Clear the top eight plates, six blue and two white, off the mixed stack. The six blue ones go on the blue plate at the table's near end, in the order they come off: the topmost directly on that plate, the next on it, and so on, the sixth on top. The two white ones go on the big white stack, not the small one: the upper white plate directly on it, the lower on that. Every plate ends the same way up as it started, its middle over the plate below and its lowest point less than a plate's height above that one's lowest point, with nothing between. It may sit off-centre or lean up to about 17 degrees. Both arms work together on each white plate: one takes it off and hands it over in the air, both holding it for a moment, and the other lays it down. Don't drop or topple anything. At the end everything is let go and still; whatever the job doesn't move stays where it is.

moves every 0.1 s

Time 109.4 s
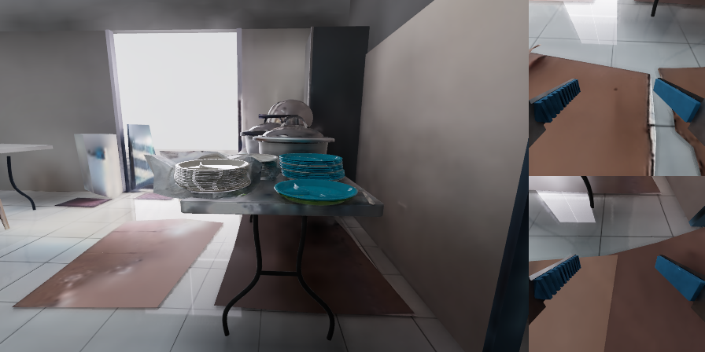C512 R609691377505568573600498495092e610647251 L398703364501568573600498500091e391650238 E500512

R501497502500501501500e501500502 B500500502
R507490507500505505500e504498508
R510476514501509511500e507495516
R511463520502512516500e510492523
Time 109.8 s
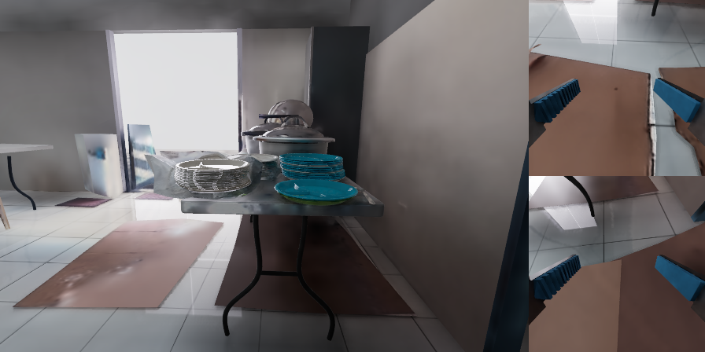C512 R609682381503568573598512486092e612645257 L397704364501568573600498500091e391650238 E500512

R511451523502515520500e513488530
R510441524502516523500e515484534
R507431523502515525500e516480537
R504424518501514527500e517476538
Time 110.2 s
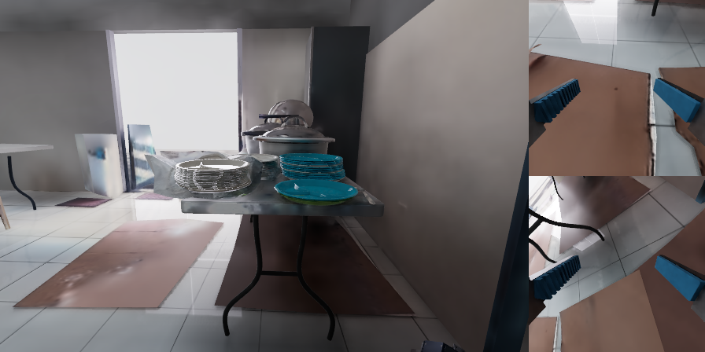C512 R612659390496566575584542467092e617639270 L397704364501568573600498500091e391650238 E500512

R500418512501512529500e518472538
R496415505501510528500e518469535
R495415498500508525500e517466533
R494419490499505523500e517465529
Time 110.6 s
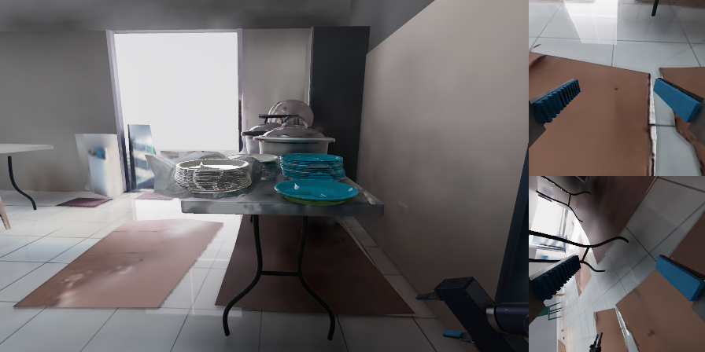C512 R608618391478560577549575455092e625624287 L397704364501568573600498500091e391650238 E500512

R494425484499504520500e516466525
R495435480498503517500e514468520
R496446479498502514500e513471515
R498458480498501510500e511477511
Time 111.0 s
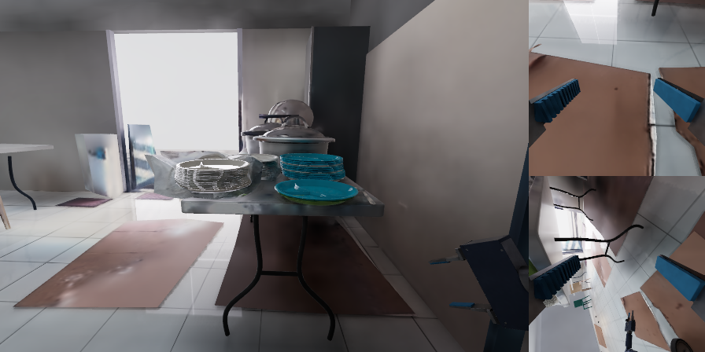C512 R605591382466556576528583452092e631611295 L397704364501568573600498500091e391650238 E500512

R499470484499501506500e507483508
R502484492500501503500e504491503
R503495498e502497501
R503501500
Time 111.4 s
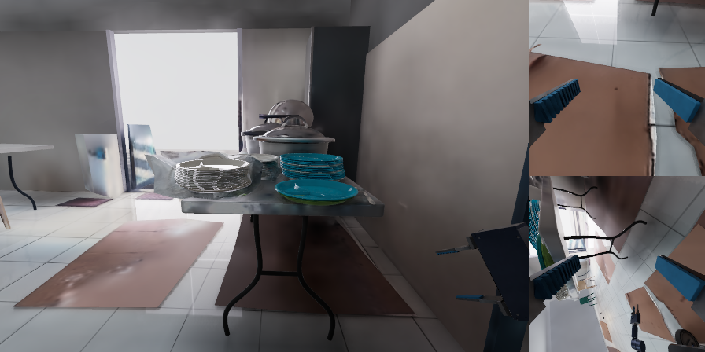C512 R605584379464554576525584452092e632607297 L397704364501568573600498500091e391650238 E500512

R502502501
R502502501
R503502501
R503502501
R502501501
hold
L501499503500499499500e500500503
L504493510500497494500e500500511
L510484520499495488500e500499521
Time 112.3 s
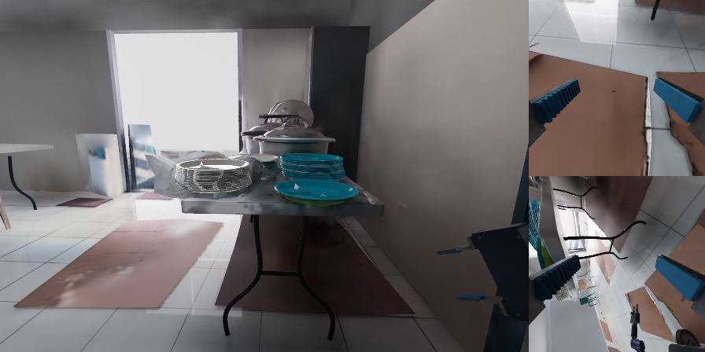C512 R605584379464554576524584451092e632607297 L399701367504569573600492503091e391650241 E500512

L516475528499493483500e501498531
L523466535499492479500e501495539
L530456538498492476500e501492546
L538446539496493473500e501488551
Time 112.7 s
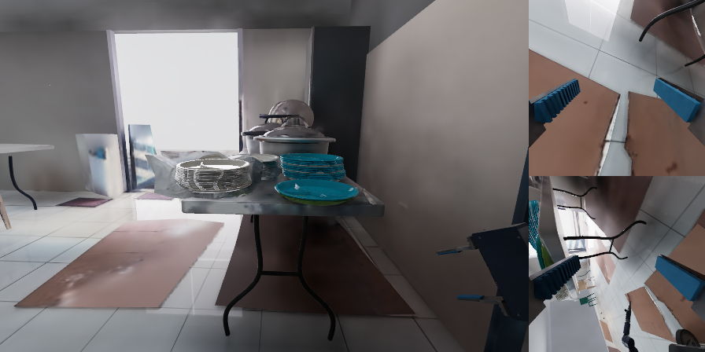C512 R605584379464554576524584451092e633607297 L410685381518568571590459516091e391647258 E500512

L545436536495496472500e501483553
L551425531495499472500e501478554
L553419524494502473500e501474552
L553415514494505475500e501470550
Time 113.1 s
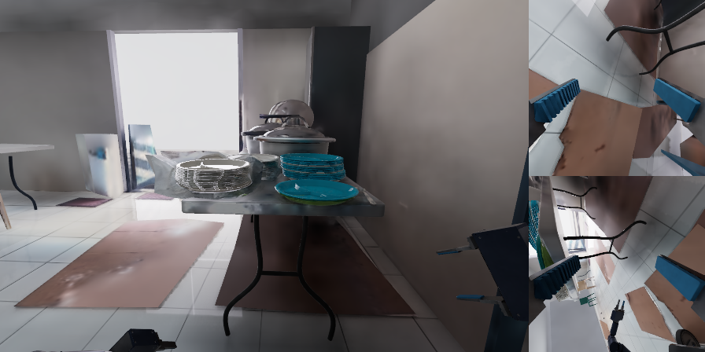C512 R605584379464554576524584451092e633607297 L433653393545562564566428523091e392637281 E500512

L552413504493507478500e501468545
L547417494493508482500e501466541
L541423487494509485500e500468534
L534434483495510489500e500470528
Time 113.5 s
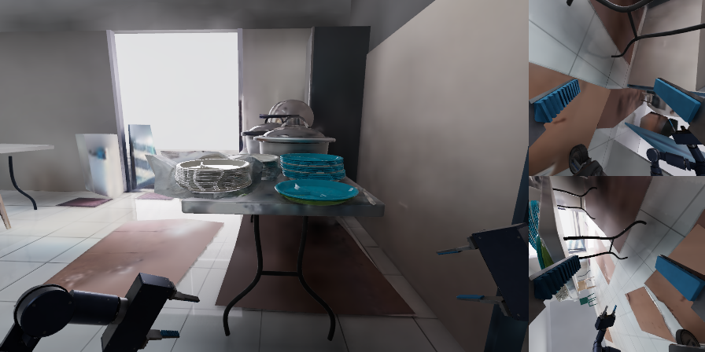C512 R605584379464554576524584451092e633607297 L453619389568553551548416525091e393623297 E500512

L526447482496509492500e501474522
L517462485497506495500e501481515
L509477491498503497500e500488509
L503492496e500496503
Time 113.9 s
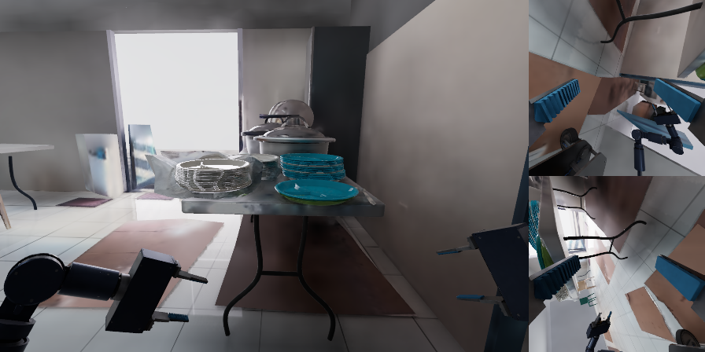C512 R605584379464554576524584451092e633607297 L459605383575550543543413525091e393616303 E500512

hold
hold
hold
hold
R500495500498500500486 L501494500500500500486
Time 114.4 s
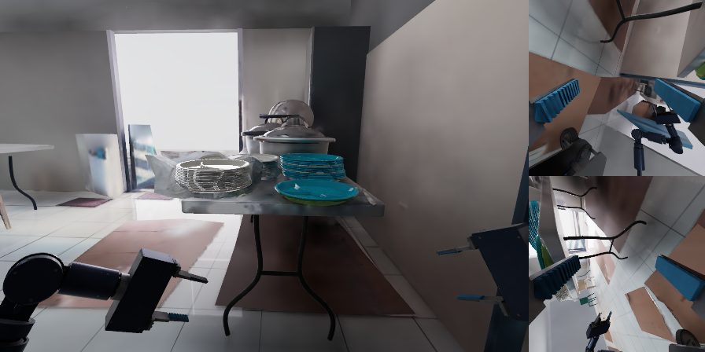C512 R605584379464555576524584451087e633606297 L459605383575550543543414525087e393615303 E500512

R500489500497500499486 L500488500500500500486
R500486500 L500486500
R499486499498500499500 L500487500
R500486499497500499500 L500486500
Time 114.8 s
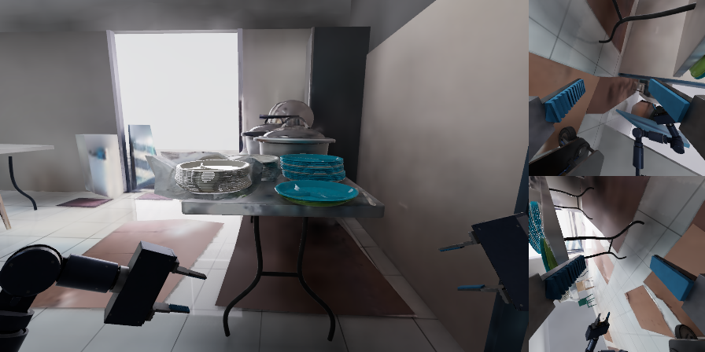C512 R605580379465558574525581448079e633600300 L459600383575550543543413525079e393612305 E500512

R500484500497500499485e506475498 L500484500500501500485
R500484500498500499485e506475497 L500484500500501500485
R500484500498500499500 L500484500
R500484500497500499500 L500485500
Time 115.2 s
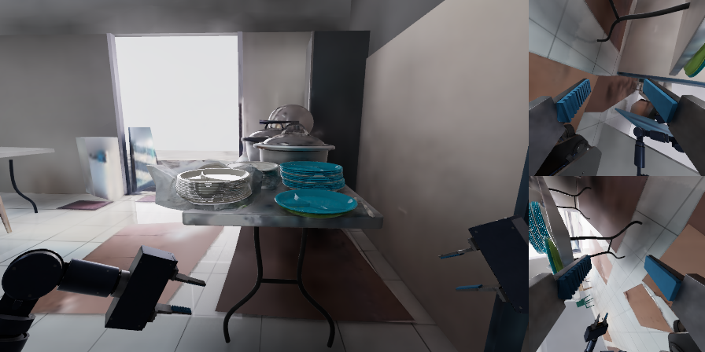C512 R608583376466561571527579445065e637599297 L462603379575550543543413525065e396614300 E500512

R500484500497500499500 L500485500
R499484500498500498486 L500484500500500500485
R500484500498500498486 L500484500500500500485
R500485500497500499500 L500484500
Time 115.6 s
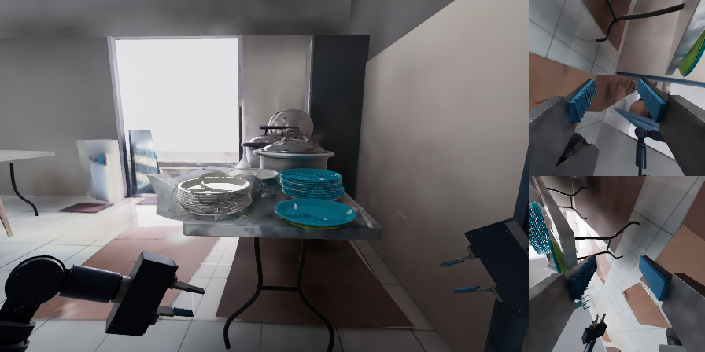C512 R603591379468565569527576441052e631605299 L457611384576550541544414525051e390621304 E500512

R500484500 L500484500
R500484500498500499500 L500485500
R500491500 L500491500
R499490500498500499485 L500490500501500501485
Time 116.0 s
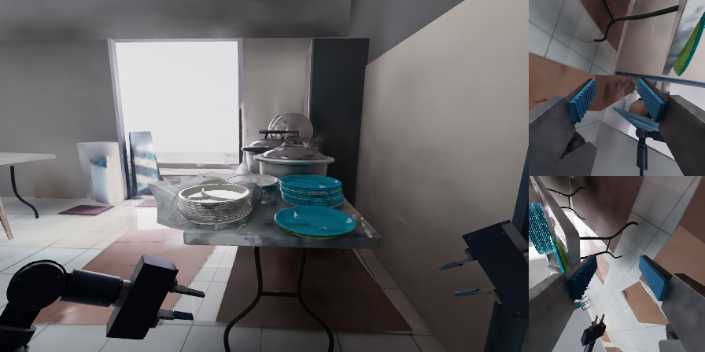C511 R607588379469567567529574439046e635598300 L461608384576550542544414525045e394617303 E500512

R500487499497500499485 L500487500501500501485
R500484499497500499500 L500484500
R500484500498500499500 L500484500
R500484500498500499500 L500484500
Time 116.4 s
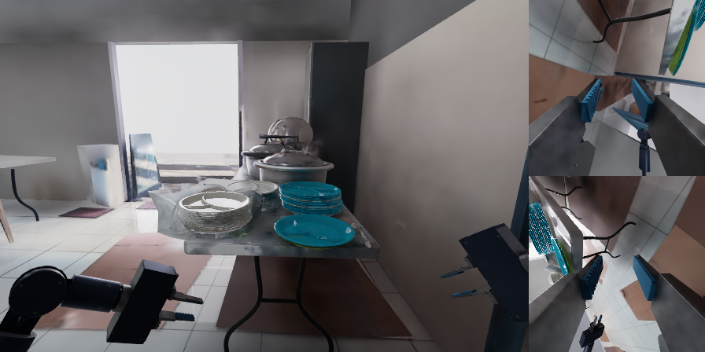C511 R604590381470570564530571437037e633597302 L458610384575550543544414525036e392617301 E500512

R500485500497500499500 L500484500
R500485500497500499500 L500484500
R500484500498500498500 L500485500
R499484500498500498500 L500485500
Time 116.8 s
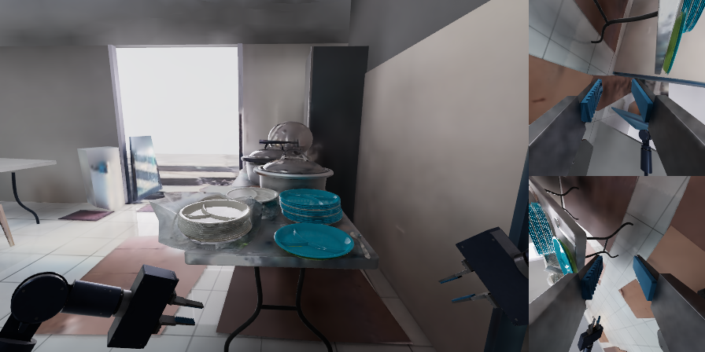C512 R606592380471573562531568434037e634597301 L459612384575550543544413525036e393619300 E500512

R500485500497500499500 L500484500
R500484500497499499500 L500484500
R500484499498499499500 L500484500
R500485499497500499500 L500484500
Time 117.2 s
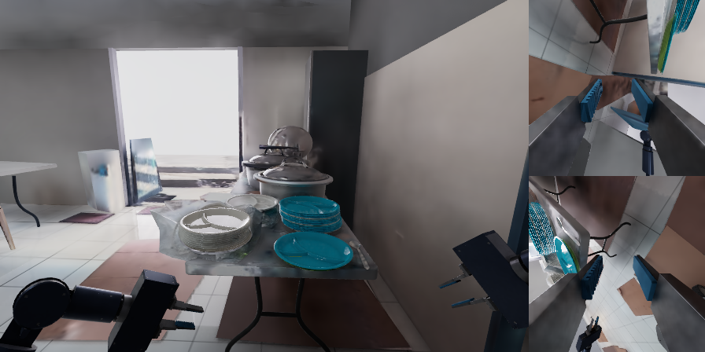C512 R608598380472576558533565431037e636599301 L461617382575550544543414525036e396622296 E500512

R500485500497500499500 L499485500
R499484500497500499500 L499484500
R500484500498500499500 L500484500
R500484500498500498500 L500484500
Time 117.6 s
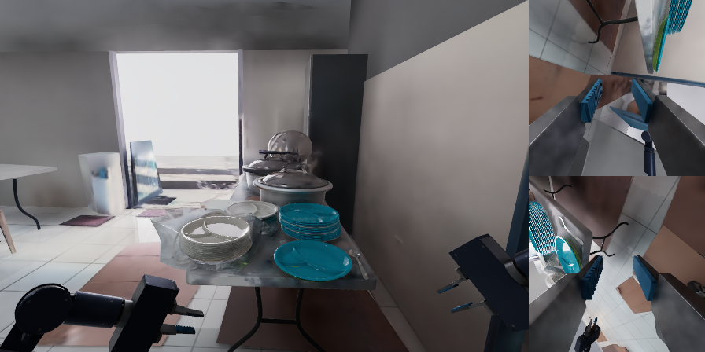C512 R602604379472578556534562429037e629602301 L455623381575550544543414525036e390627294 E500512

R500484500497500498500 L500485500
R500484500497500499500 L500485500
R499484500497500499500 L500484501
R500490500 L500490500
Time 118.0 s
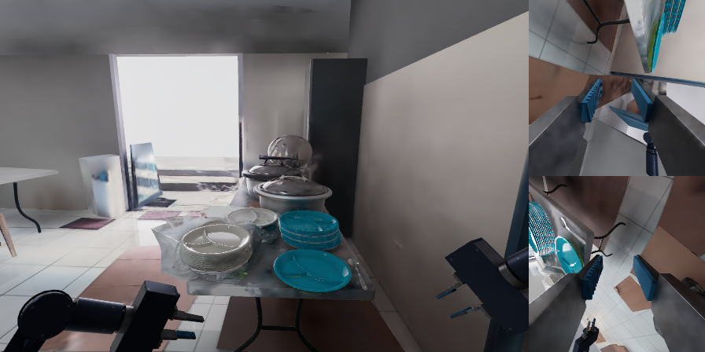C512 R606606380475582552534558426037e631600303 L459626384575550543544414525036e393627295 E500512

R500490500 L500490500
R500488499498500499500 L500488500
R500485499497500499500 L500485500
R500484500497500499500 L500484500
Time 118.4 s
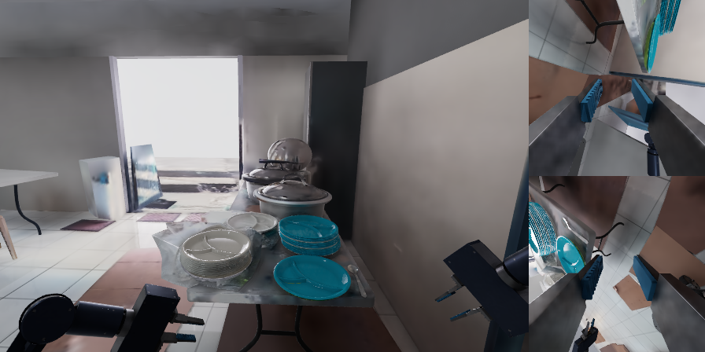C511 R606607380476583550535555424037e630599303 L460626384575550543544414524036e393626295 E500512

R500484500497500498500 L500484500
R499484500 L500484500
R499484500498500499500 L500484500
R500485500497500499500 L500485500
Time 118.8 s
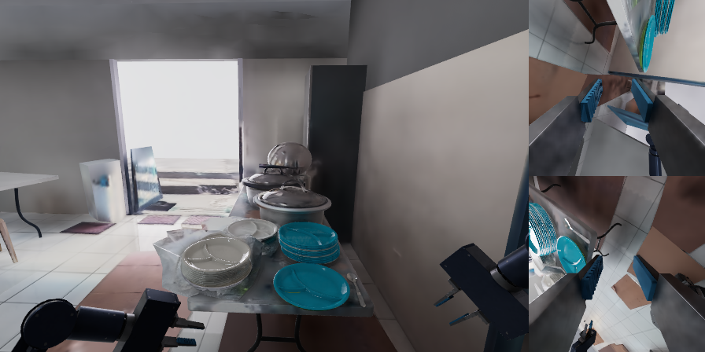C512 R608610379478586547535552422037e630599302 L461629384575550542544414524036e394627294 E500512

R500484500497500499500 L500484500
R500484500497500499500 L500484500
R500484500498500499500 L500484500
R500484499498500499500 L500484500
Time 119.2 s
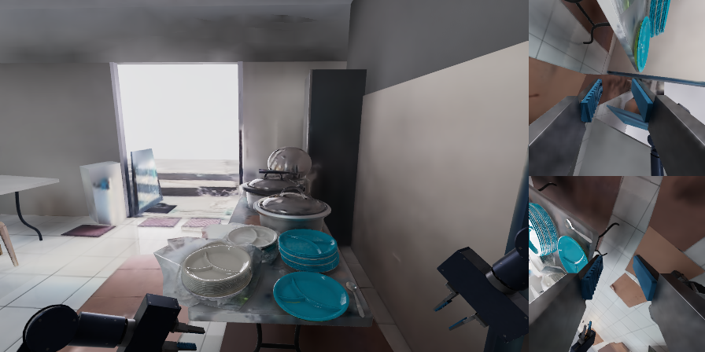C512 R609611382479588543536548420037e631596307 L463630387575550542544414524036e396626296 E500512

R500485499497500498500 L500485500
R500484500497500498500 L500484500
R499484500497499499500 L500483500
R499490500 L500490500
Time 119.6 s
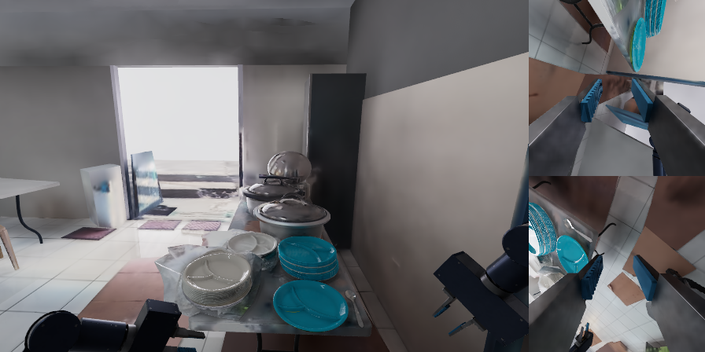C512 R606616382480590539539544419037e628599308 L460636384574550544544414525036e395630290 E500512

R500490500 L500490500
R500488500498500499500 L500488500
R500485500497500498500 L500485500
R500484500497500499500e501474500 L500484500
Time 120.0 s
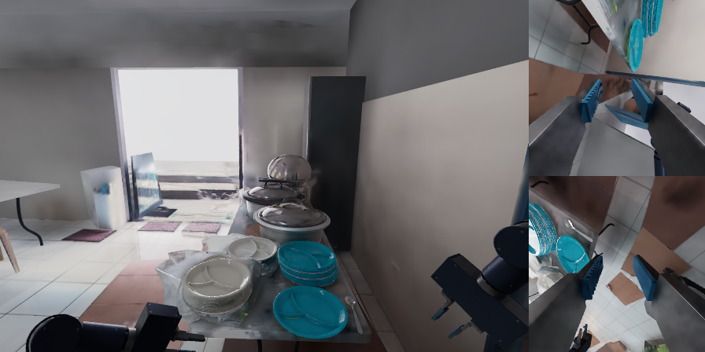C512 R603618383482591537539541417037e622599309 L456638388575550543544414524036e390630294 E500512

R500484500497500499500e502474500 L500484500
R500490500 L500490500
R499490500 L500490500
R500487499498500499500 L500488500
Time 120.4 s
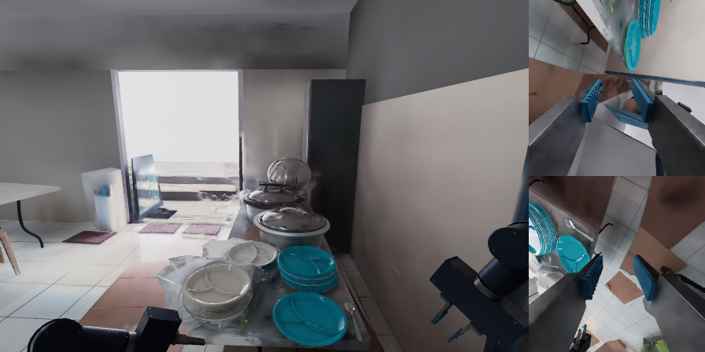C511 R606614375484592535538538416037e624591301 L459634382575551542544414524036e392624287 E500512

R500485499497500498500 L500485500
R499484500497500499500 L501484500
R500484500497500499500 L500483500
R500490500 L500490500
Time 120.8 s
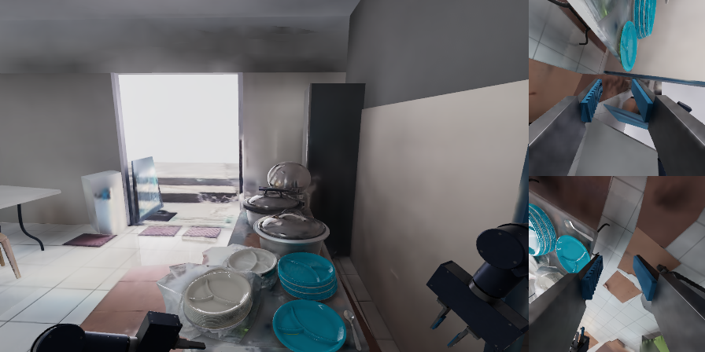C512 R607624378485594531539534415037e623598305 L460643384575551543544414524036e394632288 E500512

R500496500 L500496500
hold
hold
hold
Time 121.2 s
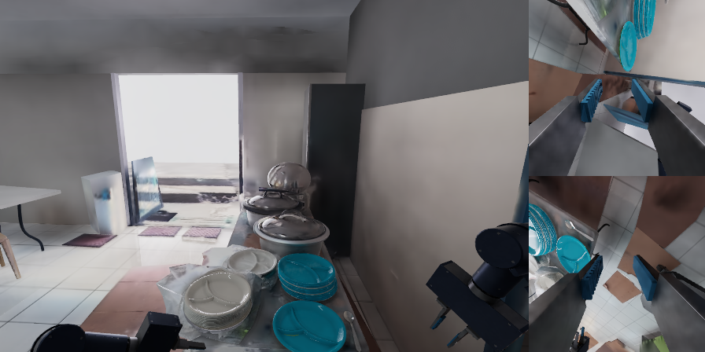C512 R607624378486594531539534415037e622598305 L460643384575550543544414524036e394632288 E498516

E428677
E428677
E475631
E499560
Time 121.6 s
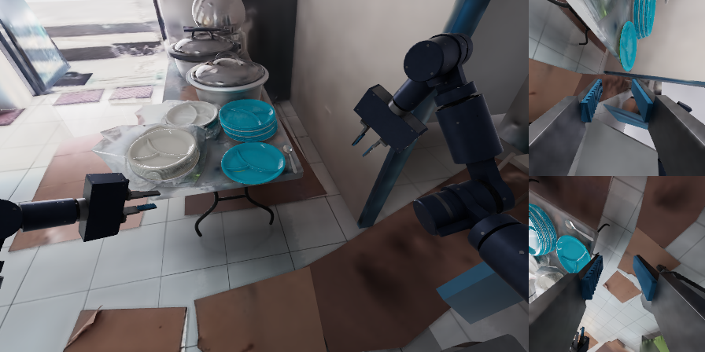C546 R570618390479594527558534426037e601592322 L426637362563550559537414534036e383625253 E486545

E500513
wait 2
B505499502
B510498504
B515498506
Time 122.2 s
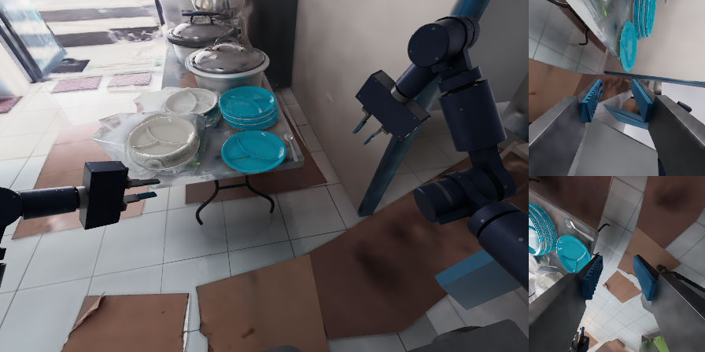C548 R570616390479594527558534426037e601591323 L425636362563550559537414534036e383624253 E486547

B518497507
B520496507
B520495507
B520495507
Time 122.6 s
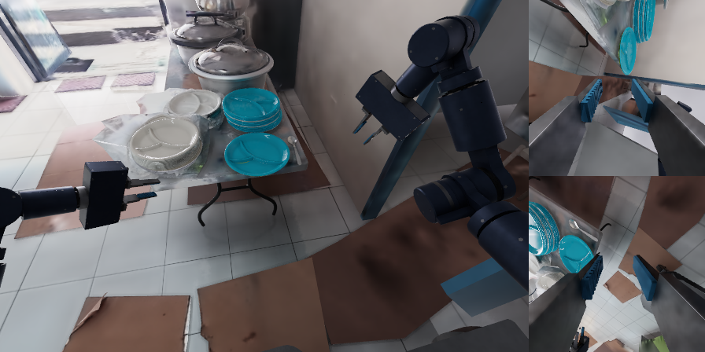C547 R570614393478594527559534427037e602588326 L426633362562550560537414534036e385622253 E486547

B520495507
B521495507
B521495508
B521495508
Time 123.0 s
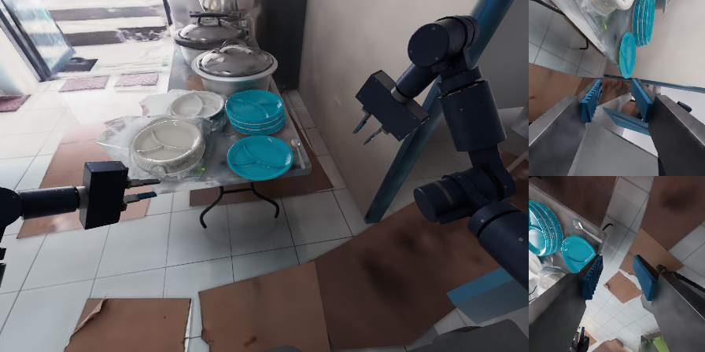C547 R568613397478594526560534427037e601588329 L424633365562550560537414535036e385621255 E486547

B521495508
B520495507
B520496507
B520496507
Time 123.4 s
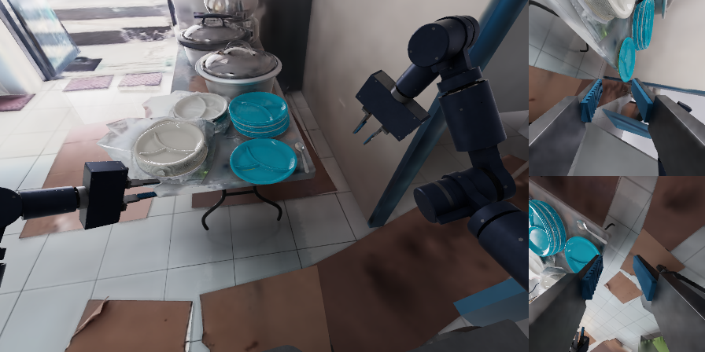C547 R568615395478594526560534427037e601590328 L424634363562550560537414535036e385623253 E486547

B520496507
B520495507
B520495507
B520495508
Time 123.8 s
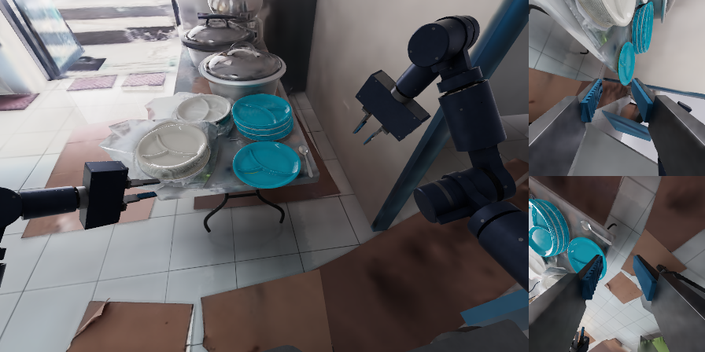C547 R570613396478594527559534427037e602588328 L426632365562550560537414534036e385621256 E486547

B521495508
B521495508
B521495507
B521495507
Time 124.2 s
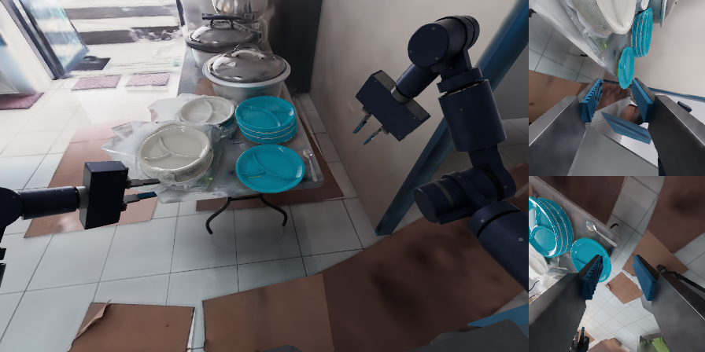C547 R569612395479594527558534426037e601587327 L425631366563550559537414534036e383620258 E486547

B520495507
B520495507
B520495507
B520495508
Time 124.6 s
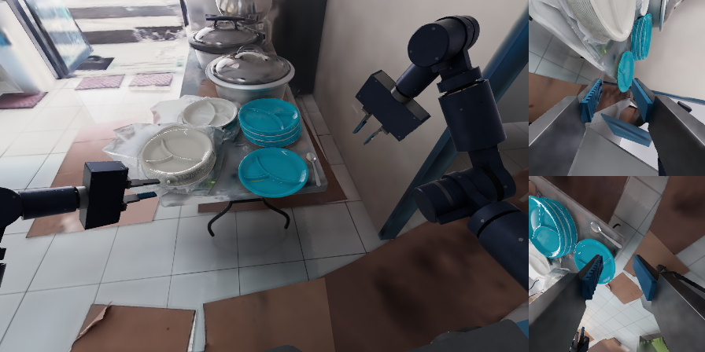C546 R574613393478594526559534427037e607588326 L430633362562550560537414534036e390621253 E486547

B520495508
B520495507
B520495507
B520495507
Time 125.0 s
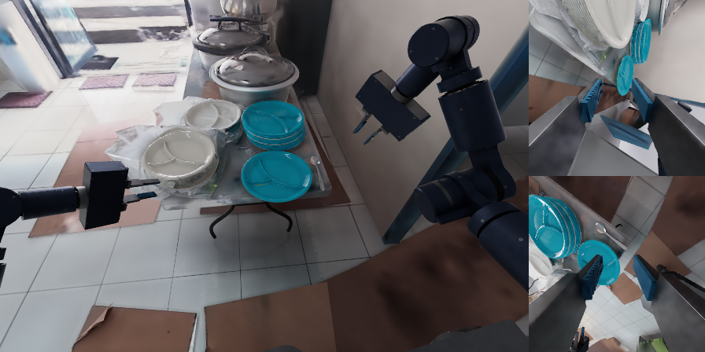C546 R572612401478594526561534428037e606586334 L429631367561550561536414535036e391620257 E486547

B521495507
B521495508
B521495508
B520495508
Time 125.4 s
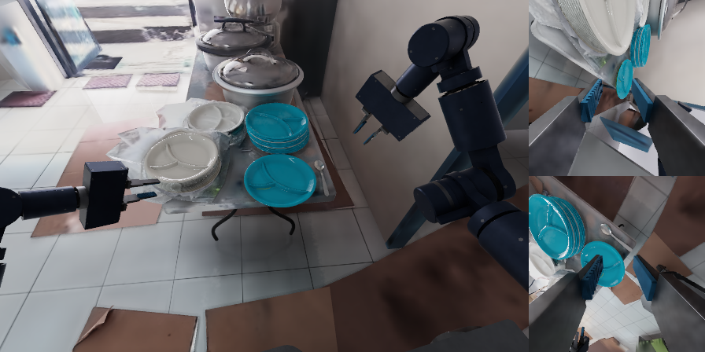C547 R568619393478594527559534427037e600594326 L424639363562550560537414534036e383627253 E486547

B520496507
B520496507
B520496507
B520495507
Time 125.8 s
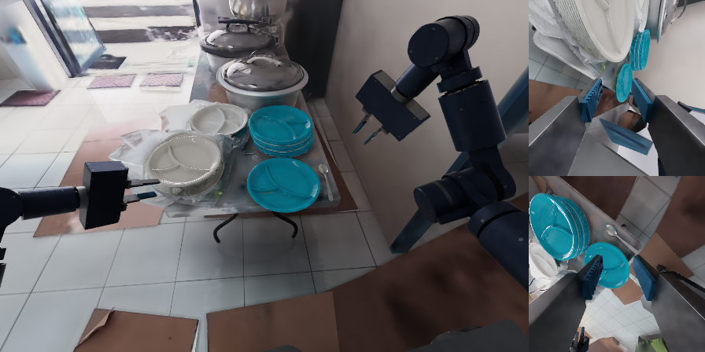C547 R570614395478594526559534427037e603589327 L426633363562550560537414535036e386622254 E486547

B520495507
B520495507
B520495508
B520495508
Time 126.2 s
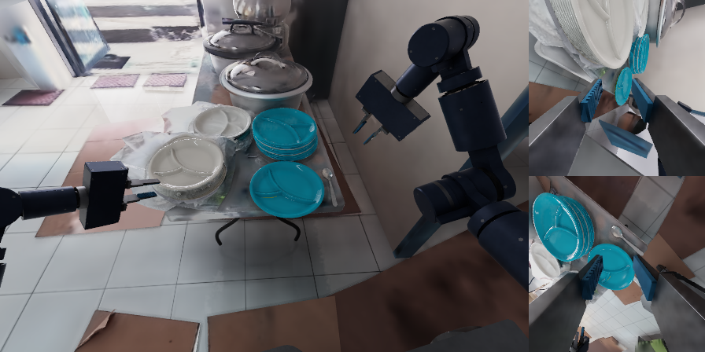C546 R568612397479594527559534427037e600586329 L424631367563550559537414534036e382619258 E486547

B520495508
B520495507
B521495507
B521495507
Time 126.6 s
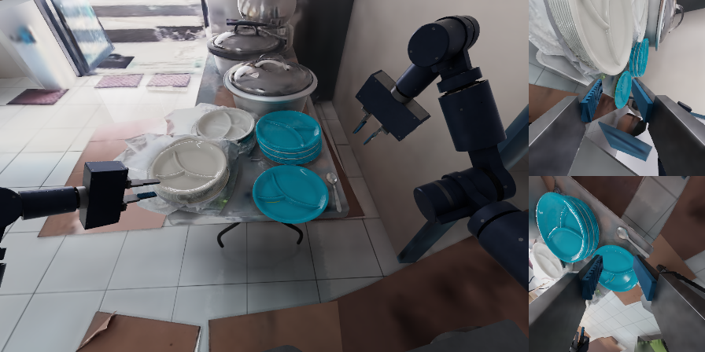C547 R569615393478594526559534427037e602590326 L425635362562550560537414535036e385623252 E486547

B521495507
B520495508
B520495507
B520495507
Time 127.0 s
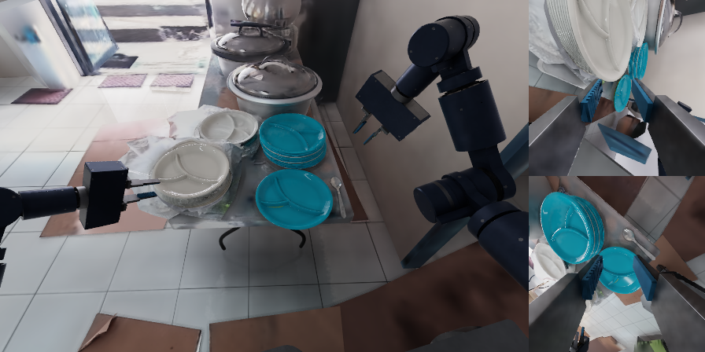C547 R568614396478594527559534427037e601589328 L424634365562550560537414534036e384622256 E486547

B520495507
B520495507
B520495508
B520495508
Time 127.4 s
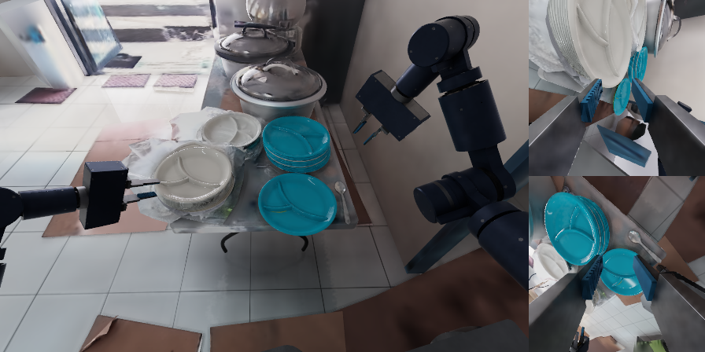C546 R566611393478594526560534428037e599585326 L422630360562550560537414535036e383618250 E486547

B520495507
B520495507
B520495507
B521495507
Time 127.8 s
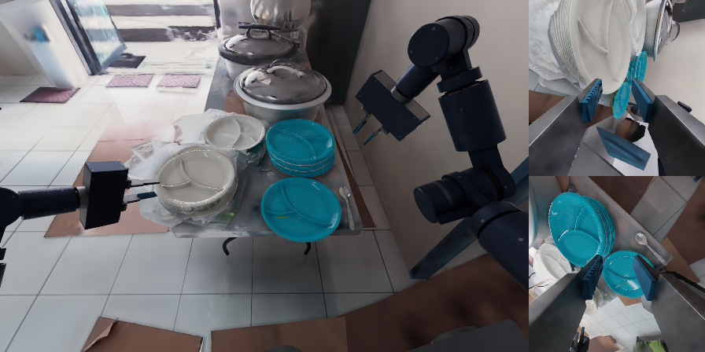C547 R570614396478594526559534427037e603588329 L426633365562550560537414535036e386621256 E486547

B521495508
B521495508
B520495508
B520495507
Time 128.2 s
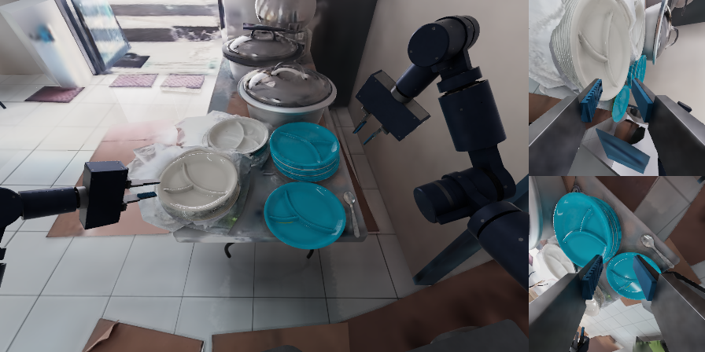C547 R568613396478594526560534427037e601588329 L424633364562550560537414535036e384621255 E486547

B520495507
B520495507
B520495507
B520495507
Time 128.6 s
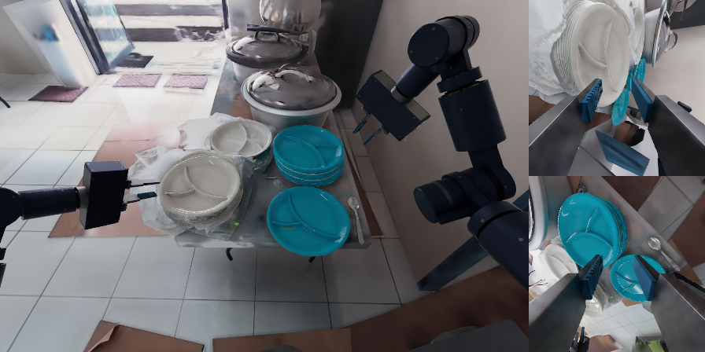C547 R570614395478594526560534427037e603588327 L426633363562550560537414535036e386621253 E486547

B520495508
B520495508
B521495508
B521495507
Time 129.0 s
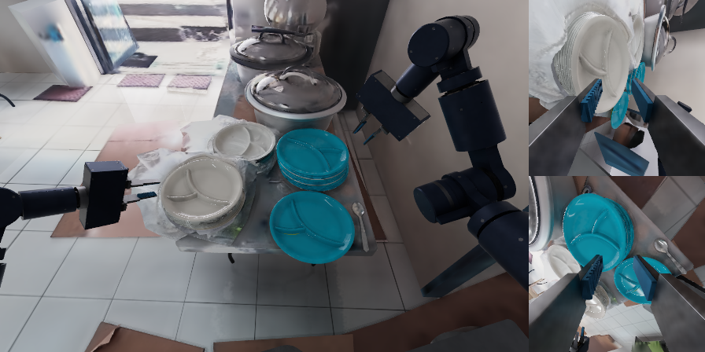C546 R566613397478594527559534427037e599587330 L422632366562550560537414534036e382621257 E486547

B521496507
B520496507
B515497505
B510498503
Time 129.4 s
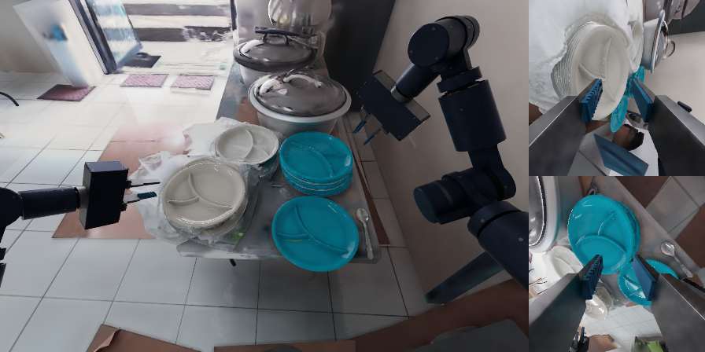C547 R569613394479594527558534426037e601588326 L424633364563550559537414534036e383621255 E486547

B506499502
hold
hold
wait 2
R495506502502499502500e497507497
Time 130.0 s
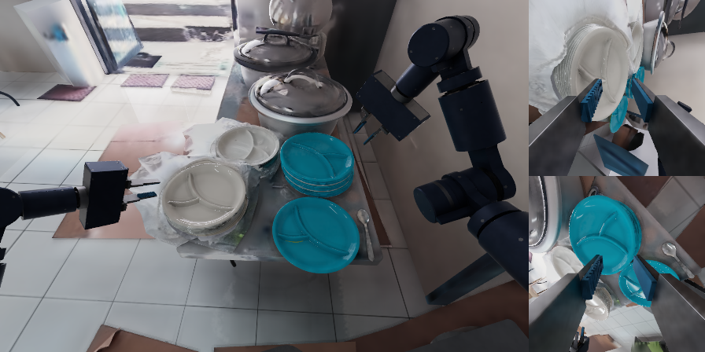C546 R568613395478594527559535427037e600589326 L424632365563550560537414534036e383620256 E486547

R486523504505496505500e491528488
R482543504508495508500e486549475
R488556502509498510500e483561462
R501561497509502508500e483559454
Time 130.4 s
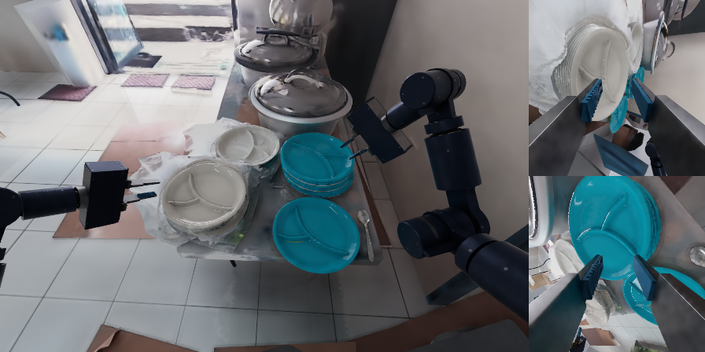C546 R563631397466586538557551436037e594607316 L424632365563550560537414534036e383620256 E486547

R512555492507505505500e486549455
R513537491503504503500e492529469
R506515495e497510488
R501502499
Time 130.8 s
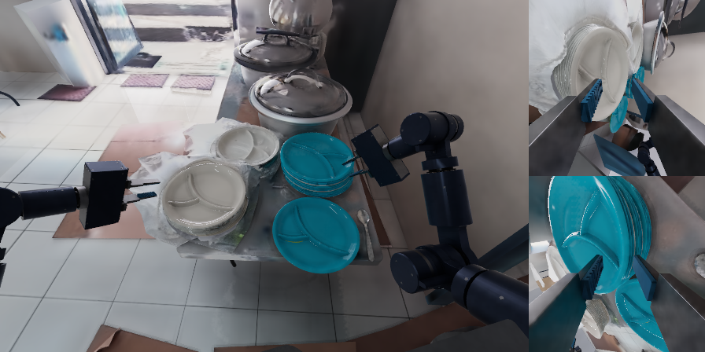C546 R567644395464583543552556435037e591619305 L424632365563550560537414534036e383620256 E486547

hold
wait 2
R500504501495500495500
R500508502490500490500
R500507503488500490500
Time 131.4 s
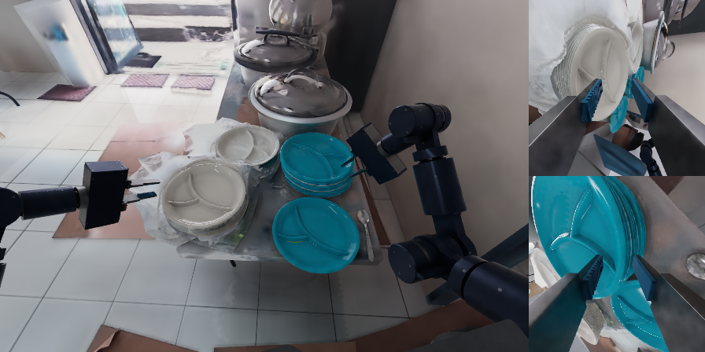C546 R567647395472590534557544431037e589615310 L424632365563550560537414534036e383620256 E486547

R499507503488501490500
R499507502494500494500
R500509501
R500510500
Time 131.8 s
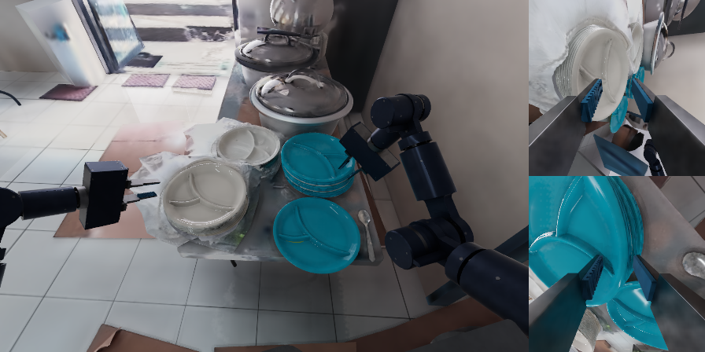C546 R566650396478594527560534428037e588609314 L424632365563550560537414534036e383620256 E486547

R500509500
R500507500
R500505500
R500502500500500500463
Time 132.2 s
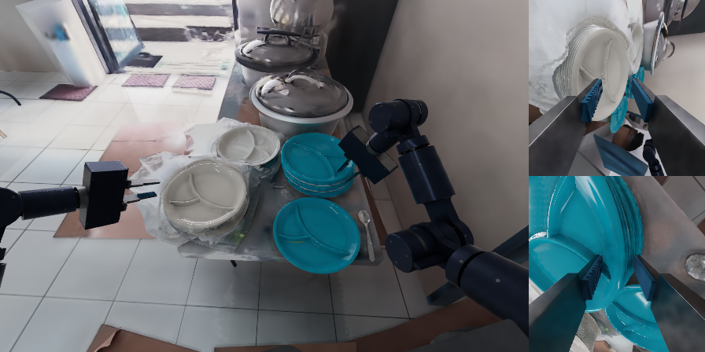C546 R566653396478594527560534427027e588611313 L424632365563550560537414534036e383620256 E486547

R501500500500500500463
R500500500500500500483
R500500499500500500491
R500500499500501500491
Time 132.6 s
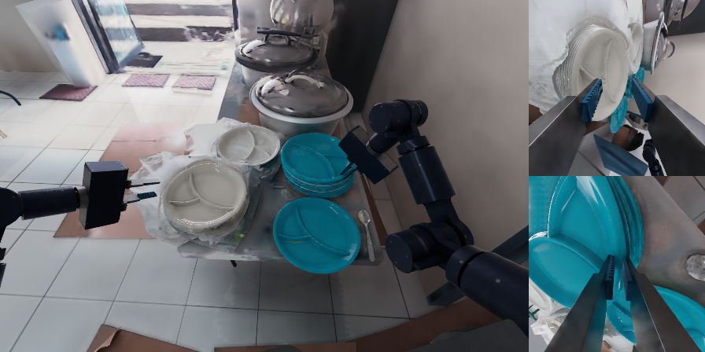C546 R566653396478594527560535428010e588611313 L424632365563550560537414534036e383620256 E486547

R500500500500501500491
R502495498
R503491497
R502490498504500504491
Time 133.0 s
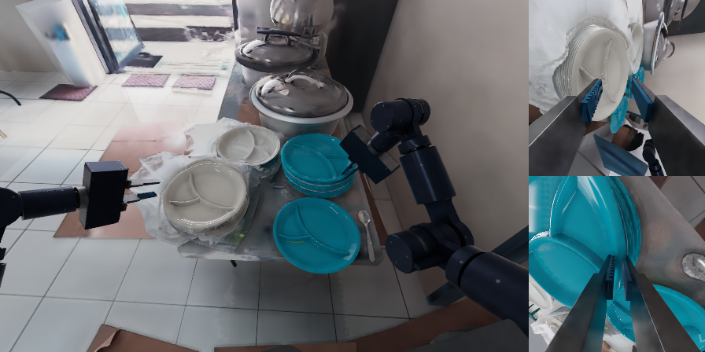C546 R566651395477593528559536428009e588612312 L424632365563550560537414534036e383620256 E486547

R500490499509500507492
R500492499512500509493
R500493500513500512494e513524473
R500493499513500512494e513523471
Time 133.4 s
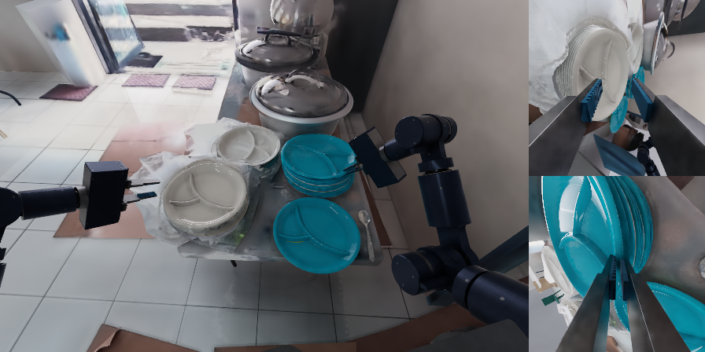C546 R566647395464582544552557437005e592621303 L424632365563550560537414534036e383620256 E486547

R501494499513501511495
R500492500514501512496
R500492499514500512497
R500493499513500512498
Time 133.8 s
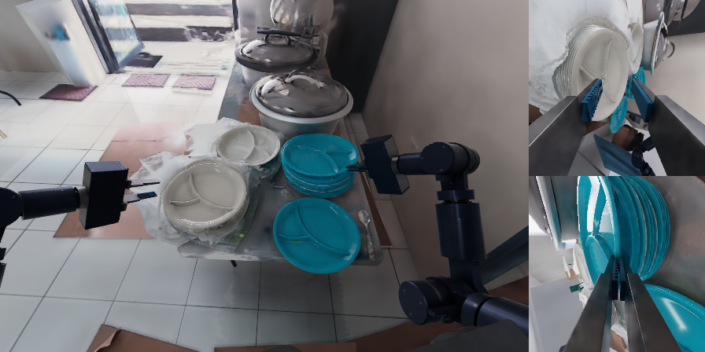C546 R567643396451563560540578452002e594629291 L424632365563550560537414534036e383620256 E486547

R500493499513501512499
R500497499507501507499
R500499499
hold
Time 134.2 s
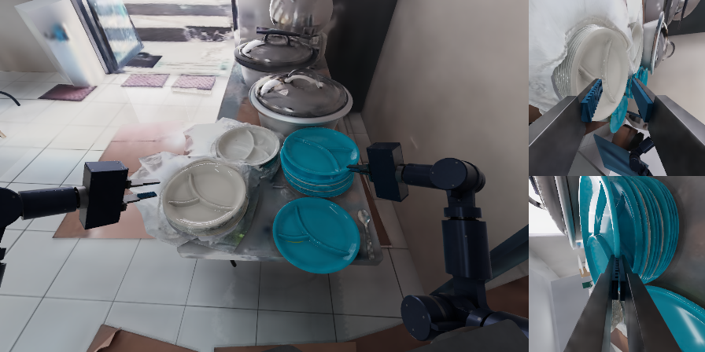C546 R567643395447553566534585458002e594632283 L424632365563550560537414534036e383620256 E486547

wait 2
R502500495e504502495
R509502481501498499499e515506482
R513504463502496498499e528509466
R513503446502494498499e539508452
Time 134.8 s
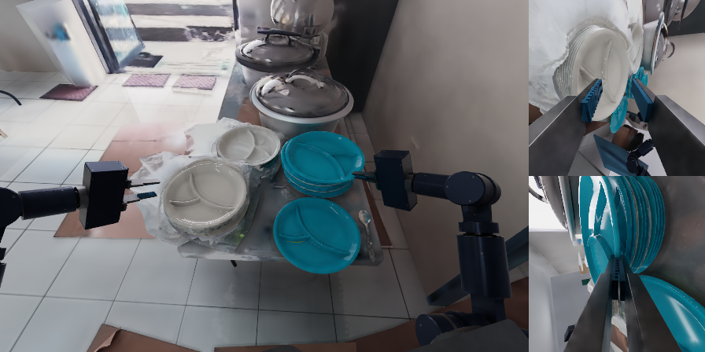C546 R570642384444552565536585462002e602634273 L424632365563550560537414534036e383620256 E486547

R507502431501490498499e547503443
R497499420500487498499e549496441
R488496416498485499499e547488443
R483495421496484500499e541483452
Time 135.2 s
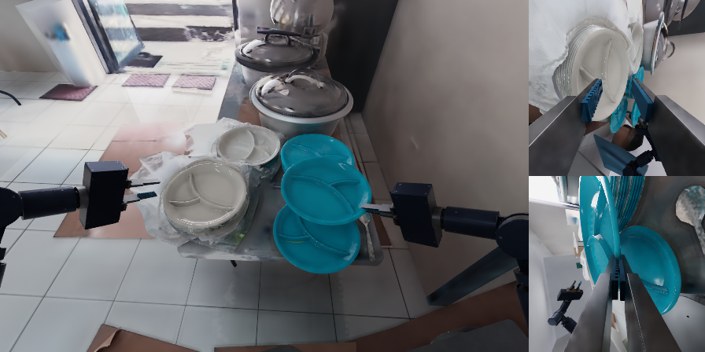C546 R567641350433553552544585470002e621633250 L424632365563550559537414534036e383620256 E486547

R484494434497487500499e531483464
R490496458498492500499e518488477
R496498484499497500499e507495493
R500499498
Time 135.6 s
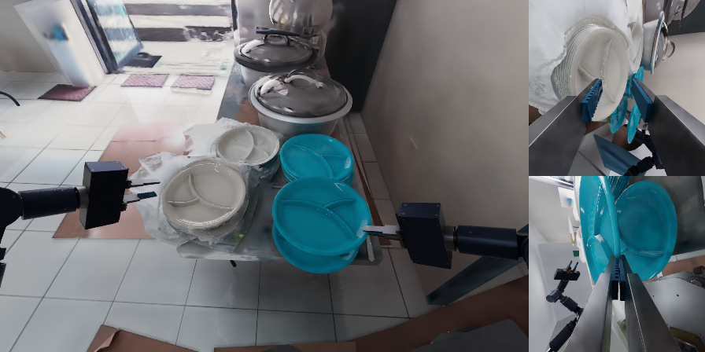C546 R563640336428554544547584473002e628629241 L424632365563550559537414534036e383620256 E486547

hold
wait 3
R499505500
R499510501499500499499
R500512501
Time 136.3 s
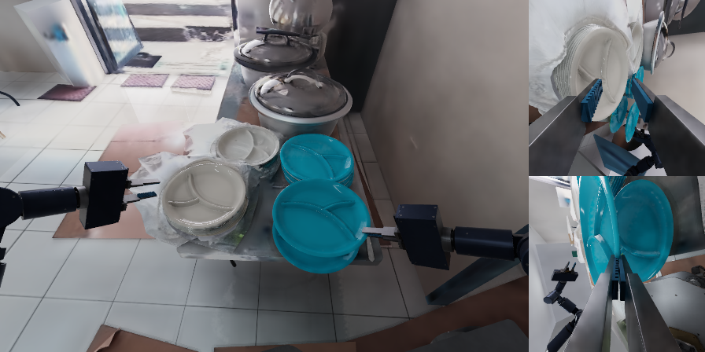C546 R563642336429555543548583472002e628629240 L424632365563550560537414534036e383620256 E486547

R500511501
R499511501
R499512500
R500512500499500499499
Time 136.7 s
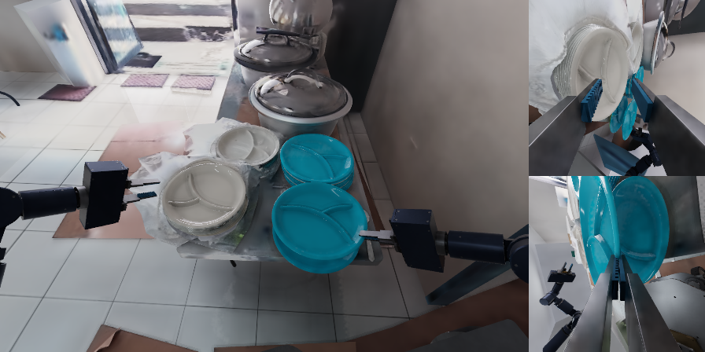C546 R563648336429556543548583472002e626629239 L424632365563550559537414534036e383620256 E486547

R500511501
R499511501
R499511501
R499512501
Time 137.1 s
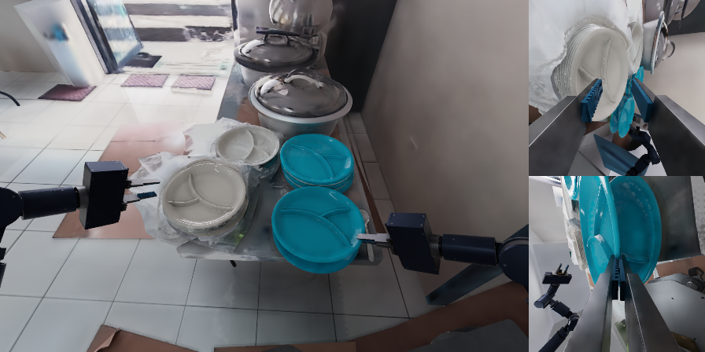C546 R563653337430556543549583472002e625630238 L424632365563550559537414534036e383620256 E486547

R499512501499500499499
R500511500
R500511501
R500512501
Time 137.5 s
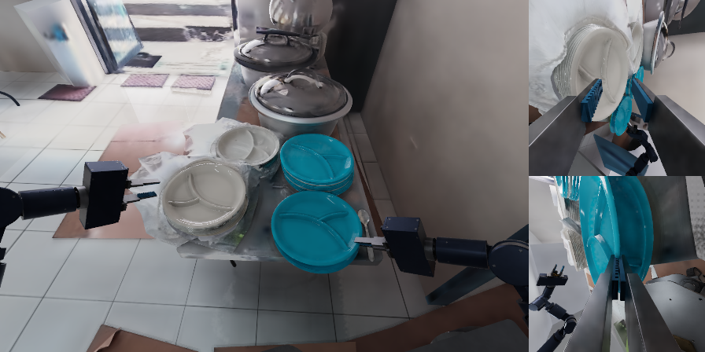C546 R562658337430557542550582471002e624630237 L424632365563550560537414534036e383620256 E486547

R499511500500500499499
R499506500
R500503500
R500504500
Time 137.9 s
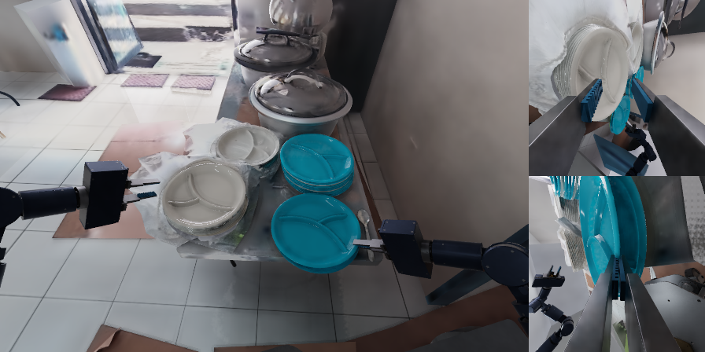C546 R562661337431558543550581471002e623630237 L424632365563550560537414534036e383620256 E486547

R500502500499500500514
R500500500499500500513
hold
hold
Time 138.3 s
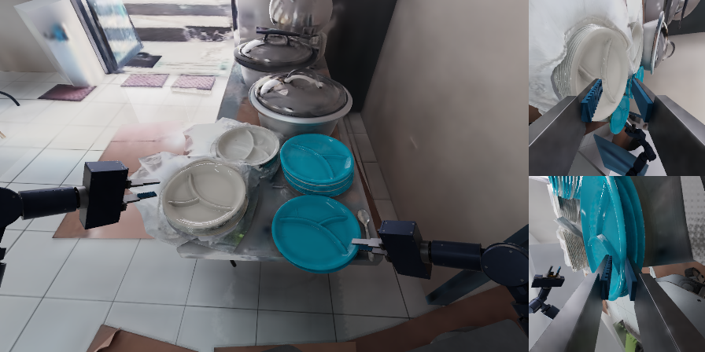C546 R562662337430558542550581471015e623630237 L424632365563550560537414534036e383620256 E486547

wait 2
R504500498498500497500
R507500496497500494500
R506500497498500495500
R505500498497500494500
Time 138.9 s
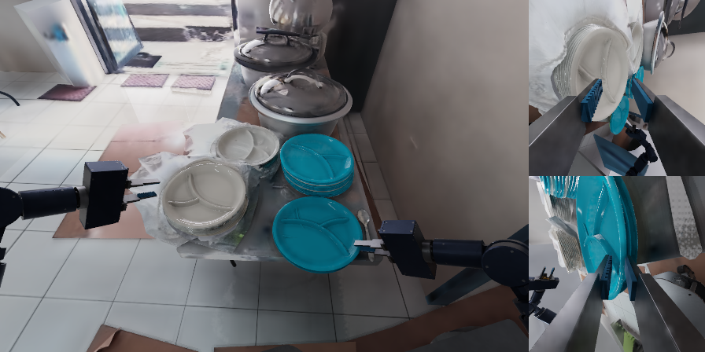C546 R564662336435564540555576467015e625630239 L424632365563550560537414534036e383620256 E486547

R506499497496500492500
R506499497496500492500
R504499498497500494500
R506496497495499491511
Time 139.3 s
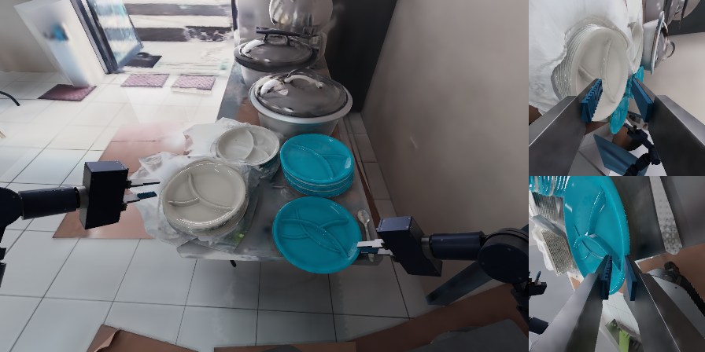C546 R566662335441572536562569463015e626630243 L424632365563550560537414534036e383620256 E486547

R508494496492499486511
R506489499492500484513
R504486500492500484510
R502490502496499491500
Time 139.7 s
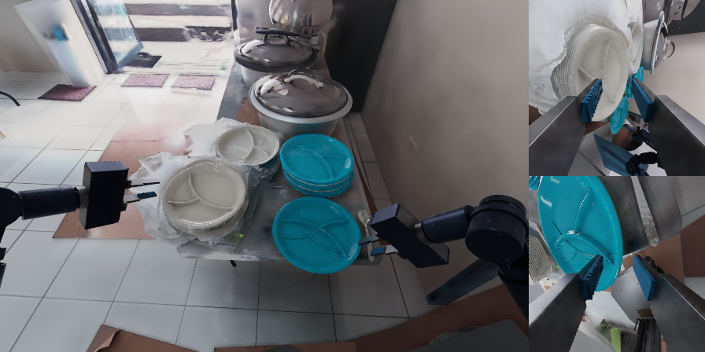C546 R568658333459588524576547455037e627629264 L424632365562550560537414534036e383620256 E486547

R501496502
hold
hold
hold
R501499507501502500500e498500502
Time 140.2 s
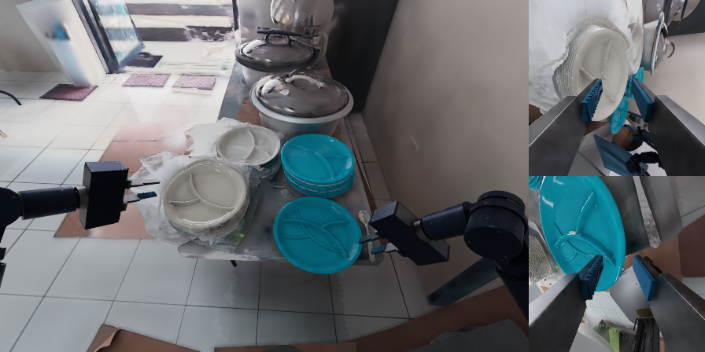C546 R568657334461589524576546455037e626629267 L424632365563550560537414534036e383620256 E486547

R503498526502505501500e491502510
R505495548504509501500e481503522
R506491564505512502500e473502531
R506488573505513503500e467499539
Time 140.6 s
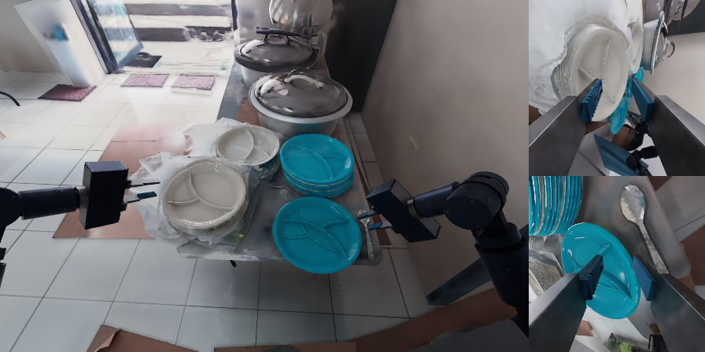C546 R572656356464587534568550447037e618630277 L424632365563550560537414534036e383620256 E486547

R503485575504514503500e462495544
R498484570502512504500e460489545
R493483563501509504500e461485544
R488483552500507504500e464482538
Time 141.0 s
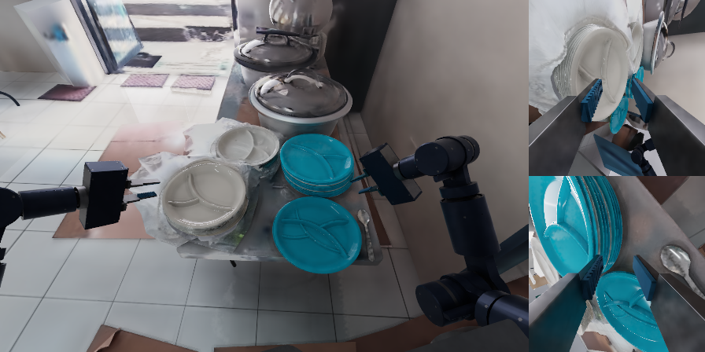C546 R571650384466584542556554438037e602625295 L424632365563550560537414534036e383620256 E486547

R484485541500505503500e468481532
R485488529500502502500e476484523
R490492517e486489514
R496496506e495495505
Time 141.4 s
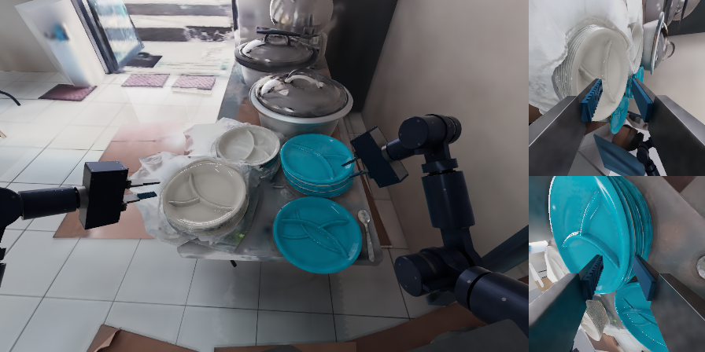C546 R566646395465583543553556436037e593620304 L424632365562550560537414534036e383620256 E486547

hold
hold
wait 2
R501504501494501496500
R501508501489501491500
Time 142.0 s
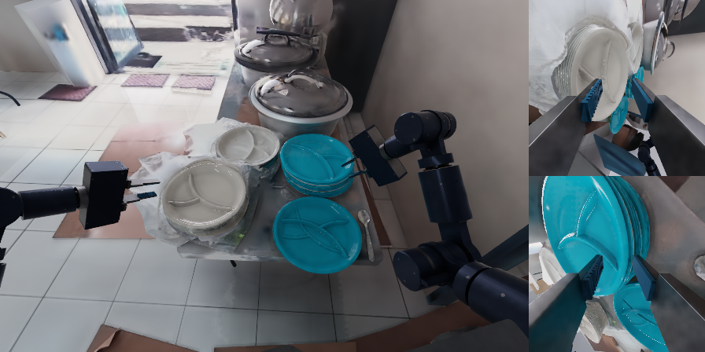C546 R567647395469587538555549432037e592617307 L424632365563550560537414534036e383620256 E486547

R501508501488500490500
R501508501488500490500
R500508502494500495500
R499508501
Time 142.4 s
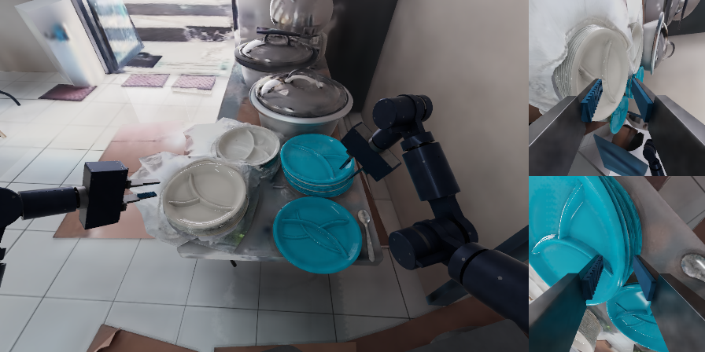C546 R567651396478594527559535427037e590610314 L424632365562550560537414534036e383620256 E486547

R500510500
R501510500
R500507500
R500504500
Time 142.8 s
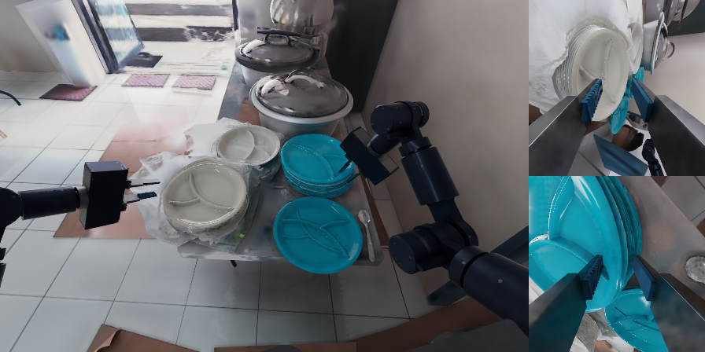C546 R567654396478594527559535427037e590611313 L424632365563550560537414534036e383620256 E486547

R500502500500500500464
R500501500500500500464
R500500500500500500482
R500499499500500500493
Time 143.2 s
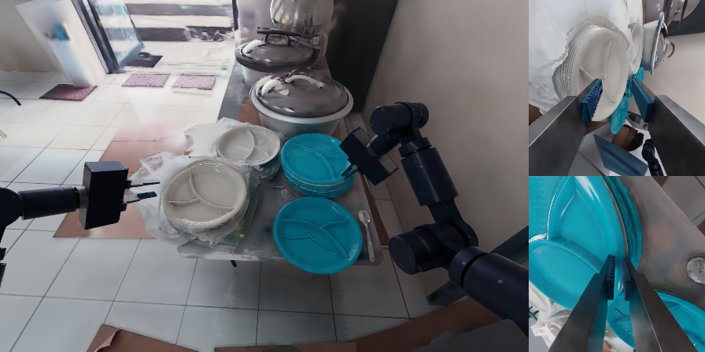C546 R567654396478594527559535427008e590611313 L424632365563550560537414534036e383620256 E486547

R500500499500500500493
R500500500500500499493
R502495499
R503491496
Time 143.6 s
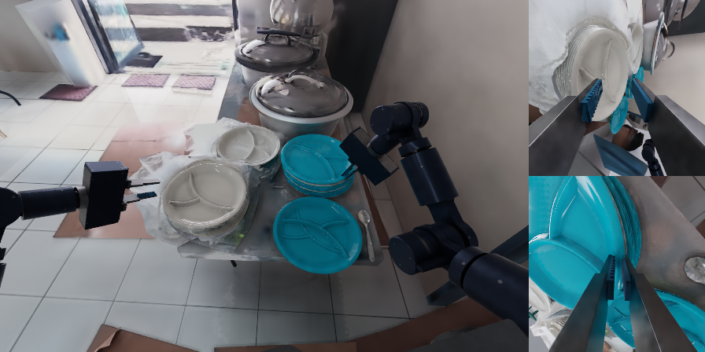C546 R567654396478594527559535427008e590612312 L424632365563550560537414534036e383620256 E486547

R502490497504500504493
R500490500509500508493
R500492500511500510494
R500493500513500511495
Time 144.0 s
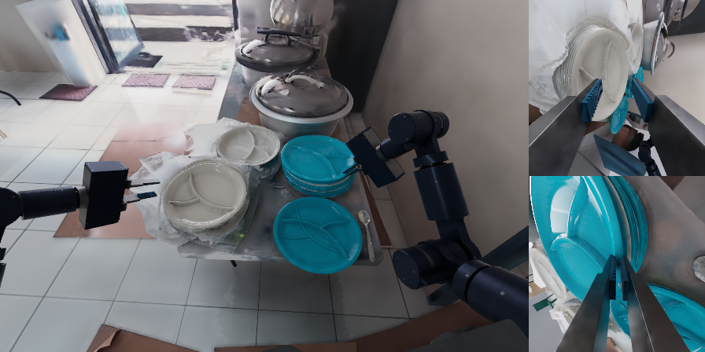C546 R567650395469588537555548432005e592617307 L424632365563550560537414534036e383620256 E486547

R500493499514500511496
R500492499514500512496
R500492499513500512497
R500493499513501512498
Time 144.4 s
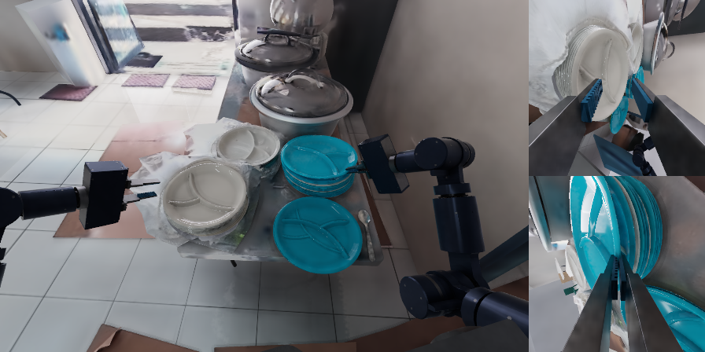C546 R567646395456571555545570445003e595627294 L424632365563550560537414534036e383620256 E486547

R500492500514501512498
R500492500514500512499e505513470
R500497499507500506499e505507483
hold
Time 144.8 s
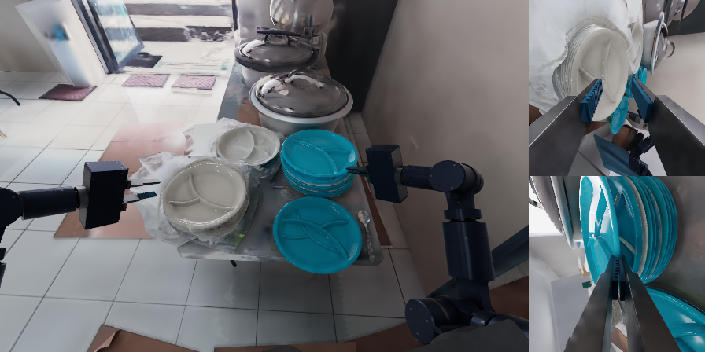C546 R567645395447554566533584458002e596633282 L424632365563550560537414534036e383620256 E486547

hold
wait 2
R502500495e504501496
R509502481501498500499e515505483
R514504462501496499499e529508467
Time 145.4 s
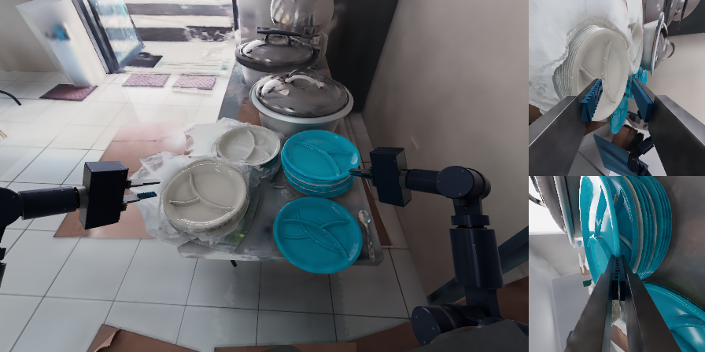C546 R569644389445552565534585460002e601634277 L424632365563550560537414534036e383620256 E486547

R514504445501493498499e539507453
R509501431501489498499e546502445
R499498421500487498499e548494442
R491495418498485498499e545487444
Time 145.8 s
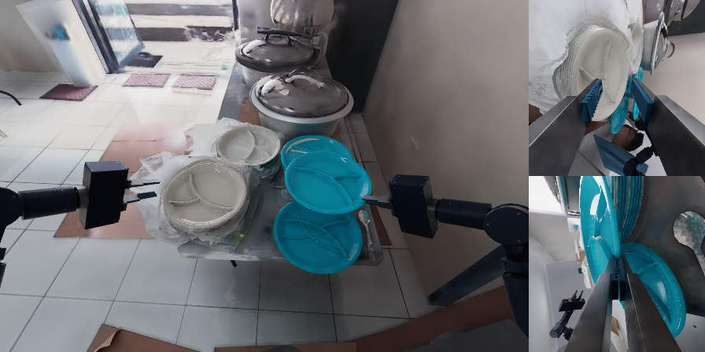C546 R570643359436553556542585467002e618634255 L424632365563550559537414534036e383620256 E486547

R486494422497485499499e540483453
R486494436497487500499e531483463
R491496460498492500499e518488479
R497498485499497500499e507495492
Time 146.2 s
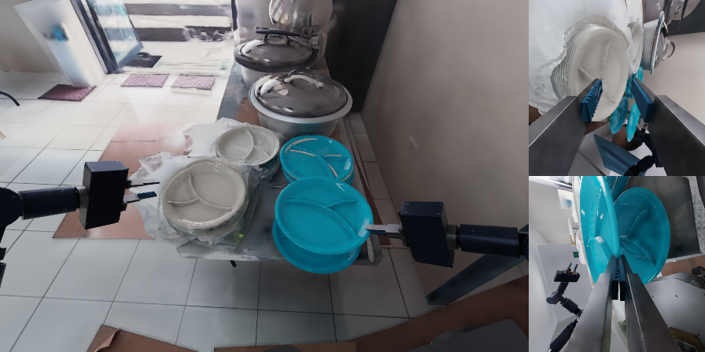C546 R565641336429555544547584472002e630628241 L424632365563550560537414534036e383620256 E486547

R499500497
hold
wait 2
R500504500
R500510501
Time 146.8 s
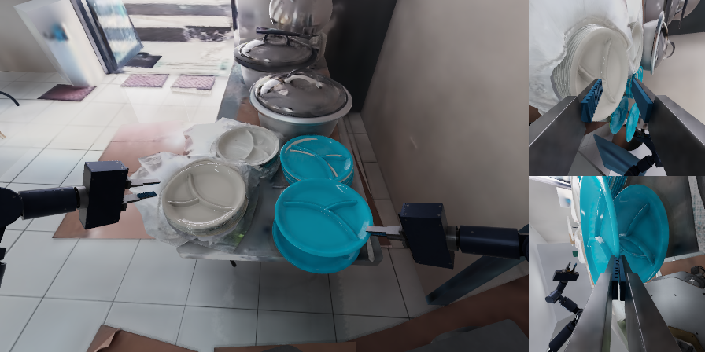C546 R565642336428555543547584472002e630628240 L424632365563550560537414534036e383620256 E486547

R499512501500500499499
R499512500
R499512501
R499512501
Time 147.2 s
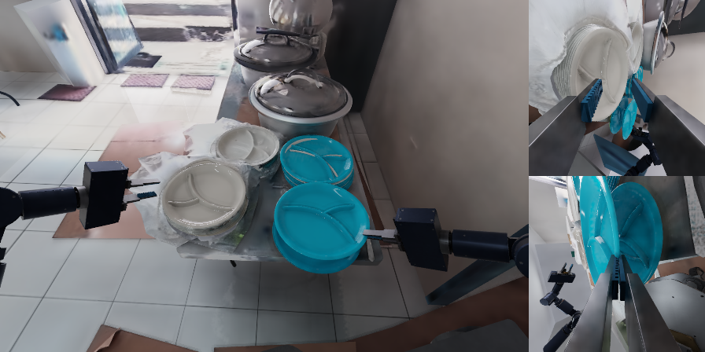C546 R565648337429555543548583472002e628629239 L424632365563550560537414534036e383620256 E486547

R499511501500500499499
R499511500
R499511500
R499512501
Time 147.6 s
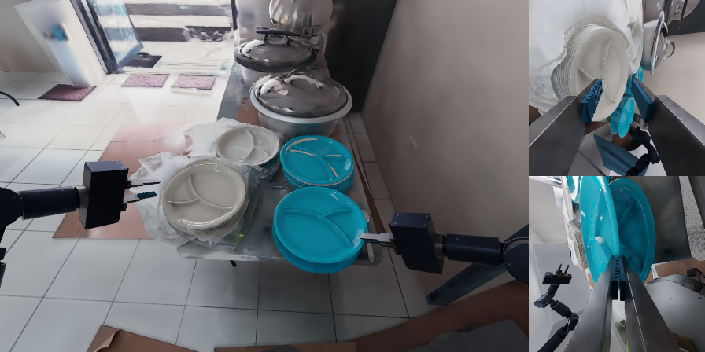C546 R565653337430556543549583472002e627629238 L424632365563550560537414534036e383620256 E486547

R499512501499500499499
R498512500
R499511501
R499511501
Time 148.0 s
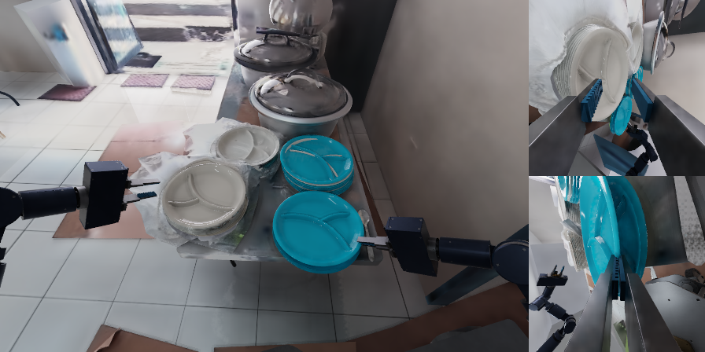C546 R564658338430557543550582472002e625629237 L424632365563550560537414534036e383620256 E486547

R499506500
R499503500
R500504500
R500502500500500499514
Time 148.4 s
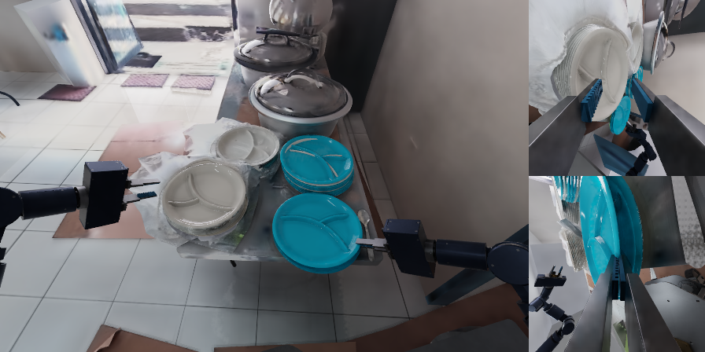C546 R564660338430557543550582472006e625630237 L424632365563550560537414534036e383620256 E486547

R500500500500500499513
hold
hold
hold
hold
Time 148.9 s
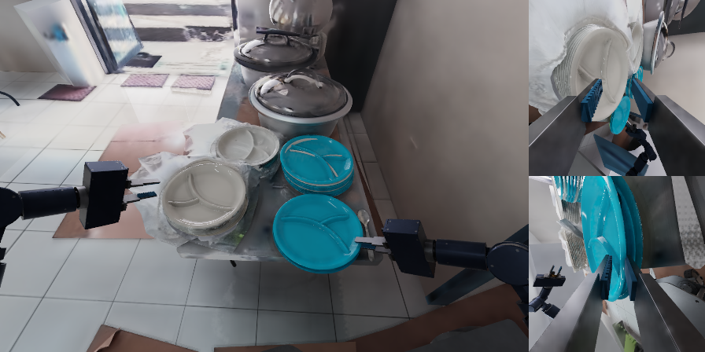C546 R564660338430558543550582472015e625630237 L424632365563550560537414534036e383620256 E486547

R503500498498500497500
R507500496497500494500
R506500496498500495500
R505500497497500494500
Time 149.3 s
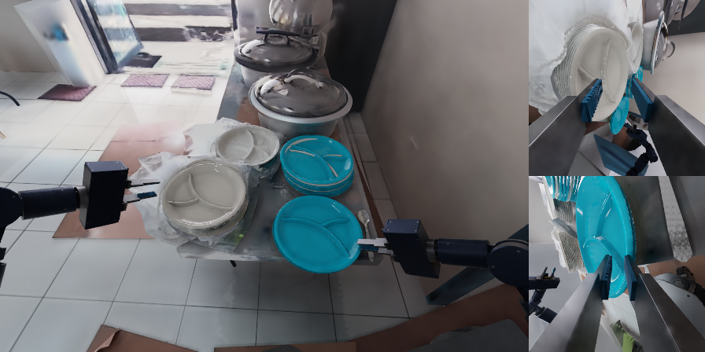C546 R566661336435564541555577468015e626629238 L424632365563550560537414534036e383620256 E486547

R506500497495500493500
R506499497496499493500
R504499498497499494500
R506496498495500490511
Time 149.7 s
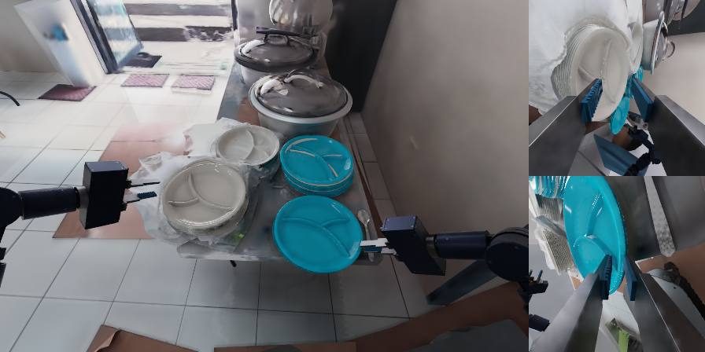C546 R568661334442573535563568463019e628629246 L424632365563550559537414534036e383620256 E486547

R508493497492500486511
R506489497492499484513
R504486499492499484510
R502491501496499491500
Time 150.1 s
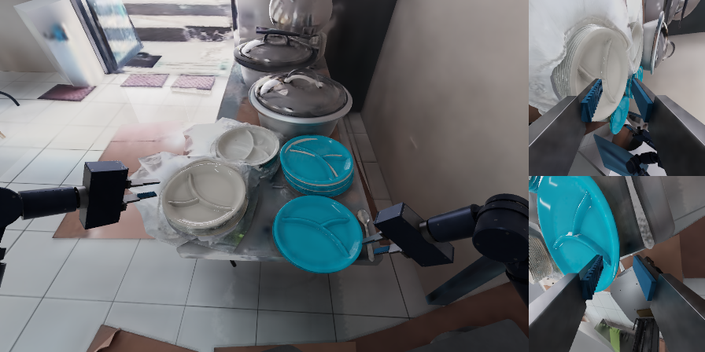C546 R570657333459588525576548456037e629628264 L424632365562550560537414534036e383620256 E486547

R501496503
hold
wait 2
R501500507501502500500e497501502
R503499526502505500500e490503510
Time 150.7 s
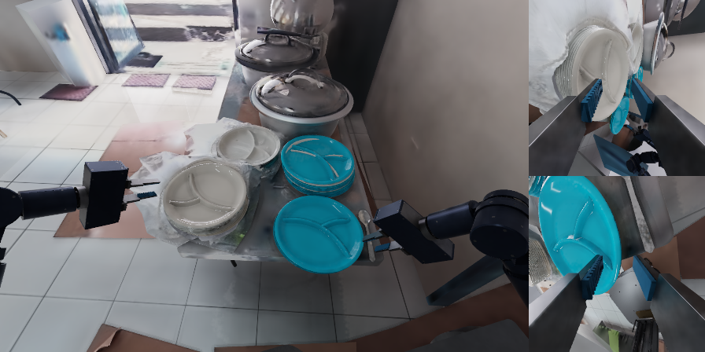C546 R571657336461588526576547455036e628628268 L424632365563550559537414534036e383620256 E486547

R505496548504509501500e480504522
R505492565505513503500e471504530
R504490573504514503500e465501538
R501488575503513503500e460497544
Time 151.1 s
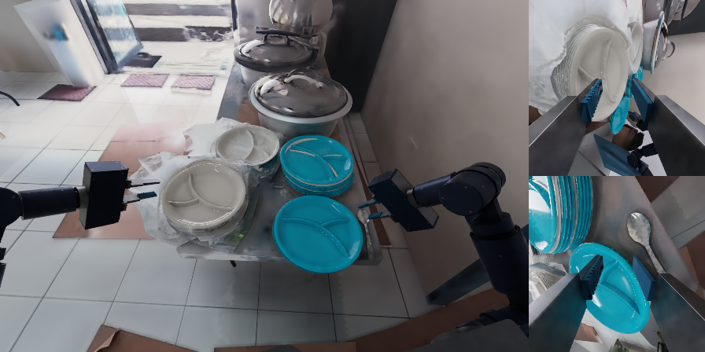C546 R574654364465586538565551444036e616629281 L424632365563550560537414534036e383620256 E486547

R497487571502512504500e458492544
R491487562501510504500e459487541
R485487552500507504500e461484537
R482487541500504503500e467482531
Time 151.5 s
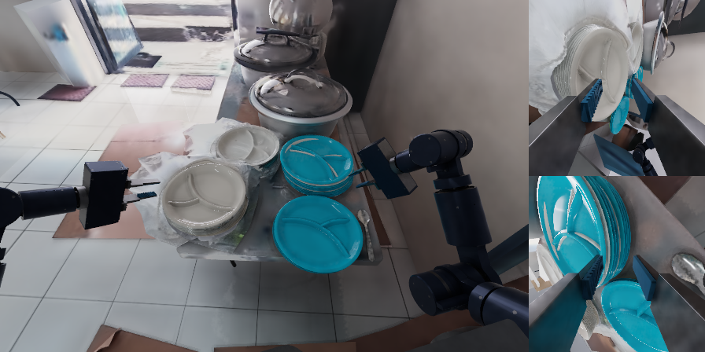C546 R570650390466583543554555436036e600624298 L424632365563550560537414534036e383620256 E486547

R483489528500502502500e475485522
R488493515e485490514
R495497505e494495505
R499498501
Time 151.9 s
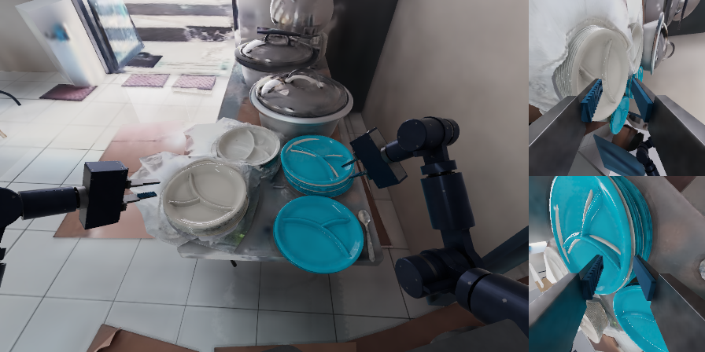C546 R567647395465583543553556436036e593620304 L424632365563550560537414534036e383620256 E486547

hold
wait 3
R500504501494500496500
R500509500489500492500
R500508501488500490500
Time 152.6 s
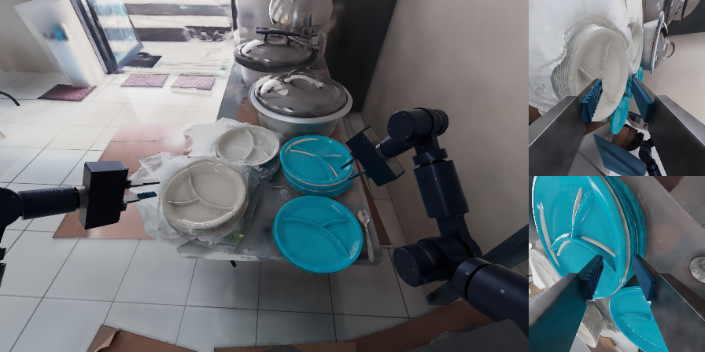C546 R567650396472590534557544430036e592616309 L424632365563550560537414534036e383620256 E486547

R501508501488500490500
R500508501494500495500
R500509501
R500510500
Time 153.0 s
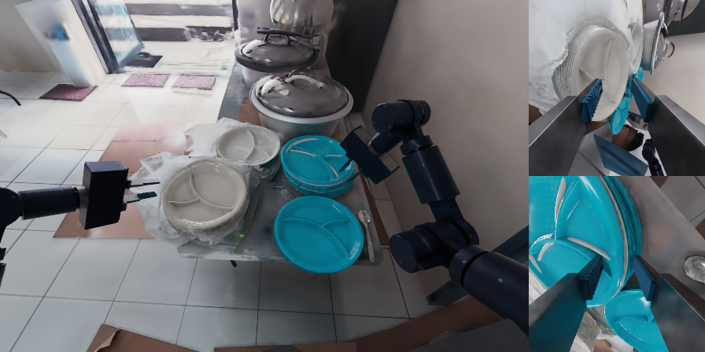C546 R567654396478594527559535427036e590611313 L424632365563550560537414534036e383620256 E486547

R500509500
R500507500
R500505500
R500502500500500500464
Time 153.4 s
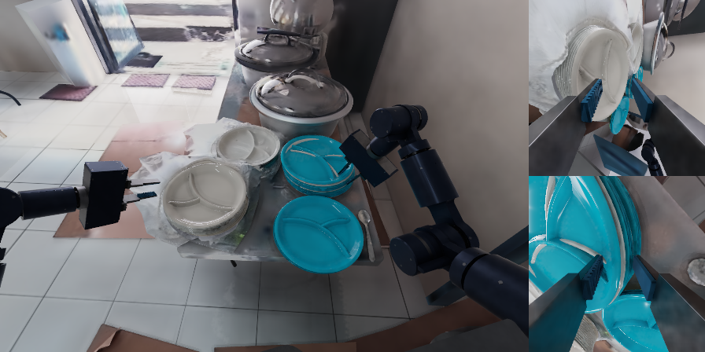C546 R567656396478594527559535427027e591612313 L424632365563550560537414534036e383620256 E486547

R500500499500500500464
R500500499500500500482
R500500500499500500492
R500500500500500500492
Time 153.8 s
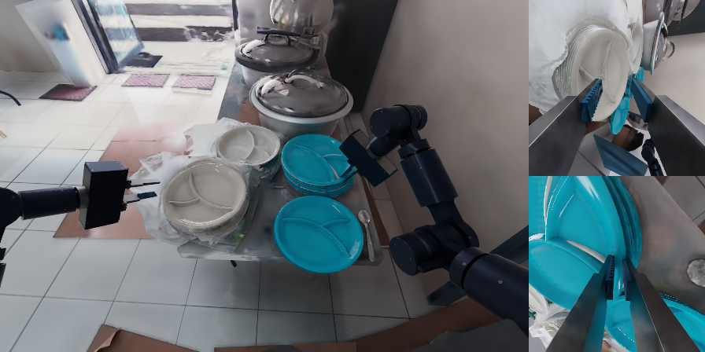C546 R567656396478594527559535427009e590612313 L424632365563550560537414534036e383620256 E486547

R500499500500500500492
R502495498
R503491497
R502491498505500503492
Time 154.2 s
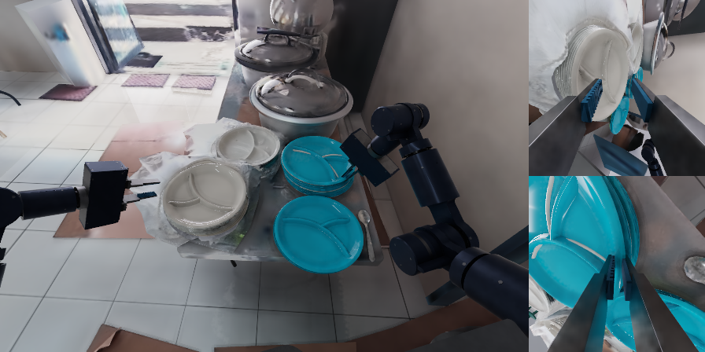C546 R567654395477593528559536428008e591613311 L424632365563550560537414534036e383620256 E486547

R500491500509500507492
R500492499511500510493
R500492499513500511494
R500493499514500511495
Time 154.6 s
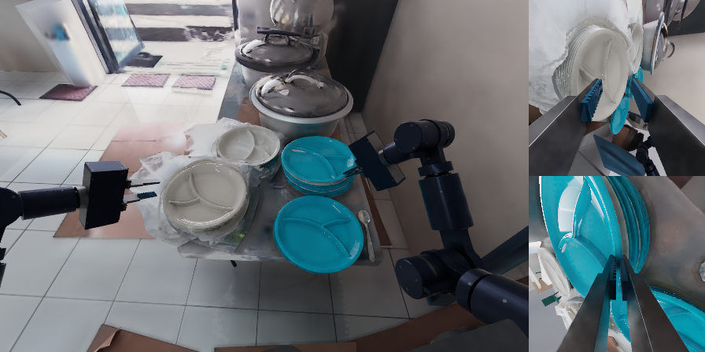C546 R567650395464582544552557436004e594622302 L424632365563550560537414534036e383620256 E486547

R500493499514500512500
R500493500513500512500
R500493500513500512497
R499492499514500512498
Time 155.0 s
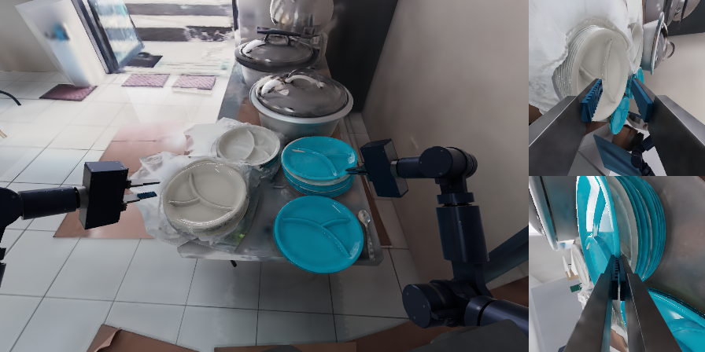C546 R567647396451563560540578451002e596630289 L424632365563550560537414534036e383620256 E486547

R499492499514500512499
R500497499507500506499
hold
hold
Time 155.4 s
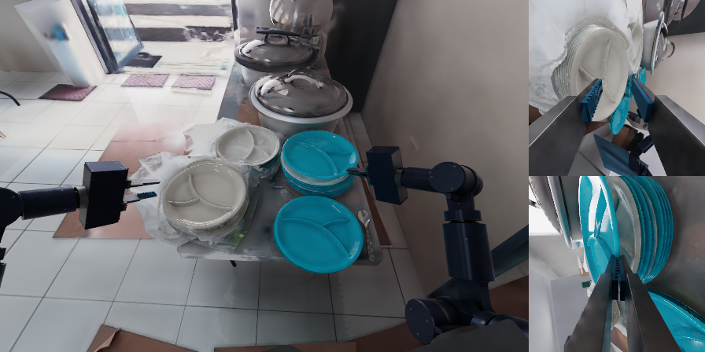C546 R568646395446553565534584459002e596633282 L424632365563550560537414534036e383620256 E486547

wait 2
R503500496e505501496
R511502483501499500499e517505482
R519504464502497498499e532507465
R518504447502494497499e545505451
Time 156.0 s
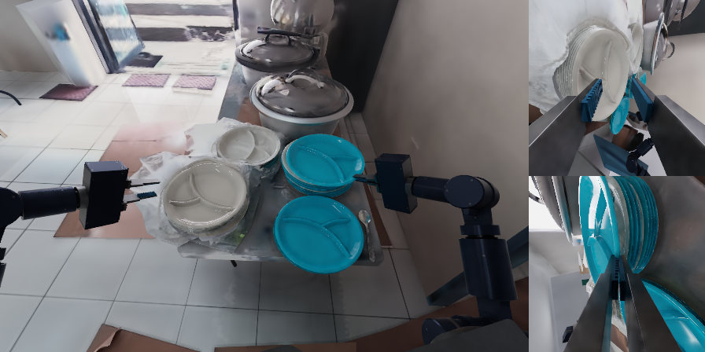C546 R572646384444552565536585462002e605634271 L424632365563550560537414534036e383620256 E486547

R510501433501490497499e552499444
R500498422500487498499e555490441
R491496417498485499499e553482443
R483495420496484499499e545477453
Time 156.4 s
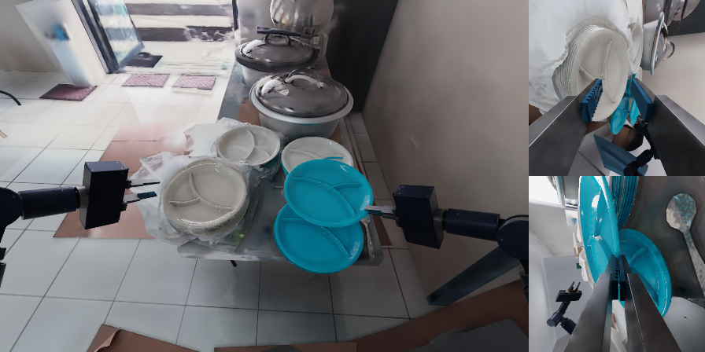C546 R570644351433553552544585470002e626631248 L424632365563550559537414534036e383620256 E486547

R483495434496487500499e534478465
R489496459497492501499e520485479
R496499484498497500499e508494493
R500500497
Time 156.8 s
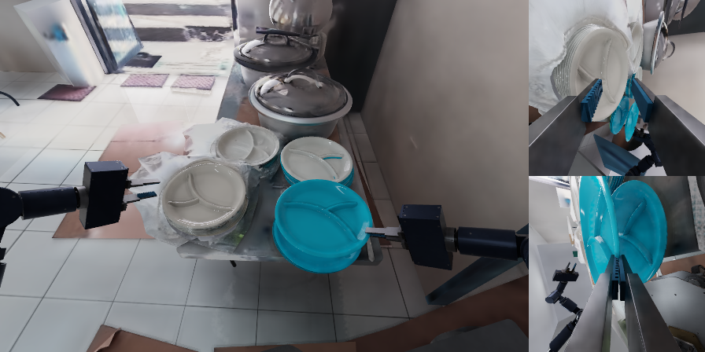C546 R565643336428555543547584471002e634625239 L424632365563550560537414534036e383620256 E486547

hold
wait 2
R499505500
R499510501
R499511501
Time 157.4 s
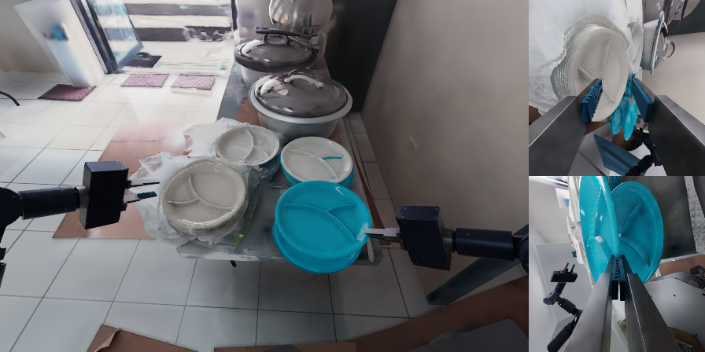C546 R566645337429555543547583471002e634625239 L424632365563550560537414534036e383620256 E486547

R499511501500500499499
R499511501
R499511501
R499511501
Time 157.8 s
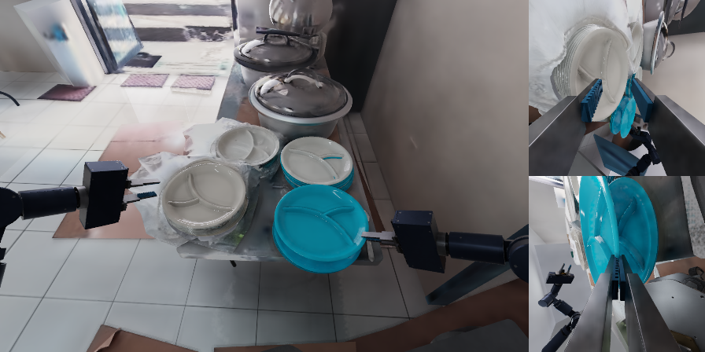C546 R565650337429556543548583471002e632626238 L424632365563550560537414534036e383620256 E486547

R499511501499499499499
R499511501
R499511501
R499510501
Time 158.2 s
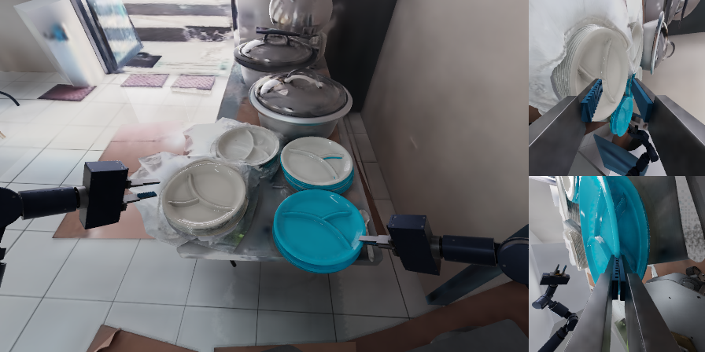C546 R565656337429557542549582471002e631627238 L424632365563550560537414534036e383620256 E486547

R499510501500500499499
R499508500
R499505500
R499502500500500500514
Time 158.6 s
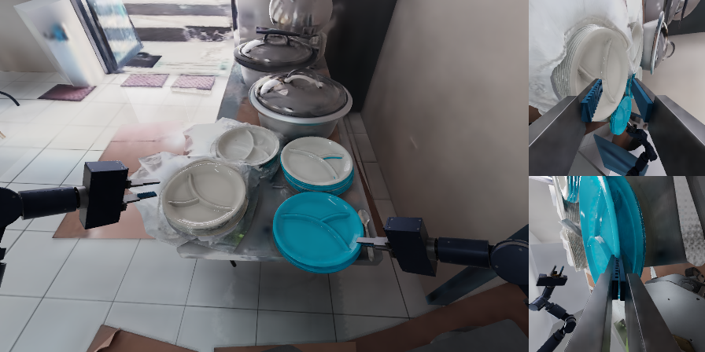C546 R564659338430557542549582471006e630627238 L424632365563550560537414534036e383620256 E486547

R500500500500500500513
hold
hold
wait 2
R504500498498500497500
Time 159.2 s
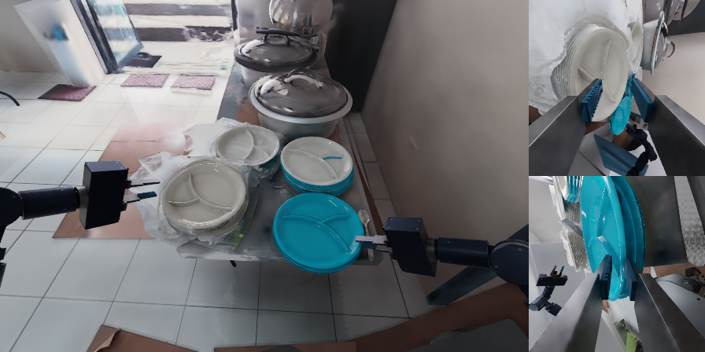C546 R564659337430558542550581470015e630627238 L424632365563550560537414534036e383620256 E486547

R507501496496500494500
R505500497498500495500
R505499498497500494500
R506500497495500492500
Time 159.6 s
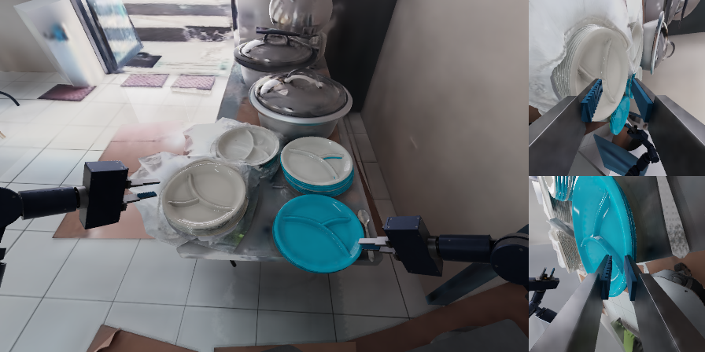C546 R567659336436566538557575466015e632626241 L424632365563550560537414534036e383620256 E486547

R506500497496500492500
R505499498498500494500
R506496497495499491511
R508493496492500486511
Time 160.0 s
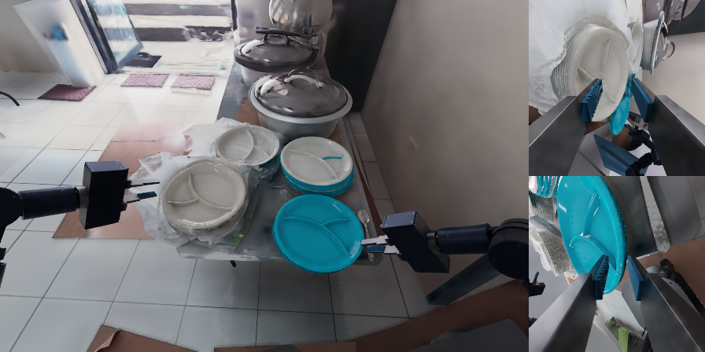C546 R569658334445577532566563460025e635626250 L424632365563550560537414534036e383620256 E486547

R507489499492500484513
R503487499492499484510
R502491501496499491500
R501496502
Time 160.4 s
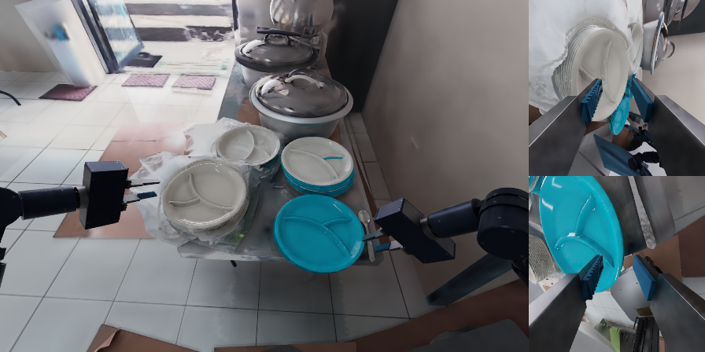C546 R570655333459588524576547455037e635625268 L424632365563550560537414534036e383620256 E486547

hold
hold
hold
R501499507501501500500e497501502
R503498527503505501500e489504510
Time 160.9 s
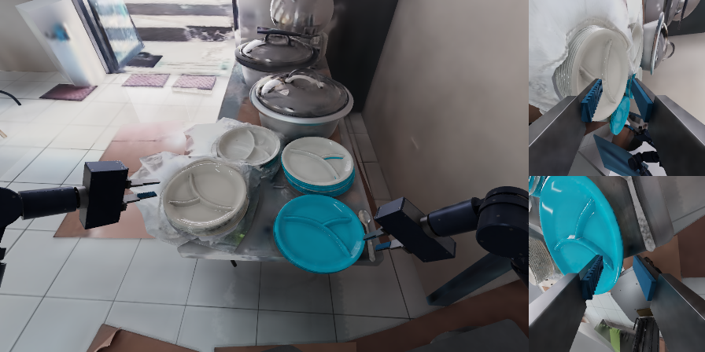C546 R571655336460588525575547454037e633625270 L424632365563550559537414534036e383620256 E486547

R505496550505510501500e479506520
R506494567505513502500e470507530
R506491576505514503500e463505536
R502490576504514504500e457501540
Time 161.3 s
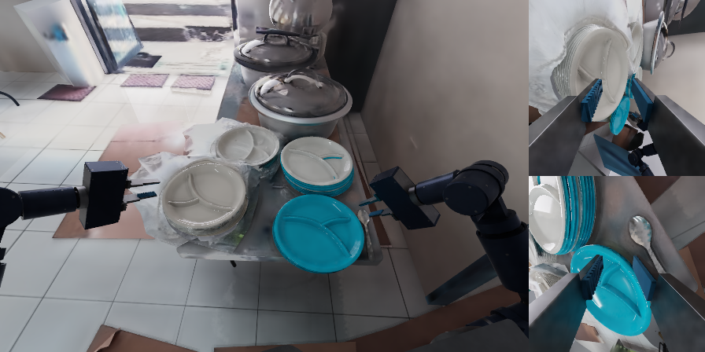C546 R575653365464585539564553444037e620627282 L424632365563550560537414534036e383620256 E486547

R496491570502512504500e454496541
R491493560501509503500e455491539
R484492550500506503500e458488535
R481493538498504503500e463485530
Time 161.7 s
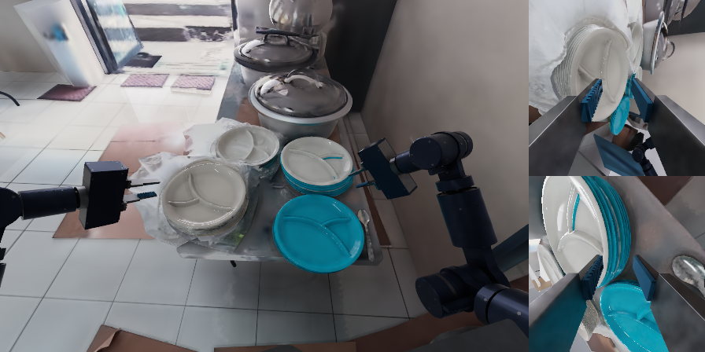C546 R571650390465583543554556437036e603624298 L424632365563550560537414534036e383620256 E486547

R482494526499502502500e472487522
R488496515e483491512
R495497505e494496505
R499498501
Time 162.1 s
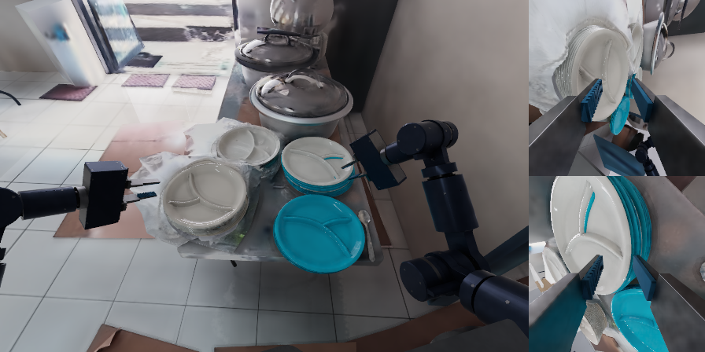C546 R567649395465583544552556436036e596620303 L424632365563550560537414534036e383620256 E486547

hold
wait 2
R500504500494500496500
R500508500488500491500
R501507501488500490500
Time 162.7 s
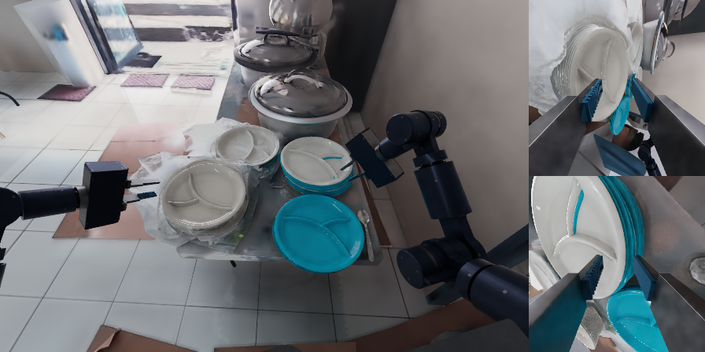C546 R567652396472590534557544430036e594616309 L424632365563550560537414534036e383620256 E486547

R501507501488500490500
R500508501493500495500
R499508501
R500510499
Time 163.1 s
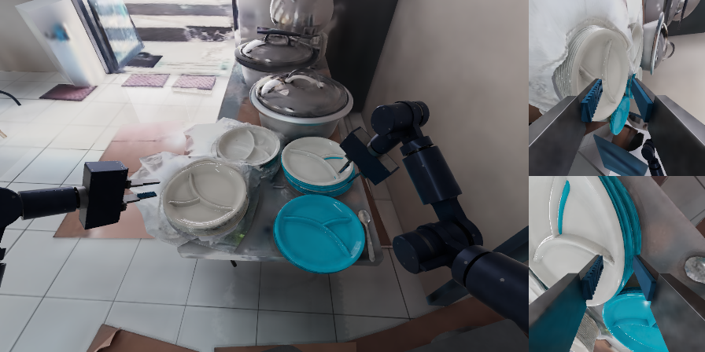C546 R567655396478594526559534427036e592611314 L424632365563550560537414534036e383620256 E486547

R501510500
R500508500
R500505500
R500502500500500500464
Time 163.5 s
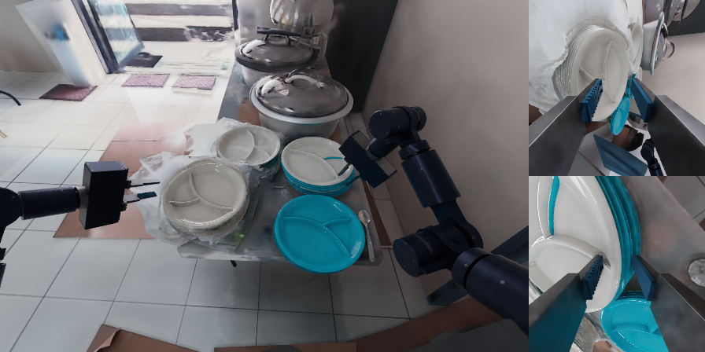C546 R567658396478594526559534427036e592612313 L424632365563550560537414534036e383620256 E486547

R500500499500500500464
R500500500500500500483
R500500500500500500492
R500500500500500500492
R500500500500500500492
R502495498
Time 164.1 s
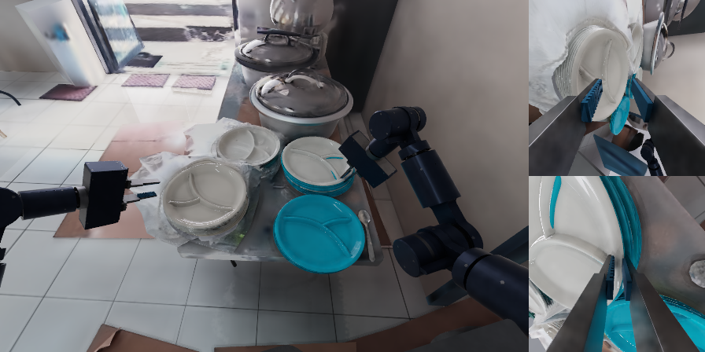C546 R567657396478594526559535427009e593612312 L424632365563550560537414534036e383620256 E486547

R503491496
R502489498504500503492
R500488500509500507492
R500489499510500509493
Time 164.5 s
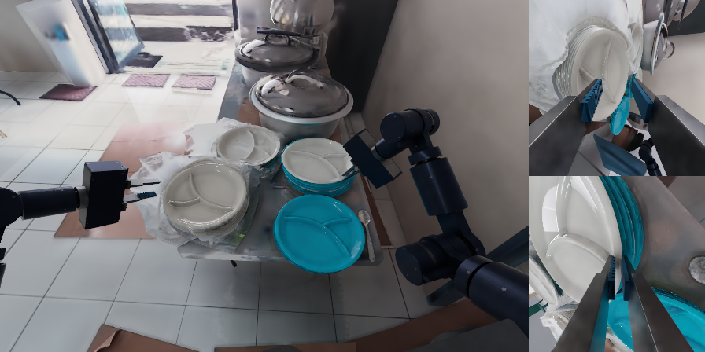C546 R567653395471590534556544430006e594616308 L424632365563550560537414534036e383620256 E486547

R500489499511500509494
R501489499511500509495
R500490498511500509500
R501491495511500509500
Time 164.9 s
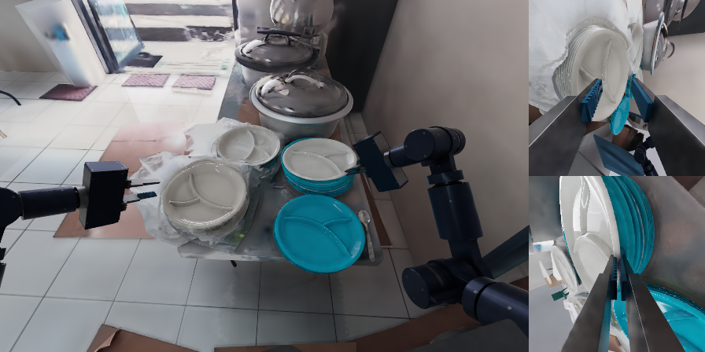C546 R567648395461579547550561439003e597623299 L424632365563550560537414534036e383620256 E486547

R501492492511500510497
R501493491511500510498
R501494491511500509498
R501496490509500508499
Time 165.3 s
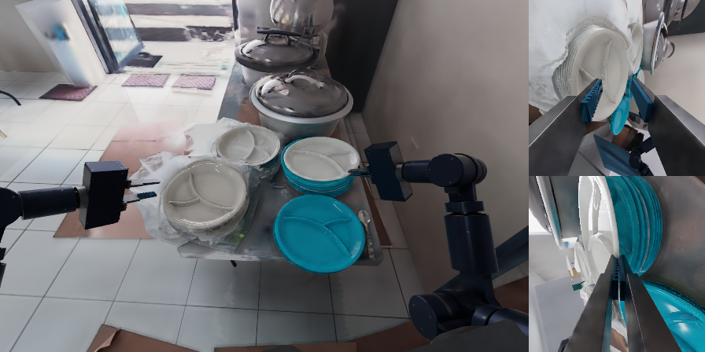C546 R568644391450562561539579452002e599631285 L424632365563550560537414534036e383620256 E486547

R500495492508500508499
R500496494507500506499
R501496492503500503499
R501494491
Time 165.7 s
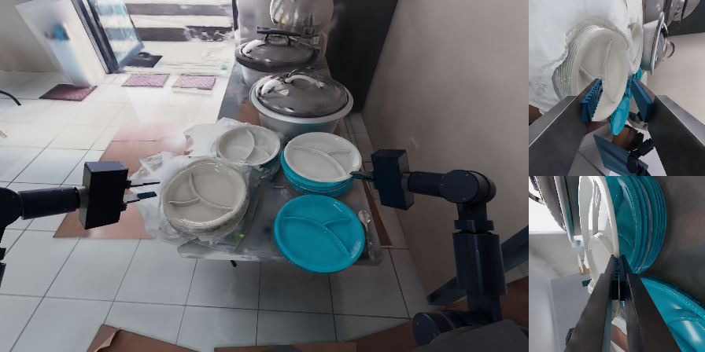C546 R568643388446553565534585459002e598634277 L424632365563550560537414534036e383620256 E486547

R501493491
R501492491
R501491492
R501490494
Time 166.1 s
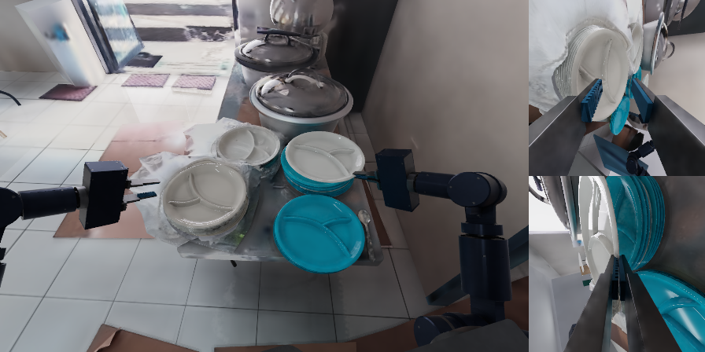C546 R568639384445553565533585459002e599635276 L424632365563550560537414534036e383620256 E486547

R500494498
hold
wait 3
R495498500e499499500
R479496502500498500499e497498503
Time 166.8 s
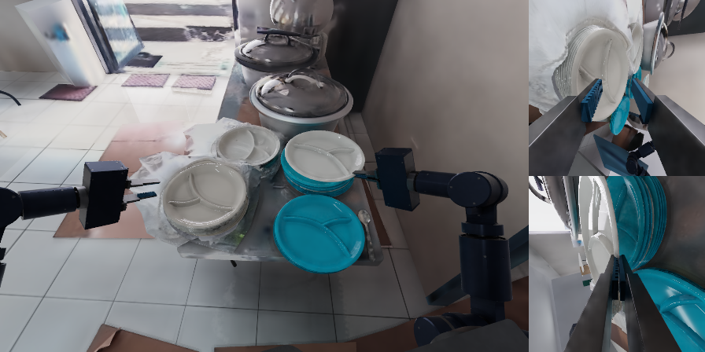C546 R566638384445553565534585459002e598634277 L424632365563550560537414534036e383620256 E486547

R459494503500495501499e496497508
R440493502500493501499e494495510
R427491498500492501499e492494512
R420492492501491501499e490493513
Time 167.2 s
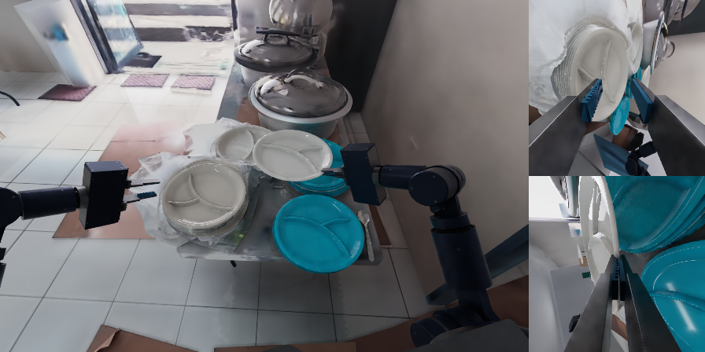C546 R539635384438552558536585462002e596632281 L424632365563550560537414534036e383620256 E486547

R414493485501489500499e489493514
R415496478500489500499e488492515
R421498474501490500499e488492512
R430500471501491499499e488493510
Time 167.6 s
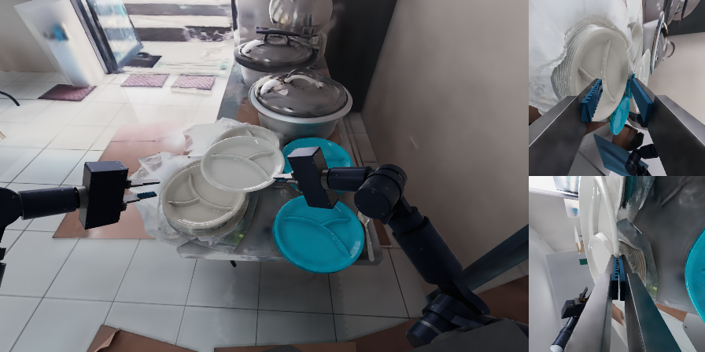C546 R503634374430552548541585468002e591629286 L424632365563550560537414534036e383620256 E486547

R443502472501492499499e490493509
R459502478501494499499e493495506
R476502486501496499499e495497504
R491500495e498499501
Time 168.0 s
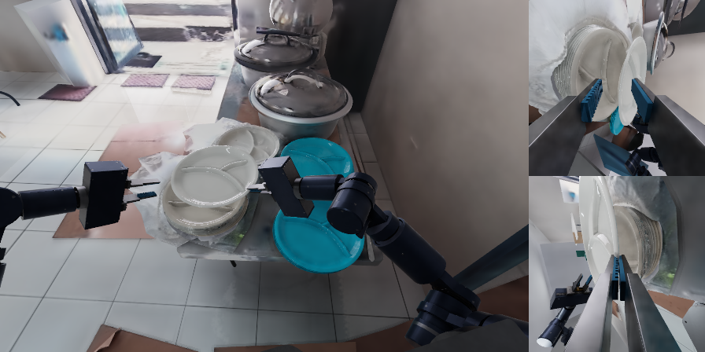C546 R488635366427552543545585473002e588628289 L424632365563550560537414534036e383620256 E486547

hold
hold
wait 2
L506501497500500499494
L511502495499500499494
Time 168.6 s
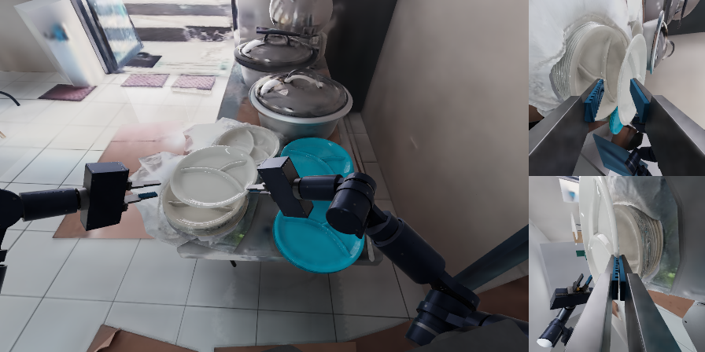C546 R488635366427552543545585473002e588628289 L425632364563550559536413534032e384620255 E486547

L512502495
L512502494
L512503494
L512503494499500499500
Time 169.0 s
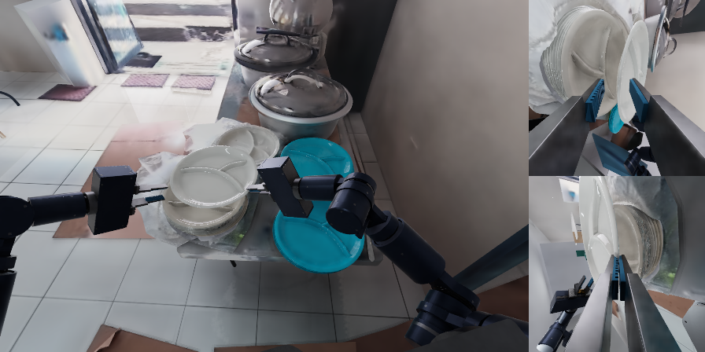C546 R488635366427552543545585473002e588628289 L430633362563550559536413535031e387623253 E486547

L512503494
L512502495500500499500
L512502495
L512503494499499499500
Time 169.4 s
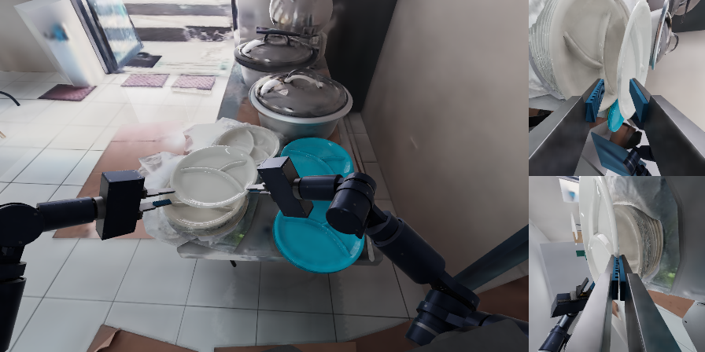C546 R488635366427552543545585473002e588628289 L436634359564550559535413536031e391625251 E486547

L510504499
L508505505
L506504506
L505503505
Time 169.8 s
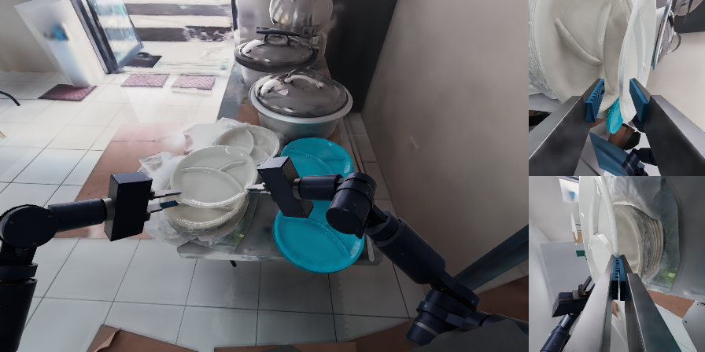C546 R488635366427552543545585473002e588628289 L439637360564550559534413537031e393625251 E486547

L504502504
L503501504
L502501502500500500469
L501500500500501500469
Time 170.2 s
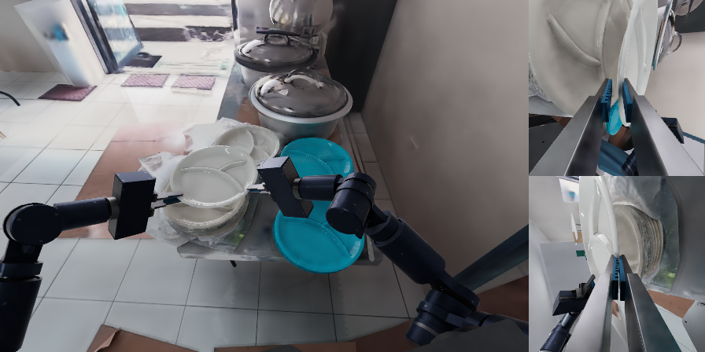C546 R488635366427552543545585473002e588628289 L440637362564550559534413537008e394625252 E486547

L500499500500501500487
hold
hold
hold
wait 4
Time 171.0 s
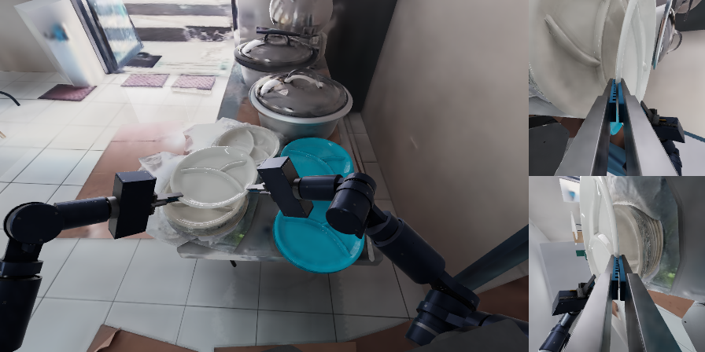C546 R488635366427552543545585473002e588628289 L440637362564550559535413536003e394625252 E486547

R500500500500500500515
R500500500500500500515
hold
hold
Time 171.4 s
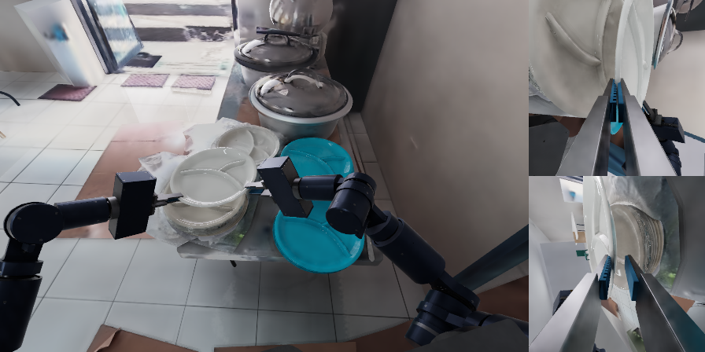C546 R488635366427552543545585473017e588628289 L440637361564550558534414537002e394625252 E486547

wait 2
R503497498500500500508
R506495496500500500508
R506496497
R505497497500500500511
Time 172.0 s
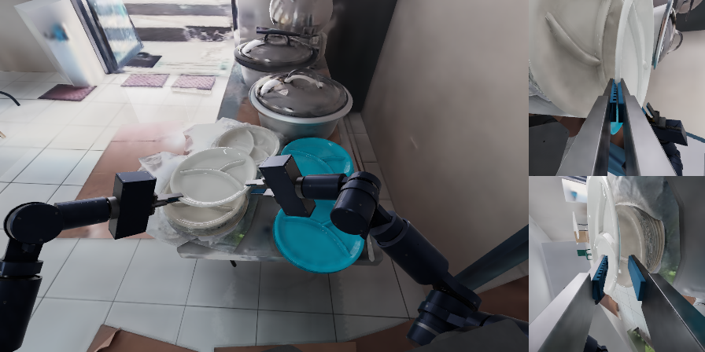C546 R489632365426551544544586474029e589628289 L440637361564550558534414537002e394625252 E486547

R505496497500500500511
R505497497
R504498498
R504497499
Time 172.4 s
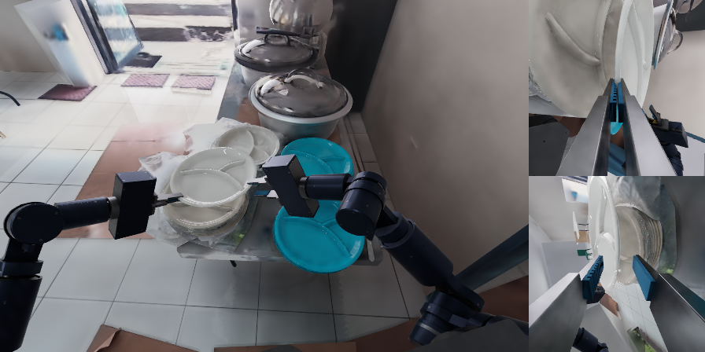C546 R491631364426551543544586474036e590628289 L440637361564550558534414537002e394625252 E486547

R503496498
R503496499
R502496499
R502497499
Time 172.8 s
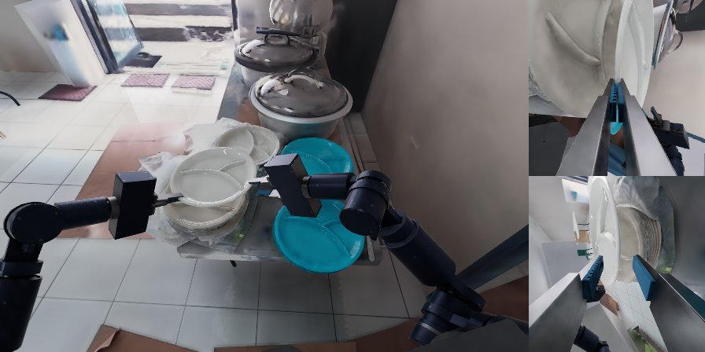C546 R492630363426552543544586474036e590628289 L440637361564550558534414537002e394625252 E486547

R502497499
R502498499
R501498500
R500497500
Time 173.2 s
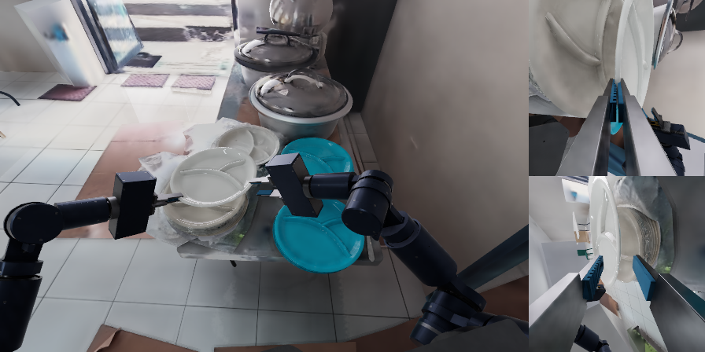C546 R492629363426552543544586474036e591628289 L440637361564550558534414537002e394625252 E486547

R500497500
R501498500
R501498500
R500497500
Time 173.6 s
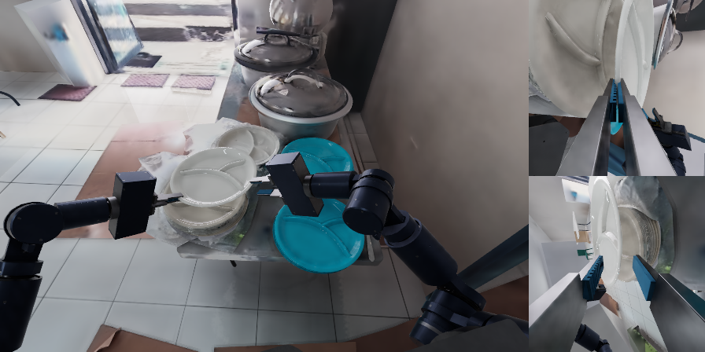C546 R492628363426552543544586474036e591628289 L440637361564550558534414537002e394625252 E486547

R500497500
R501497499
R501497499
R501497500
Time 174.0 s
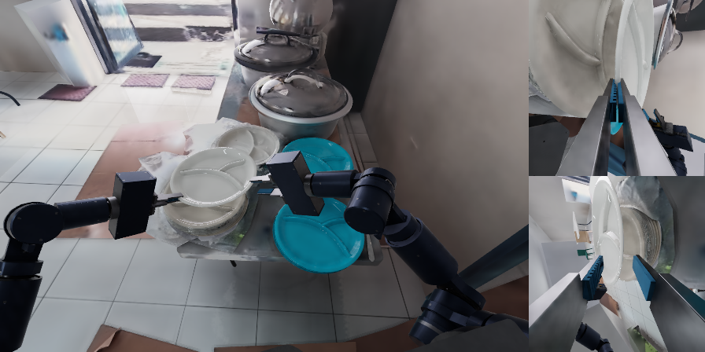C546 R493627362426552543544586474036e590628289 L440637361564550558534414537002e394625252 E486547

R500497500
hold
hold
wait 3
L497504499500499501498
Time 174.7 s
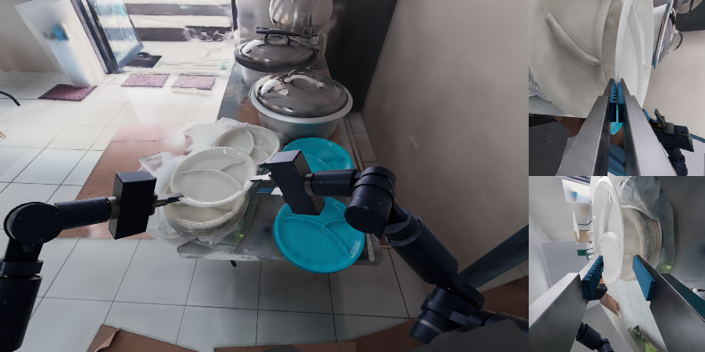C546 R493627363426552543544586473036e590628290 L440637362564550558534413537002e394625252 E486547

L495508498500500503498
L495510498500500503498
L494509498500500503498
L494509497500500503498
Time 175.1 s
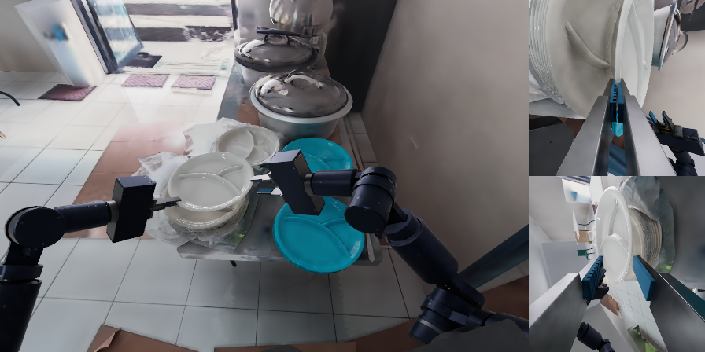C546 R493627363426552543544586473036e590628290 L438641361562553559538415537002e393626251 E486547

L494509497500500503498
L494510498500500503498
L494510498500500503498
L494509498500500503498
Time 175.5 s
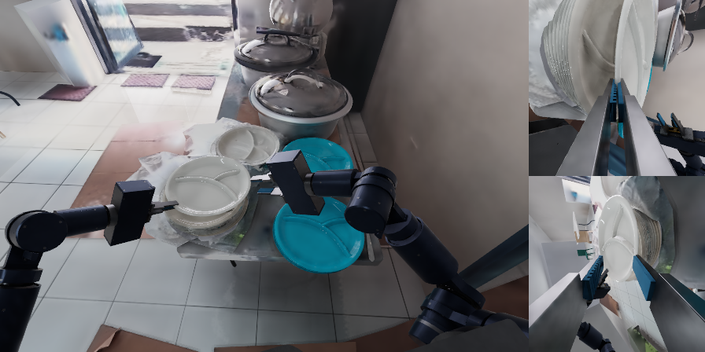C546 R493627363426552543544586473036e590628290 L435645360559555559542417536002e392626249 E486547

L494509498500500503498
L496507498
L497505499500500501498
L499502500500500501514
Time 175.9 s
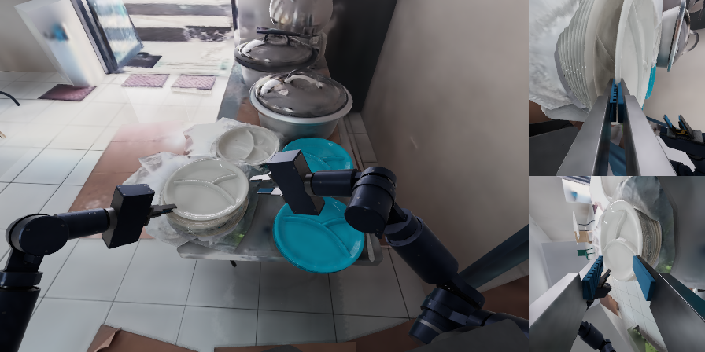C546 R493627363426552543544586473036e590628290 L434648359558557559544418536006e391627248 E486547

L500500500500500501512
hold
hold
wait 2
L497499496
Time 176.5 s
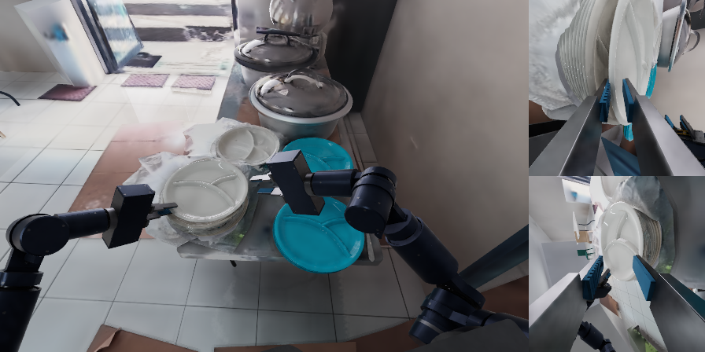C546 R493627363426552543544586473036e590628290 L433648360557557559544418536014e391627248 E486547

L494499493
L492500493
L491499492
L492496492501500499511
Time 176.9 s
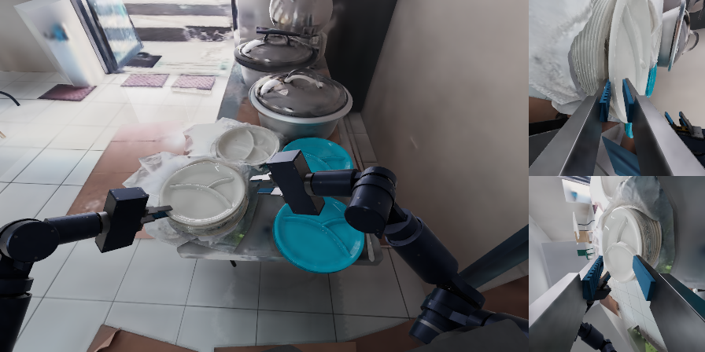C546 R493627363426552543544586473036e590628290 L430647356557557559544418536018e389628246 E486547

L493493493502500498511
L494491494502500499513
L494490494501500499511
L496493496
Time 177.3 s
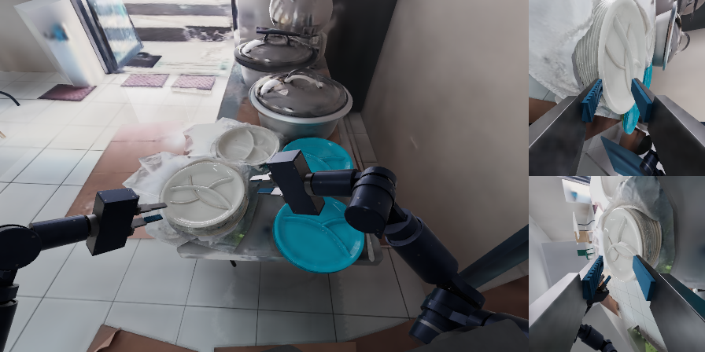C546 R493627363426552543544586473036e590628290 L428644354559554560543416534035e387629243 E486547

L496493497501500499500
L496489495
L497493496501500499500
L497493497
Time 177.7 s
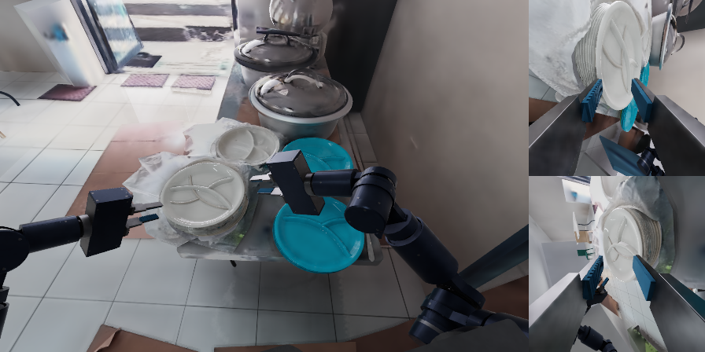C546 R493627363426552543544586473036e590628290 L426640352559552561541415533035e386629242 E486547

L496489496501500499500
L497491497
L497491498501500499500
L496488497
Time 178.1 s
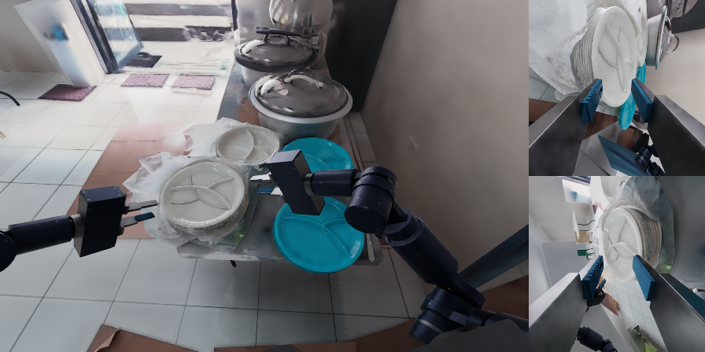C546 R493627363426552543544586473036e590628290 L425636351560551562540414531035e385629242 E486547

L497492498
L498492498
L498488498
L499492499
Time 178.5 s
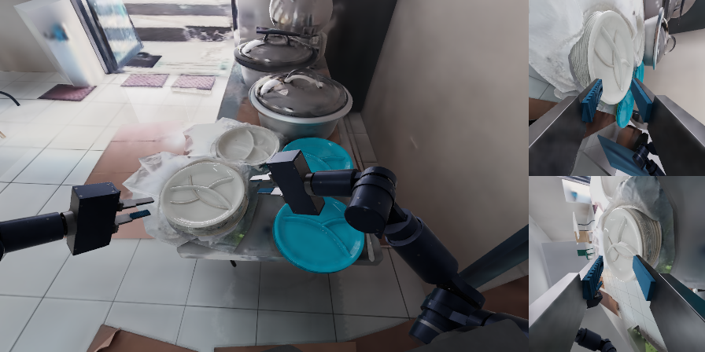C546 R493627363426552543544586473036e590628290 L424632350560550562540414531035e384628243 E486547

L499498500
L499499500
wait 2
R520512516498503496500e506498505
R572539552494511486500e522492516
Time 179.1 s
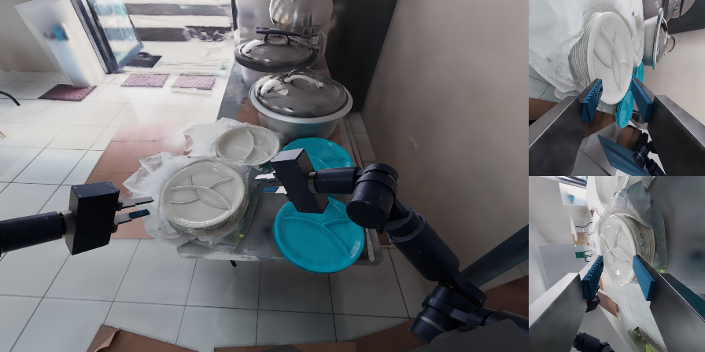C546 R501632369431557545548582469036e593627292 L424632350560550562540414531035e384628243 E486547

R630555579488519478500e538485527
R588531548492513487500e524489518
R595522538491513490500e526487516
R628526539485516488500e535481520
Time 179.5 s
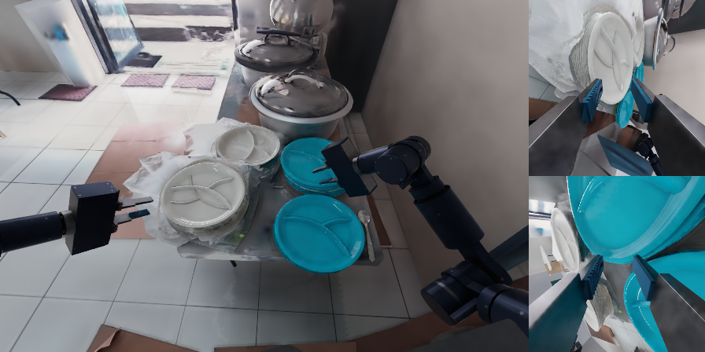C546 R550648391458578546554562444036e605622299 L424632350560550562540414531035e384628243 E486547

R597512524489513493500e527484516
R537502508496505498500e511493505
R506499501
hold
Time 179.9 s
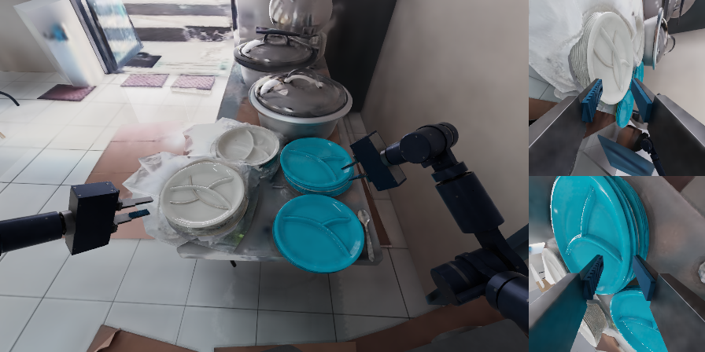C546 R567650395464583543552556436036e611617304 L424632350560550562540414531035e384628243 E486547

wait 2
R499504500495500495500
R498509500489500491500
R498509501488500490500
R498508501489500490500
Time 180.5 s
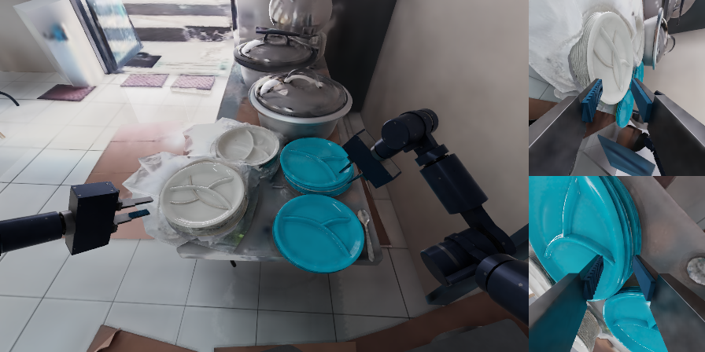C546 R567654395475592530559539429036e606611311 L424632350560550562540414531035e384628243 E486547

R498509501494500495500
R499509501
R500509500
R500509500
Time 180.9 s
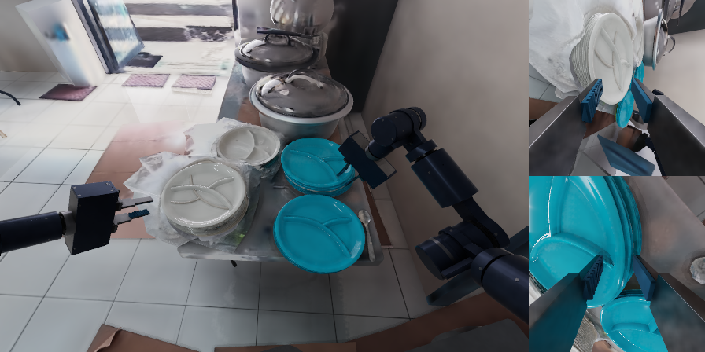C546 R566658395478594527559535427036e604609313 L424632350560550562540414531035e384628243 E486547

R500507500
R500505500
R500502500500500499464
R500500500500500499464
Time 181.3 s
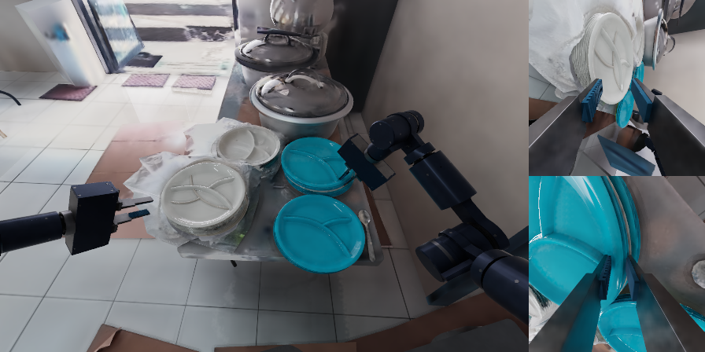C546 R566660395478594527559534427014e604610313 L424632350560550562540414531035e384628243 E486547

R500499500500500500483
R500500500500500500491
R500500500500500500491
R500499500500500500491
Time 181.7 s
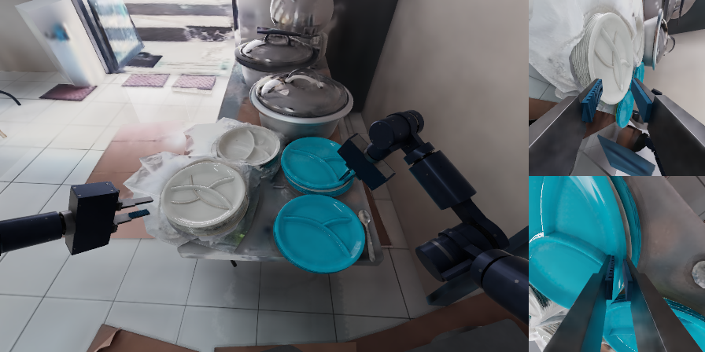C546 R566660396478594527560534427010e604610313 L424632350560550562540414531035e384628243 E486547

R501495498
R503491496
R502491498504500504491
R500491500509500508492
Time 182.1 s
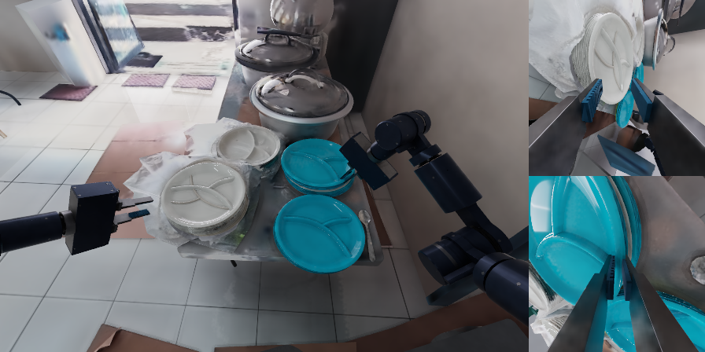C546 R566656395474592531558540429008e606613310 L424632350560550562540414531035e384628243 E486547

R500492499512500510492
R501493499513500511494
R501493499513500511495
R501493499513500511500
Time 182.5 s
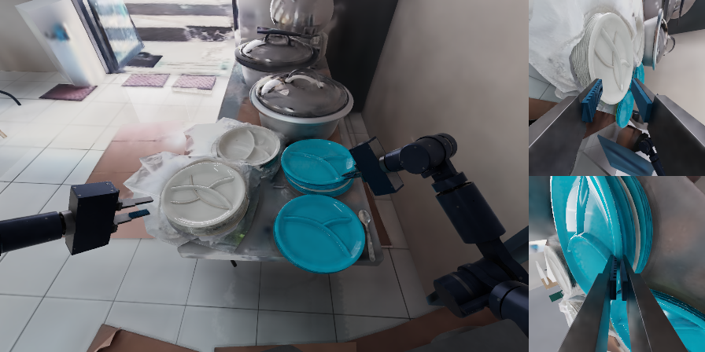C546 R566653395460578548549563440004e613622297 L424632350560550562540414531035e384628243 E486547

R500493500514500512500
R500494499514500512497
R500493499513501512498
R500493499513501512499
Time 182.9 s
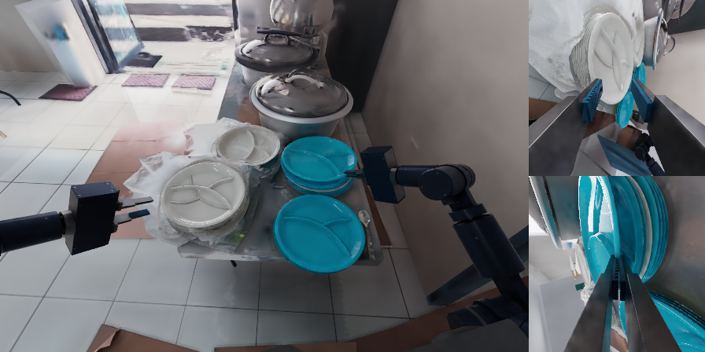C546 R567649395448557564536582456002e616629282 L424632350560550562540414531035e384628243 E486547

R500497498507500506499
hold
hold
hold
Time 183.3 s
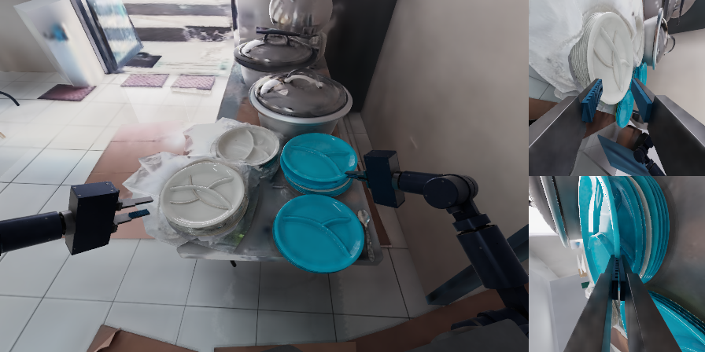C546 R567649394447554565534584459002e616631277 L424632350560550562540414531035e384628243 E486547

hold
R498500494500499500499e499501497
R494501477499495501499e494506487
R491502456498491501499e489510475
R490501439497489501499e485512465
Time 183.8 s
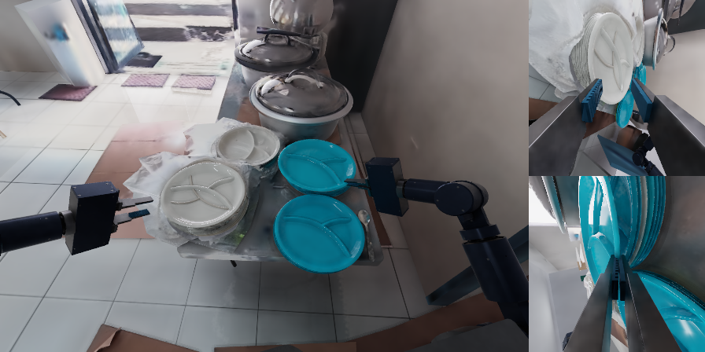C546 R564649381440554560537584461002e613633270 L424632350560550562540414531035e384628243 E486547

R494501426498487501499e482512457
R499500421500487501499e481510452
R504499422500488500499e481506453
R507499429500490498499e483502459
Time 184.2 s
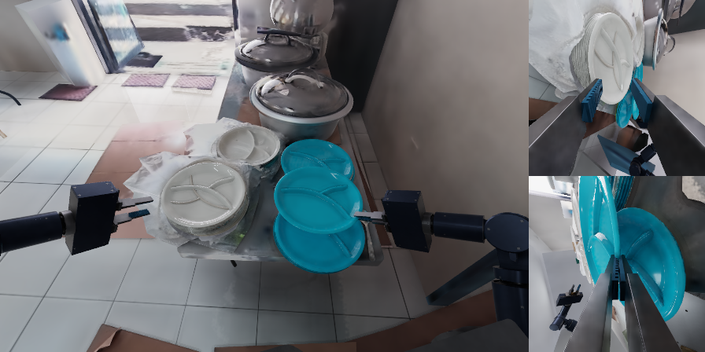C546 R564648348430554547544584469002e605637252 L424632350560550562540414531035e384628243 E486547

R507499443501492498499e486500466
R504500466500495499499e492499480
R502500488e497499493
R500499497
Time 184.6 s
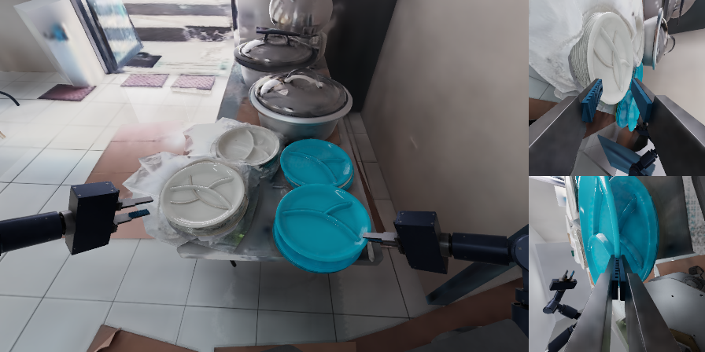C546 R565648336428555543548583472002e602637244 L424632350560550562540414531035e384628243 E486547

hold
hold
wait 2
R499505501
R499511502500500499499
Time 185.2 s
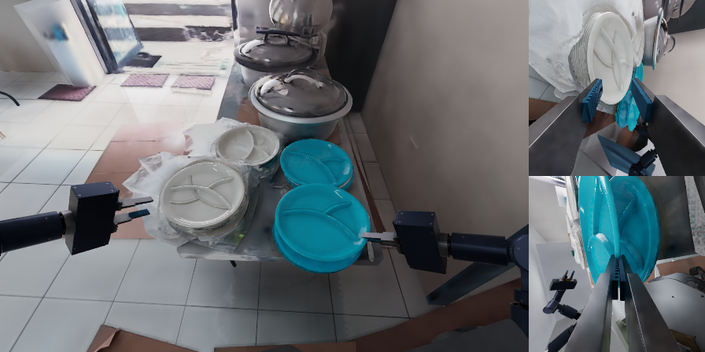C546 R565650336428555543548583472002e601637244 L424632350560550562540414531035e384628243 E486547

R498512502
R498512501499500499499
R498512501499500498499
R498511501
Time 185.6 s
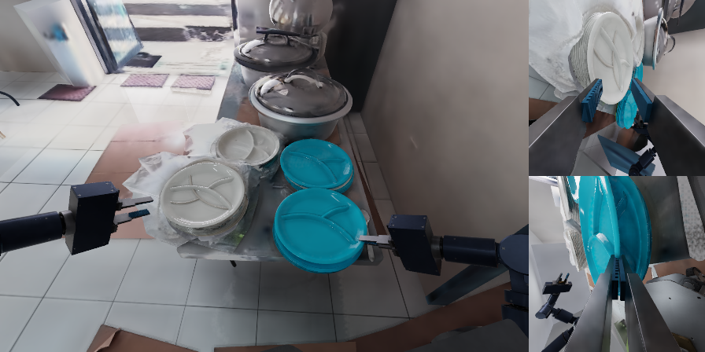C546 R565655337430557543549582471002e600637243 L424632350560550562540414531035e384628243 E486547

R499506501
R500504501
R499504500
R499502500500500499514
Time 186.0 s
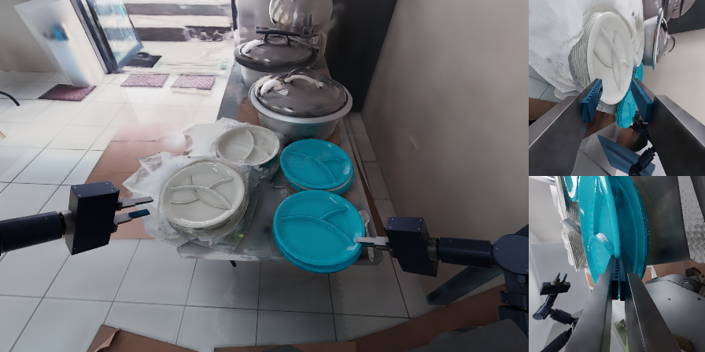C546 R564657337430557542550582471007e599637243 L424632350560550562540414531035e384628243 E486547

R500500500500500499513
hold
hold
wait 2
R504500498498500497500
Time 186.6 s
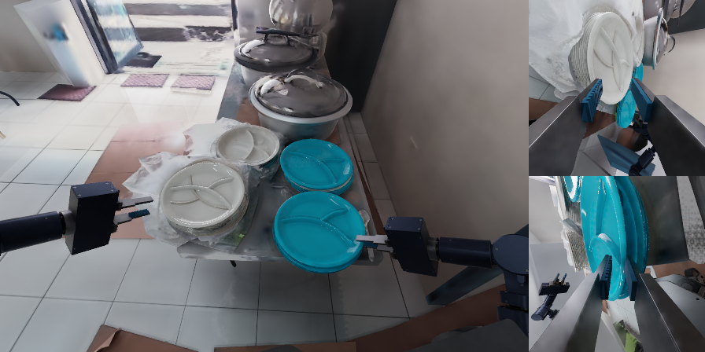C546 R564657337431558542551581471015e599637243 L424632350560550562540414531035e384628243 E486547

R507500496496500494500
R505500497497500495500
R506500497497500494500
R506500496496500493500e510499508
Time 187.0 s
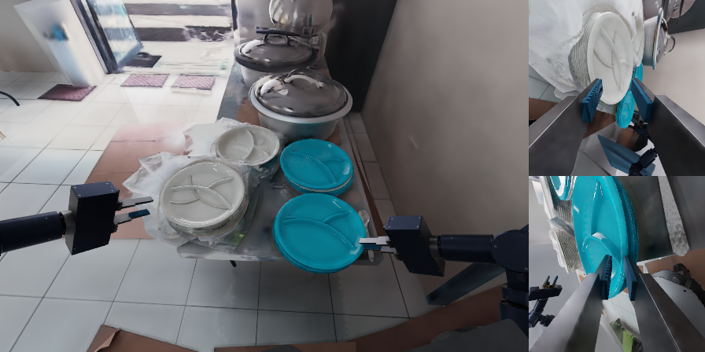C546 R567658335436566539557575466015e602637245 L424632350560550562540414531035e384628243 E486547

R506499497496500493500
R505499498497500494500
R506496498495500490511
R508494496492500485511
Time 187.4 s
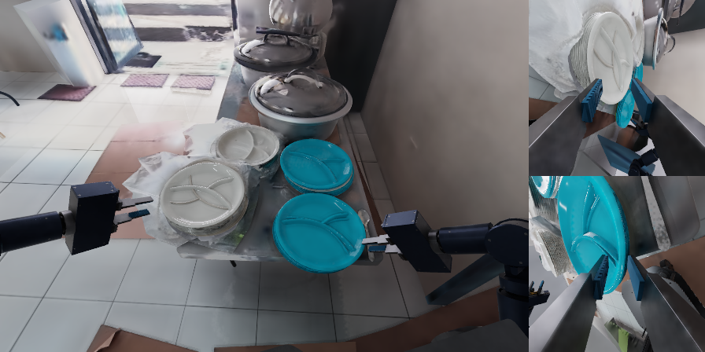C546 R568657334444575534565566461023e605637251 L424632350560550562540414531035e384628243 E486547

R506490498492499484512
R504487498491500485510
R503491500496500491500
R502497501
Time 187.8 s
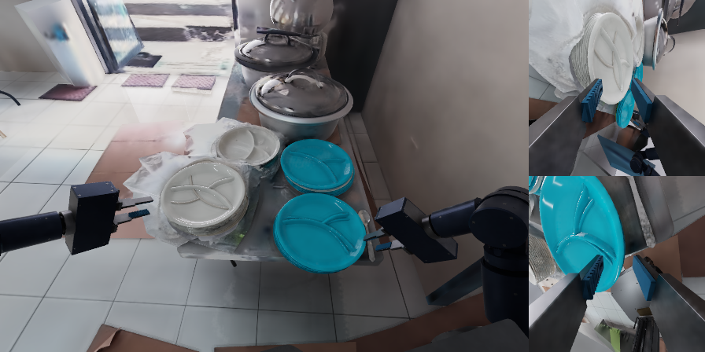C546 R570653333460588525576547455036e606635268 L424632350560550562540414531035e384628243 E486547

hold
hold
hold
R500500505e498499504
R499500519500504501500e494499510
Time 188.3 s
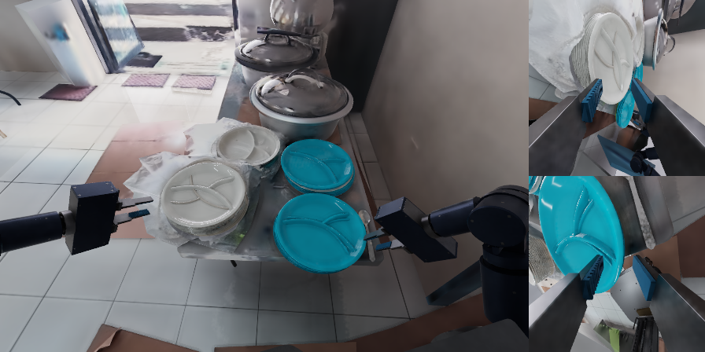C546 R571653335460588525576547455036e605635269 L424632350560550562540414531035e384628243 E486547

R499500537501508502500e489497518
R499500551502510503500e485496525
R499500560502512503500e481493530
R498499566503512503500e478490534
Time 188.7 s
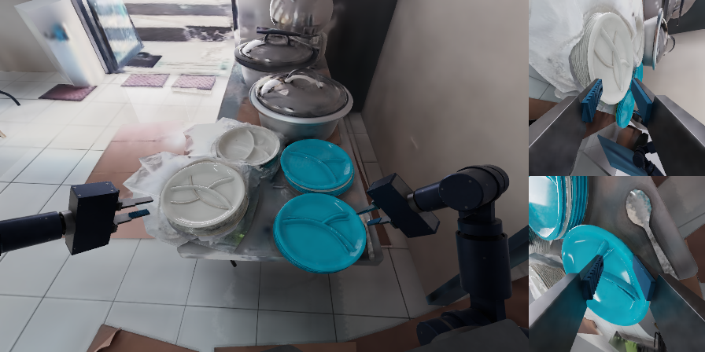C546 R571654358462586533566551444036e599633280 L424632350560550562540414531035e384628243 E486547

R497497567503511503500e477487536
R496496565502510503500e478484537
R493495558502508503500e479482534
R491495550501506502500e480482530
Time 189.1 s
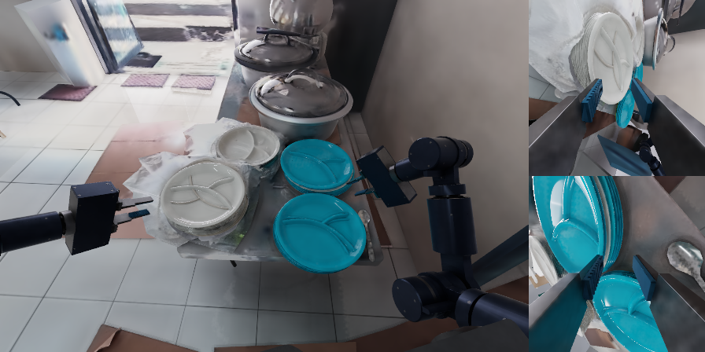C546 R569653384464584541555555437036e590626295 L424632350560550562540414531035e384628243 E486547

R490495540501504501500e483483525
R491495529501503501500e487487517
R495497517e493492510
R498498507e498497504
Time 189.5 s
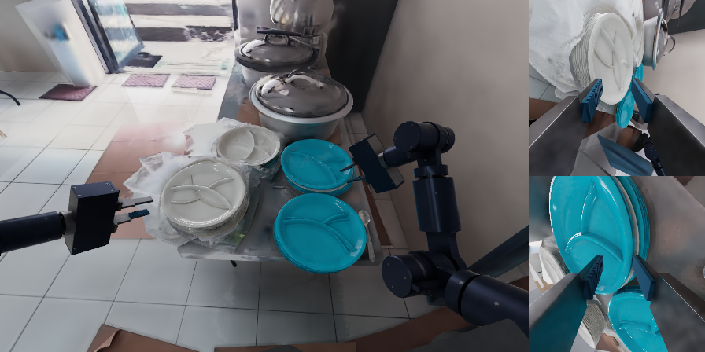C546 R567652395464583543552556435036e585621302 L424632350560550562540414531035e384628243 E486547

hold
hold
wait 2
R501504499495500495500
R502509498490500490500
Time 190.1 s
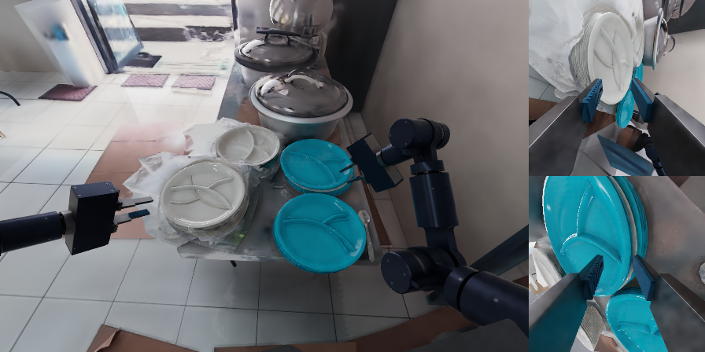C546 R567654395469587538555550433036e585619304 L424632350560550562540414531035e384628243 E486547

R501508500489500490500
R501508500488500490500
R501508500494500494500
R500509501
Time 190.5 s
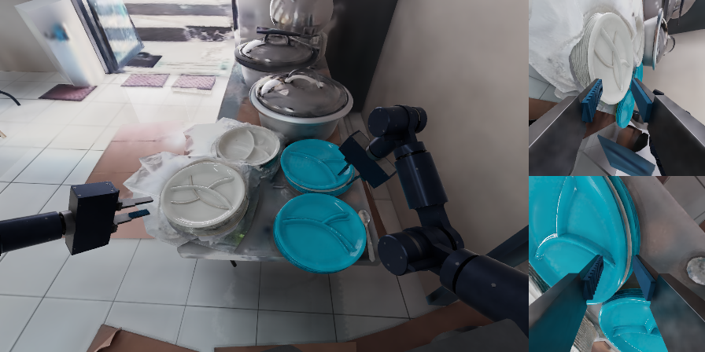C546 R566657395478594527560535428036e583613311 L424632350560550562540414531035e384628243 E486547

R500511499
R500509500
R500507500
R501505500
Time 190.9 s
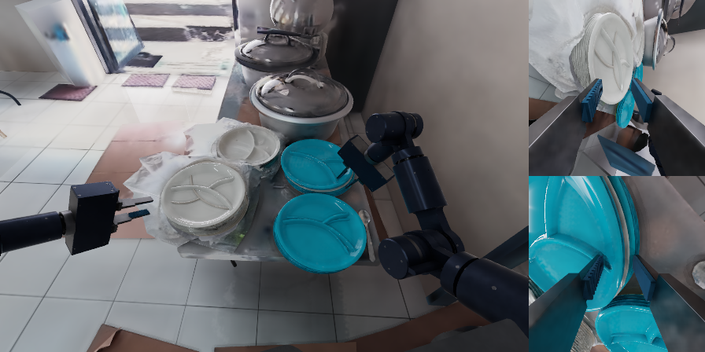C546 R567661395478594527559535427036e584614310 L424632350560550562540414531035e384628243 E486547

R500502500500500500464
R500500499500500500464
R500500499500500500482
R500500500499500500492
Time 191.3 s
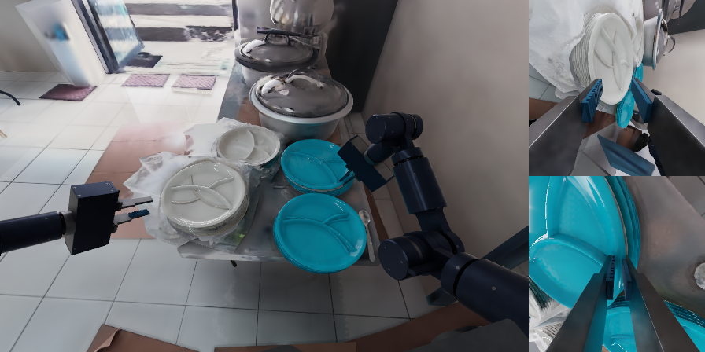C546 R566661395478594528559535428009e584614310 L424632350560550562540414531035e384628243 E486547

R500500500499500500492
R500500500500500500492
R501496498
R503491496
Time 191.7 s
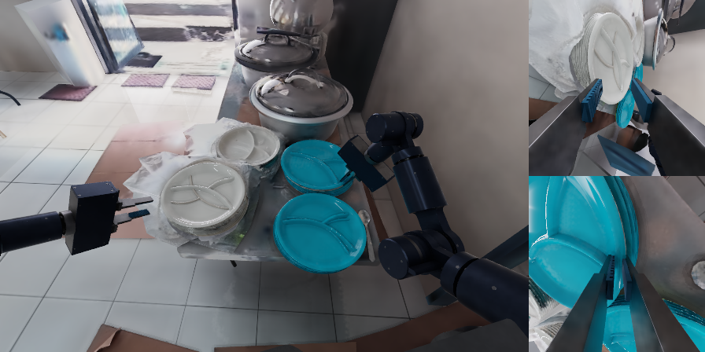C546 R567660395478594527559535427009e584615309 L424632350560550562540414531035e384628243 E486547

R502490498504500504492
R500491500509500507492
R500493500512500509493
R500493500513500511494
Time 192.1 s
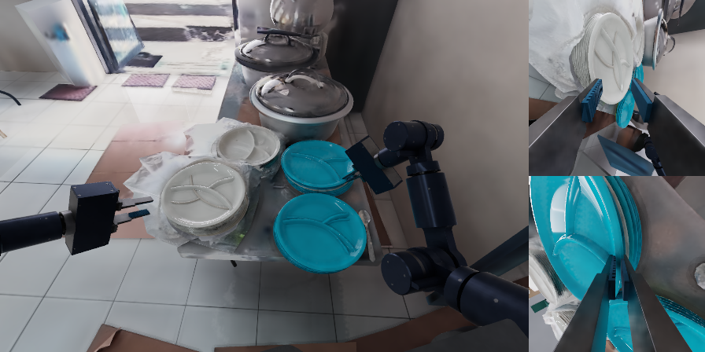C546 R568656394468586540555551434006e585621302 L424632350560550562540414531035e384628243 E486547

R500492499513500512495
R500492499513500512500
R500492500514500512500
R499493500514500512500
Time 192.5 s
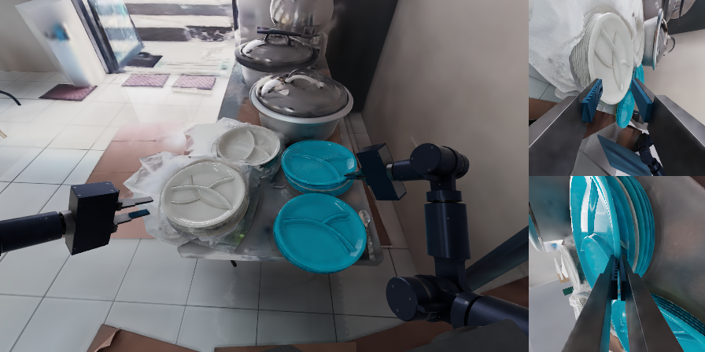C546 R568652394454568557544573448003e587629290 L424632350560550562540414531035e384628243 E486547

R499493500513501512498
R499492500513501512499
R499495500507500507499e505506485
Re506502496
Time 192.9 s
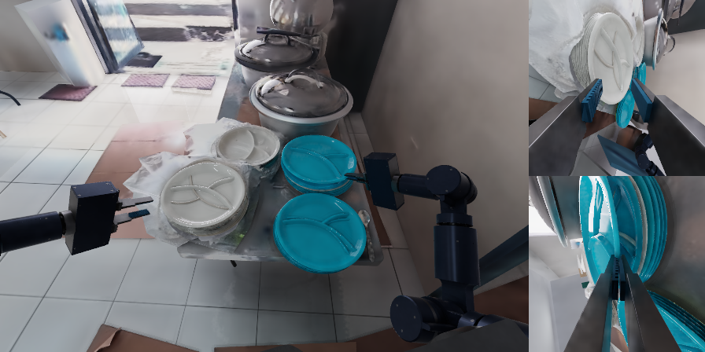C546 R567651394447553566533585459002e587633281 L424632350560550562540414531035e384628243 E486547

hold
hold
hold
R504500498501500500499e504501497
R515501491502500499499e517505487
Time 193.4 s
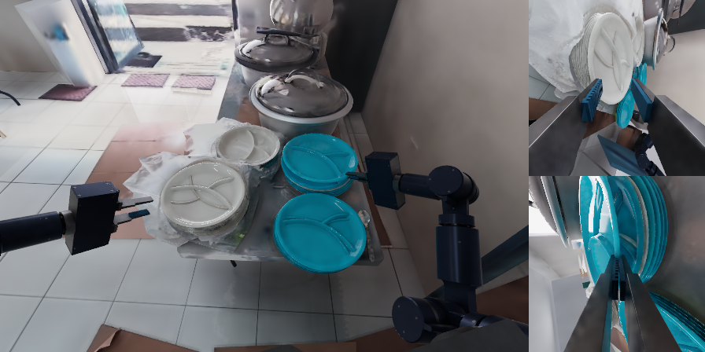C546 R568650393447552566533585460002e590634279 L424632350560550562540414531035e384628243 E486547

R525502480503500497499e533508474
R529501469504498496499e546508462
R525501457504495495499e556503453
R513499446503492496499e561495447
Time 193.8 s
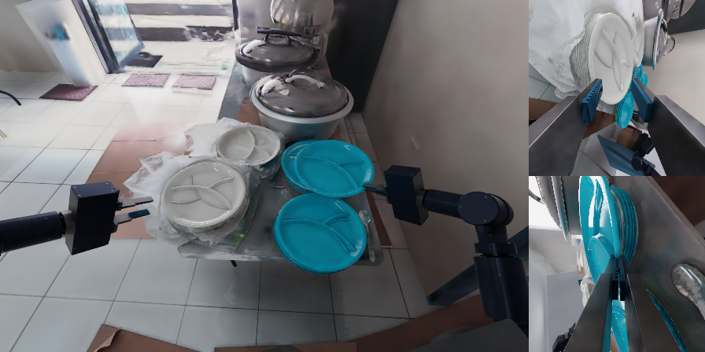C546 R578650378446551567540586467002e610635263 L424632350560550562540414531035e384628243 E486547

R498500436500488497499e562486446
R487501429497485499499e560477450
R479501427494485501499e553471457
R477500431493486502499e544470465
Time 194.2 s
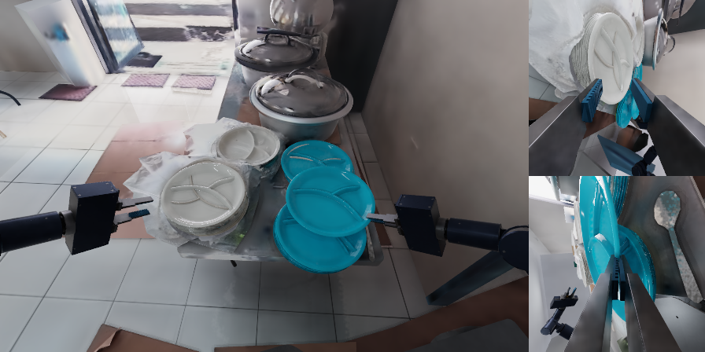C546 R571649348433554552546584472002e632627243 L424632350560550562540414531035e384628243 E486547

R480500443494489502499e532474475
R488501465495494501499e519483486
R496501487498498500499e507494496
hold
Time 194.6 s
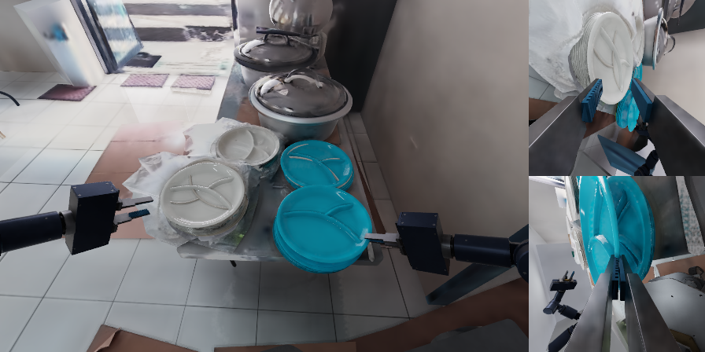C546 R567649335429555543547584472002e640620236 L424632350560550562540414531035e384628243 E486547

hold
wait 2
R499503501
R498507502500500499499
R498508502
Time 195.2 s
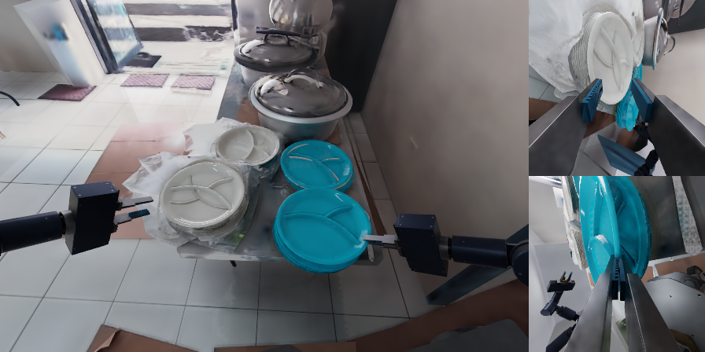C546 R566652335429556543548583471002e640621237 L424632350560550562540414531035e384628243 E486547

R498508502499499499499
R498508502
R498507502500500499499
R499506501
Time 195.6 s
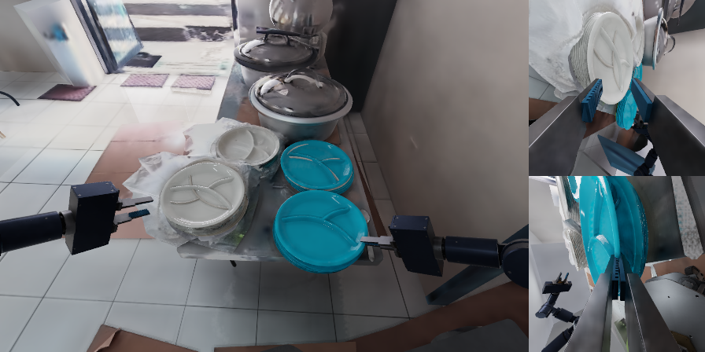C546 R566655336430557542549582471002e639622238 L424632350560550562540414531036e384628243 E486547

R499504501
R499502501500500499514
R500500500500500499513
hold
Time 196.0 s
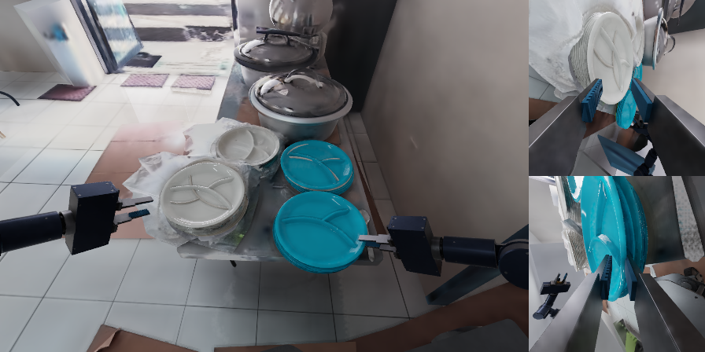C546 R565656337430558542550582471015e639622238 L424632350560550562540414531036e384628243 E486547

hold
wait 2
R504500498498500497500
R507500496496500494500
R505500498498500495500
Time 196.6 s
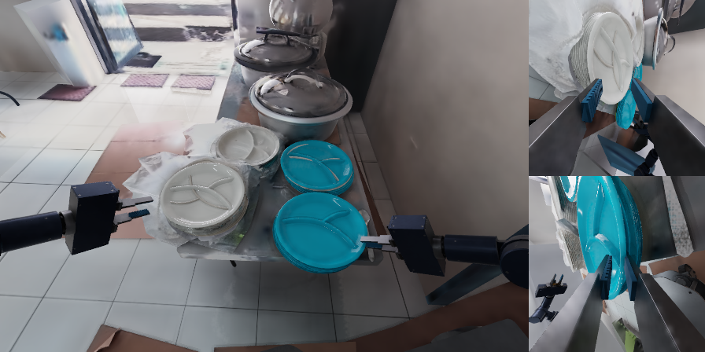C546 R567656336433562540554578468015e640621240 L424632350560550562540414531036e384628243 E486547

R505500498497500495500
R506499496495500493500
R506499497496499492500
R505500498498499494500
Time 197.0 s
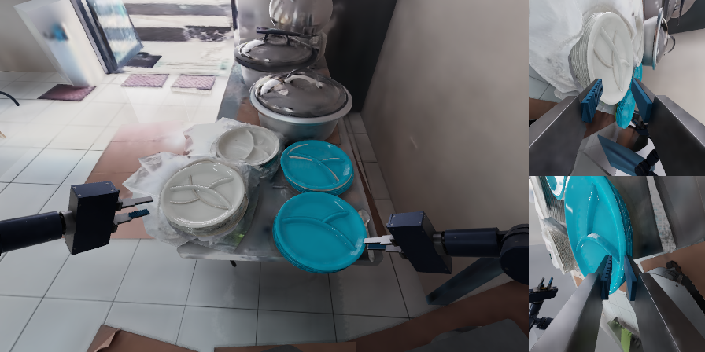C546 R569656334439571536561571464015e642621247 L424632350560550562540414531036e384628243 E486547

R506496498495500490511
R507493496492500485511
R506489498492499484513
R504487500492500485510
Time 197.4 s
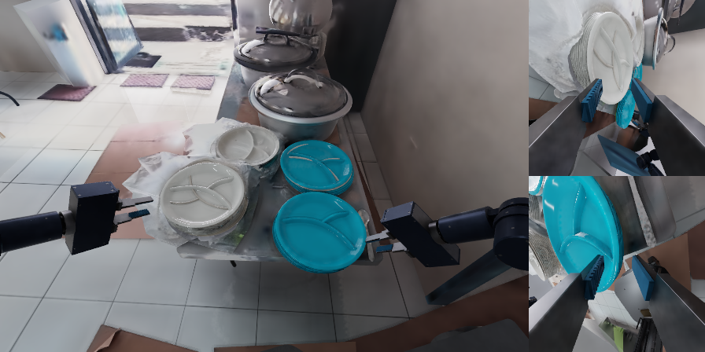C546 R571653332456586526573551456035e643619262 L424632350560550562540414531036e384628243 E486547

R502491501496499491500
R501496502
hold
hold
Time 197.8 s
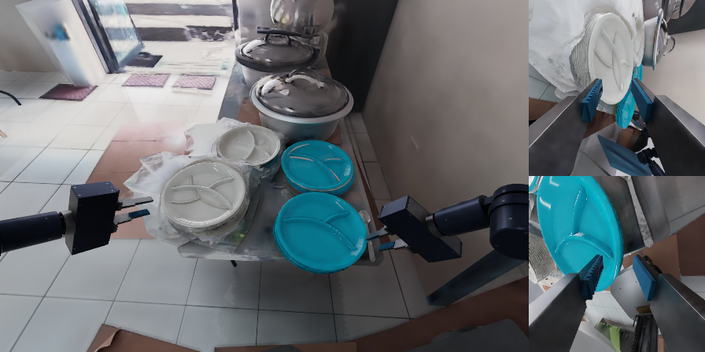C546 R571652333460588524576547455037e642619271 L424632350560550562540414531036e384628243 E486547

hold
R500500506501501500500e498501501
R501499523503504501500e491505506
R502498543504508502500e482509513
R503498559505511503500e474511521
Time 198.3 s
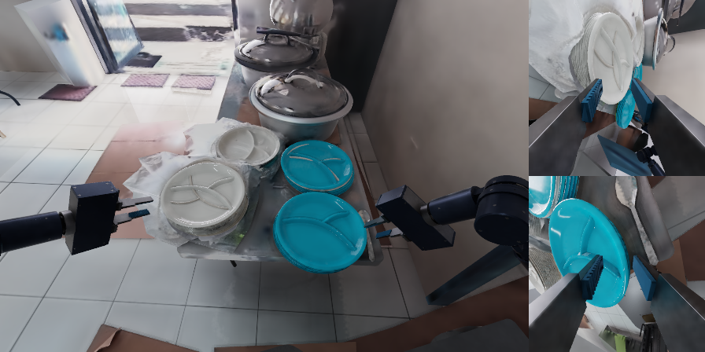C546 R573652346461587531572549451037e637621275 L424632350560550562540414531036e384628243 E486547

R503497568505512503500e467511526
R501497570504513503500e462509531
R497497567503512504500e459505533
R494498561501510504500e458501533
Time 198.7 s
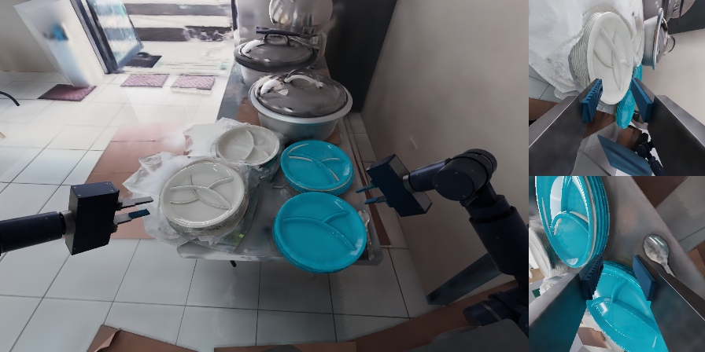C546 R574652375464584542559555441036e621624288 L424632350560550562540414531036e384628243 E486547

R489500553500508503500e458497532
R485501542499505502500e461495528
R483500531499503502500e467493523
R484500522e475493516
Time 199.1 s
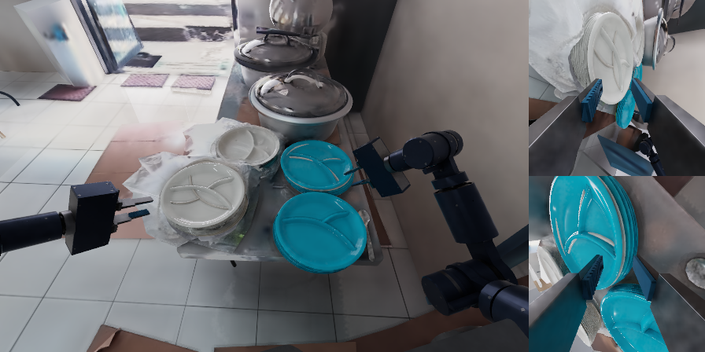C546 R568653392465583543553556436036e606622299 L424632350560550562540414531036e384628243 E486547

R490500513499501501500e485495510
R496500504e495497505
hold
hold
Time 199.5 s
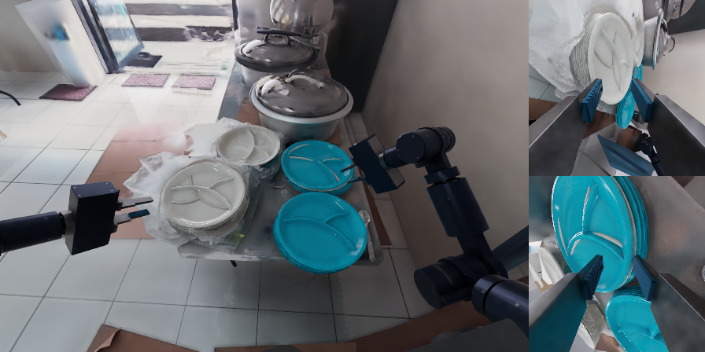C546 R567653395465583543552556436036e603621302 L424632350560550562540414531036e384628243 E486547

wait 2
R501505501495500495500
R502510501489500491500
R501510502488500490500
R501510502489499490500
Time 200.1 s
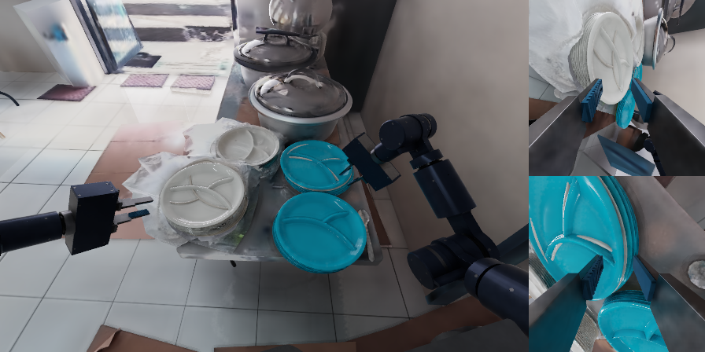C546 R568657395475592530558539429036e600615309 L424632350560550562540414531036e384628243 E486547

R501510501494500494500
R500509502
R500510500
R500509500
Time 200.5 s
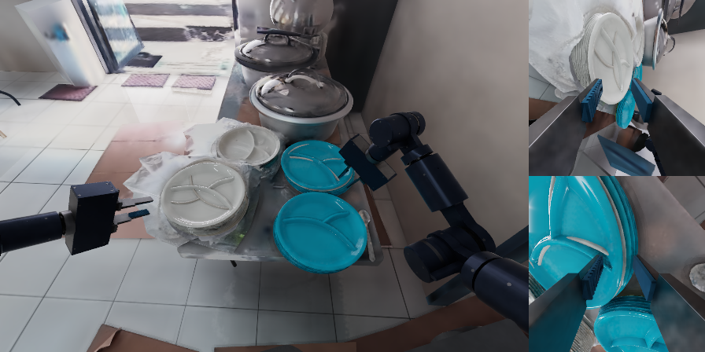C546 R568661396479594527559534427036e598612312 L424632350560550562540414531036e384628243 E486547

R500507500
R500505500
R500502500500499500464
R500500499500499500464
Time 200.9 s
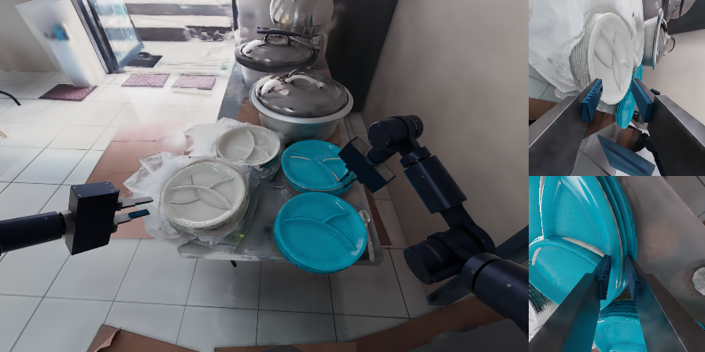C546 R568663396478594527559535427013e598613311 L424632350560550562540414531036e384628243 E486547

R500500500500500500482
R500500500500500500493
R500500500500500500493
R500500500500500500493
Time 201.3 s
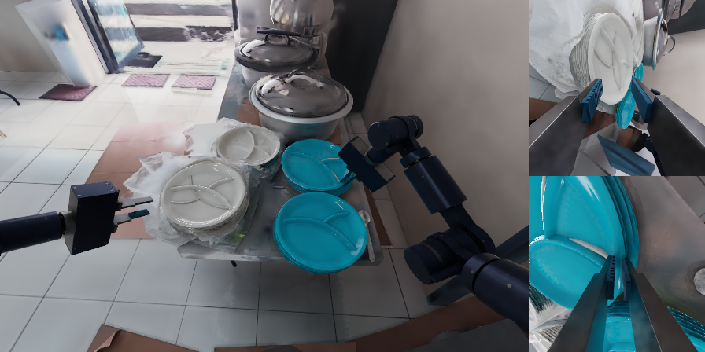C546 R567663396478594527560535428008e598613311 L424632350560550562540414531036e384628243 E486547

R501495498
R503491496
R502490498504500504493
R501490500508500507493
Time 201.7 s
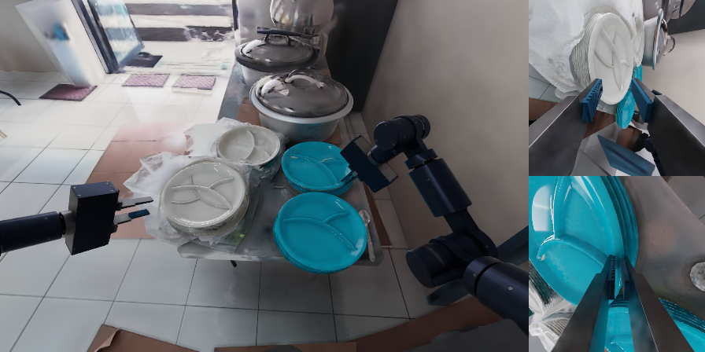C546 R567659395475592531558540429007e600616308 L424632350560550562540414531036e384628243 E486547

R501492499511500509494
R500492500514500511495
R500492500514500512496
R500492499513501512500
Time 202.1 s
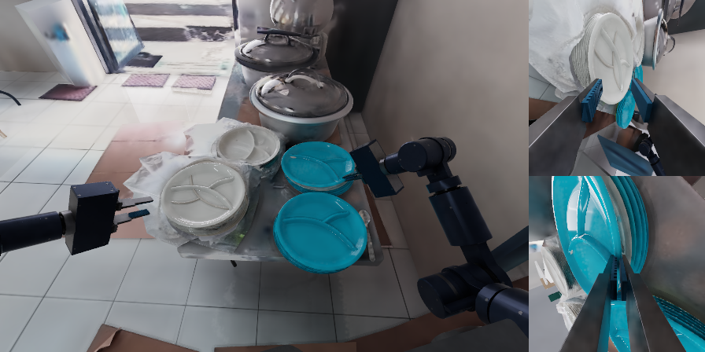C546 R567656395462580546551560439004e605624297 L424632350560550562540414531036e384628243 E486547

R500492499513501512500
R500492500514500512500
R500492500514500512498
R500492499513500512499
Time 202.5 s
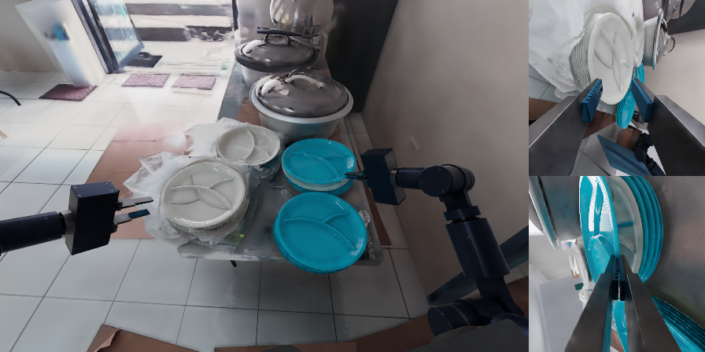C546 R568651395448558563537582456002e607631282 L424632350560550562540414531036e384628243 E486547

R500496499507500507499
hold
hold
hold
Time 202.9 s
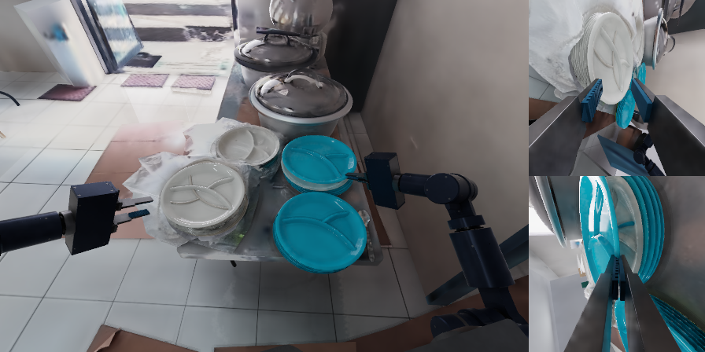C546 R568652395446554565534584459002e608633277 L424632350560550562540414531036e384628243 E486547

hold
R499500493500499500499e499501495
R496501472499495500499e497505483
R494503446497491501499e496509469
R495502427497488502499e494510458
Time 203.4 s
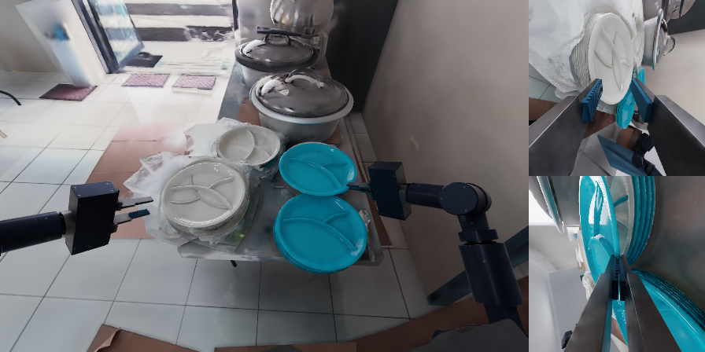C546 R566651379439553559537584461002e606635269 L424632350560550562540414531036e384628243 E486547

R498499416499486501499e493508451
R502496412500486500499e494505449
R504495418500487499499e494501454
R505495434500489498499e495499463
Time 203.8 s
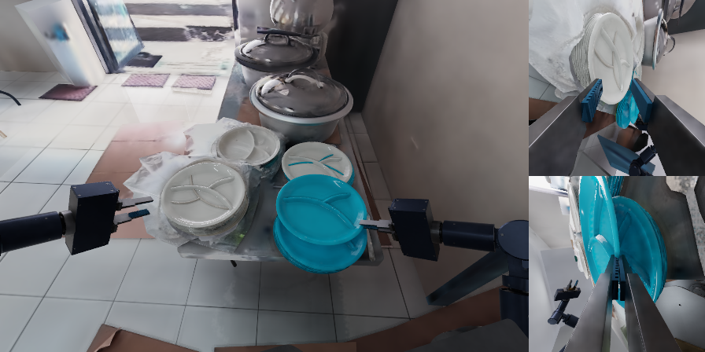C546 R566649343429554545545584470002e603637250 L424632350560550562540414531036e384628243 E486547

R503497460500494498499e497498478
R501499485e499499490
R500500497
hold
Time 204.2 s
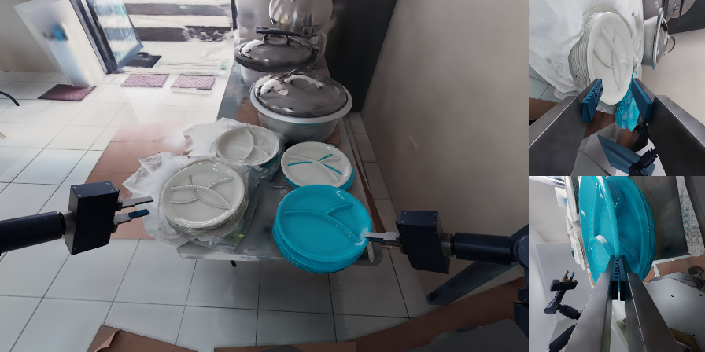C546 R567649336428555543547583472002e602637245 L424632350560550562540414531036e384628243 E486547

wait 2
R499504501
R498508502500500499499
R498509502499500498499
R498509502
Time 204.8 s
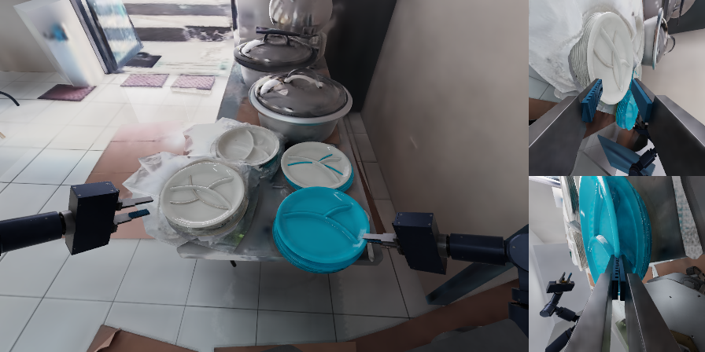C546 R566652337429557543549582471002e602637244 L424632350560550562540414531036e384628243 E486547

R498506501499499499499
R498504501
R500502501500500499514
R500500500500500500513
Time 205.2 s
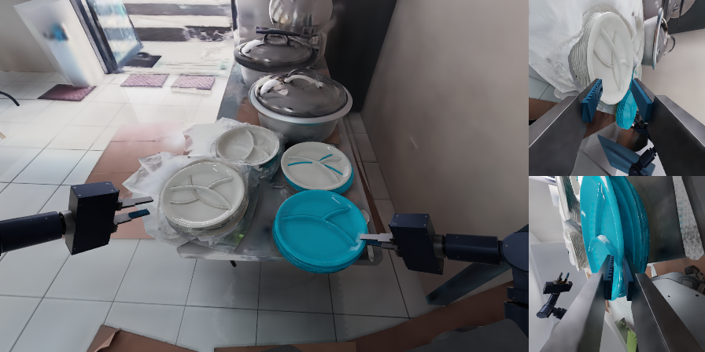C546 R566654337430558541549582470013e601637245 L424632350560550562540414531036e384628243 E486547

hold
hold
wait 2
R504500498498500496500
R507500496497500494500
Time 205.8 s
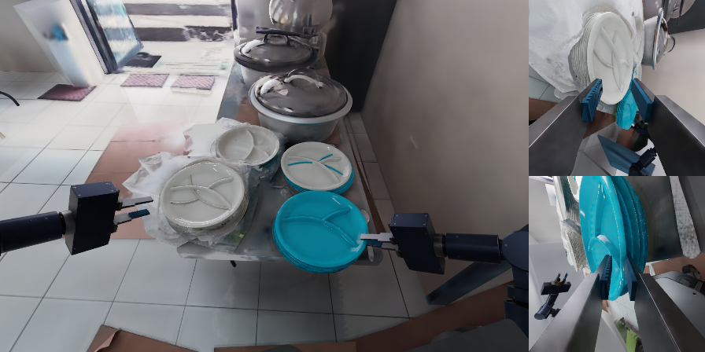C546 R566654336431560540552580469015e602637246 L424632350560550562540414531036e384628243 E486547

R506500498498500495500
R505500498497500494500
R506499497496500493500
R506499497496500492500
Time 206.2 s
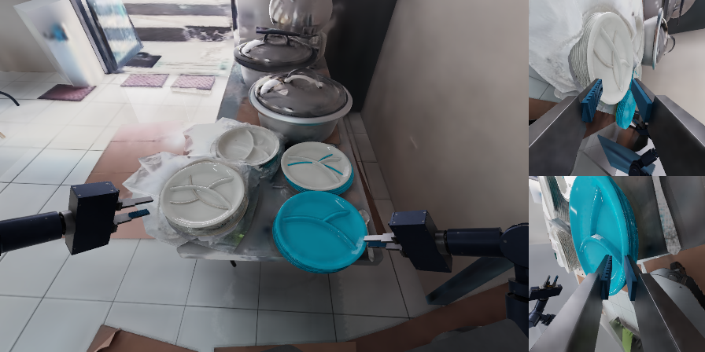C546 R569654335437569537559573465015e605637250 L424632350560550562540414531036e384628243 E486547

R505499497497500494500
R506496497495500491511
R507494496492500486511
R507490498492500484513
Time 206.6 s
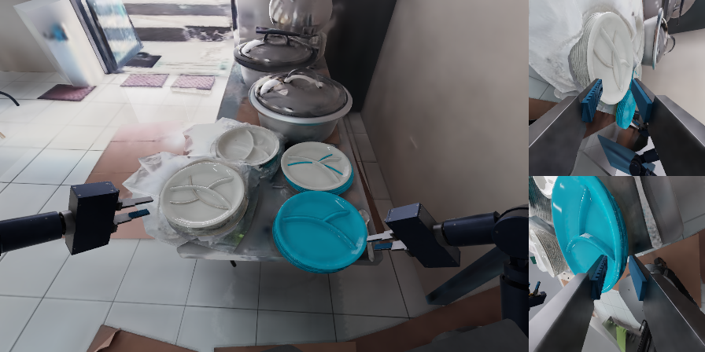C546 R571653333450582529570558458030e608636259 L424632350560550562540414531036e384628243 E486547

R505487499492500484510
R503491501496499491500
R501496502e508496509
Re508498501
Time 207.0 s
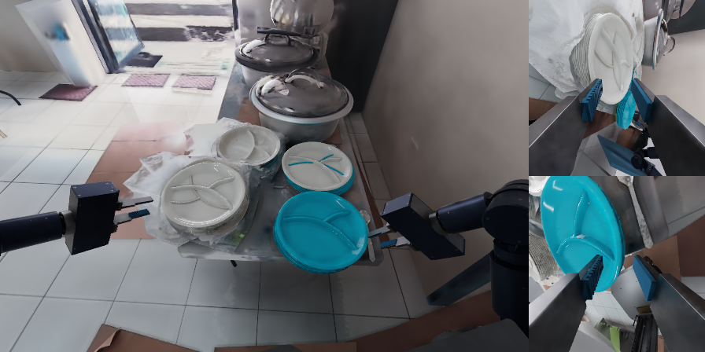C546 R572649333459588524576548456037e609634271 L424632350560550562540414531036e384628243 E486547

hold
hold
hold
R500500505500502500500e498499503
R500500520501505501500e493499510
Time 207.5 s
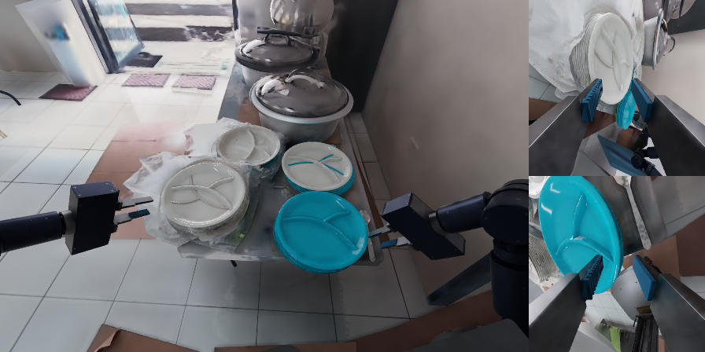C546 R573650335460588525575547454037e609634272 L424632350560550562540414531036e384628243 E486547

R500500539502508502500e487498518
R500500554502511503500e481496525
R500499563502512504500e477493530
R499499567503513504500e473490532
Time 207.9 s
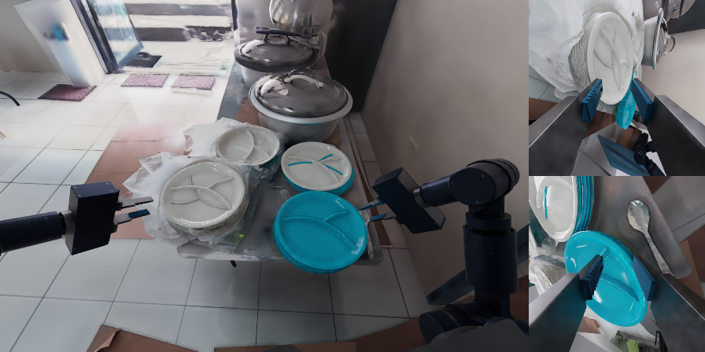C546 R573650359461585534564552443037e601631283 L424632350560550562540414531036e384628243 E486547

R498500567503512503500e471488533
R495500563502510503500e471484533
R492500557501508502500e472482532
R489500548501505501500e475481528
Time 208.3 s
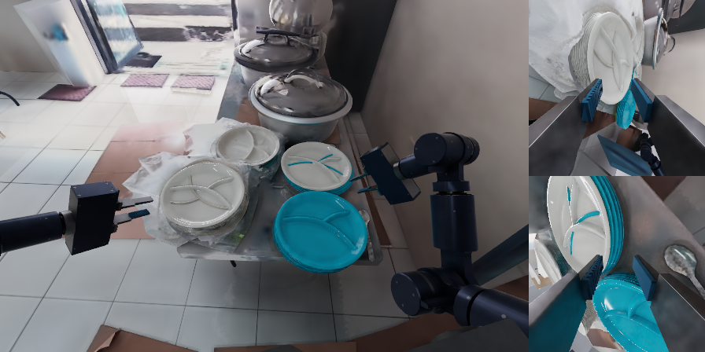C546 R571651385464583542554555436037e589625296 L424632350560550562540414531036e384628243 E486547

R488500537500503500500e480483522
R489499527e485486516
R493499516e491492509
R497498506e496497502
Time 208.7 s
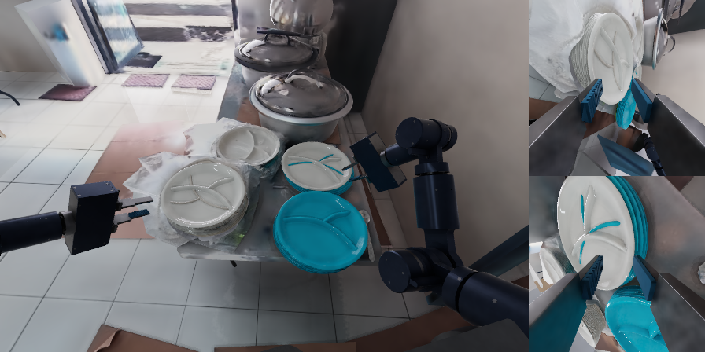C546 R567651395464583543553555435037e583620303 L424632350560550562540414531036e384628243 E486547

hold
hold
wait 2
R500506500497501497500
R501512499494501494500
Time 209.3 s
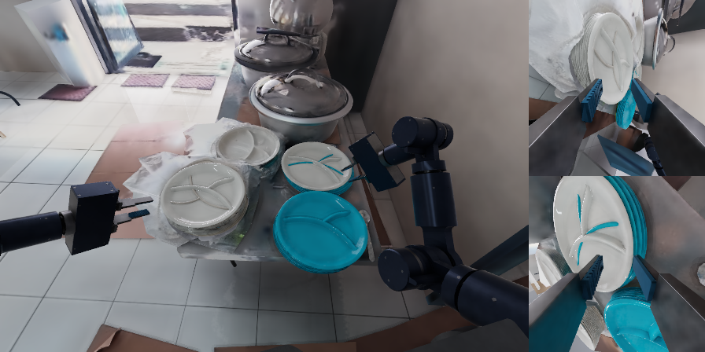C546 R568653395467585540554552434037e583619304 L424632350560550562540414531036e384628243 E486547

R500512500493500493500
R500512500492500493500
R500512500492500493500
R500512500492500493500
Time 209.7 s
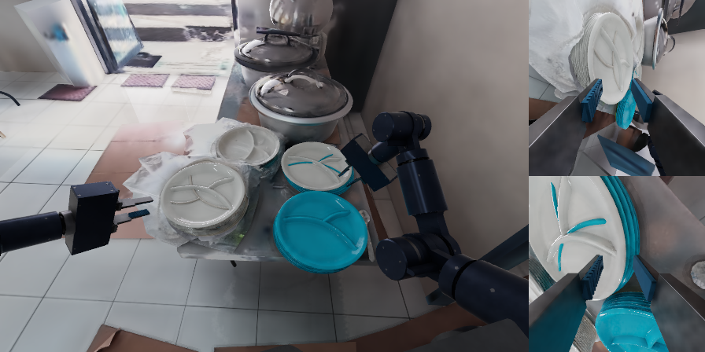C546 R567659395476593529559538428037e582615309 L424632350560550562540414531036e384628243 E486547

R500512500496500497500
R500510500
R500510500
R500509500
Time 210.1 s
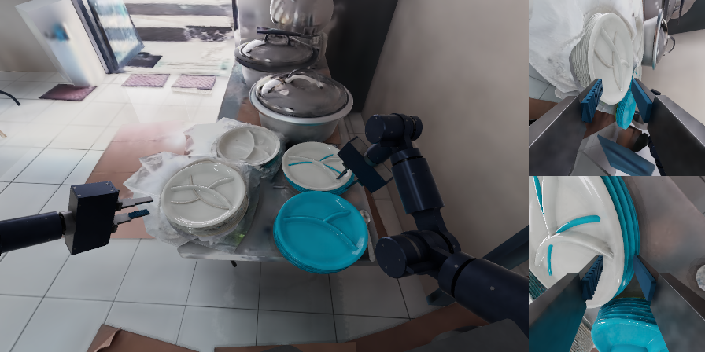C546 R567662395478594528559535427037e582614309 L424632350560550562540414531036e384628243 E486547

R500507500
R500505500
R500502500500500500464
R500500500500500500464
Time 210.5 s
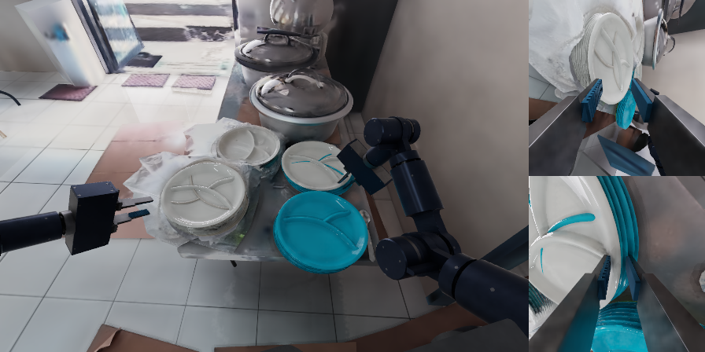C546 R567665395478594528559535427014e582615309 L424632350560550562540414531036e384628243 E486547

R500500500500500500482
R500500500500500500491
R500500500500500500491
R500500500500500500491
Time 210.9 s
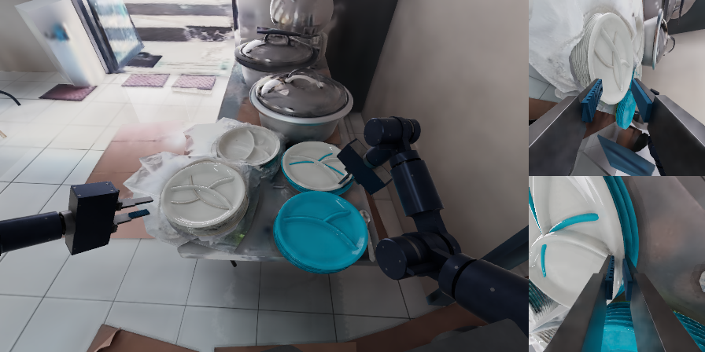C546 R567664396478594528559535427010e582615309 L424632350560550562540414531036e384628243 E486547

R502495498
R503491496
R502490498504500503491
R500488499509500507492
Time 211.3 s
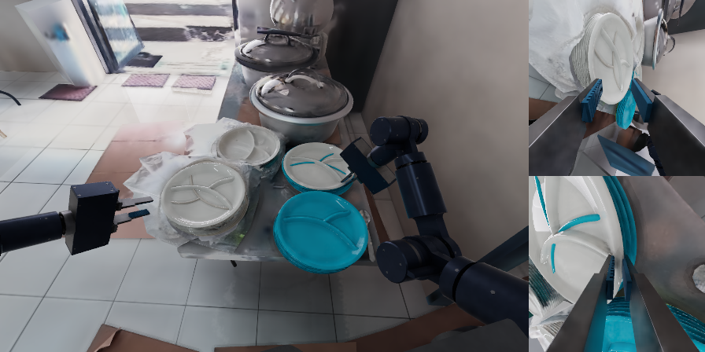C546 R568661395475591532558541429008e583617307 L424632350560550562540414531036e384628243 E486547

R500489499510500509492
R500490500510500509493e508516480
R500489500511500509493
R500490498511500509494
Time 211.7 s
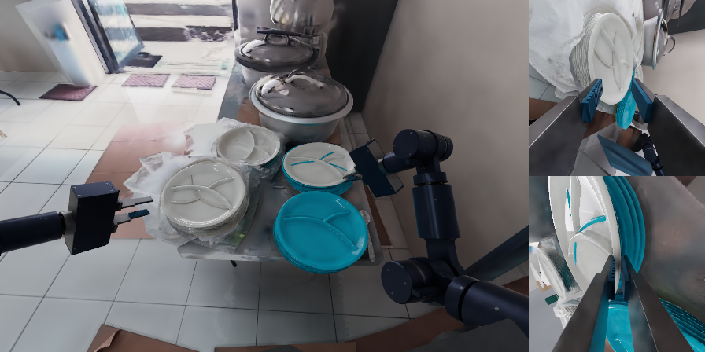C546 R568656395464582545552557436007e585623299 L424632350560550562540414531036e384628243 E486547

R500490497511500509494
R500490497511500510494
R500491496511500510494
R500490495511500509495
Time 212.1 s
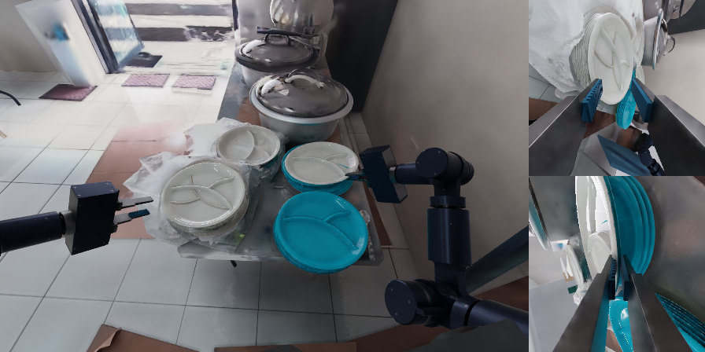C546 R568652394454567558542574448006e585629289 L424632350560550562540414531036e384628243 E486547

R500490493511500509495
R501492493511500509495
R500492493506500506495
R500491493
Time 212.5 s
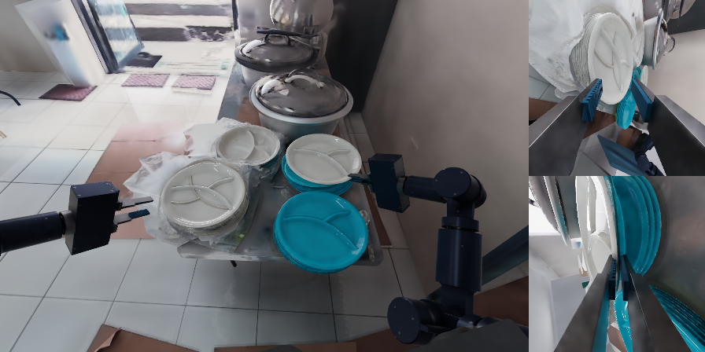C546 R569648390447553566533585459006e585633280 L424632350560550562540414531036e384628243 E486547

R501490493
R501491493
R501491493
R500490493
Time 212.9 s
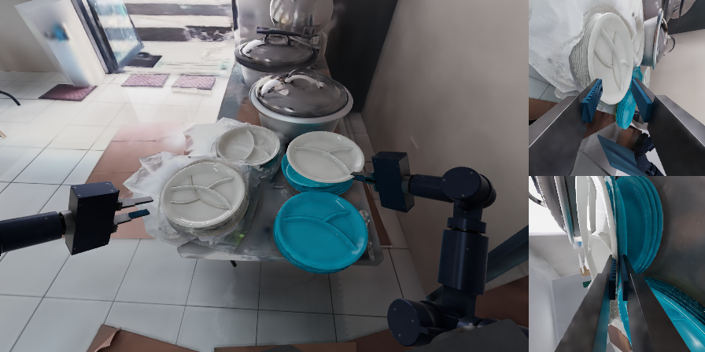C546 R569644387446552566533585460005e585633279 L424632350560550562540414531036e384628243 E486547

R500490493
R501490494
R501490495
R500489495
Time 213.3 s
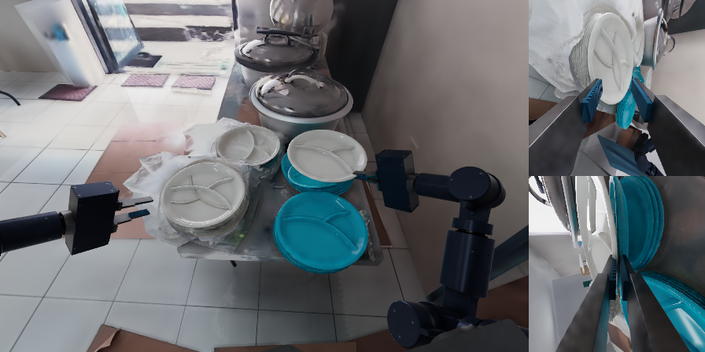C546 R569640384446552566533585459005e585633279 L424632350560550562540414531036e384628243 E486547

R500488496
R500488498
R500493500
R500498500
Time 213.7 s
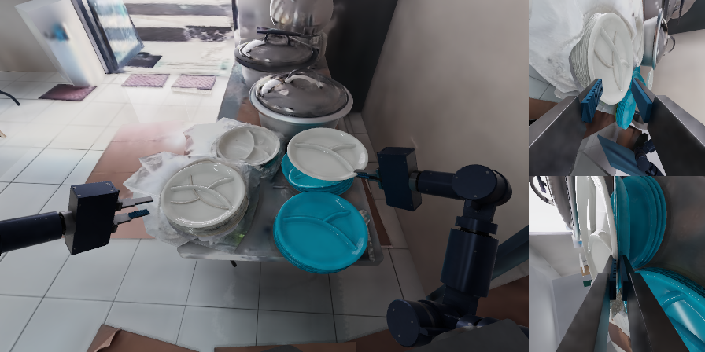C546 R569637383446552566533585459005e585633280 L424632350560550562540414531036e384628243 E486547

hold
hold
R500503503
R500507506499500499496
R500509507
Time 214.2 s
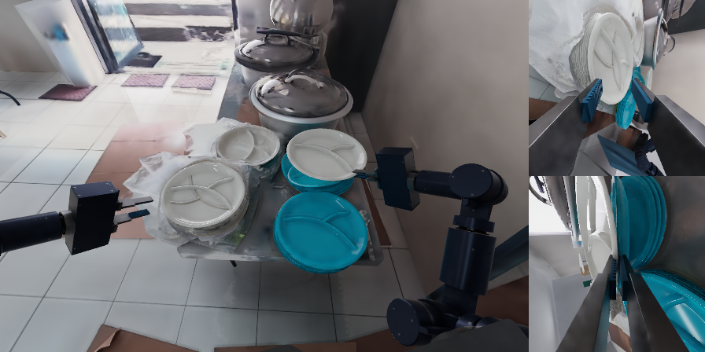C546 R568638385446553566533585459005e585633280 L424632350560550562540414531036e384628243 E486547

R500509507
R499508506499500500496
R499508506
R500508507499500500496
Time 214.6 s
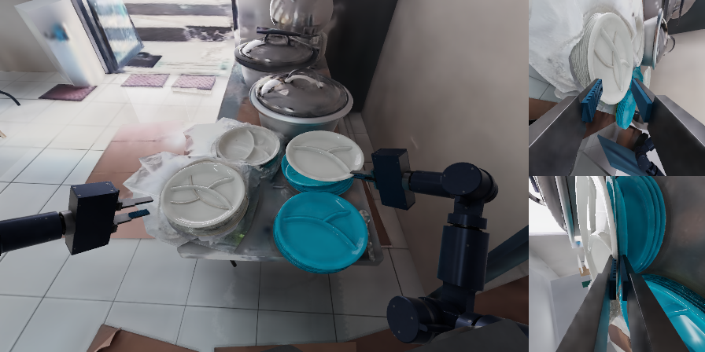C546 R568642387446554565534584458005e585633281 L424632350560550562540414531036e384628243 E486547

R500508507
R500508507499500499496
R500508507
R500504504
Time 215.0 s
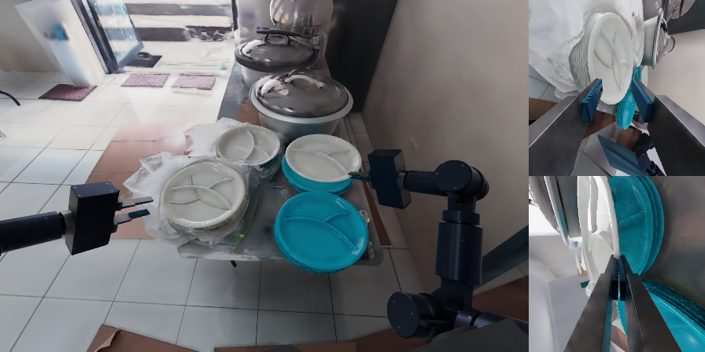C546 R568646390447556564534583456002e585632283 L424632350560550562540414531036e384628243 E486547

R499504504
R500506506
R500504505499500500499
R500504504
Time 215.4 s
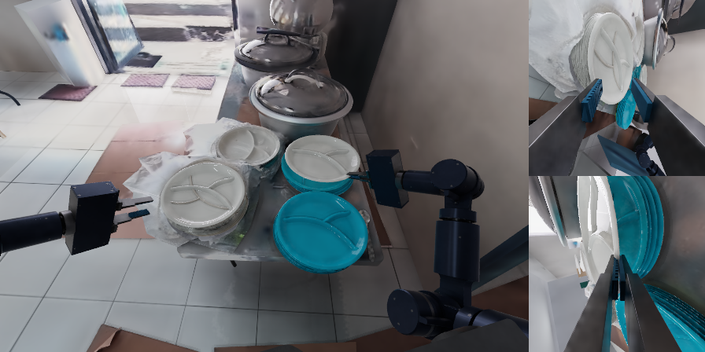C546 R568648392447556564534583456002e586632284 L424632350560550562540414531036e384628243 E486547

R500505504
R499505504
R500502502
R500503501499500500499
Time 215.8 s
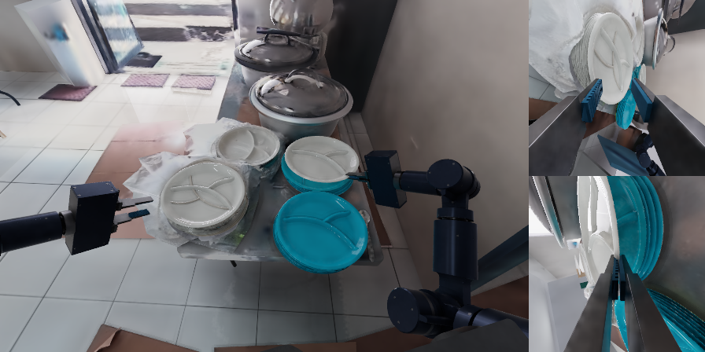C546 R568650393447556563534583455002e586632284 L424632350560550562540414531036e384628243 E486547

R500504502
R500504502
R500503501
R500503501
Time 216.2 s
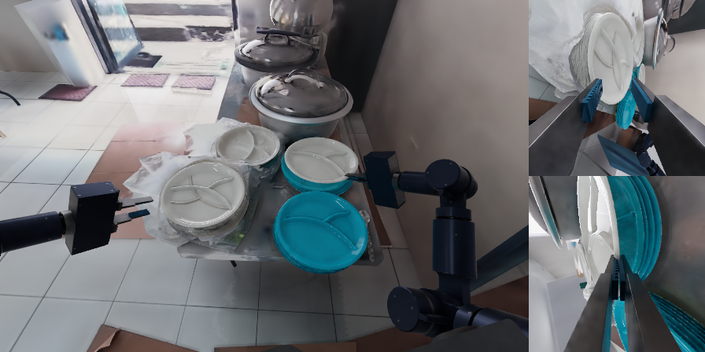C546 R568652394447557563534582455002e586632284 L424632350560550562540414531036e384628243 E486547

R500503501
R500502501499500499499
R500502501
R500502501
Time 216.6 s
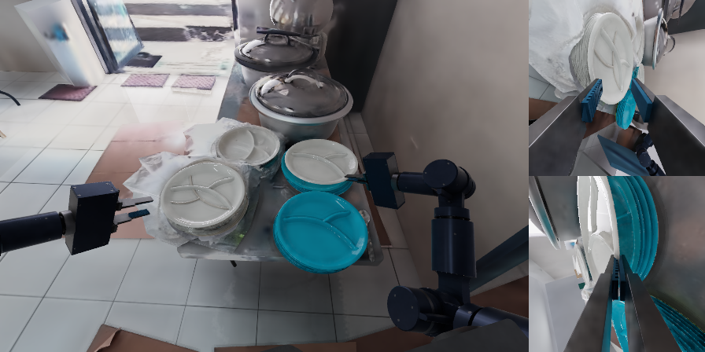C546 R568654394448558562535581454002e586632285 L424632350560550562540414531036e384628243 E486547

R500502501
hold
R500501501
R500501501
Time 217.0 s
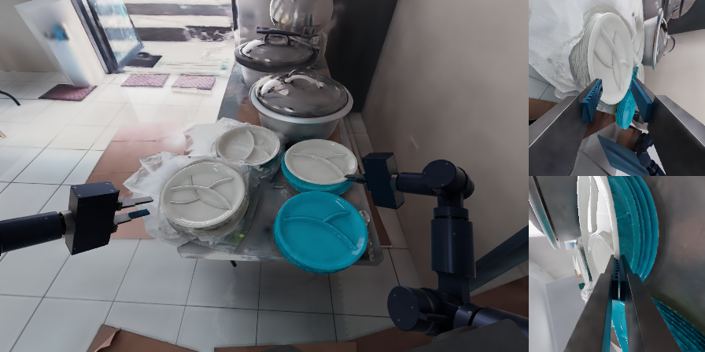C546 R568654395448558562535582454002e586632285 L424632350560550562540414531036e384628243 E486547

R500501501
R500502501
R500502501
R500501501
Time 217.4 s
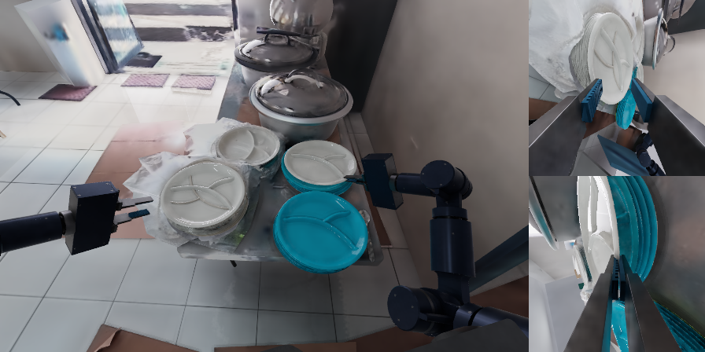C546 R568656395447558562535581454002e586632285 L424632350560550562540414531036e384628243 E486547

R500501501
R500502501
hold
hold
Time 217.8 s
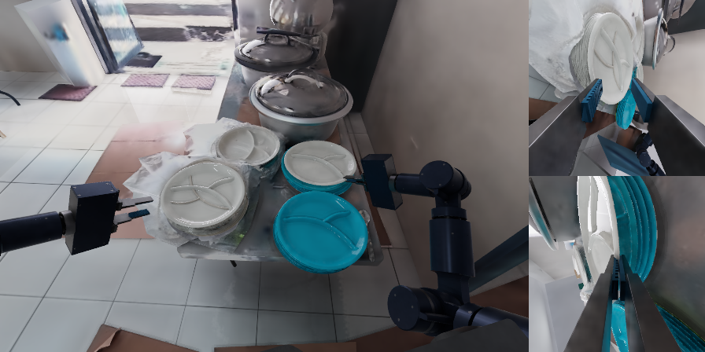C546 R568656395447558562535581454002e586632285 L424632350560550562540414531036e384628243 E486547

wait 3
R500494500
R500489499
R500488498
R500489497
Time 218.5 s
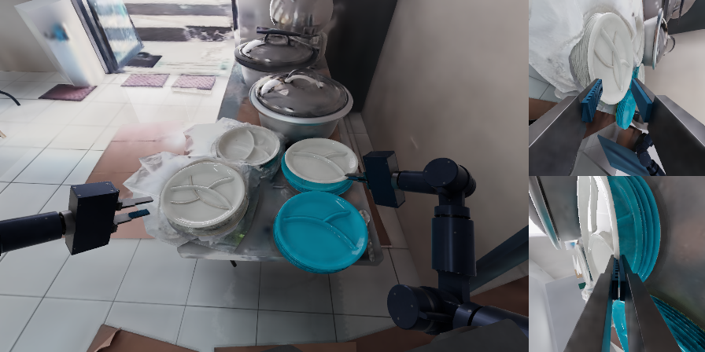C546 R568652395448558562535582454002e586631285 L424632350560550562540414531036e384628243 E486547

R501489495
R501490494501500501499
R501490494
R501491493
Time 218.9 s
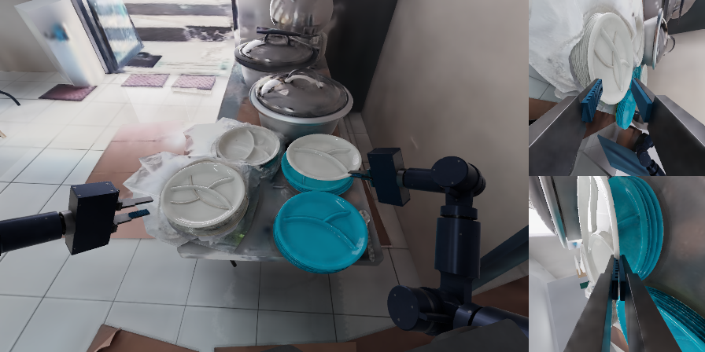C546 R569647393447557564535582455002e586632285 L424632350560550562540414531036e384628243 E486547

R500491492
R501491492501500500499
R501491493
R501491493
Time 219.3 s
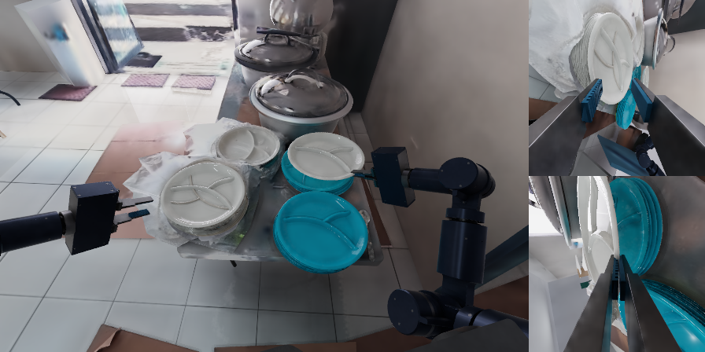C546 R570644390447556564535583456002e586632284 L424632350560550562540414531036e384628243 E486547

R501490493501500501499
R501490493
R501490493
R501490494
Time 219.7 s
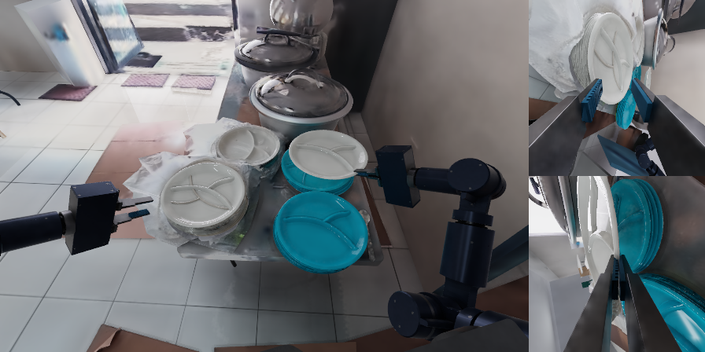C546 R570639386447555565534584457002e586632283 L424632350560550562540414531036e384628243 E486547

R500489496501500500499
R500489498
R500494499
hold
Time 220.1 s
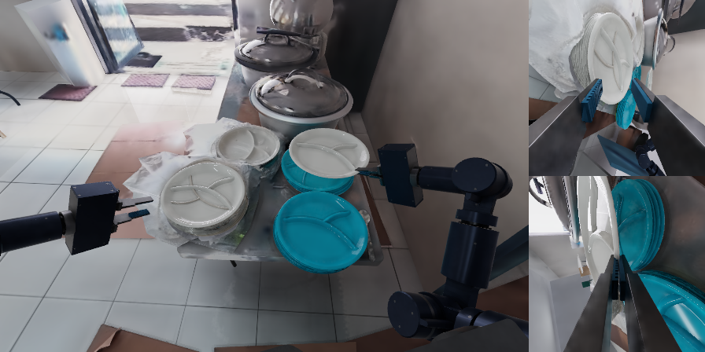C546 R570636385447555565534584457002e586632283 L424632350560550562540414531036e384628243 E486547

hold
hold
R496499501e500500500
R483498502500498500499e499499500
R467498503500496500499e497498500
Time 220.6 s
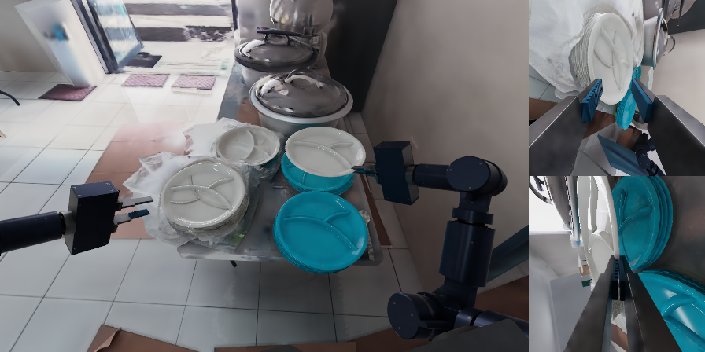C546 R567635386446554564534584458002e586632283 L424632350560550562540414531036e384628243 E486547

R451497503500495500499e494498500
R438497501500494500499e492497500
R428497497500493500499e491497500
R420497491500492500499e489496500
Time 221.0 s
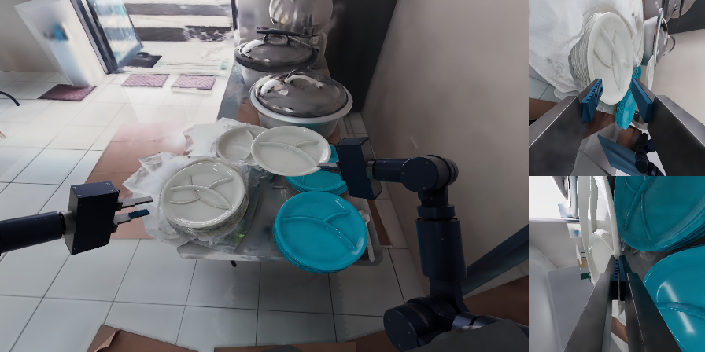C546 R536634386440554558538584461002e582631284 L424632350560550562540414531036e384628243 E486547

R415498484501491500499e488496500
R414498477501490500499e488496499
R418499471501490501499e487496499
R424499467501491501499e488496497
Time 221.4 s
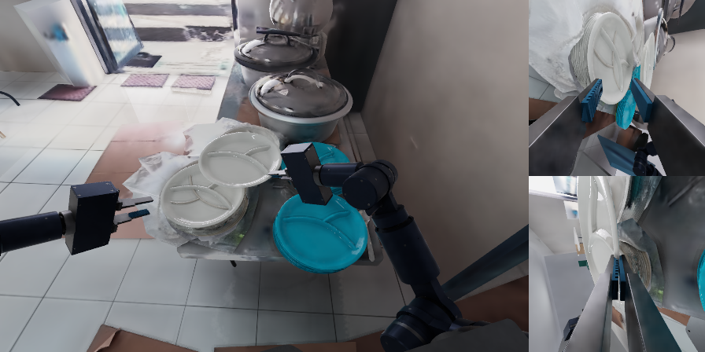C546 R499633376431553550542585468002e577629284 L424632350560550562540414531036e384628243 E486547

R433500466501492501499e489496498
R446500469502493501499e491497497
R460501475501495500499e492497498
R477500485e495498499
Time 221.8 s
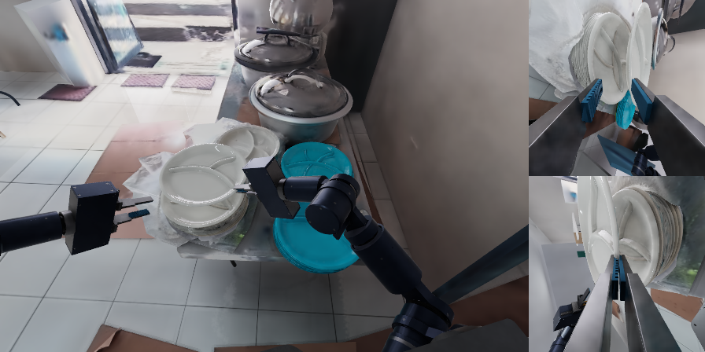C546 R478633365427552544544586473002e573628283 L424632350560550562540414531036e384628243 E486547

R493499495e499499500
hold
hold
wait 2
L503500505499500498494
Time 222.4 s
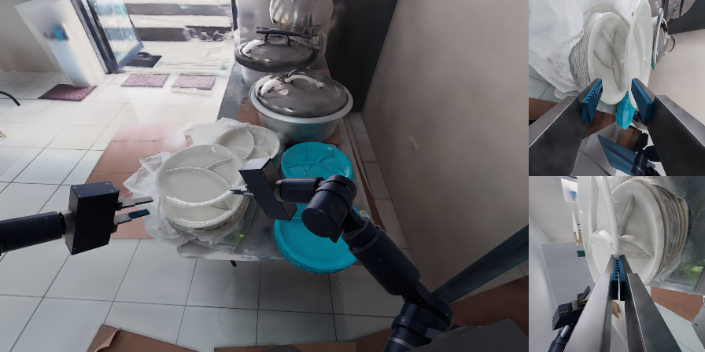C546 R477633364427552544544586473002e573627283 L424632350560551562540414532034e384628243 E486547

L505500509499500497494
L506499511499500498500
L506499511498500498500
L506498511498500497500
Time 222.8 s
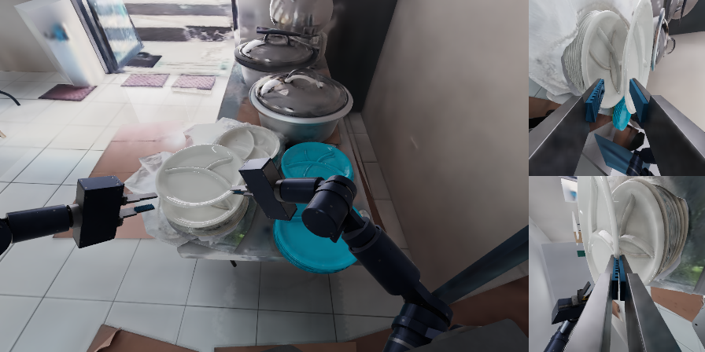C546 R477633364427552544544586473002e573627283 L426632354562550560537413534031e385626247 E486547

L506499511498500497500
L507501510
Re505500504 L507503508
Re505499504 L506504506
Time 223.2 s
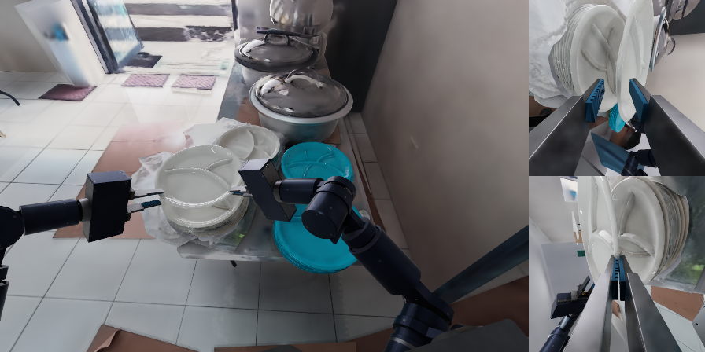C546 R477634363427552544544585472002e573628283 L429633358563549560534413536031e386625250 E486547

L506504505
L504503504
L503501503
L502500502500500500469
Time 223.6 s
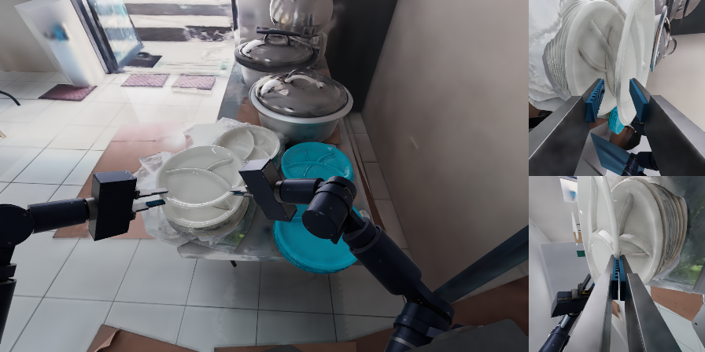C546 R477634363427552544544585472002e574628283 L430634360563549560534413536021e387625251 E486547

L500500501501500500469
L500500500501500500487
hold
hold
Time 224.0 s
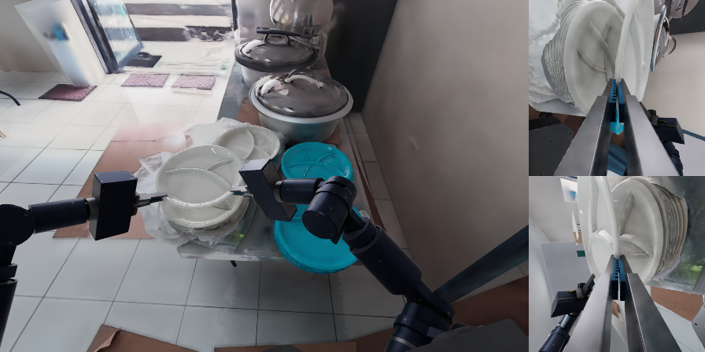C546 R477634363427552544544585473002e574628283 L431634360563549560535413534003e387625251 E486547

hold
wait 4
R500500500500499500515
R500500500500499500515
hold
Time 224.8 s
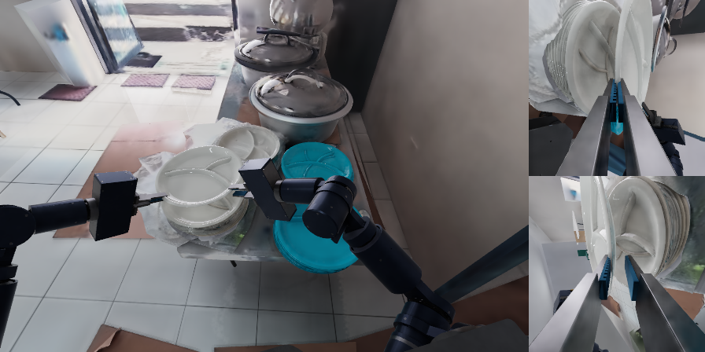C546 R476633363426551544543586473017e574627284 L430635360563549560535413535002e387625250 E486547

hold
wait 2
R503498498500500500508
R506495496500500500508
R505496497
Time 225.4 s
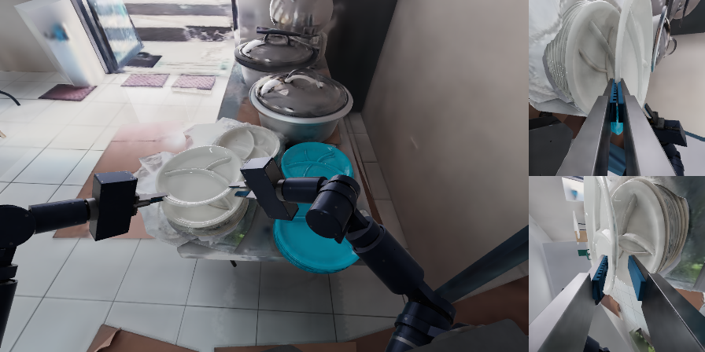C546 R478631363426551544543586473025e575628284 L430635360563549560535413535002e387625250 E486547

R504497498500500500511
R505497497500500500511
R505497497
R504497498
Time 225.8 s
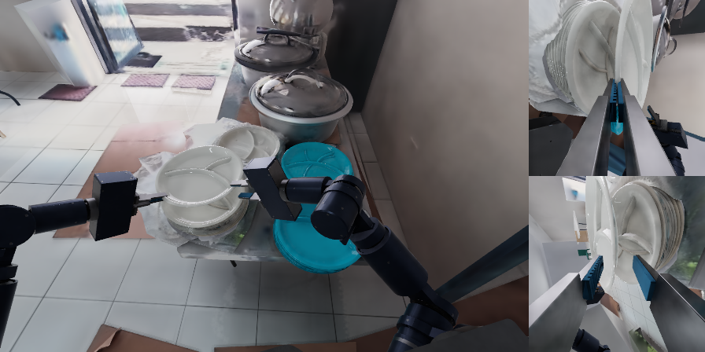C546 R480630361426551544544586474036e575628283 L430635360563549560535413535002e387625250 E486547

R503497498
R503496498
R503496499
R502497499
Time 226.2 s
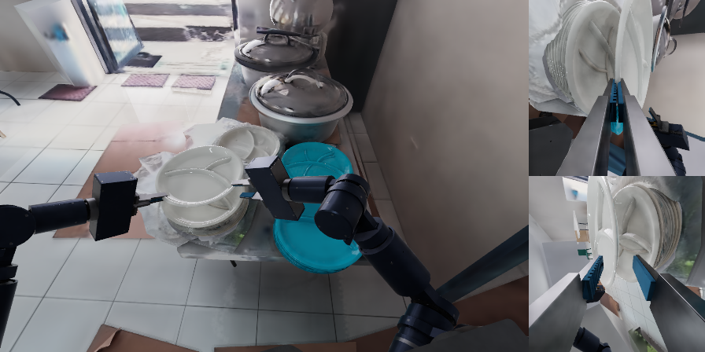C546 R481629361426551544544586474036e576628283 L430635360563549560535413535002e387625250 E486547

R502497499
R502497499
R501498499
R501498499
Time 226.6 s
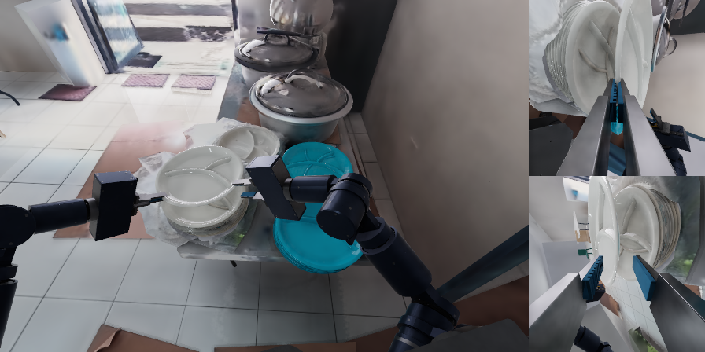C546 R481628360426551544544586474036e576628283 L430635360563549560535413535002e387625250 E486547

R501498500
R500498500
R500497500
R501497499
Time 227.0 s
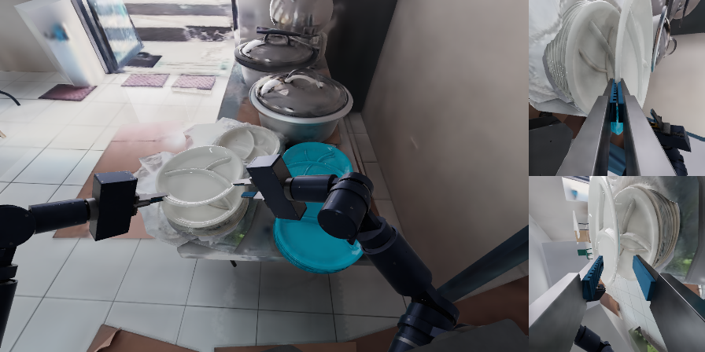C546 R482627360426551544544586474036e576628283 L430635360563549560535413535002e387625250 E486547

R501497499
R500498500
R500498500
R501497500
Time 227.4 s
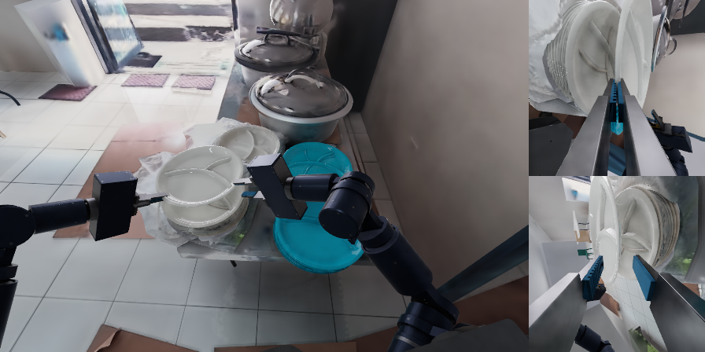C546 R482626360426551544544586474036e576628284 L430635360563549560535413535002e387625250 E486547

R501497500
R500498500
R500498500
hold
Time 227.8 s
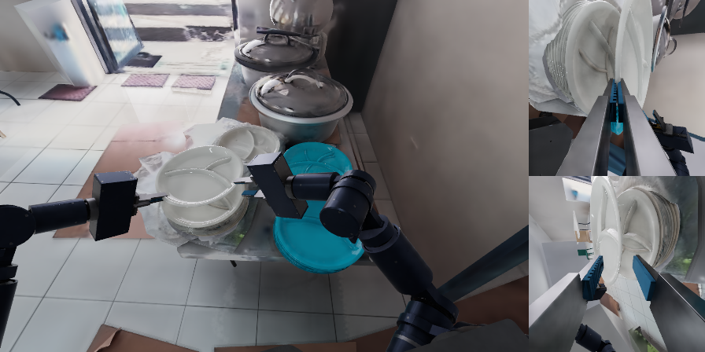C546 R482626360426551544544586474036e576628284 L430635360563549560535413535002e387625250 E486547

hold
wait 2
R503497498500500500507 L501505499499500502498
R506494496500500500507 L501510499499500504498
R507494496500500500509 L502511499500500504498
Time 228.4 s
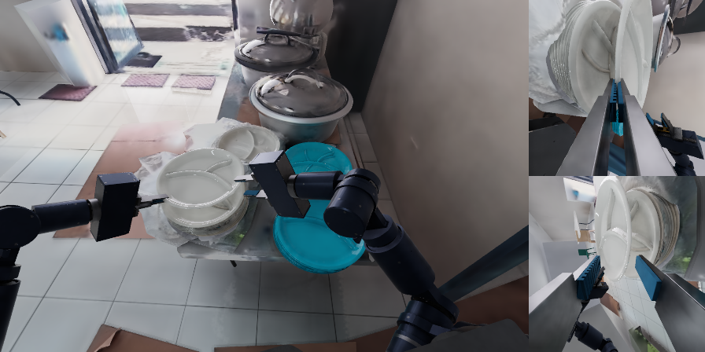C546 R484623359426551544544586474046e576628284 L431637360561552560538414535002e388625250 E486547

R507494496500500500507 L502512498500500504498
R507493496500500500508 L502512498500500504498
R507494496500500500507 L502512498500500504498
R507494496500500500509 L502512498499500504498
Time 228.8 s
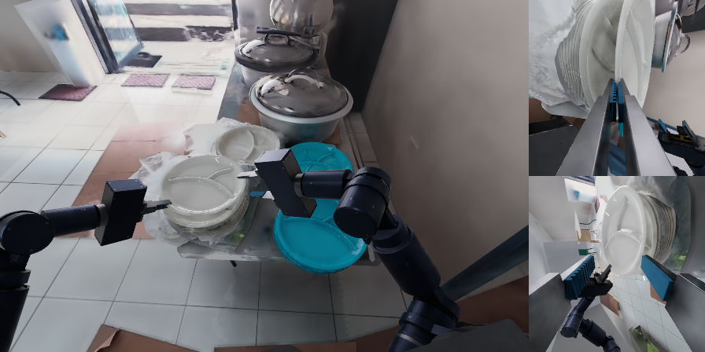C546 R487620357426551544544586474059e577628284 L432643359558555560543417536002e389626249 E486547

R507494496500500500507 L502512498499500504498
R507494496500500500509 L502508499
R507494496500500500507 L501505500500501502498
R507494496500500500508 L500503500500501501514
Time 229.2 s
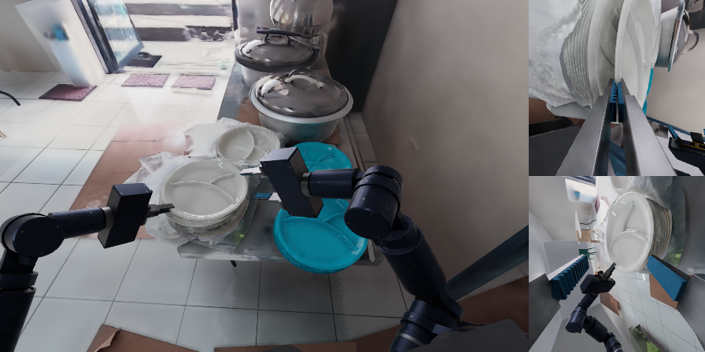C546 R490618355426551544544586474074e578628284 L432646358556558559546419536006e390627248 E486547

R507494496500500500506 L500500500500500500512
R507494496500500500509 L497500496
R507493496500500500507 L493500493
R507493496500500500508 L492500492
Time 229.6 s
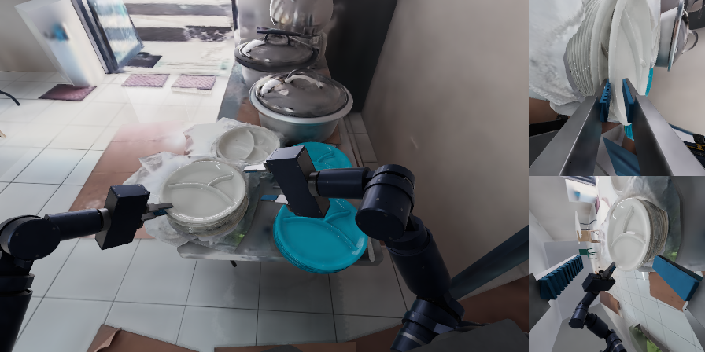C546 R493615353426551544544586474088e579628285 L431646357556557559546418535014e389627247 E486547

R507494496500500500507 L492499492
R507494496 L493496493501500499511
R506494496 L493493493502500499511
R506494496 L493491493501500499513
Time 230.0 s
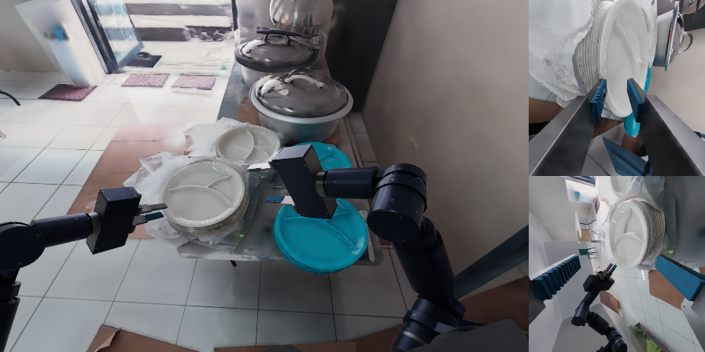C546 R496613351426551544544586474092e580629285 L428643354557556560545417534029e387628244 E486547

R507494496 L494490494501500498511
R504496498 L497494497
L497494497
L496491496501500499500
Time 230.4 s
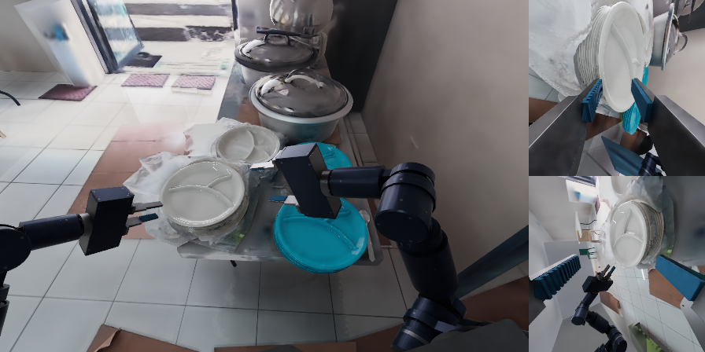C546 R497612351426551544544586474092e580628285 L426640352558554561543416533035e386629243 E486547

L496492496
L497493496501500499514
L498493497501500499514
L498493498
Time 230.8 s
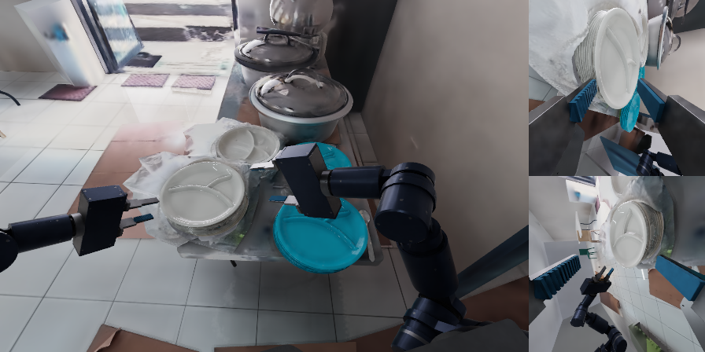C546 R497612351426551544544586474092e580628285 L425637351559552562542415531050e385629242 E486547

L497494498
L498497498
L499497499501500499520
L499495499501500499520
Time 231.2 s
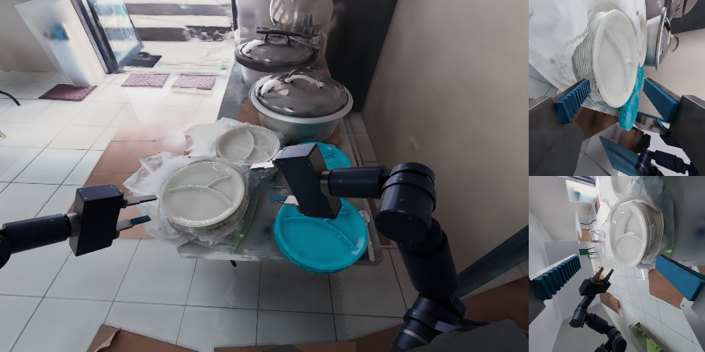C546 R497612351426551544544586474092e580628285 L424635350559551562542414531068e384629242 E486547

L499495498
L499496498
L499496499
L499496499
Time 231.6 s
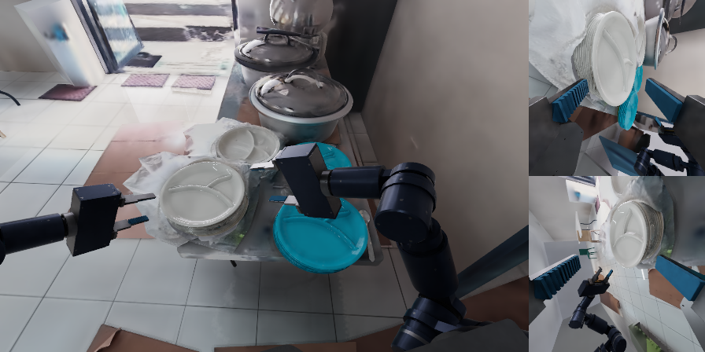C546 R497612351426551544544586474092e580628285 L424633349559551562542414531070e384628242 E486547

L499496499
L499497499500500500522
L499498500500500500522
L500498500500500500505
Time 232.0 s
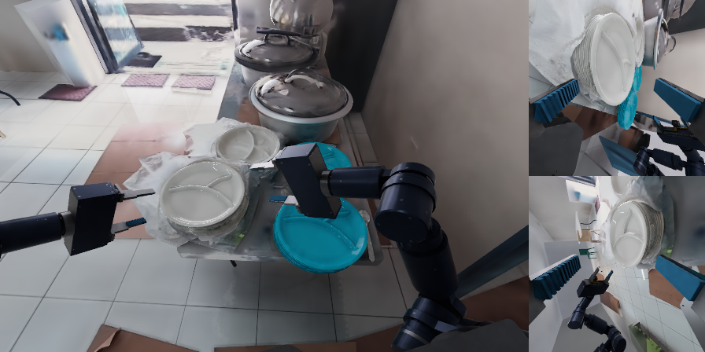C546 R497612351426551544544586474092e580628285 L423632349559551562541414531092e383628242 E486547

L500497499
L500497499
L499498500
L499498500
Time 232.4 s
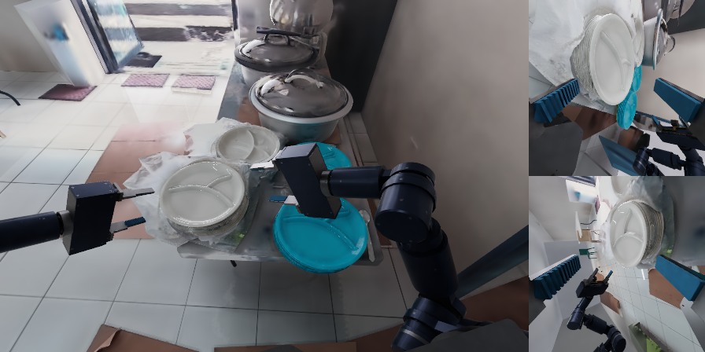C546 R497612351426551544544586474092e580628285 L423631349559551562542414531092e383628243 E486547

L500498499
L500497499
L499498499
L499498500
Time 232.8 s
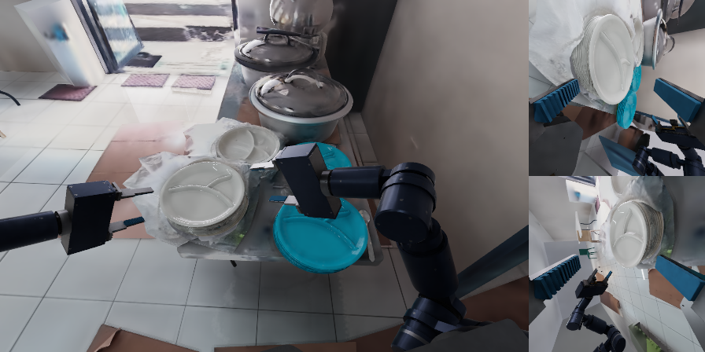C546 R497612351426551544544586474092e580628285 L423630349559551562542414531092e383628243 E486547

L500497500
L500498500
hold
hold
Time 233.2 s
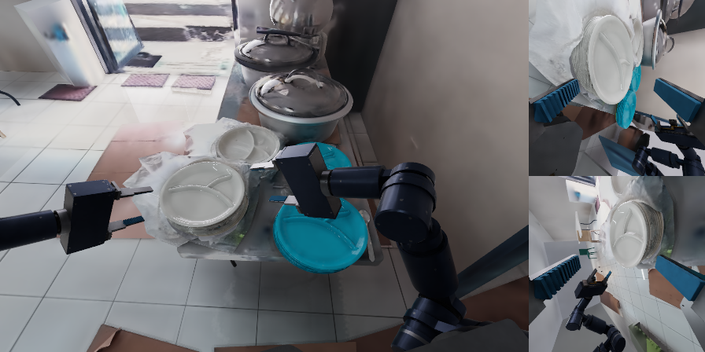C546 R497612351426551544544586474092e580628285 L423630349559551562541414531092e383628243 E486547

hold
hold
hold
hold
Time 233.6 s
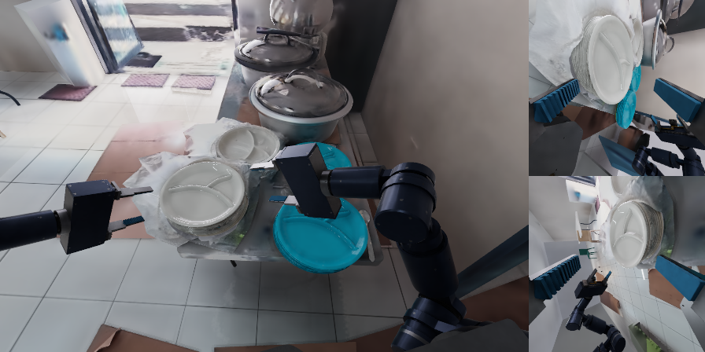C546 R497612351426551544544586474092e580628285 L423630349559551562541414531092e382628243 E486547

hold
hold
hold
hold
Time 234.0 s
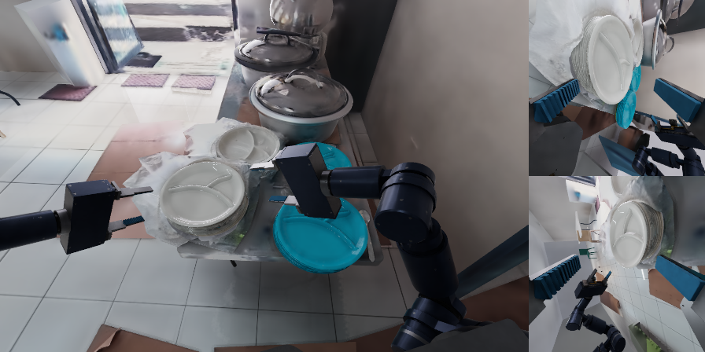C546 R497612351426551544544586474092e580628285 L423630349559551562541414531092e382628243 E486547

hold
hold
hold
hold
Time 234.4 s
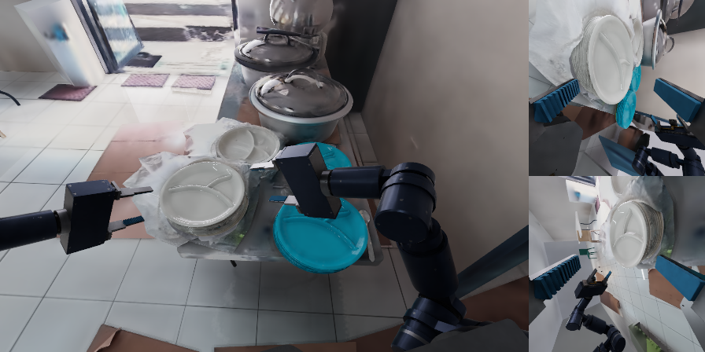C546 R497612351426551544544586474092e580628285 L423630349559551562541414531092e382628243 E486547

done
